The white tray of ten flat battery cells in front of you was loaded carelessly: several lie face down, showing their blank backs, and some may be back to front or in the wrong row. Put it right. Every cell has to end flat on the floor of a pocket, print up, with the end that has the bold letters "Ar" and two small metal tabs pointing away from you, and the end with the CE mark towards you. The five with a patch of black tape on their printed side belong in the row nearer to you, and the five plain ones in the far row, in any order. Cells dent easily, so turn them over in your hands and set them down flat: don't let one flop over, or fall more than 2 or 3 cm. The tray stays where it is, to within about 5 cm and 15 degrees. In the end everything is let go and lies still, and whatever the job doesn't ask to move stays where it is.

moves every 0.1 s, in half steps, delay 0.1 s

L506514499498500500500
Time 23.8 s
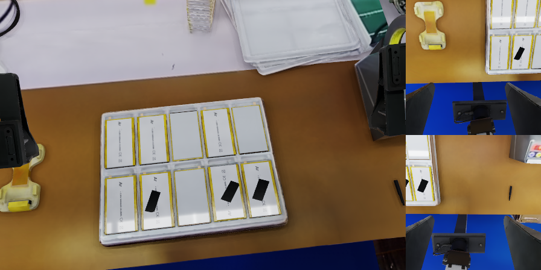C568 R571603298495588547599499514087 L436603284497588547599498510087

L510528499496500500500
L522556498492498499500
L535572496492498501500
L547594489488496501500
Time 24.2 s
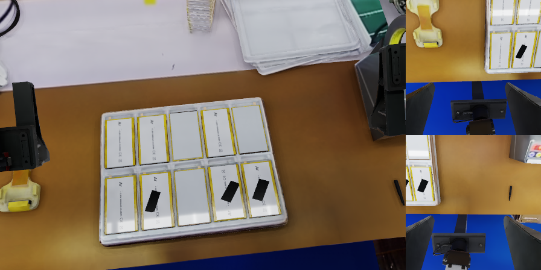C568 R571603298495588547599499514087 L438612284499591541600497509087

L552608487486494501500
L556622488484492500478
L556630488482490500478
L556628486480490500487
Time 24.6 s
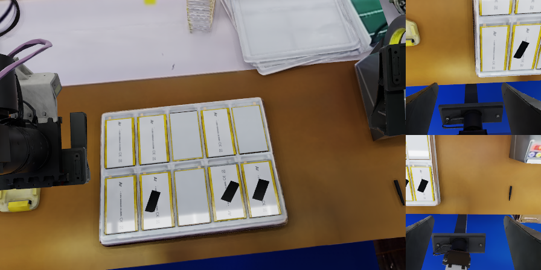C568 R571603298495588547599499514087 L448634283500595531600497508072

L553624490480490502500
L545614493482490502500
L539604492482490500500
L527570495490490501500
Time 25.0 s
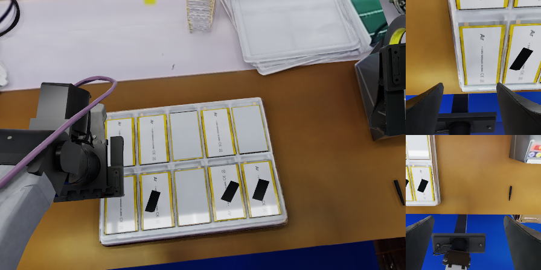C568 R571603298495588547599499514087 L457655281500598519600498509065

L518546500494492501500
L510520503
L506510505
L502504504
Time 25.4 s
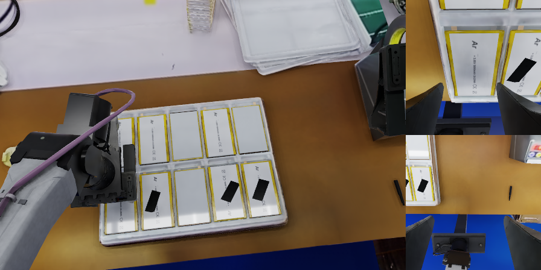C568 R571603298495588547599499514087 L459662280499599514599499512065

L502502504
L502502504
L502502504
L502502504
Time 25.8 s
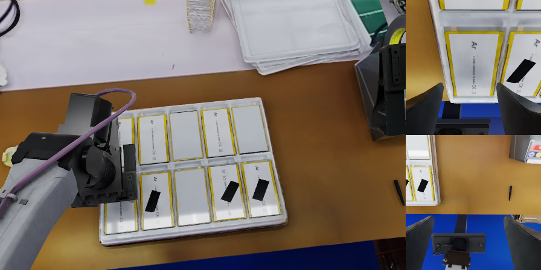C568 R571603298495588547599499514087 L460662280499599515599499513065

hold
hold
hold
hold
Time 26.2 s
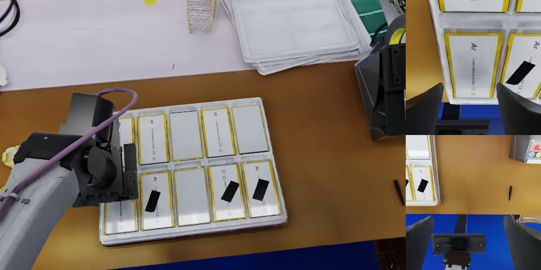C568 R571603298495588547599499514087 L460663280498599515599500514065

L502506502
L502510502
L504518502
L504524504502500500500
L506522505
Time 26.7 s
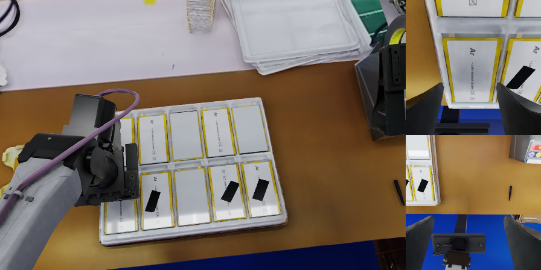C568 R571603298495588547599499514087 L460665281498599516599499513065

L504518500
L502510500
L500504500
hold
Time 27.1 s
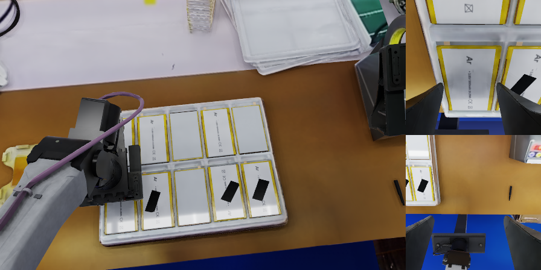C568 R571603298495588547599499514087 L461667282498599517599499513065

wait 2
L500504498
L498508498496500500500
L499512494494500501500
L498512496494500501500
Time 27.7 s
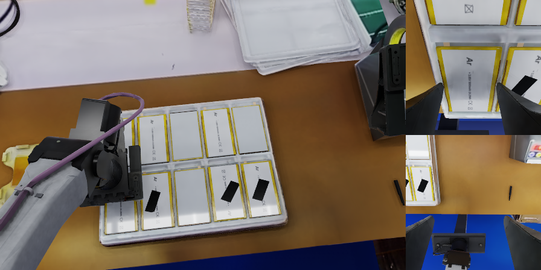C568 R571603298495588547599499514087 L461668281498599516599500513065

L498506498
hold
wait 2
R492506503 L500500498498500500494
R483514504 L500500498498500500494
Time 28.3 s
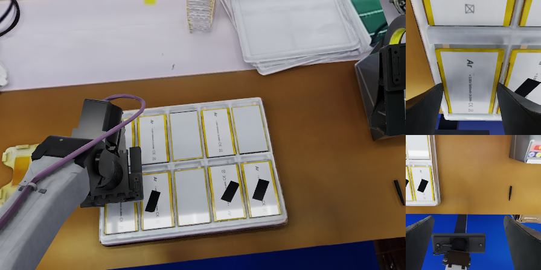C568 R571603298495588547599499514087 L461669281498599514599500514064

R461532512496500500500 L498500498498500500487
R442542514494502501500 L498500500498500500487
R421556520490506501500 L498500500500500502487
R411570525488510501500 L498498500500500502494
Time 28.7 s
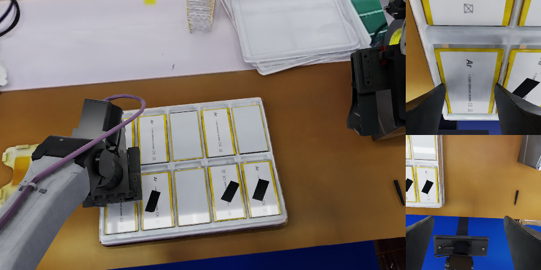C568 R563607300493589545598499519087 L461669281498599514599500514059

R398586529486512501500 L499480506500500500494
R392596531484514498500 L499462512504500500494
R382602534484514498500 L500442518506500501504
R378606535482516498500 L503426526512500499500
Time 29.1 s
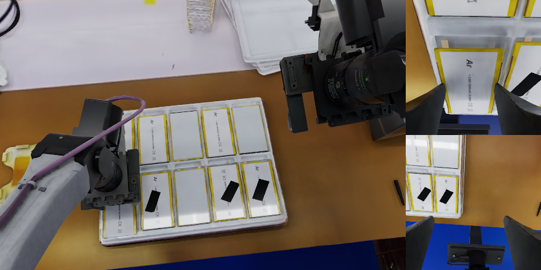C568 R545621305492592539598500521087 L460668279497599510599501514059

R376608535482516498494 L503424526514500497500
R373608537484516498494 L503424526514502497500
R373596541488514501487 L505420533515502496500
R370582547492514501487 L504418543517502496500
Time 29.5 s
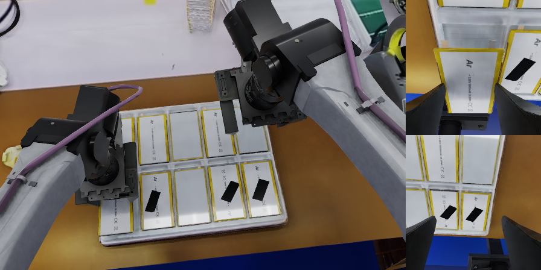C568 R523641310495596527598500519080 L460660280497600507599502514059

R379572545496512504488 L503420549517502494500
R385570542496512504495 L503428545513502493500
R402560536496510502500 L504448535509502495500
R412554531496510502500 L503466526509502495500
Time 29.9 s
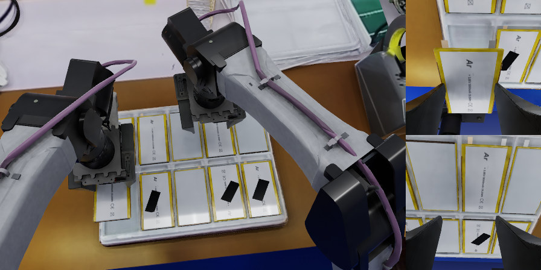C568 R504655317496598521598500517067 L461650285497599511599502513059

R434538519496508502500 L502478516507502495500
R448526515498508504500 L503480514507502495500
R469510507500506504500 L503480512507502495500
R479502504500506504500 L503480514509502495500
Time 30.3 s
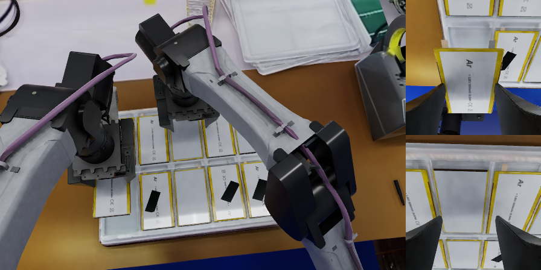C568 R495662320497598519599500516067 L461649286497599511599502513059

R486500501 L501480512509502495500
R486500499 L501480512509502495500
R488504497 L501484510507500495500
R488504497 L503486506506500497500
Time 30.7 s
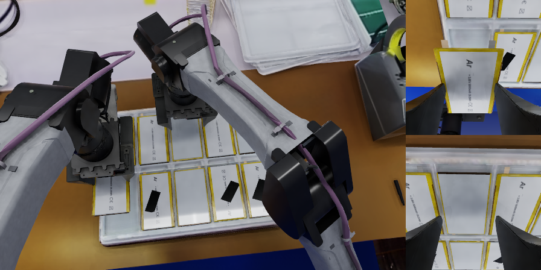C568 R494662321496598519599501514067 L461648287498599512599501513059

R490504497 L504490504
R492502497 L502492502
R496500498 L502492502
L500492502
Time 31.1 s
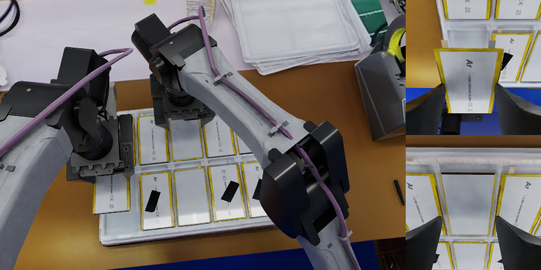C568 R492663320496598518599502513067 L461648287499599513599500513059

L500494500
L500494500
hold
hold
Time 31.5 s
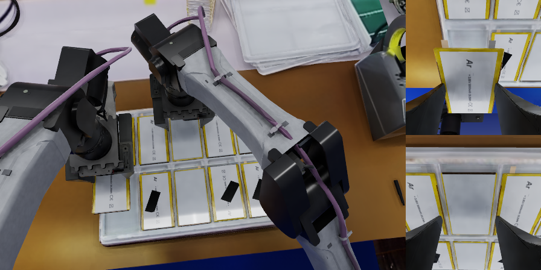C568 R492663320496598518599502513067 L461646287499599514599499513059

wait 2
R500504502
R500508504502498498500
R499518506
R499526508500498496500
R501530506
R503532506499500494500
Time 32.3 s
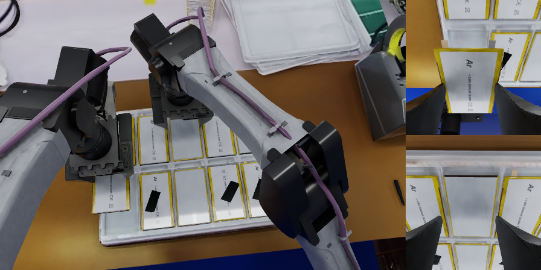C568 R492664321496598519599502513067 L461646287499599514599499513059

R501518506
R501506508
R501502508
R501502508
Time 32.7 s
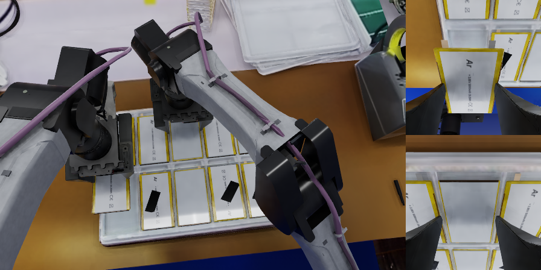C568 R492667321497599517599501513067 L461646287499599514599499513059

R501502508
R501502506
R502502504
R502502504
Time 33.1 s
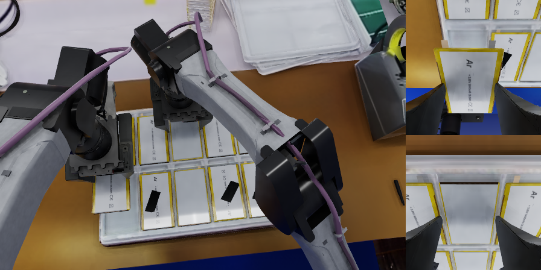C568 R492667321497598518599500513067 L461646288499599515599499513059

hold
hold
hold
hold
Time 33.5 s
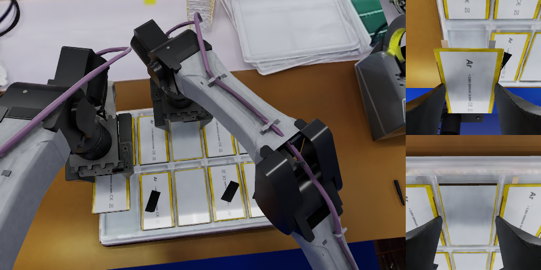C568 R492667321498598518599500513067 L461646288499599515599499513059

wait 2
R500502500
R500506498498500500500
R503512494
R503516492494500495500
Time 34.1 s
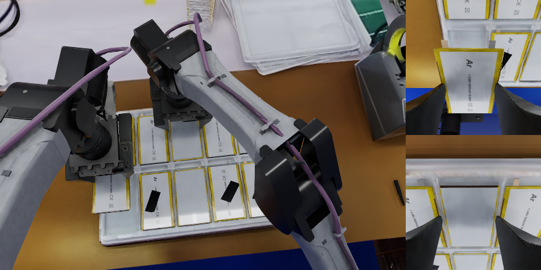C568 R492667322498598519599500513067 L461646288499599515599499513059

R505514492494500495500
R505512492
R505504492
R505502492
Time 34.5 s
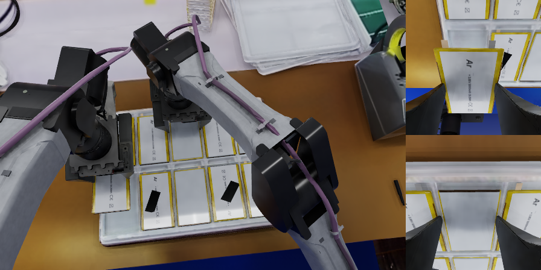C568 R492669322498598518599499513067 L461646288499599515599499513059

R505502492
R503502494
R502502496
hold
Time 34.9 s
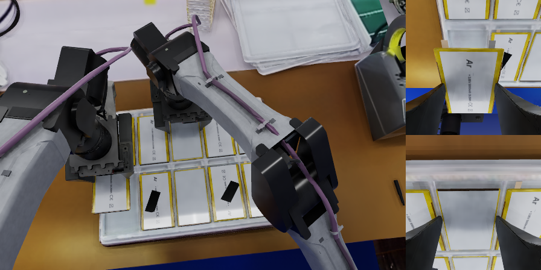C568 R492669322499598517599499513067 L461646288499599515599499513059

R500500498500500500494
R500500498500500500494
R502502498500500500487
R502500498500500500487
R502500498498500500487
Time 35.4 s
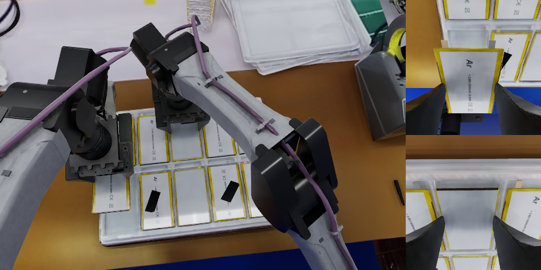C568 R492669321499599517599499513059 L461646288499599515599499513059

R502500498500500500494
R498478504502500502494
R493456507504500504494
R491436511506500505504
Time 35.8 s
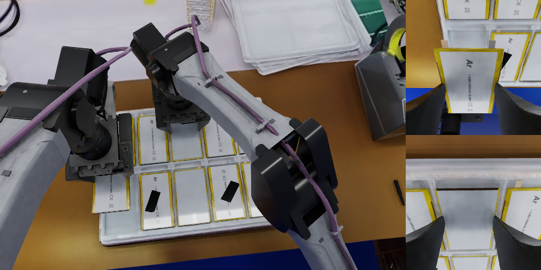C568 R493669321500599516599498513059 L461646288499599515599499513059

R486426517509500507500
R491432513507500507500
R493444509505498507500
R497462506506490515500
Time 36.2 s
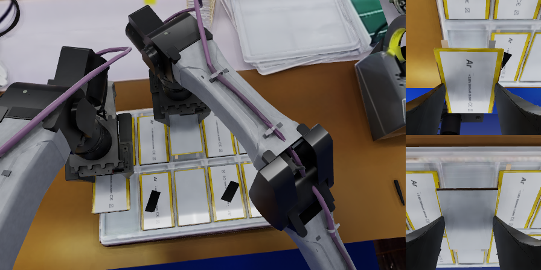C568 R492658321499598517599499513059 L461646288499599515599499513059

R502474502508482521500
R515464488509466531500
R522432484516456542500
R528406485529442551500
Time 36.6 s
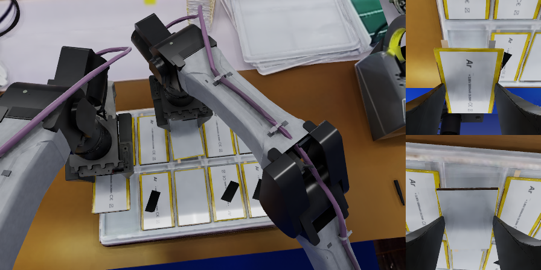C568 R492662320491598518597505522059 L461646288499599515599499513059

R528404481538432556500
R531414469550418556500
R532424461559410552500
R535426455576402544500 L511504511
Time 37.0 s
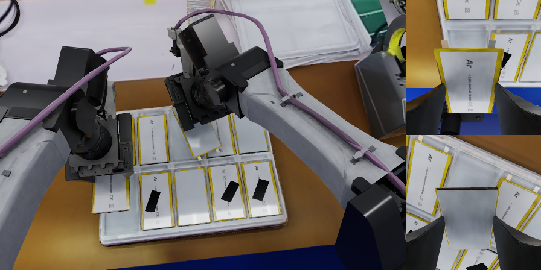C568 R498654319458585531582521553059 L461646288499599515599499513059

R533424455592400542500 L524506525
R533420453609400534500 L547510551
R533420451622402529500 L570512578
R532424449631408520500 L590514598
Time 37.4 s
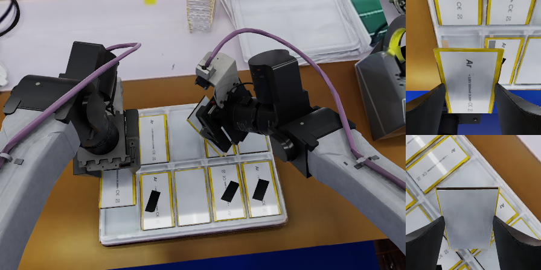C568 R506647316427555541548498588059 L465648292500599514599499512059

R530428447637412513500 L595514607
R528434445638422505500 L596520603500494502500
R526436444641428501500 L592528600500494502500
R524440444633438498500 L578544585500494502500
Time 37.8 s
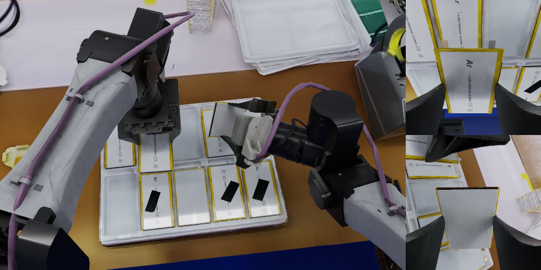C568 R513639312410522537517439577059 L481650309501599514599498510059

R522446446627444495500 L563558569500494502500
R517460450607452493500 L536560540498494504500
R515474455591460494500 L520556524500494504500
R510478461571468495500 L508536515
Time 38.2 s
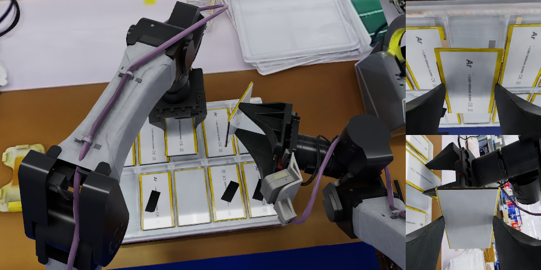C568 R517631307403504524503404528059 L490659319500599514599498511059

R508486467551476495500 L503522506
R505490474530484497500 L501522494495498506500
R504490480520488498500 L501522494496498504500
R503492486512492499500 L501522494496498504500
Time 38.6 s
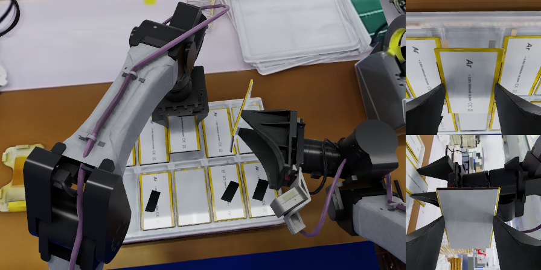C568 R518629304401501515499400505059 L491660321501599516599497512059

R505494490508494499500 L501520494496498504500
R505494492506496501500 L500516496
R505494492506496501500 L500514496
R505494494 L498510498
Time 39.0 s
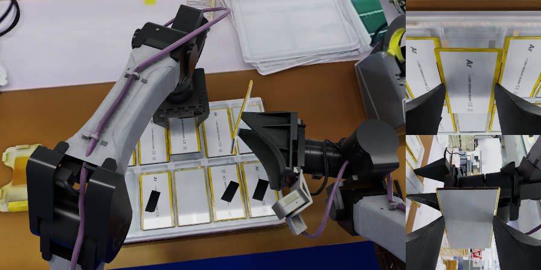C568 R518629304401501513499400501059 L491662320500599515599498513059

R503498494 L498506500
R502498496
hold
hold
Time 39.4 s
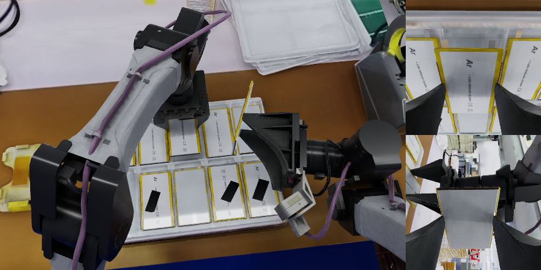C568 R518629303401501511499400501059 L491663320499599514599499513059

hold
hold
L502504500
L502508498
L504516496
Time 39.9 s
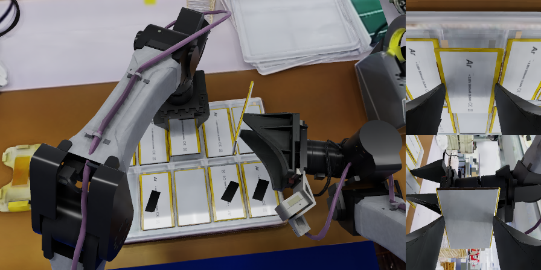C568 R518629303401501511499400501059 L491663320499599514599499513059

L507520495
L507516495
L507512495
L504506496
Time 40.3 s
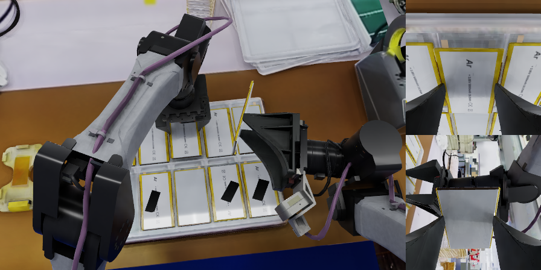C568 R518629303401501511499400500059 L492666320499599514599499513059

hold
hold
hold
L502504500
L502510500
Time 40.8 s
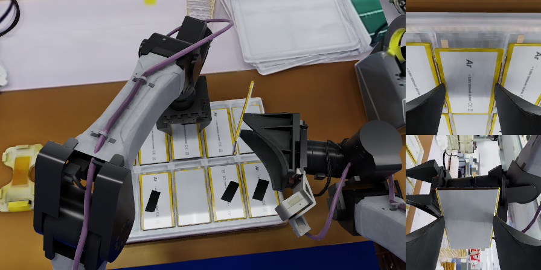C568 R518629303401501511499400501059 L492667319499599514599499513059

L500514500
L500514498
L500510498
L500506498
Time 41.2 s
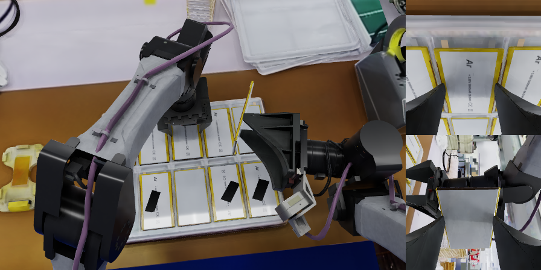C568 R518628303401501511499400501059 L492669319499599515599499513059

hold
hold
hold
L500502500498500502514
L500502500498500500507
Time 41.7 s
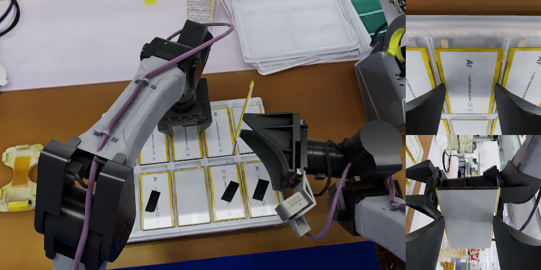C568 R518628303401501511499400501059 L492669319499599514599499513061

L501492506502500500500
L503482510504500498500
L503466510
L503450510
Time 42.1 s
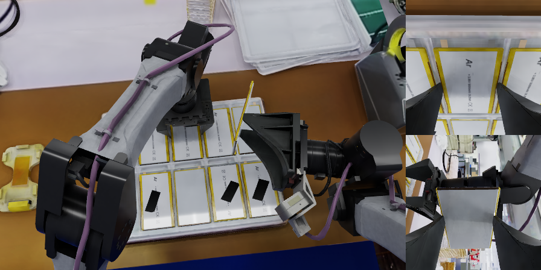C568 R518628303401501511499400501059 L492669319498599514599500513066

L503434512
L503428514506500497500
L503434510509496491500
L503442510512492483500
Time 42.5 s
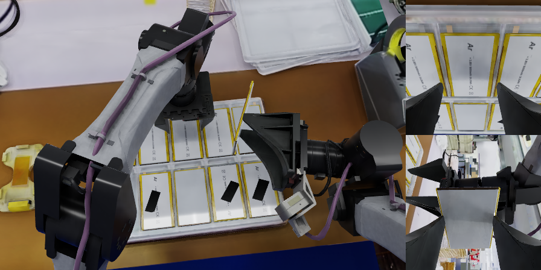C568 R518628303401501511499400501059 L492662319498599513599500513066

L502448496520478460500
L505440487531464435500
L497420468536454405500
L498408460536452385500
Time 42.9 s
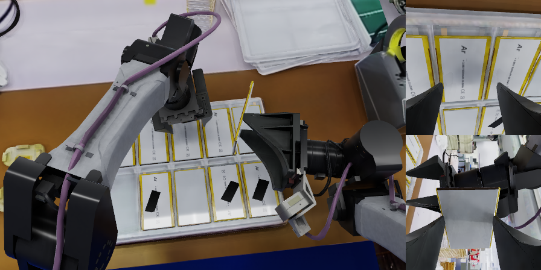C568 R518628303401501511499400501059 L493661320515595527595479523066

R485508492500496500500 L506410444532466371511
R471514487500492500500 L517420431525484362511
R444532474498482500500 L523426420518510367507
R423548468494476499500 L524428410511530376500
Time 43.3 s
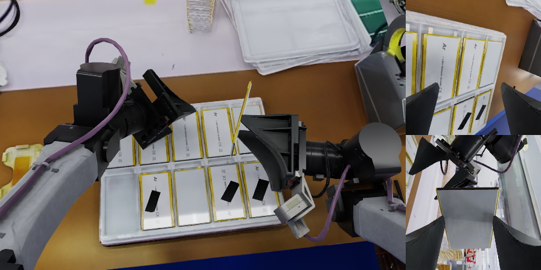C568 R516628301400500508500400497059 L490651319555557561557421523076

R419560467488474497500 L522428410507546398500
R425556472490478497500 L517442411500558420500
R449536485494486497500 L510470421490558445500
R470522497498494500500 L503480432486552462500
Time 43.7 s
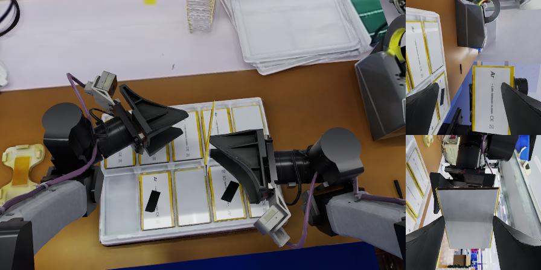C568 R504635294400501493499400500059 L493640312582510556513401498077

R485510506 L500486448484538478500
R487510509 L498490464485526488500
R489512509 L494490477492516495500
R489510507 L493490487498510498500
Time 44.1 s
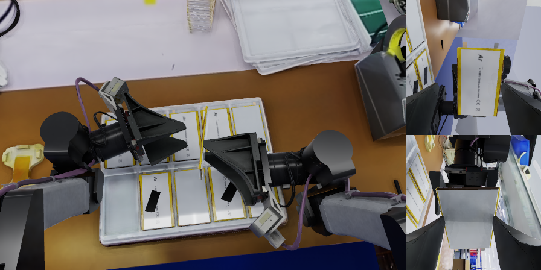C568 R503636294400500492500400499059 L494639305591502541500400503077

R489510507 L491492491502506500500
R489508507 L490492495
R491504509 L492492497
R495500508 L496492500
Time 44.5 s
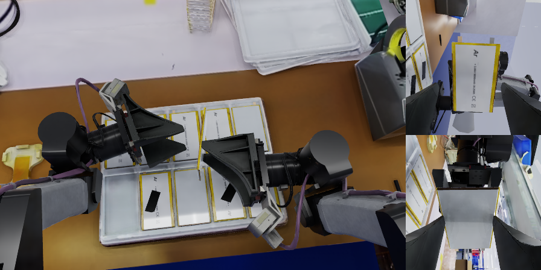C568 R502637294400501491499400500059 L493639304592501539500400505077

R497500506 L500492500
L500492502
L500492504
L500492504
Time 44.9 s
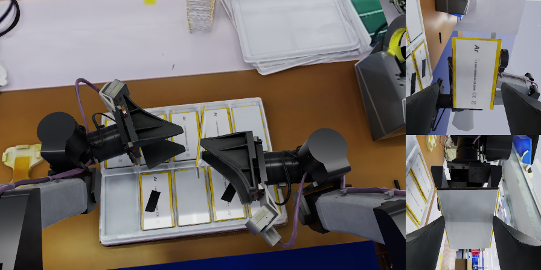C568 R501637295400501492499400500059 L493639304593502538500400505077

L500492502
L500494502
L500494502
L500494502
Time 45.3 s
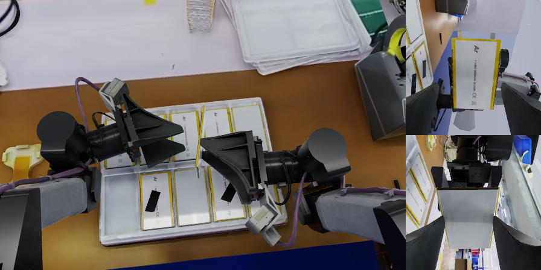C568 R501637295400501492499400500059 L493639304593501538500400504077

L500494500
L500496500
hold
hold
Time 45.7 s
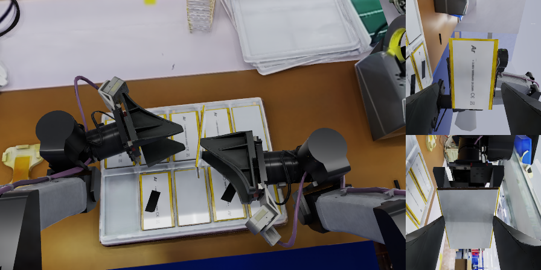C568 R501637295400501492499400500059 L493638304593501538500400503077

hold
L506500501
L510498501500500498500
L522498500502500496500
L532498499
L540504498494498495500
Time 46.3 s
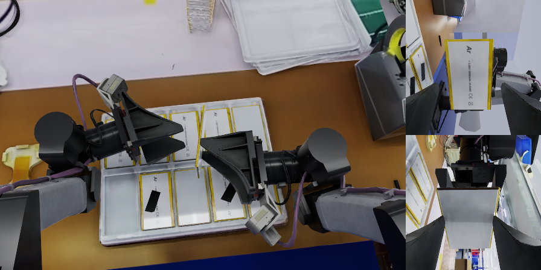C568 R501637295400501492499400500059 L494636304593499538500400498077

L543508496492498495500
L536510498492498497500
L528516497490498497500
L518516498490498497500
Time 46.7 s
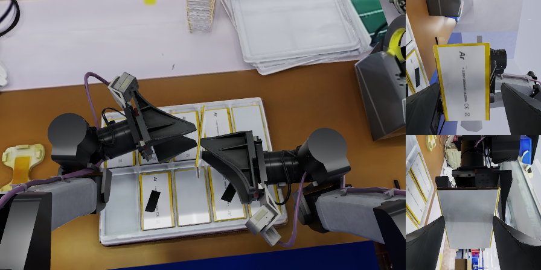C568 R501637295400501492499400500059 L499635304593498538499400496077

L512518497490498499500
L509518495488500499500
L509518495490500499500
L511518493490500499500
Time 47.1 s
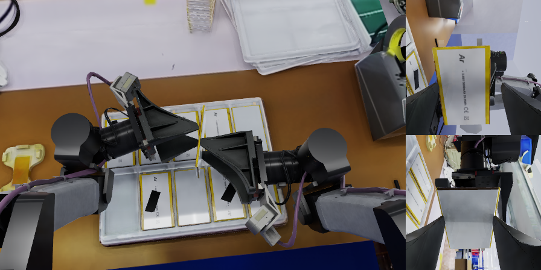C568 R501637295400501492499400500059 L500635305592498538499400496077

L511518493490500499500
L507518493490500499500
L503516494492500499500
L502512498494500499500
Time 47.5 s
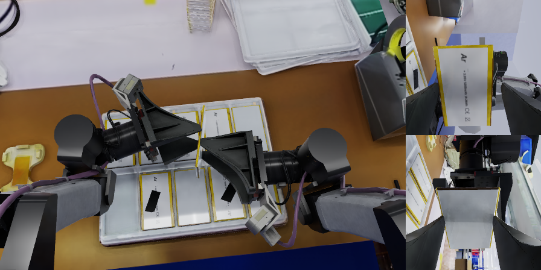C568 R501637295400501492499400500059 L501636304592498538499400498077

L502510500
L502508500
L500506500
hold
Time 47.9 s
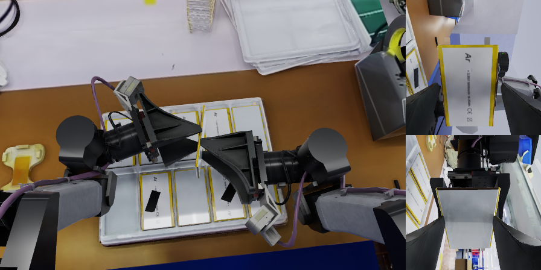C568 R501637295400501492499400500059 L501637304592499539498400500077

hold
hold
L500502500500500500477
L500500500500500500477
L498500500500500500486
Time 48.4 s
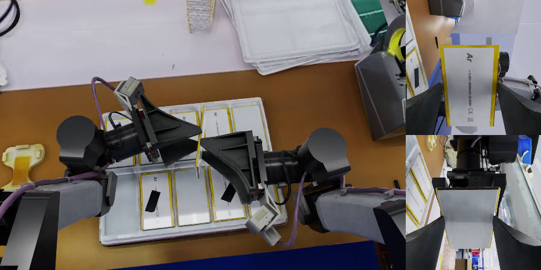C568 R501637295400501492499400500059 L501637304592499539498400501063

L498500500500500500495
L500500500500500500495
L500500500500500500495
R500500500500500500518 L500500500500500500505
R500500500500500500518 L500500500
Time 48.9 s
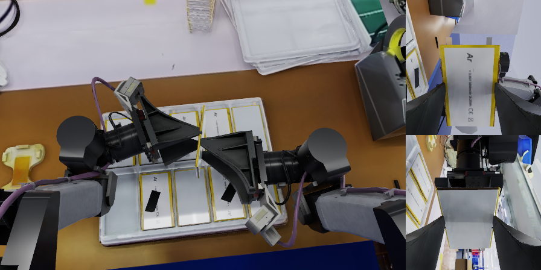C568 R501637295400501492499400500061 L501637304592499539498400501059

R506500499500500500513 L496498500
R512500497 L494498499
R524500497 L488498501
R535500494 L484498500
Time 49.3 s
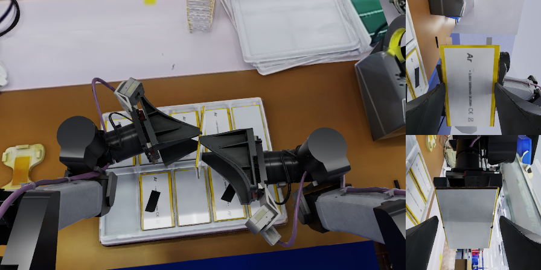C568 R502637295400501492499400500076 L501637304592499539498400501059

R541500492 L482498500
R540500486 L478498502
R532502487488502497500 L478504498500492504500
R525502493478508496500 L481508492497484508500
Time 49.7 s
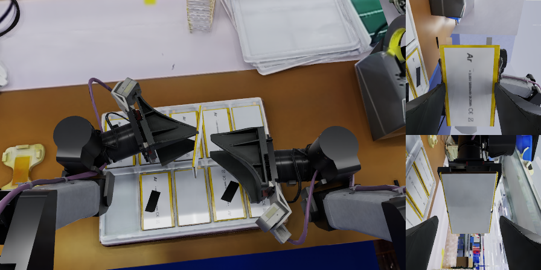C568 R506638296400501493499400503076 L499638304592499539499400502059

R522502502463516492500 L479514488495470524500
R523508512447526490500 L475500491506460539500
R527512527431538487500 L471496493519458566500
R530514541419548483500 L468504497523460587500
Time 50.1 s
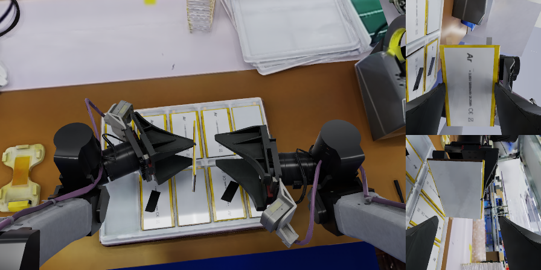C568 R508640295400506497494405530076 L497645299585520549508403524059

R532516556406558478500 L464514498524474613500
R533512566400566475500 L461516506524486631500
R535514570396576473500 L453504523527506642500
R537518570393582470500 L446498531527518646500
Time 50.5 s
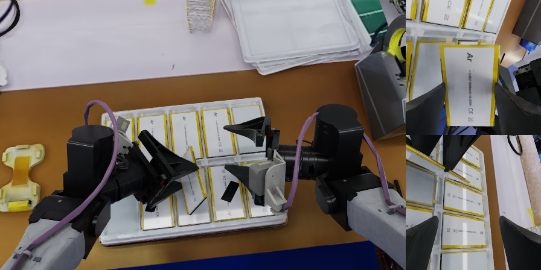C568 R513647301404525515496438578076 L495654290558566548556425536059

R537524568391590468488 L444496532522526635500
R541530573391596464488 L444502530513528624500
R541544569394602461493 L448498531512522596500
R543546567400604455500 L458486532513518568500
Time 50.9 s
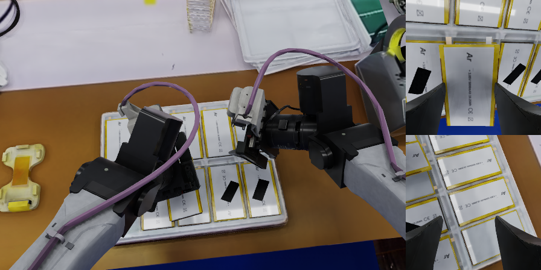C568 R517651310422558525526493596065 L491658288513590541595477520059

R544540563415604453500 L471474531514510540500
R542536563425604450500 L483472528514506522500
R540534559439598447500 L491472525513502511500
R536532556449592446500 L498474522510502505500
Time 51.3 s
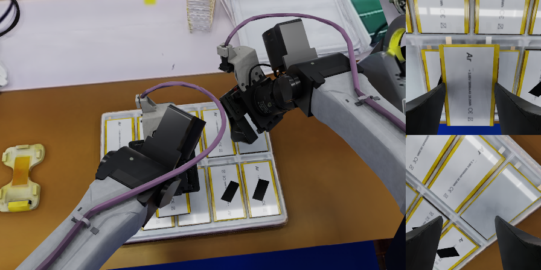C568 R523657317455588517570524567065 L486659289496591542599498514059

R533530550463580448500 L500474520510502503500
R529526547473570451500 L502474518508502503500
R524522539482556458500 L503480514508502501500
R521518532490546465500 L501486508
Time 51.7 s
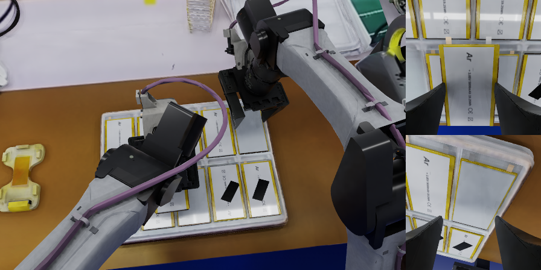C568 R526662323484599504594514530065 L486657291495589544599499514059

R518512524497530476500 L500494502
R512508515500520484500 L502494502
R509506509501510490500 L502494502
R508506505501506492500 L502494502
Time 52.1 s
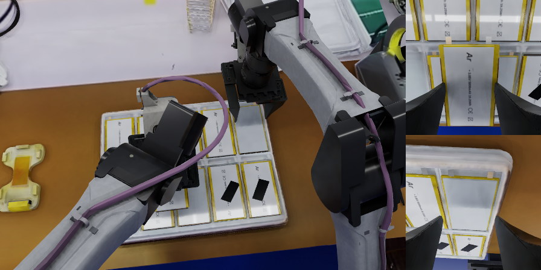C568 R528663326496600502599504516065 L486656291494589545599500513059

R506508503501504494500 L502494502
R506508501 L502494502
R504506500 L502496502
R504504500 L502496502
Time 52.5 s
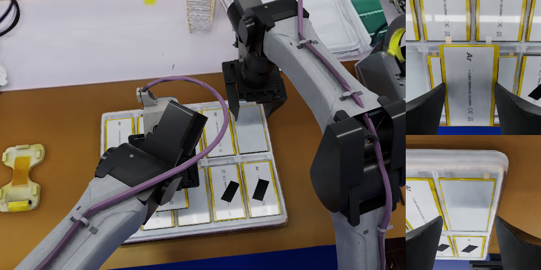C568 R528663327498600502599502514065 L486656291494589545599500513059

R502504500 L500496500
hold
hold
hold
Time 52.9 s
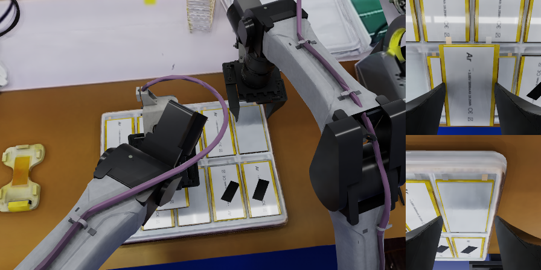C568 R529664327499600502599501513065 L486656292495589546599499513059

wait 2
R498502500
R496506500
R494514497
R494520497
R494524497
R497526494496500498500
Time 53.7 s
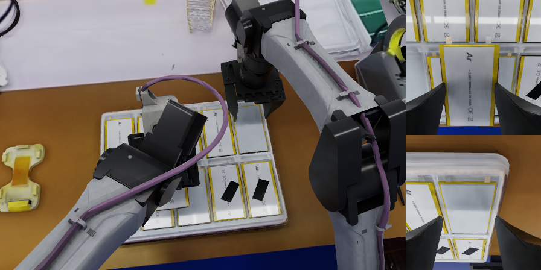C568 R528664327498600503599501514065 L486656292495589546599499513059

R499522494
R501520494
R500516496
R502514496
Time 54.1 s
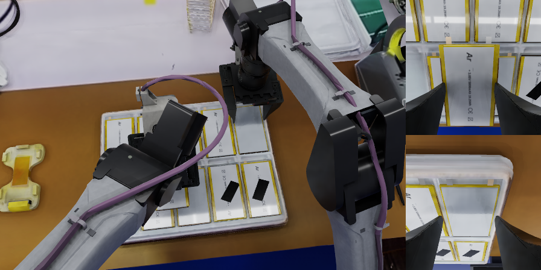C568 R527666327499600502599501514065 L486656292495589546599499513059

R500514496
R500514496
R500510496
R502508496
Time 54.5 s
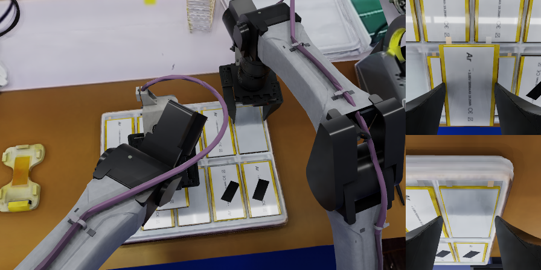C568 R527667327499600502599500514065 L486656292495589546599499513059

R502504498
hold
hold
hold
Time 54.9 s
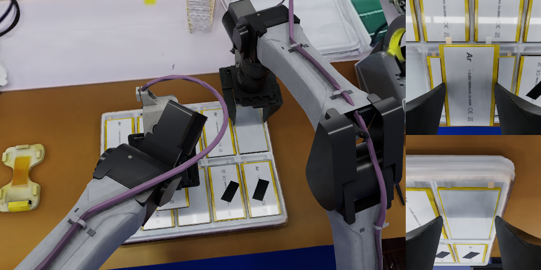C568 R527667326500600501599500514065 L486656292495589546599499513059

R500504500
R500510498498500500500
R502512496496500498500
R502514496
R500510496
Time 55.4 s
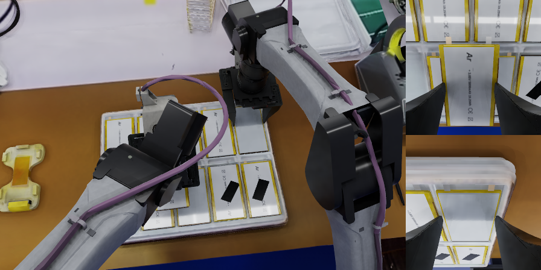C568 R528669326500600500599500514065 L486656292495589546599499513059

R500506498
hold
hold
R500502498498500500494
R500502498498500500494
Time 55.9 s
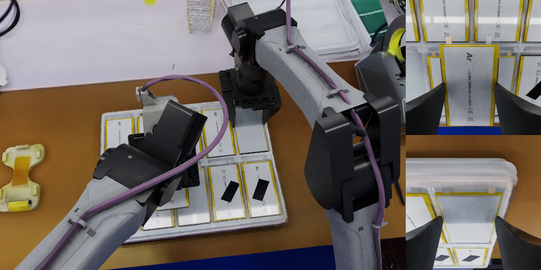C568 R528670326500600500599500514064 L486656292495589546599499513059

R500502500498500500487
R502500500498500500487
R500500500498500500487
R500500500498500500494
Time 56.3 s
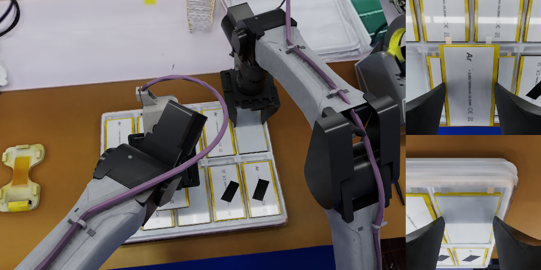C568 R527670326500600500599500514059 L486656292495589546599499513059

R499482506502500500494
R497464510504500502494
R497444510504500502504
R497426512508500503500
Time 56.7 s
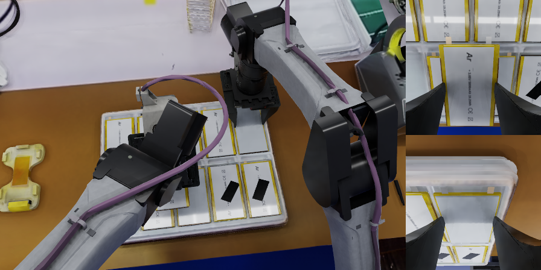C568 R528669325501600498599499514059 L486656292495589546599499513059

R497424514511502507500
R499428510511506509500
R514428501518524524500
R522420500526542541500
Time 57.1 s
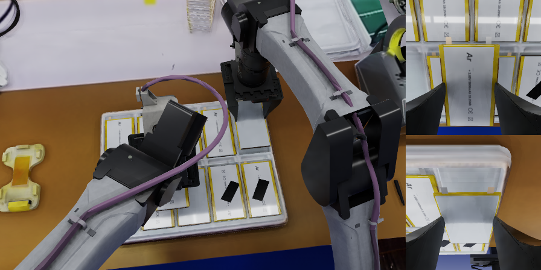C568 R527662326501600498599500513059 L486656292495589546599499513059

R541394488535566568500 L513500509
R552368483543582587500 L524498521
R557350470545586607500 L553494546
R555346460546580619500 L581490569
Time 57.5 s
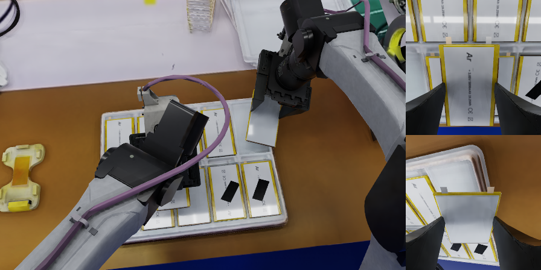C568 R537655327475594524594530482059 L488656293495589546599499512059

R552348449543562627500 L603488587
R546348443544546631500 L610490596
R543348440543520621500 L616490605502492500500
R540348430541500611500 L618490605502492500500
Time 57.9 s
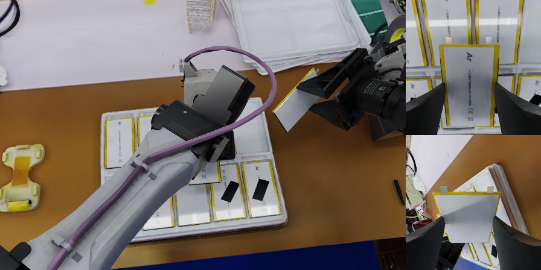C568 R553637325449554567549582471059 L504654306497590544600499509059

R534358429535480588500 L608502598504492500500
R530370423527468571500 L599514589506492501500
R522390428517464550500 L573534566504492500500
R519414434506464537500 L553550550504492502500
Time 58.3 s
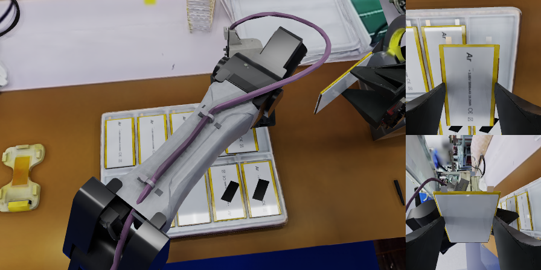C568 R564617322436510577513599498059 L522654321497589545599499510059

R508448447495468526500 L527550527502494502500
R502464458494476515500 L512544515502494504500
R495472469497482508500 L507526511502494502500
R496472477504490500500 L501524506500494504500
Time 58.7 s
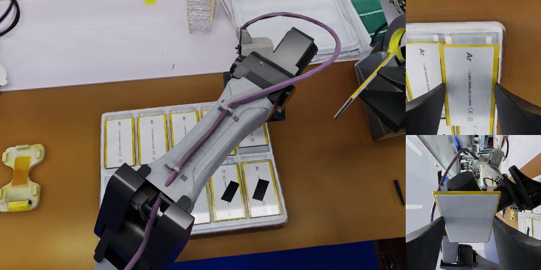C568 R567611317427501569499600498059 L526659325497589545599498511059

R498474482506492499500 L502524504500496504500
R500474484508496497500 L502524504500496504500
R499476486508496497500 L502524504500496504500
R499478486506496497500 L500524502500496504500
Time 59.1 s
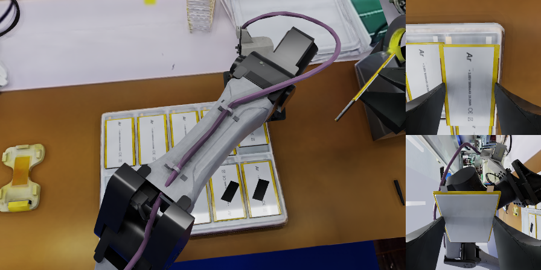C568 R567610316426500567497600497059 L526659325497589546599498511059

R499480488506496497500 L502522502
R499482490507498495500 L502514500
R497482494507500495500 L500508500
R496484496507500495500
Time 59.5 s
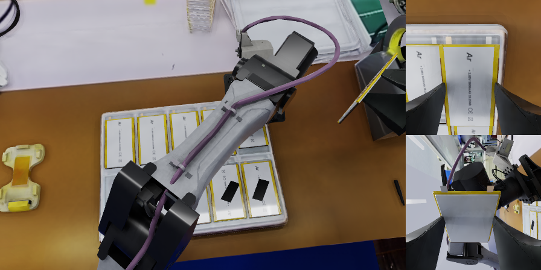C568 R567609315425500566497600497059 L526662325495589545599499512059

R498490498507500495500
hold
hold
hold
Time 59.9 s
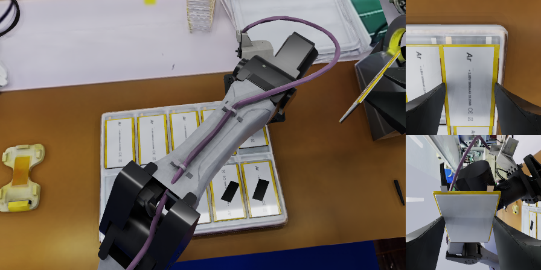C568 R567607314425500566499600499059 L527662326495589546599500513059

hold
hold
hold
L500504498
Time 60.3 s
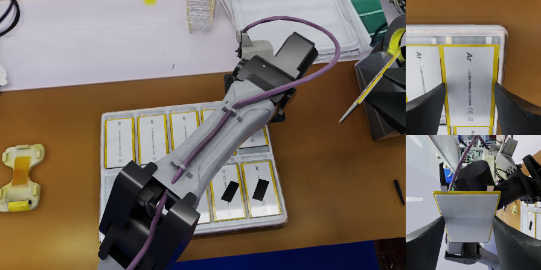C568 R567608314425500566499600500059 L527662326495589546599500513059

L502508498
L503516494
L503522492
L503520490
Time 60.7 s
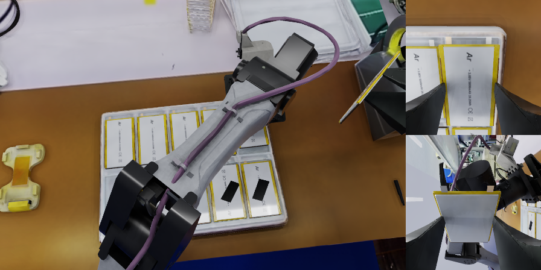C568 R567608314425500566499600500059 L527663326495589546599499513059

L505514490
L503508494
L501506494
L498504496
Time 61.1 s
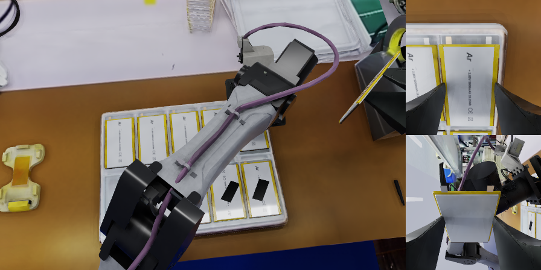C568 R567608314425500566499600500059 L528665325495589546599499513059

hold
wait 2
L500504496
L502508498
L502510498
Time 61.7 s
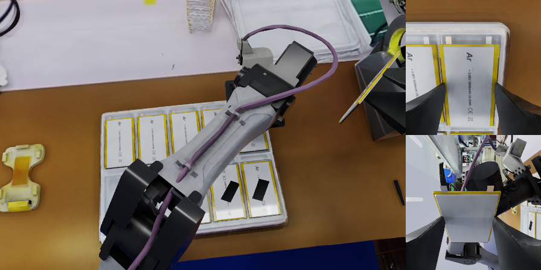C568 R567608314425500566499600500059 L527667325494589545599500513059

L502510498
L498510498
L498506498
hold
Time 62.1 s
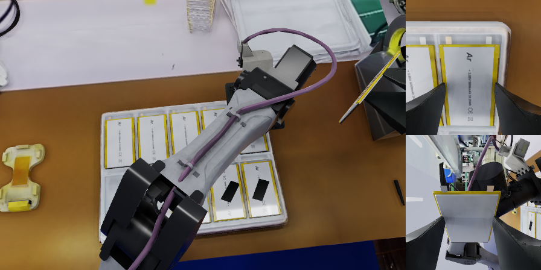C568 R567608314425500566499600500059 L528668325495589546599500513059

hold
L500500498500500500514
L500500498500500500506
L502490502
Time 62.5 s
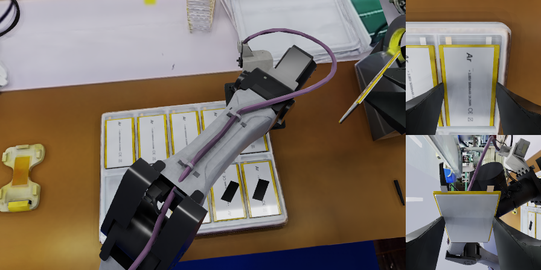C568 R567607314425500566499600500059 L527668325494588546599500513065

L508482503500500496500
L508466505
L508448505
L511432509505502494500
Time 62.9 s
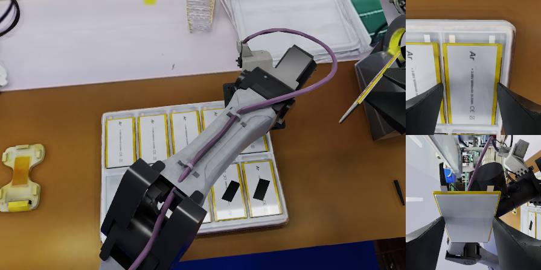C568 R567607314425500566499600500059 L527667324493589545599501513065

L511426509505502494500
R488506499500496500500 L506432505503498486500
R474512497500492500500 L502440502505494476500
R445526492500484500500 L481448486504484444500
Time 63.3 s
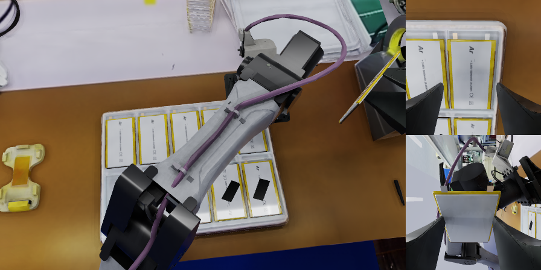C568 R566607314424500565499600500059 L527660324494589546599499514065

R417542489500474502500 L465438472505476416500
R387564482496466504500 L432418455504474384500
R373582481487462507500 L423410446504476364500
R363598483481460506500 L422420421501494357512
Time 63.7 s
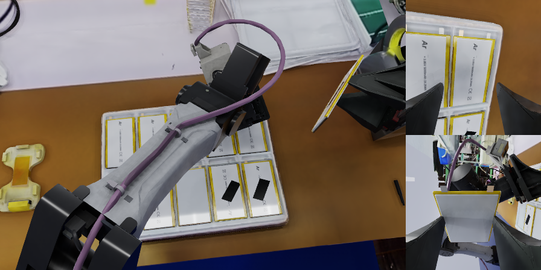C568 R551610311414498552502600508059 L520656323525579556586455524065

R357602485481460504500 L430434404499514355512
R355602485484460502500 L437442395498540371507
R357600483488460501500 L440446385498558387500
R369596484488464501500 L449442390503568416500
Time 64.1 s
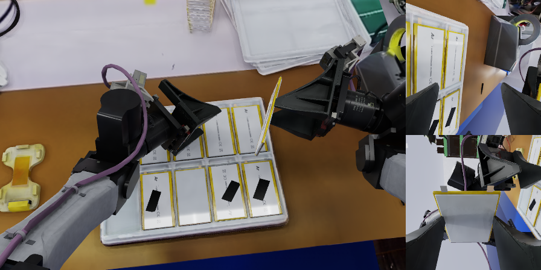C568 R526621308403499526500600504059 L503646316567534567534407513077

R378586489490468499500 L453460392498574439500
R400566495494476499500 L465480410492566463500
R416554497496480500500 L472486425490554477500
R448540500496490500500 L486492446489538487500
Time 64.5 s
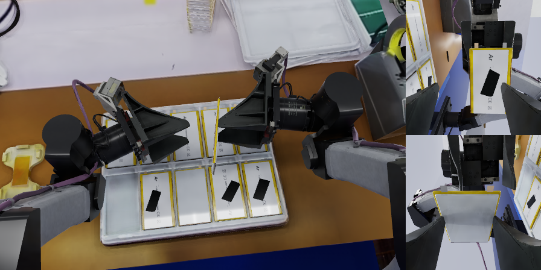C568 R507633305400499505499600501059 L494638306588503548504400499077

R470534503494496499500 L492498465491526493500
R487526505 L494502479490516497500
R491522505 L493500487496510500500
R494522503494500499500 L493500493498506500500
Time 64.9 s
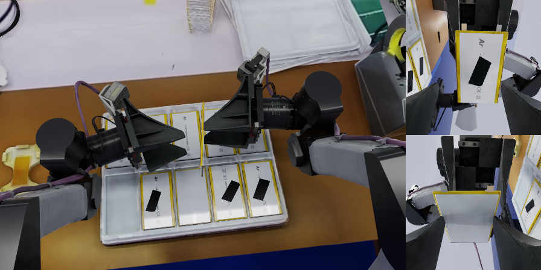C568 R502635304400499501499600502059 L494637301593500537500400502077

R494522503 L492498495
R494524501494500497500 L494498497
R494524499492500497500
R494520499
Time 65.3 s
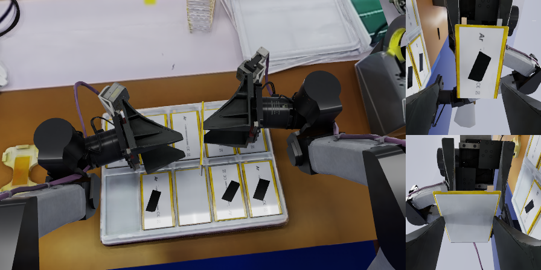C568 R502635305400499501499600501059 L493637300594501535499400503077

R496514500 L500498504
R498510500 L500498504
R500506500 L500498504
R500504498 L499498506
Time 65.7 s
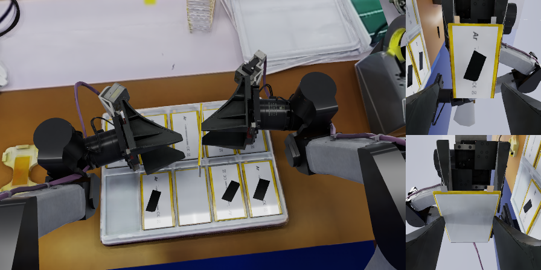C568 R501637305400500501500600499059 L493637300594501535499400504077

L500498504
L500498504
hold
hold
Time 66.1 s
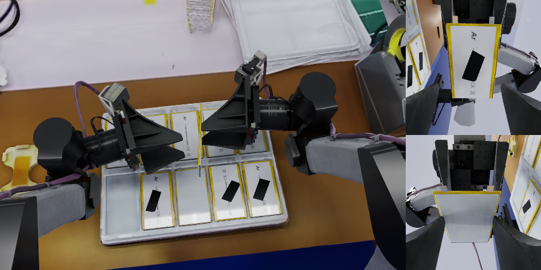C568 R501637305400500502500600499059 L493637300594501535499400503077

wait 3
L504500502
L510498501
L520498500504498500500
L530496499
L538496498
L543496496
L535496496
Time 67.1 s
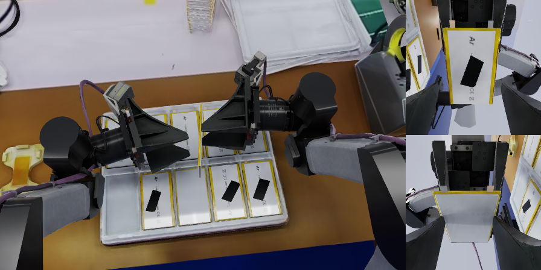C568 R501637305400500502500600499059 L496637300594501535500400503077

L528496497
L518496498
L513496495
L511496495
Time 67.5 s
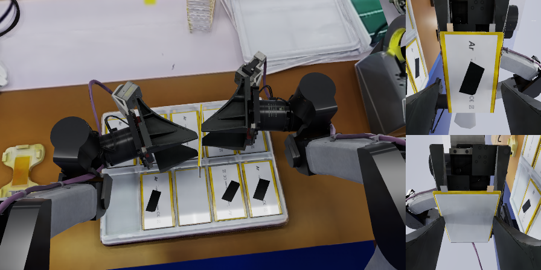C568 R501637305400500502500600499059 L499637301593501536500400503077

L511496493
L511496493
L509496493
L507496493
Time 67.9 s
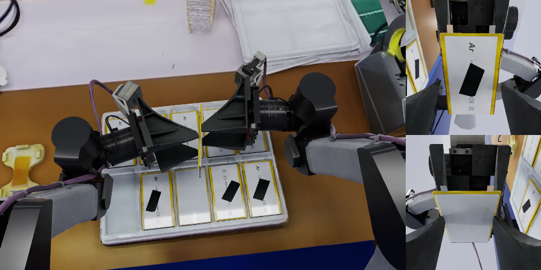C568 R501637305400500502500600499059 L500637301593501536500400503077

L505496494
L503496494
L501498494
L501496494
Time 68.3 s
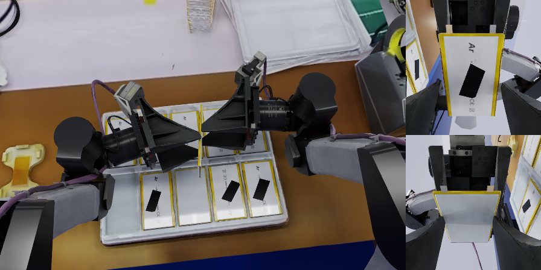C568 R501637305400500502500600499059 L501637301593501536500400502077

L500498496
hold
hold
hold
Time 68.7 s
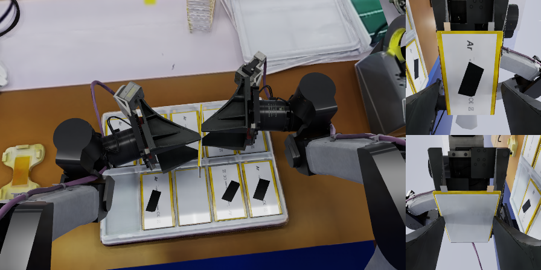C568 R501637305400500502500600499059 L501637300593501536500400502077

L500500500500500500477
L498500500500500500477
L498500500500500500487
L500500500500500500495
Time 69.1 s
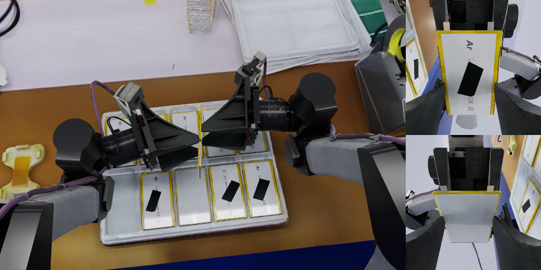C568 R501637305400500502500600499059 L501637300593500536500400502059

L500500500500500500495
L500500500500500500495
R500498500502500500518 L498500500500500500505
R500498500502500500518
R506500501500500500513 L496500500
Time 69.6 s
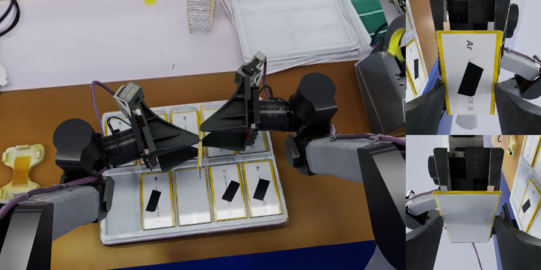C568 R501637305400500502500600499070 L501637300593500536500400502059

R512498501 L494500501
R524500501 L488498501
R534500502 L484500500
R542498500 L480500500
R542496498 L476500499
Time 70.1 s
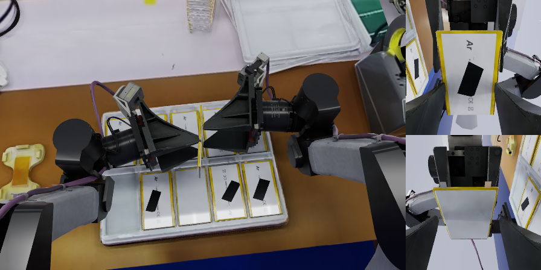C568 R504638305400500502500600498076 L500637300593501536500400502059

R530494499504504500500 L469508491501490508500
R520494502504508500500 L463518484501480514500
R511494507504512500500 L446528474505464531500
R506494515504516500500 L432536477511450547500
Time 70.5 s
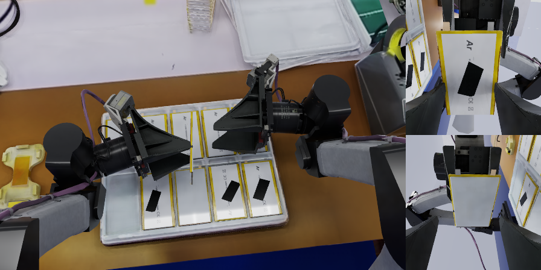C568 R507638304400500503500600497076 L496640297591507541504400509059

R506494517506516501500 L416548475516448578500
R506492519506516501500 L406554478517452602500
R506492515504512500500 L394562479517472628500
R507492513504510500500 L383564486509488646500
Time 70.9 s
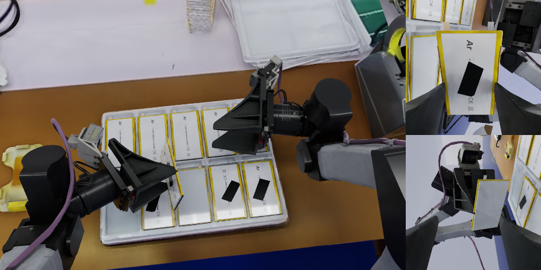C568 R507638305400500508500600497076 L486648286570542557535410524059

R507494511504508502500 L380556495500510651500
R507496509504506502500 L379546499494526650500
R507498509 L389538502486532629500
R505502507 L398536499478530612500
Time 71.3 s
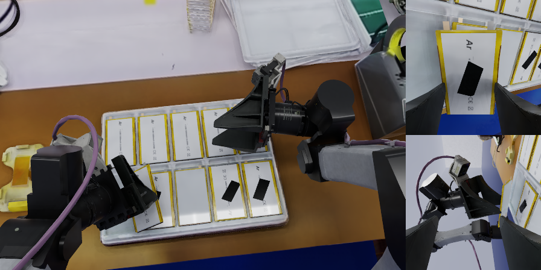C568 R507637306401499511499600500076 L472659278529583547587456524059

R502502502 L423522506484522579500
L446506512493514551500
L466494519499506528500
L480492516500502516500
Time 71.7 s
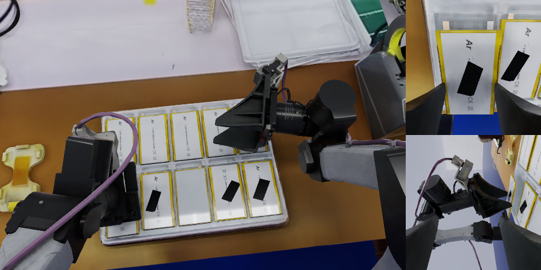C568 R508637307401499512499600499076 L462664276500593537599494514059

L490492515499500508500
L495492513
L499492514
L499492514
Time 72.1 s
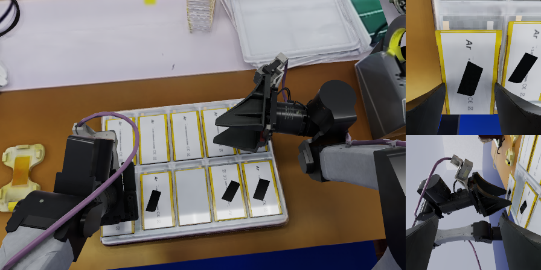C568 R508637307401499512499600500076 L461663277497593537599498513059

L499494512
L499498506
hold
hold
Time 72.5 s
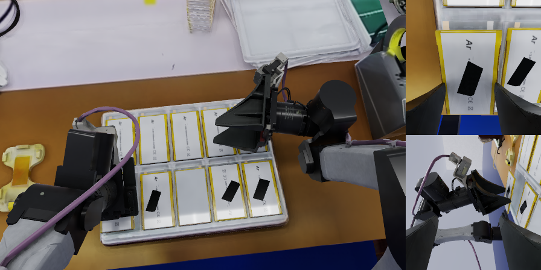C568 R508637307401499512499600500076 L460663278496593537599499513059

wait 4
L502504498
L504506498
L504512498
L506518499
L504522496
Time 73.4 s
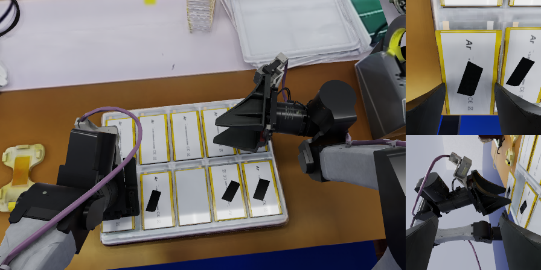C568 R508637307401499512499600500076 L461663278496593537599499512059

L503524492
L501524488
L500524484
L498522484
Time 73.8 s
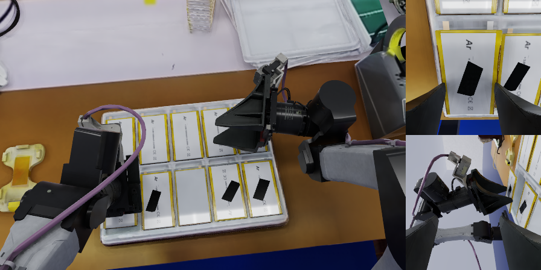C568 R508637307401499512499600499076 L462663280496592538599499512059

L498520484
L498520484
L498520484
L497514488
L499508494
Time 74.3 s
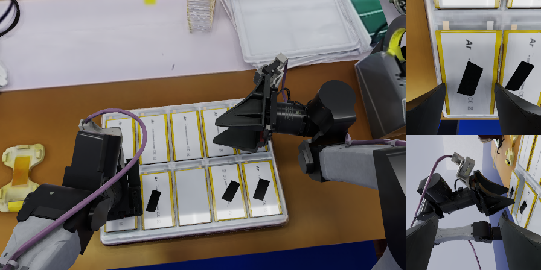C568 R508637307401499512499600499076 L462665278496593537599499512059

hold
hold
hold
hold
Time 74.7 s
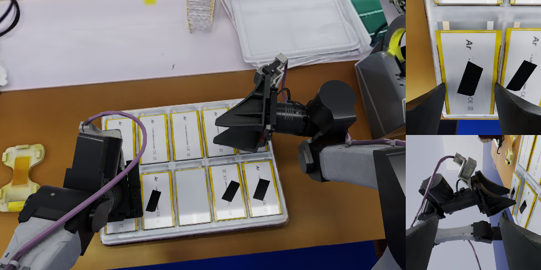C568 R508637307401499512499600499076 L462666278496593536599499513059

hold
L498504500
L498508500
L498512500
L496514502
L496510500
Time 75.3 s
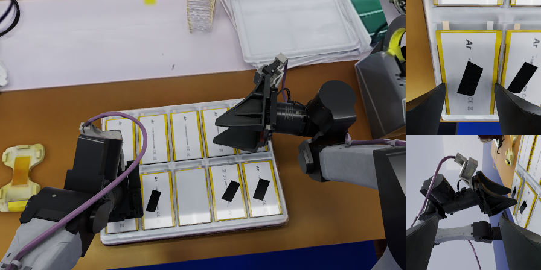C568 R508637307401499512499600499076 L462667278496593537599499513059

L496506498
hold
hold
hold
R515494506500504500500 L500500500500500500514
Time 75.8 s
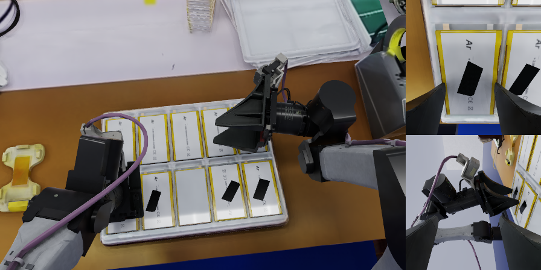C568 R508637307401499512499600499076 L462668278496593537599499513059

R531486511500510500500 L500500500500500500506
R560470520500518500500 L501492506502500500500
R578454524502524498500 L501484512504500500500
R584438525508526499500 L501466512
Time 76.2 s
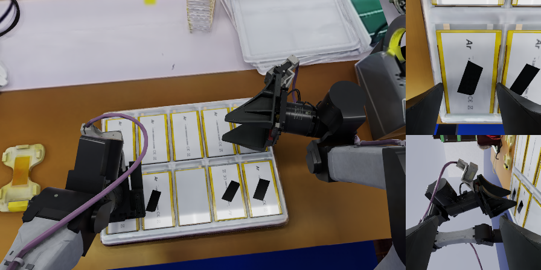C568 R514638310402500519499600495076 L462668278496593537599499513065

R578432520514522499500 L501450512
R551450509512514499500 L502430516508500499500
R528466499508506499500 L504418523512500499500
R511476493506500499500 L512422523508500499500
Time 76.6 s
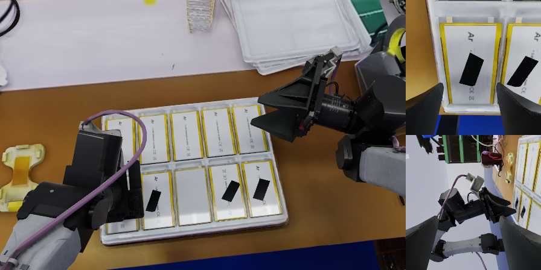C568 R526631314405500532499600496076 L462664277495594534599500513065

R505478492508498499500 L522430524506500499500
R503478492508498499500 L554448524494500495500
R503478494510500499500 L584466525483498494500
R503478494510500499500 L612476528471496493500
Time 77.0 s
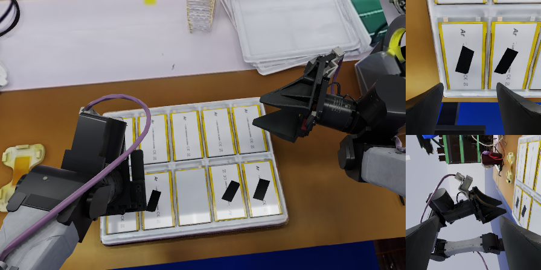C568 R526631314405500532499600495076 L466655279496595531599501511065

R503478494508500499500 L628478530467494492500
R503482494508500499500 L629492532469492489500
R502488496 L628508530471490487500
L599528519475490487500
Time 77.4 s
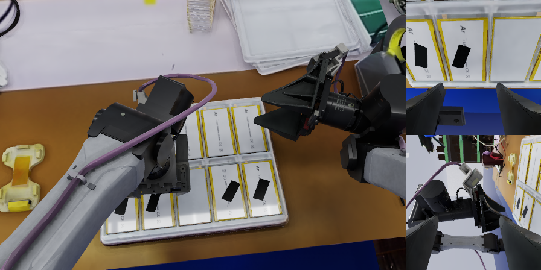C568 R527628313405500532499600499076 L484655282496599510600503509065

L577540512483492488500
L546534505491492491500
L531522507497494492500
L522508504499496494500
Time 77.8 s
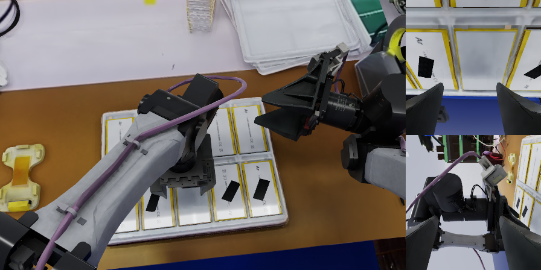C568 R527628313405500532499600499076 L493662284498600501599502512065

L516504500
L512502497
L512500499
L512500499
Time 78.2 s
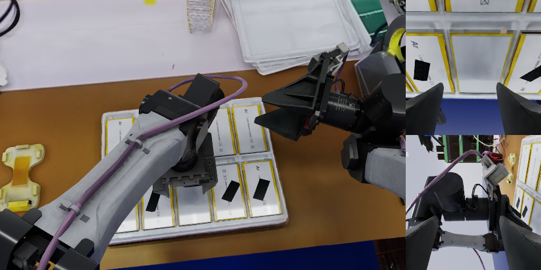C568 R527628313405500532499600499076 L494663285499600501599501513065

L512500499
L510498501
L506496503
L504494504
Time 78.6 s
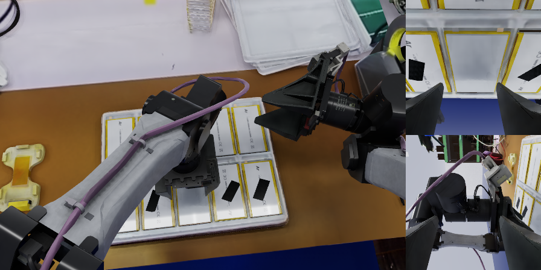C568 R527628313405500532499600499076 L495664284500600499599500513065

L502496504
L500496504
hold
hold
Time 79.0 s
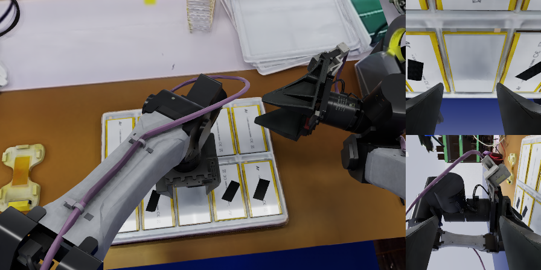C568 R527628313405500532499600499076 L496663284500600500599500513065

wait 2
L500504500
L502510500
L504518498502500498500
L508526499
L505528488500500500500
L500530480
L496524479
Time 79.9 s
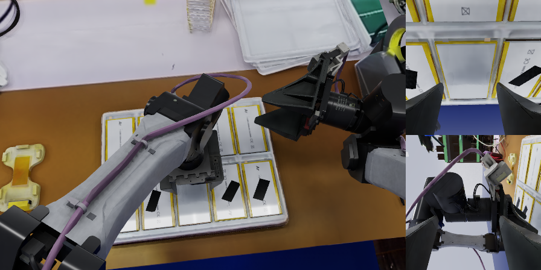C568 R527628313405500532499600499076 L498665286503600504599497513065

L494520483
L496516485
L494516485
L494516485
L494516485
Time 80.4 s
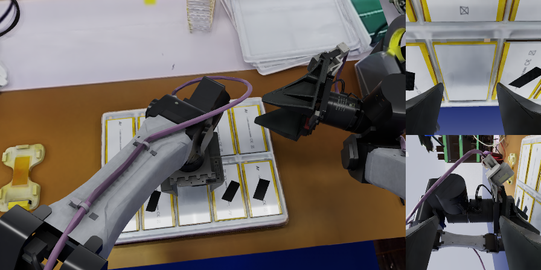C568 R527628313405500532499600499076 L498666286502600504599497513065

L495514487
L499508492
L500504496
hold
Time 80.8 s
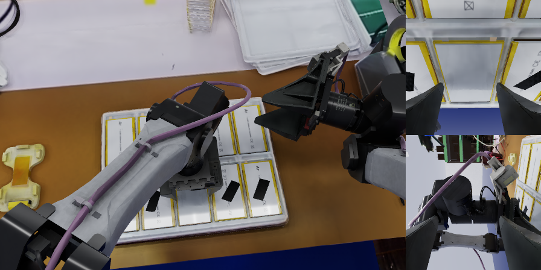C568 R527628313405500532499600499076 L497667284501600502599498513065

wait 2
L498506498
L498510498498500502500
L498512496496500504500
L498512498494500503500
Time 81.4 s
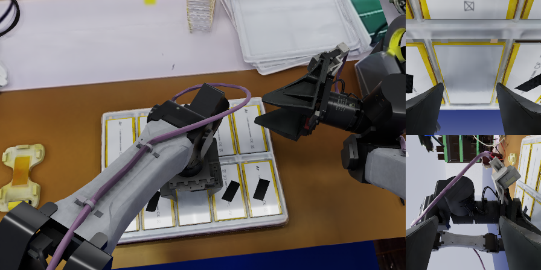C568 R527628313405500532499600499076 L497669284501600501599499513065

L500506500
hold
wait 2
L500500502500500500494
L500500502500500500494
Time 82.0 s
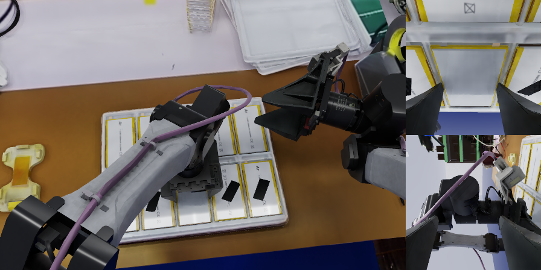C568 R527628313405500532499600499076 L497670284500600499599500513064

L498500502500500500487
L498500502500500500487
L500498502500500500487
L500498502500500500494
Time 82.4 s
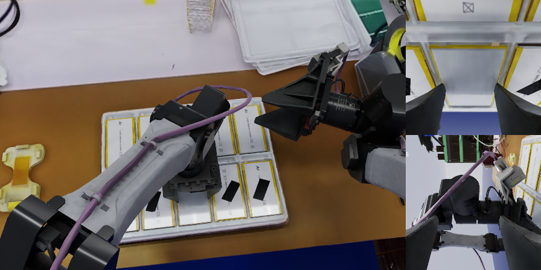C568 R527628313405500532499600499076 L497670283501600499599499513059

L501480506502500500494
L505462513504500498494
L506442515506500497504
L508428517509500495500
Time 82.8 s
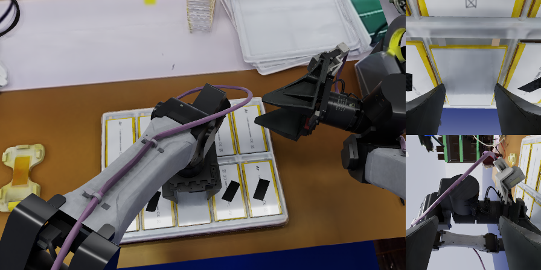C568 R527628313405500532499600499076 L497668283499600497599501513059

R485508494500494500500 L506428517511498493500
R469514491500490500500 L506428517513496489500
R442528482500482500500 L508434519519484472500
R416544473498474500500 L511436525527472453500
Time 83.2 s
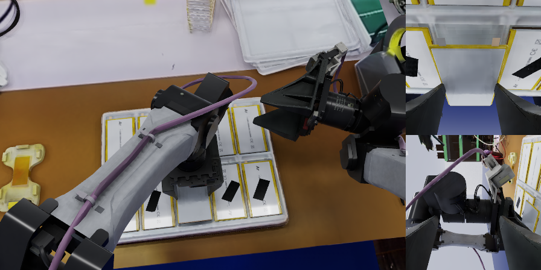C568 R525628312405499530499600501076 L498663284500600496599501514059

R410556474494474499500 L509432527532458427500
R416558479494476499500 L506432519530450411500
R443540490498484500500 L511430513528454392500
R464528502498492500500 L517424508527462380500
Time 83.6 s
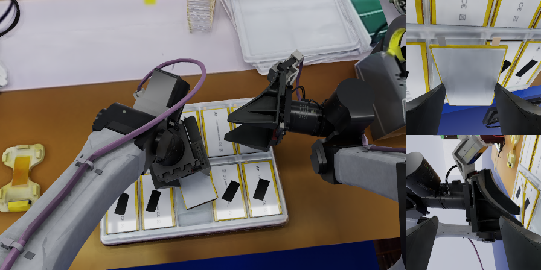C568 R512634306401500514500600499076 L497657292533592521587462531059

R481514510 L524420501523482376500
R487510513 L527418493521500376500
R489510511 L528418485518522387500
R489510513 L523424476513536401500
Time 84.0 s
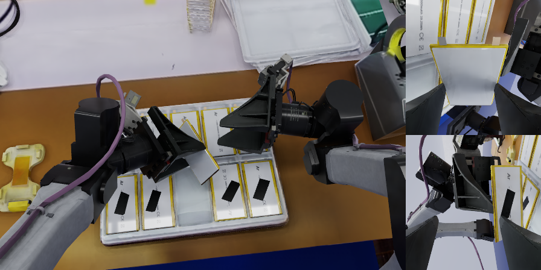C568 R510635305401500512500600499076 L499649301572548550543413522059

R489510513 L517446470504548424500
R489510513 L512458467496552443500
R491510509 L505464468494546463500
R495506506 L500464480497538476500
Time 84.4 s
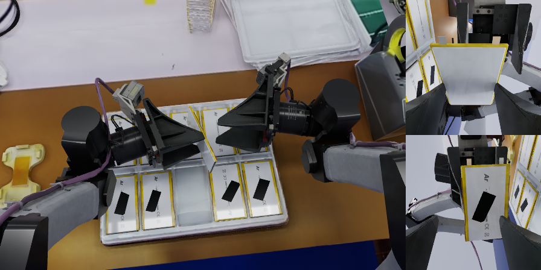C568 R509636306401500512500600499076 L502642303592509538509400503059

R498502504 L497462488501526486500
L495468491501516492500
L495474493500510496500
L494476497504506498500
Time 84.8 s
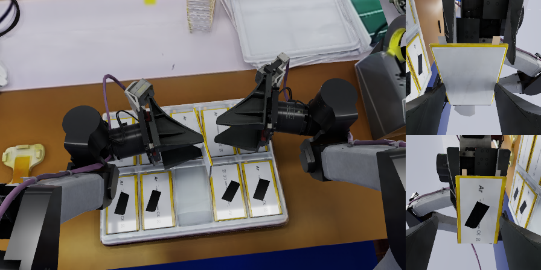C568 R508637307401500512500600499076 L502640301596502527501400505059

L494478501506502499500
L494478501508502499500
L494480501508500499500
L496484502506500499500
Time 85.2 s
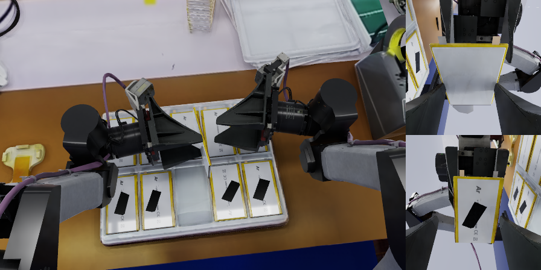C568 R508637307401500512500600499076 L502639301597502525500400506059

L498488500
L500490500
L500492500
L500492500
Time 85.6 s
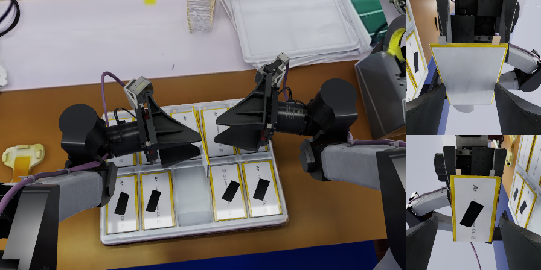C568 R508637307401500512500600499076 L502638301597501525500400505059

L500492500
L500492500
L500494500
hold
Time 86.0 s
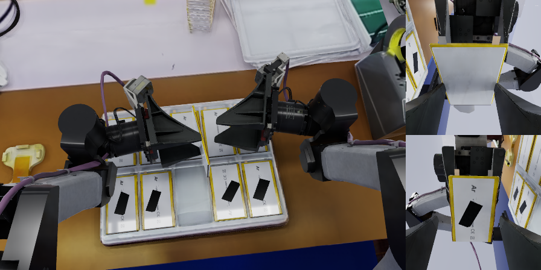C568 R508637307401500512500600499076 L502637301597501525500400504059

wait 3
R494502497
R490502495
R483504494
R477504493498502498500
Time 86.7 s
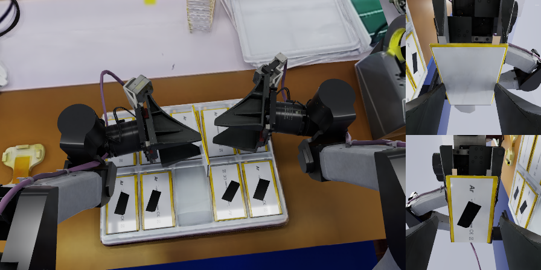C568 R507637306401500511499600500076 L502637301597501525500400503059

R473506493
R471506493
R478504496
R484504496
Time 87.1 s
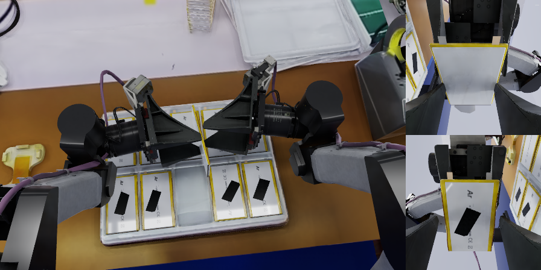C568 R502637305401500510500600498076 L502637301597501525500400503059

R492504499
R498504500
hold
hold
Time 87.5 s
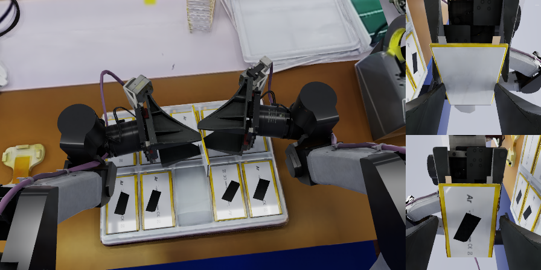C568 R500637305401500511500600498076 L502637301597501525500400503059

R502504498
R502502498
R502502496
R502502496
R502502496
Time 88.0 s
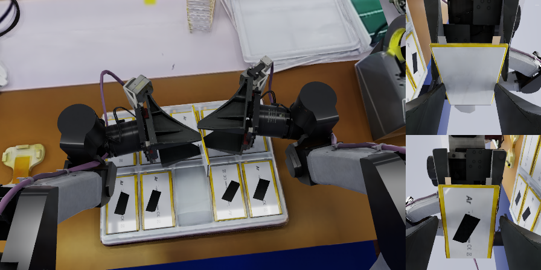C568 R500638305401500512500600499076 L502637301597501525500400503059

R502500496
R502498496
R500496498
R500494498
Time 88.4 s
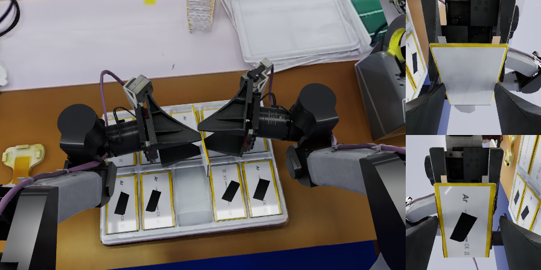C568 R501638305401501512501600498076 L502637301597501525500400503059

R500494500
R500494500
R500496500
hold
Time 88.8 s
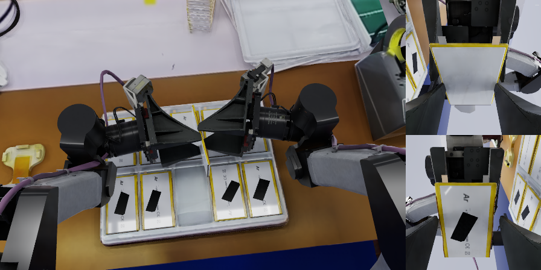C568 R501638305401501512501600498077 L502637301597501525500400503059

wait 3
R500498500498500500477
R502498500498500500477
R500498500498500500486
R500500500500498500495
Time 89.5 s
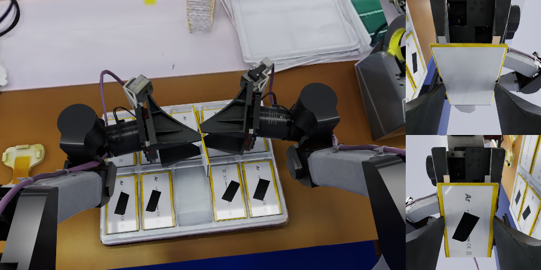C568 R501638305401501513501600498059 L502637301597500525500400503059

R500502500498498500495
R500502500500500500495
R500500500500500500505 L500500500500500500519
L500500500500500500519
R504500500 L494502499500500500513
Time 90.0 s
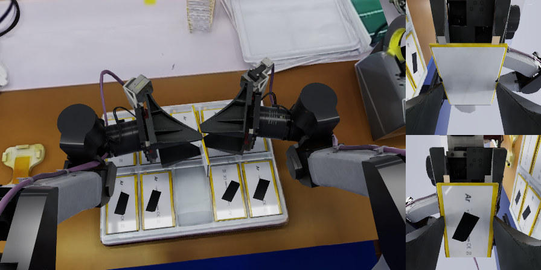C568 R501638305401501513501600498059 L502637301597500525500400503070

R506500503 L488502497
R512500503 L477502493
R516500504 L471502489
R520500504 L468504482
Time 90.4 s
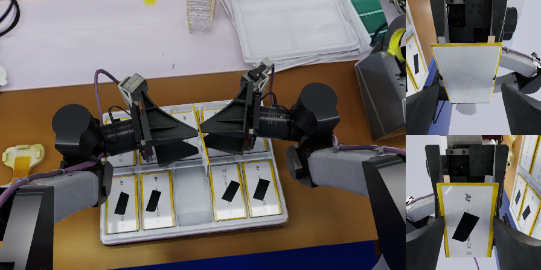C568 R501638305401501513501600498059 L499636302596500527500400502077

R520500504 L470506479
R511510495497506494500 L457500485494494501500
R503518488493512487500 L447494492494484501500
R496526477495524471500 L425482504498468500500
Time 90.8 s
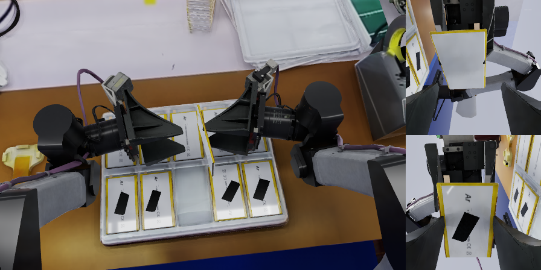C568 R503640305401504514503600492059 L492635302595500531499400502077

R488530479503532456500 L414480515500458500500
R481540474515530431500 L416484519494456499500
R478552478526526410500 L425486522492458497500
R481558486540512388500 L454498515494472499500
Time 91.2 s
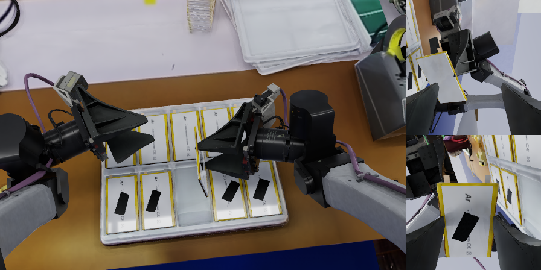C568 R501647295409535521529592473059 L477628305587500550500400499077

R483550506552500375500 L477510508492484497500
R490542519560484370500 L494518501490492497500
R497544526560474368500 L498520498492496497500
R503548530555470381500 L500520496492496499500
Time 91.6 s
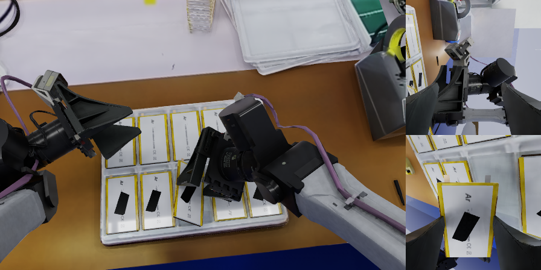C568 R497655285446582522582557489059 L473626307582499557500400499077

R509550531547470394500 L500520496492498499500
R512532535538480428500 L501520494492498499500
R508514539531488457500 L500516496
R506502535520496478500 L500512498
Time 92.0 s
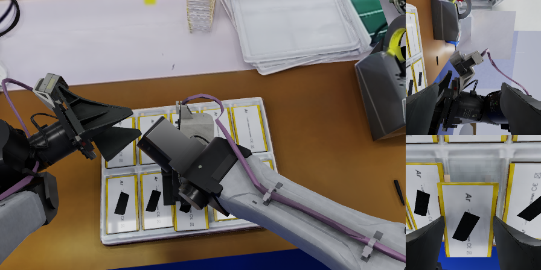C568 R496662284486594531599510512059 L473628306581500558499400502077

R501500526513498487500 L500506500
R496504520509498491500
R495506513505498492500
R493506511505500494500
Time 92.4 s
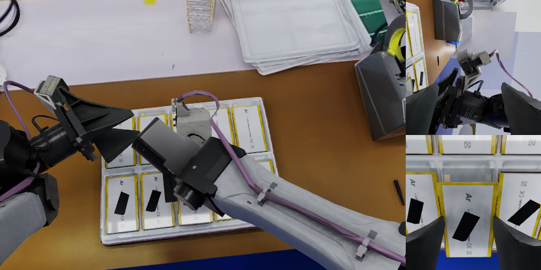C568 R498662287491593536599504513059 L473629306581501558500400502077

R495504508
R497502506
R498500504
hold
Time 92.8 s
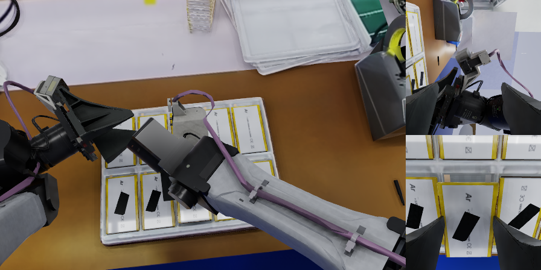C568 R497662288493592538599501514059 L473629306581501558500400502077

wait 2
R498504500
R498508500498500500500
R498514498498500498500
R498518496498500498500
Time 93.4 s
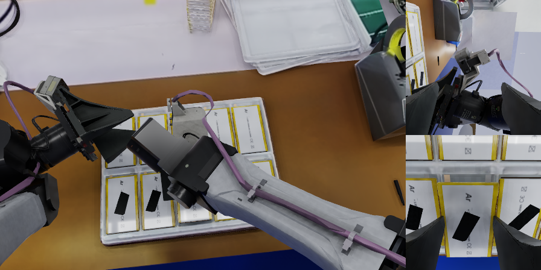C568 R497663288494593538599501514059 L473629306581501558500400502077

R496516496498500498500
R498514498
R498512500
R500506500
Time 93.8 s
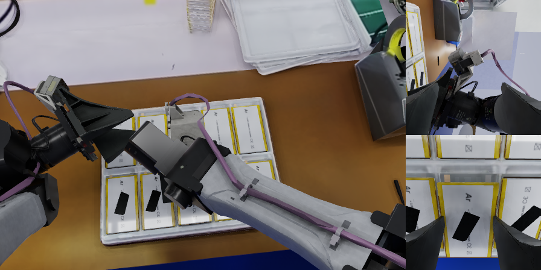C568 R497665287496593536599499514059 L473629306581501558500400502077

R500506500
R500506500
R500506500
R500504500
R502506498
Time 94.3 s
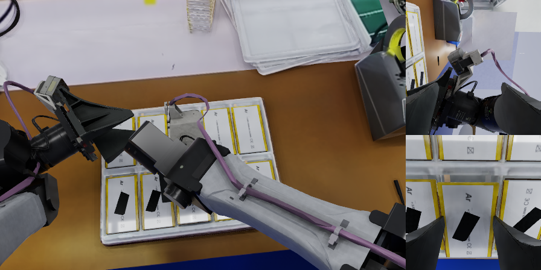C568 R497665287495593537599500514059 L473629306581501558500400503077

R504506496
R504506496
R507506495
R507506495
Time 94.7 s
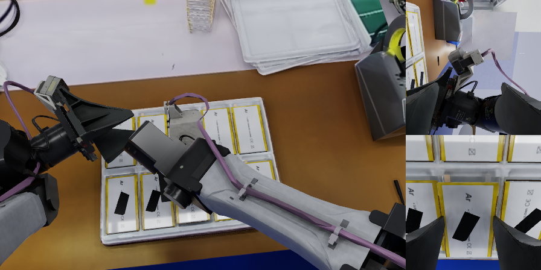C568 R496665288495593537599500514059 L473629306581501558500400503077

R504504496
hold
hold
hold
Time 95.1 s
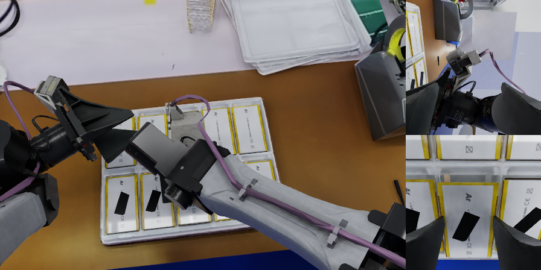C568 R497666287495593537599500514059 L473629306581501558500400503077

R500504500
R500508500
R500512500
R502516500
R502512500
R502508500
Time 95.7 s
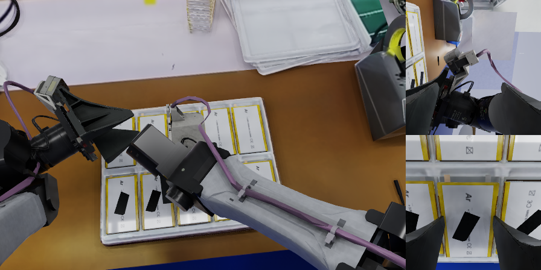C568 R497668287495593537599500514059 L473629306581501558500400503077

R500504500
hold
hold
hold
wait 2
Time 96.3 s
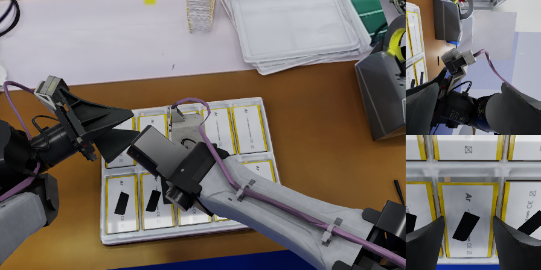C568 R497668287495593537599500514059 L473629306581501558500400503077

hold
hold
R500500502500500500514
R500500500500500500507
R495490506
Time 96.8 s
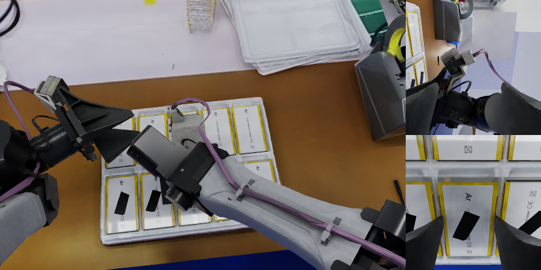C568 R497669287496593537599499514066 L473629306581501558500400503077

R489482509502500502500
R489466509
R491450507
R493438505
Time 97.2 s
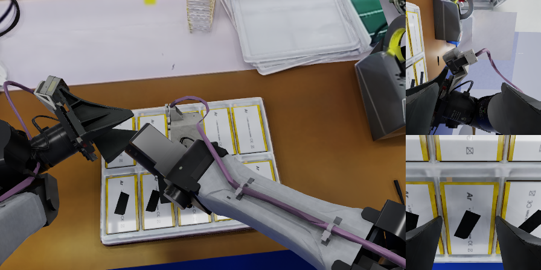C568 R497667287496593536599499514066 L473629306581501558500400503077

R491426507504500504500
R501426508499500506500
R509428509495500508500
R539444508477500508500
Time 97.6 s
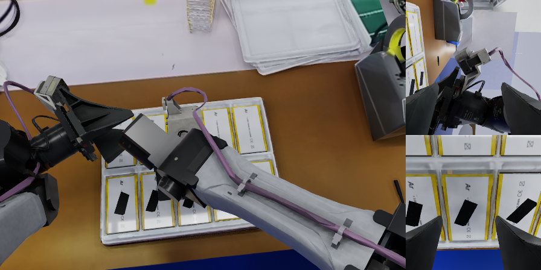C568 R498661287499594534599496513066 L473629306581501558500400503077

R563454511461498508500
R571478510455496509500
R564502505453494511500
R535526496463490510500
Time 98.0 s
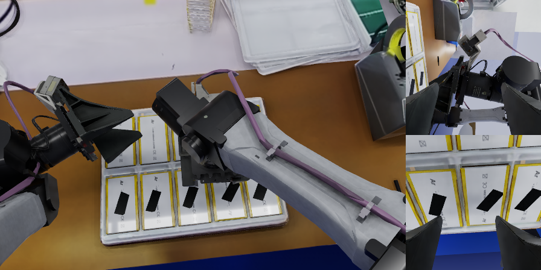C568 R510657289503599515600496509066 L473629306581501558500400503077

R515542494475490509500
R499530492485490508500
R497518488489492507500
R499510490491494505500
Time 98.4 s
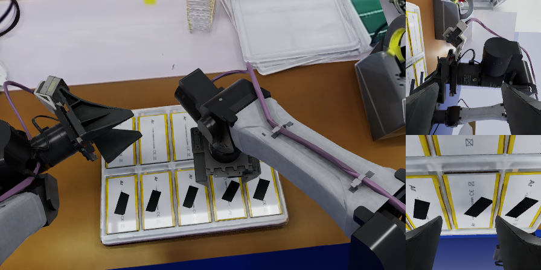C568 R514662289501600504599499511066 L473629306581501558500400503077

R501506490493496505500
R501506490493496505500
R501504492494496503500
R501502494496496504500
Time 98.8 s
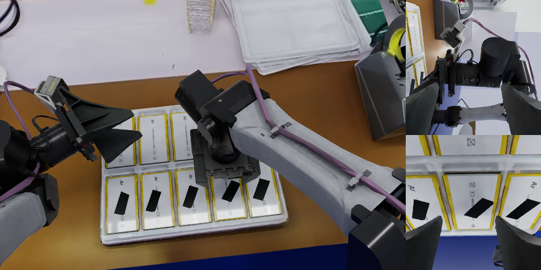C568 R514663289500600504599499512066 L473629306581501558500400503077

R502502496
R502502496
hold
hold
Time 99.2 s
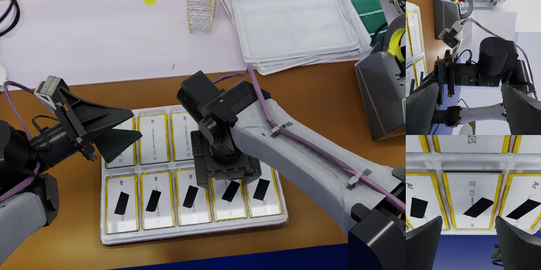C568 R514664288499600502599501514066 L473629306581501558500400503077

hold
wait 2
R502504502
R502508504
R506514505
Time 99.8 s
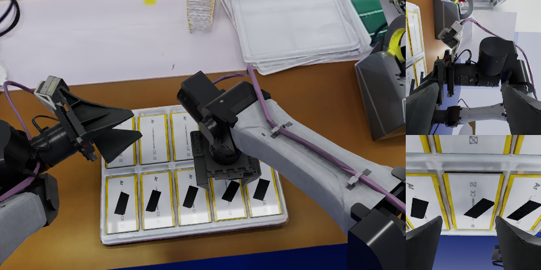C568 R514664288499600502599501514066 L473629306581501558500400503077

R505518507
R508520505
R506520503
R504516500
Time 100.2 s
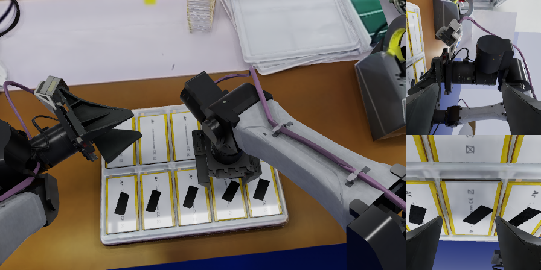C568 R514666290498600503599502514066 L473629306581501558500400503077

R504510498
R502506498
R502506500
R502506500
R502506500
R500504500
hold
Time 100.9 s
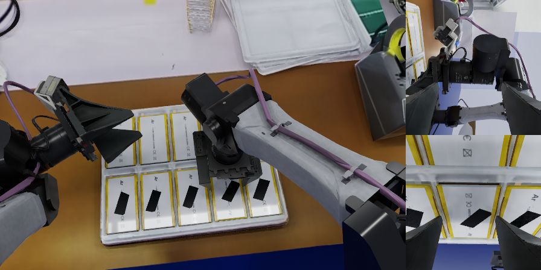C568 R515667290498600502599501514066 L473629306581501558500400503077

hold
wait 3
R502504500498500500500
R502508498
R504512498496500498500
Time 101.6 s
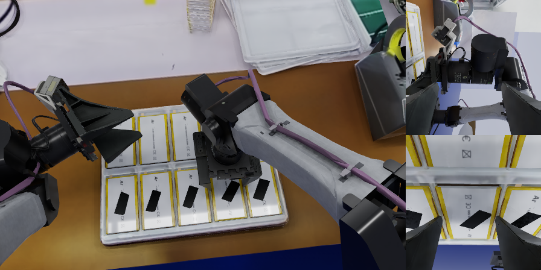C568 R515668289499600501599501514066 L473629306581501558500400503077

R504514496
R502510498
R502506498
hold
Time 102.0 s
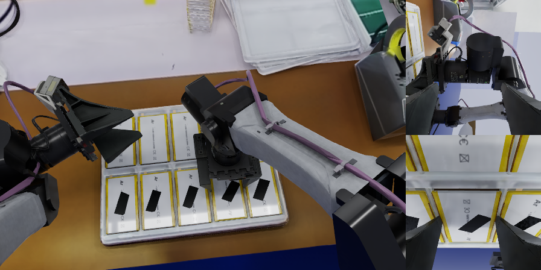C568 R515670289500600500599500514066 L473629306581501558500400503077

hold
R502502498498500498494
R502502500498500498494
R502502500498500498487
R500500500500500500487
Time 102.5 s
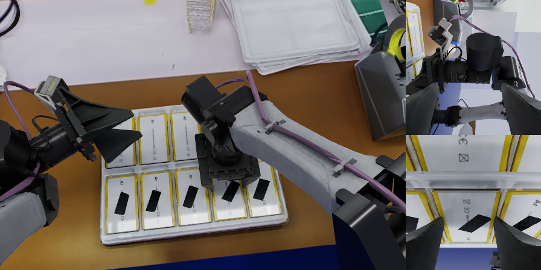C568 R515670289500600500599500514060 L473629306581501558500400503077

R500500500500500500487
R500500500500500500494
R498482504500500500494
R493464509502500502494
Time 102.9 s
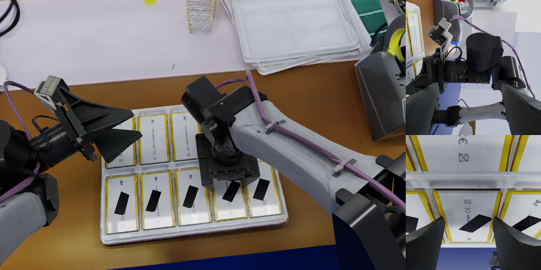C568 R515670289500600500599500514059 L473629306581501558500400503077

R491444511504500502504 L516506498500504500500
R488428515508500505500 L532514497500510500500
R491428513509500507500 L561528494500518500500
R489430513509498509500 L587540493498526498500
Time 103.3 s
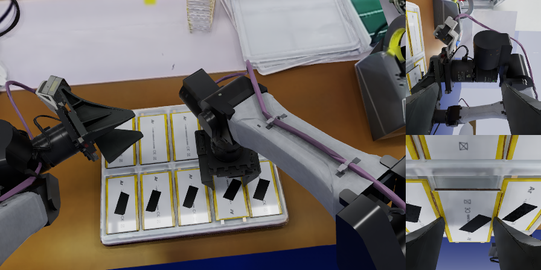C568 R515665289502600497599498514059 L475629306582501557500400502077

R489438511512490517500 L593542492498526498500
R486444515515484528500 L587540493496524500500
R485446512520470538500 L559524498498516500500
R485450506523460547500 L534510502502508500500
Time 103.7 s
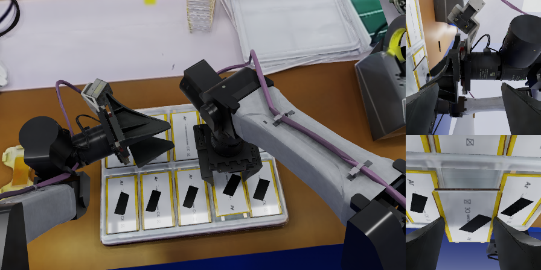C568 R514660291496600500598504518059 L489637304590501544499400505077

R486450499529446553500 L515498508506502501500
R485450494536434558500 L509494509506502501500
R481446494548422559500 L509496507
R479442492558414562500 L509496507
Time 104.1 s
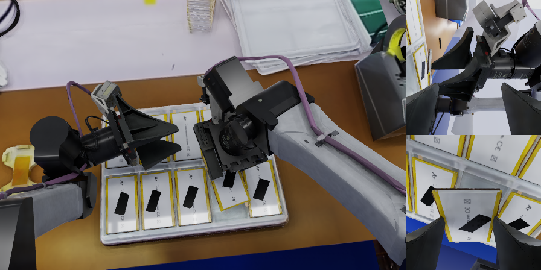C568 R512657294469594511587523543059 L491638304590502543499400505077

R477442492572406560500 L509494507
R477442490584402557500 L507494507
R473442487599400553500 L503494506
R474442483609402550500 L502498504
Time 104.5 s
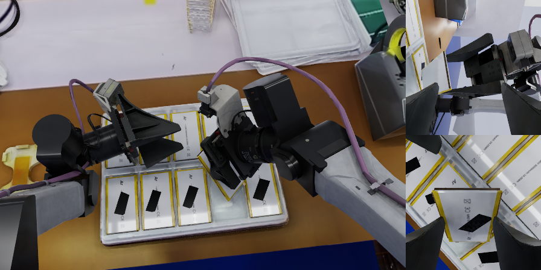C568 R510652296435572524553519583059 L492637304591501542500400503077

R474442481620406543500
R474444477627410538500
R474446475630418530500
R477450473632424526500
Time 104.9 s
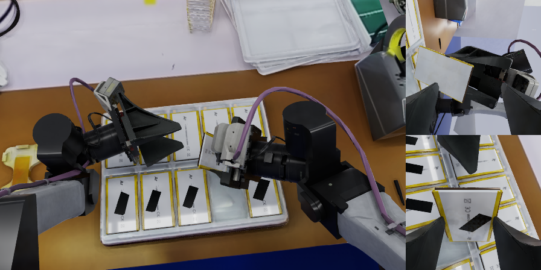C568 R506646299411537526514467593059 L492637305591501542500400503077

R481454474628432522500
R483470474621440517500
R485480472607450513500
R487480472599456513500
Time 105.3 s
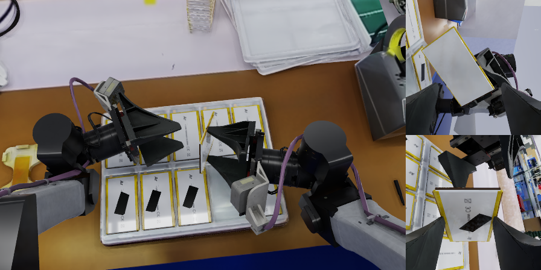C568 R503639299401511513498414551059 L492637305591501542500400503077

R491482475581466511500
R492486477568472507500
R496488479544480505500
R497486486532486503500
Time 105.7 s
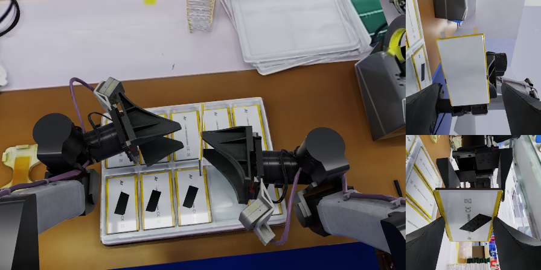C568 R502638298400503500498401512059 L492637305591501542500400503077

R499482492520492504500
R499482494514494503500
R498482498510498503500
R500482498508498503500
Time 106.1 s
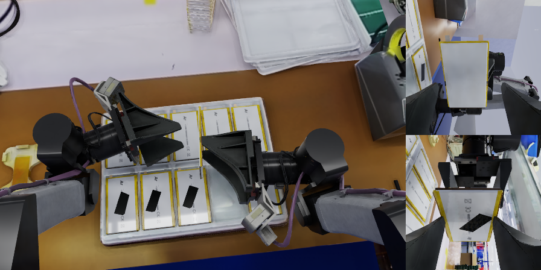C568 R501638296400502496498400504059 L492637305591501542500400503077

R500484500506498503500
R500486500
R500488500
R500490502
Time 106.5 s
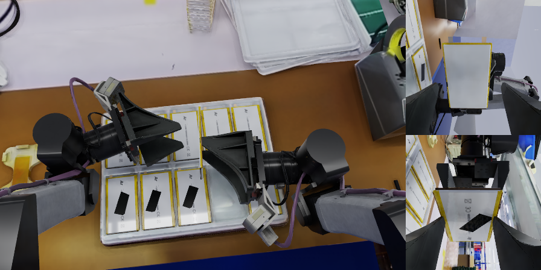C568 R501638296400501495499400502059 L492637305591501542500400503077

R500490502
R500492502
R500494502
R500494502
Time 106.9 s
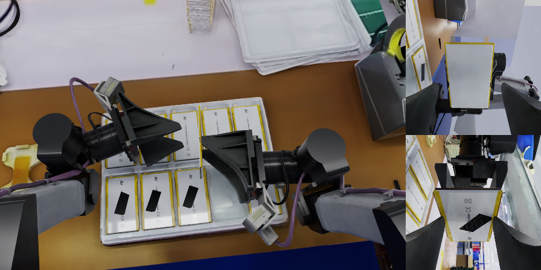C568 R501637296400501495499400501059 L492637305591501542500400503077

R500496500
hold
hold
hold
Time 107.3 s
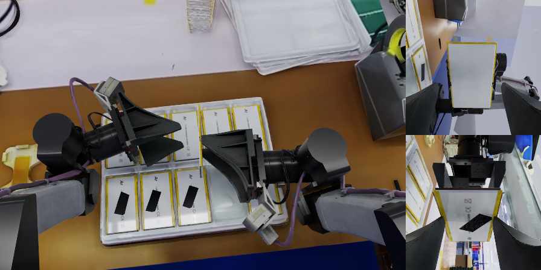C568 R501636296400501495499400501059 L492637305591501542500400503077

hold
L504500500
L510498499
L520498500502498500500
L526498503
L530498503
L530498503
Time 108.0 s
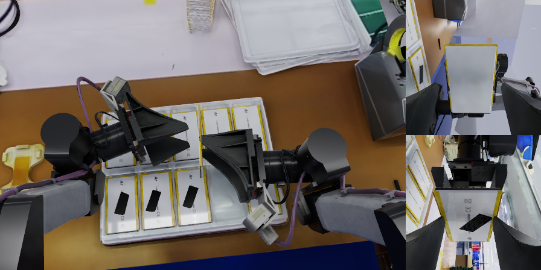C568 R501636296400501495499400501059 L496637305591501541500400502077

L524498505
L516498504
L508498505
L502498502
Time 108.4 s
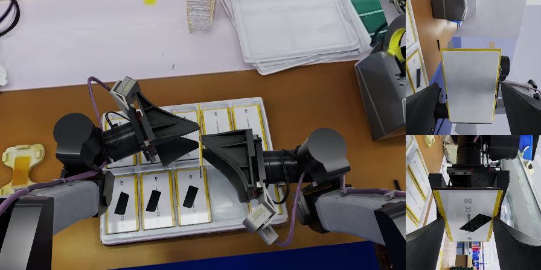C568 R501636296400501495499400501059 L500637305591501541500400502077

hold
hold
hold
hold
L500498500500498500476
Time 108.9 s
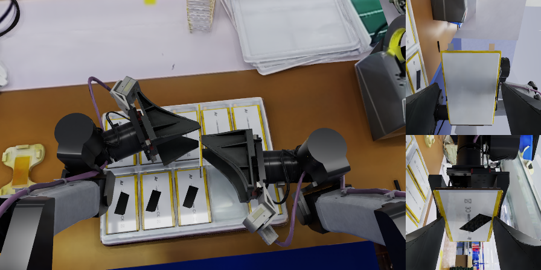C568 R501636296400501495499400501059 L500637305591501542500400502077

L500498500500498500476
L500498498500500500486
L500498498500500500495
L500498498500500500495
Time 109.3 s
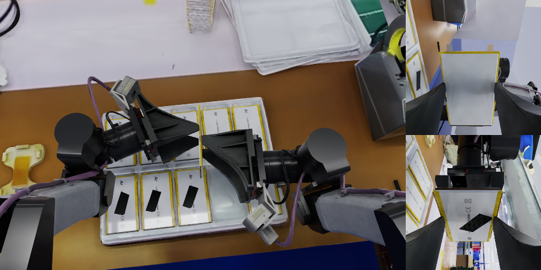C568 R501637296400501495499400501059 L500637305590501543500400502059

L500498498500500500495
R500500500502500500518 L500498498500500500505
R500500500502500500518
R506502501500500498513 L496498498
R512504501 L494498497
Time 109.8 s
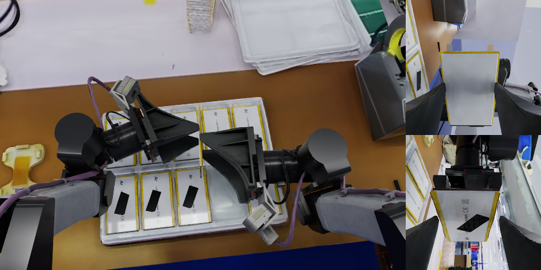C568 R501636296400500495500400500076 L500637306590501543500400502059

R524502503 L488498497
R532504501 L482498496
R534508498 L480498496
R531512493494498499500 L477498493
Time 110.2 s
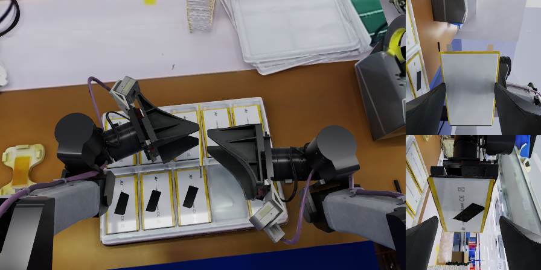C568 R505635298400501497500400498076 L500637306590501543500400502059

R521514490480498498500 L481498494
R513514491466498498500 L485498492
R507514495444502498500 L489498491
R504514496424506498500 L491498491
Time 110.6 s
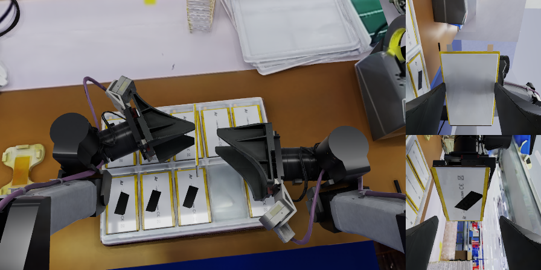C568 R508634297400500497500400503076 L498637306590501543500400502059

R504514500402508498500 L491498493
R504516502384512498500 L491498493
R503516508367516502500 L493498493
R501508512359520505500 L497498494
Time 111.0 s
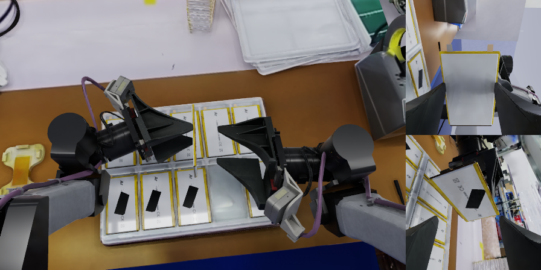C568 R509635296400501499499411546077 L497637306590501543500400502059

R500508516344520508500 L498498496
R500504516336522513500
R500502516331522518500
R501502514327522522500
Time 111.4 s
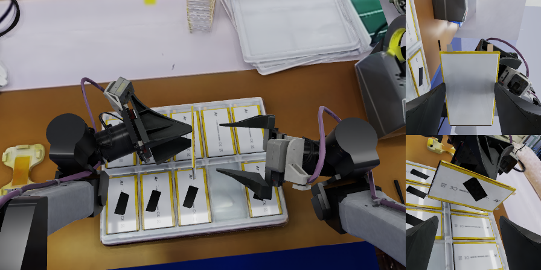C568 R509636297400500507507463593077 L497637305591501542500400502059

R502504516324522526500
R502508518326522528500
R500508518332520530500
R500502520342520533500
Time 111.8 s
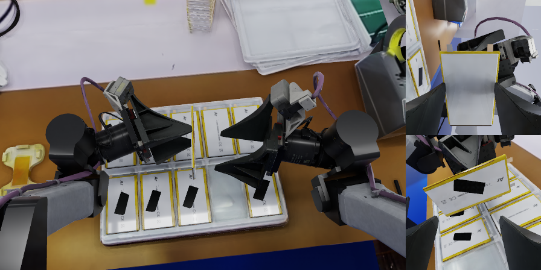C568 R509637297401499517515542589077 L497637305591501542500400502059

R500502520354520535500 L506500501
R502502522364520534500 L510500501
R502506520380516530500 L516500502498502500500
R504510519395514527500 L520500504
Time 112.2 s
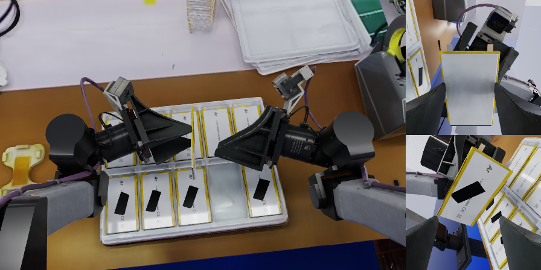C568 R509635298403498525509590543077 L497637305591501542500400502059

R503514514421512520500 L518500504
R503518512438510514500 L519500506
R503520510459508508500 L515500508
R503522508471506505500 L511500507
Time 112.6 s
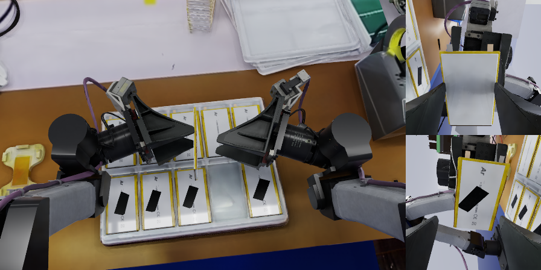C568 R509634299404498529501599510077 L498637304591501541500400502059

R503524508480506502500 L511500507
R503526508484506500500 L511500507
R503526508486504499500 L507500507
R501526506488504499500 L503500506
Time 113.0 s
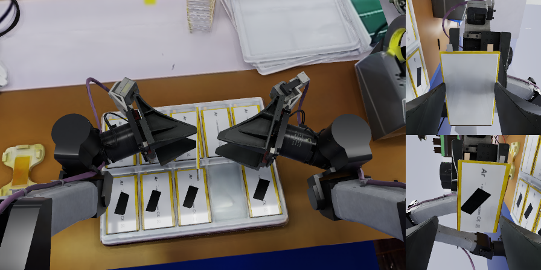C568 R509634300405498530499600504077 L499637304591501541500400502059

R502520504490504499500 L501498506
R502512504494502499500 L501498506
R502506504 L502500504
hold
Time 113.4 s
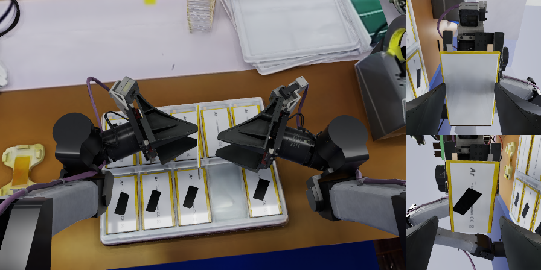C568 R509637300405500532500600500077 L499637305591501542500400502059

hold
hold
hold
hold
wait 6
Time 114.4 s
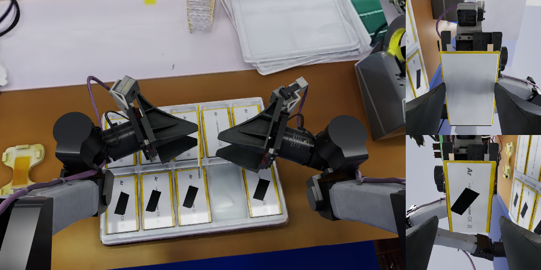C568 R509637300405500532500600499077 L499637305591501542500400502059

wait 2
R494498499
R488498499
R478498500500502500500
R468500501
R460500500498504500500
R460500502
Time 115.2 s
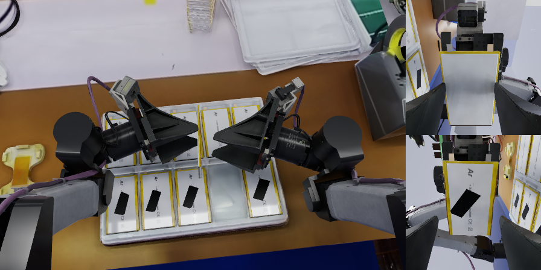C568 R507637300405500532500600499077 L499637305591501542500400503059

R467500505
R473500505
R483500504
R488500503
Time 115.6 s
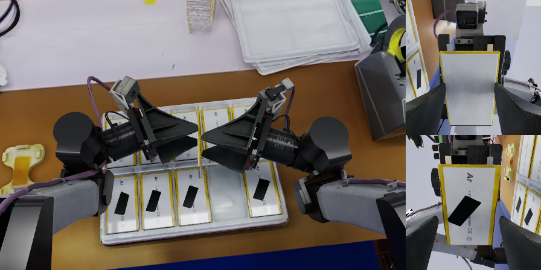C568 R502637300406500533500600499077 L499637305591501542500400503059

R492500501
R492500501
R492500499
R492500499
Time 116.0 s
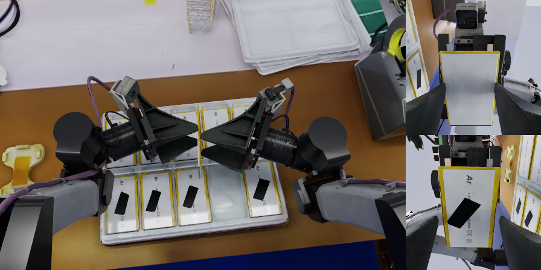C568 R502637300406500534500600499077 L499637305591501542500400503059

R494500499
R496500500
hold
hold
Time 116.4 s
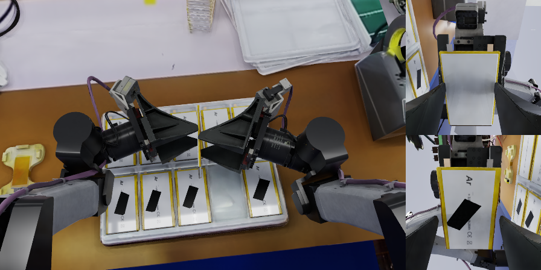C568 R501637300406500534500600499077 L499637305591501542500400503059

hold
hold
R500500500500498500477
R500500500500498500477
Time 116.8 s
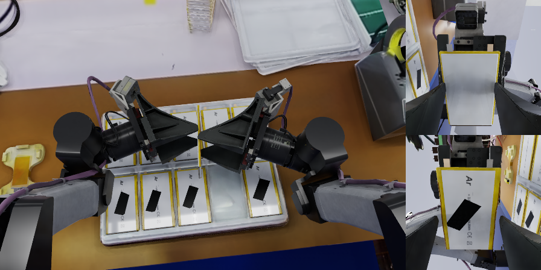C568 R501637300406501534500600499072 L499637305591501542500400503059

R500500498500500500486
R500498498500498500495
R500498498500498500495
R500498498500498500495
R500498498500500500505 L500500500500502500518
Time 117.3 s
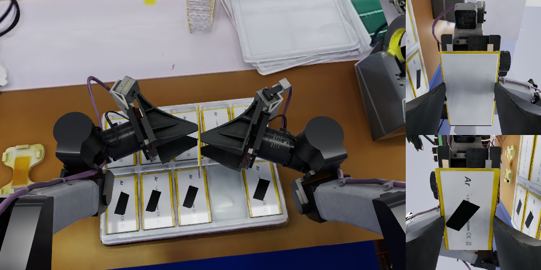C568 R501637301406501534500600498059 L499637305591501542500400503059

L498500500500500500518
R504496498 L492500499500500500513
R506496499 L488502499
R512496499 L476502497
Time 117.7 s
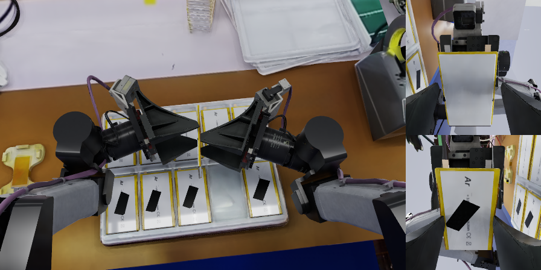C568 R501638301406501534500600498059 L499637306591501542500400502077

R518496500 L468502495
R520496498 L458502496
R524496499 L458500496
R521506490499506492500 L450490493498496500500
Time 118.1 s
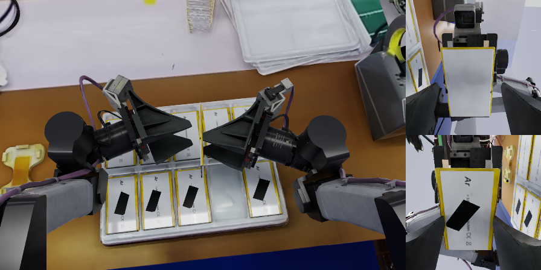C568 R503638301406501534500600498059 L496637306591501542500400502077

R520514486497510486500 L441480490498490500500
R523520476501518468500 L415460487500478500500
R525526476507524452500 L398440479502468500500
R529534475518524429500 L378428477504460500500
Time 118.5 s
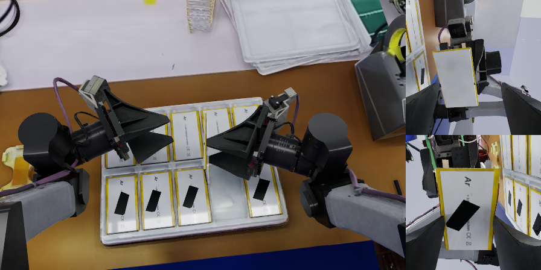C568 R505643298409517537512598482059 L485634307586501550499400504077

R528542479526518410500 L368428476502458500500
R529544489536502391500 L366432476500456500500
R533534508545490380500 L370434474500456500500
R539534514546474374500 L384438474502460502500
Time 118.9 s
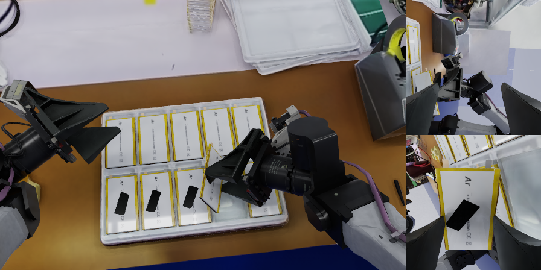C568 R508653288429561535556579475059 L461622305570501571498400504077

R544540517542464372500 L396440479504464502500
R544542521537460383500 L423448486506474505500
R546542521530460393500 L443456490506482505500
R540526524524470422500 L471470491506490505500
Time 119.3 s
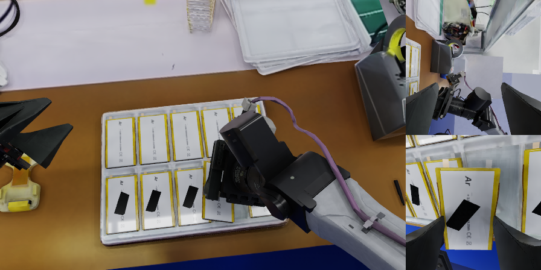C568 R511660283470590531595532500059 L445615303555502583496400504077

R529512527522478448500 L485478490506494505500
R524500525517488470500 L495482491506498505500
R516496520512494483500 L495484491504498504500
R510496515509496489500 L495484491
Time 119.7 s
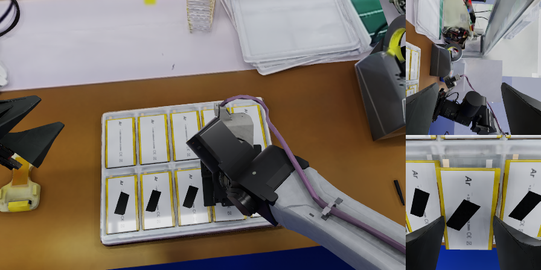C568 R515662285490593535599506512059 L443613303553502585497400504077

R509498511507498493500 L495484491506498505500
R507498509505498494500 L497484494508498505500
R505498509505498494500 L498492496
R503498506504498496500
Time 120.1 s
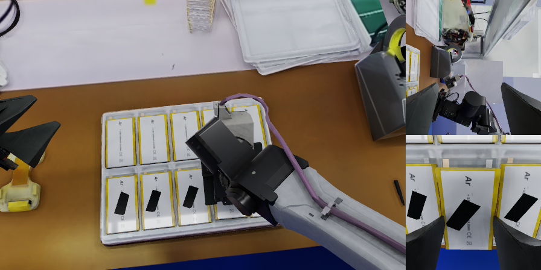C568 R516662286492593537599503513059 L442612303552501585498400502077

R502500504
hold
hold
hold
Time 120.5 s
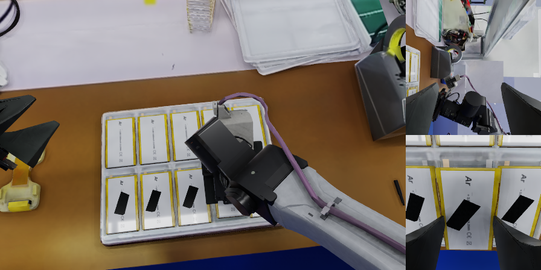C568 R516662286493592538599501514059 L442611302552500586499400501077

hold
hold
R498504500
R498508498498500500500
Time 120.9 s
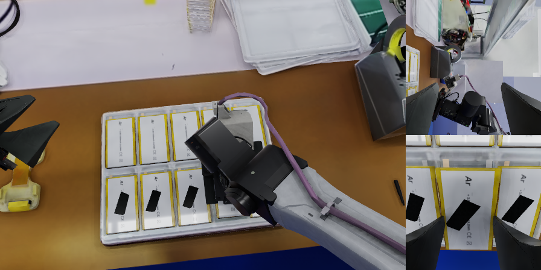C568 R516662286493592538599501514059 L442611302552500585498400501077

R498516496
R499524494496500496500
R499524494 L500504500
R501524492496502496500
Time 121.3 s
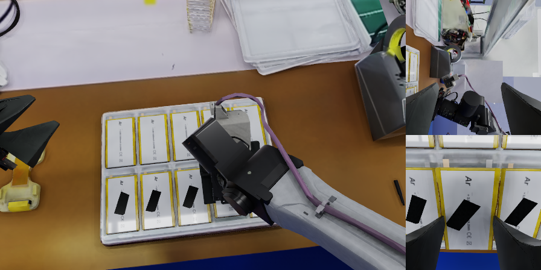C568 R515663287493592538599501515059 L442611302552500585498400501077

R505516494
R507512495 L500504500
R507512493
R507512493
R507512493
R507512493
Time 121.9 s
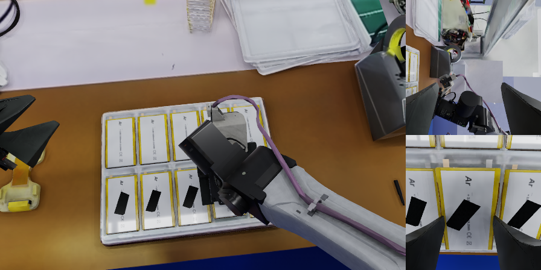C568 R514665287494592538599500515059 L442611302552500585498400501077

R507508495
R502504496
hold
hold
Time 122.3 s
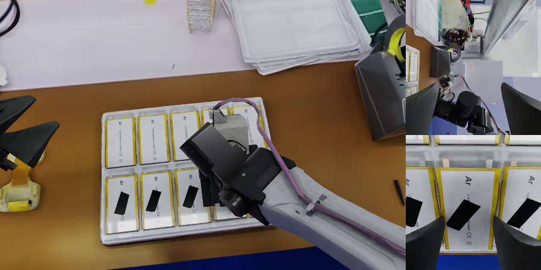C568 R515666286495593537599500513059 L442611302552500585498400502077

hold
R502506500
R502510500
R502514500
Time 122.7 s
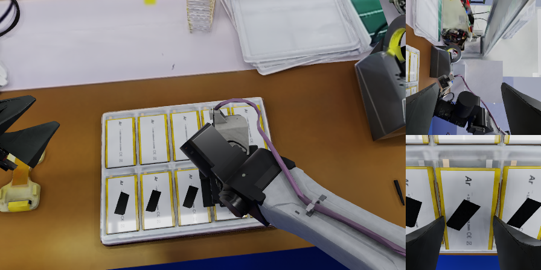C568 R515666286495593537599500513059 L442611302552500585498400502077

R502516500
R502510500
R502504500
hold
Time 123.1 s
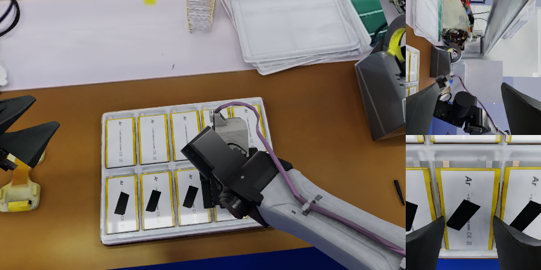C568 R516668285495593537599500513059 L442611302552500585498400502077

hold
R500500502500498500514
R500500502500498500507
R495492506502500500500
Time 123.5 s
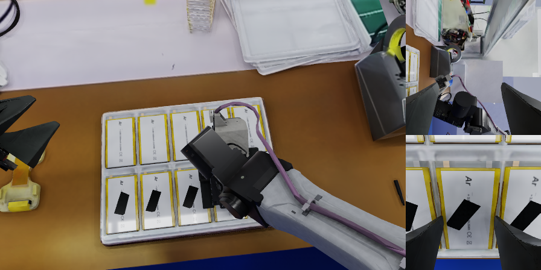C568 R515668285495593537599500513066 L442611302552500585498400502077

R491484509502498502500
R491466509
R491450509
R489434511
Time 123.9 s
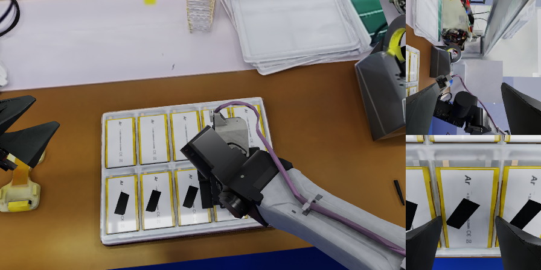C568 R516667285496593536599499513066 L442611302552500585498400502077

R489422511505498507500
R497420514507498507500
R504422515507498509500
R532424521507498509500
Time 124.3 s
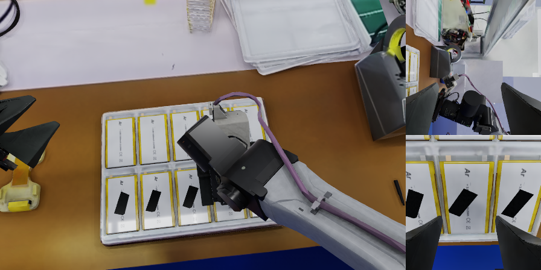C568 R516660285497594535599498513066 L442611302552500585498400502077

R560426526507498507500
R589416532505498507500
R603412533503494506500
R613406536505490509500
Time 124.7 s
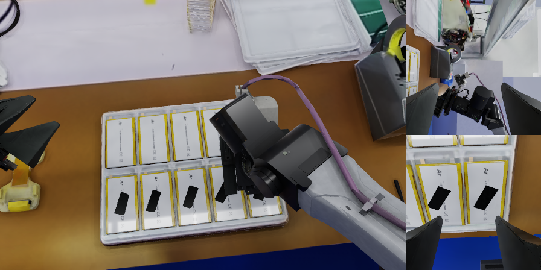C568 R529652289500593536600497509066 L442611302552500585498400502077

R615404536505486509500
R611406532505484507500
R603410531505482507500
R582422525505480507500
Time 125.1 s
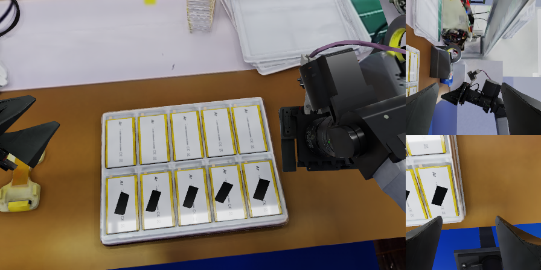C568 R551640295501594534600497505066 L442611302552500585498400502077

R566432521507480507500
R535454514505480507500
R513470507503484506500
R498482504501486506500
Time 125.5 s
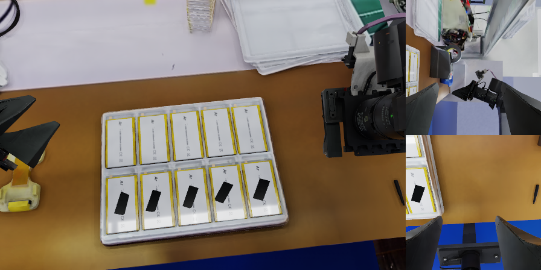C568 R563632298499593536600497509066 L442611302552500585498400502077

R494484503501490506500
R494484503503494506500
R494484501503496506500
R494484501503496506500
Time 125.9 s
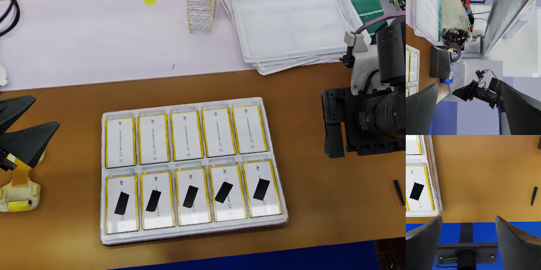C568 R563632298498593536599498512066 L442611302552500585498400502077

R496486502
R496490502
R498494500
R500496498
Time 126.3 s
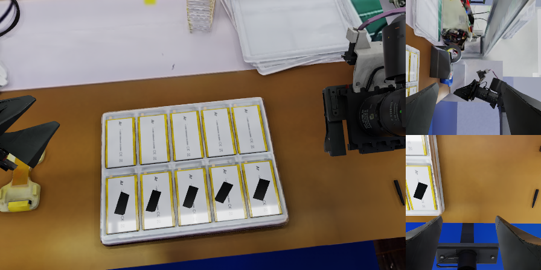C568 R562631298495593537599500514066 L442611302552500585498400502077

hold
hold
hold
hold
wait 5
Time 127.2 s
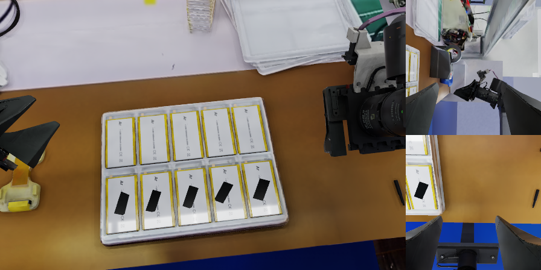C568 R562630298494593537599501514066 L442611302552500585498400502077

hold
hold
hold
hold
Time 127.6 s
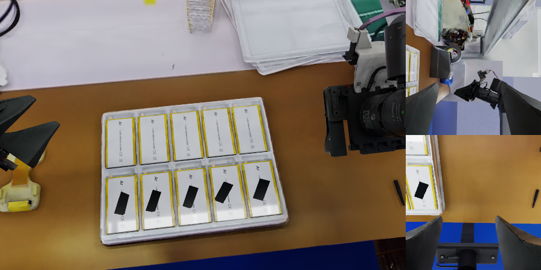C568 R562630298494593537599501514066 L442611302552500585498400502077

hold
hold
hold
hold
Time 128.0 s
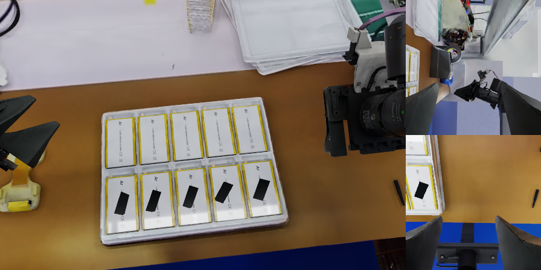C568 R562630298494593537599501514066 L442611302552500585498400502077

done
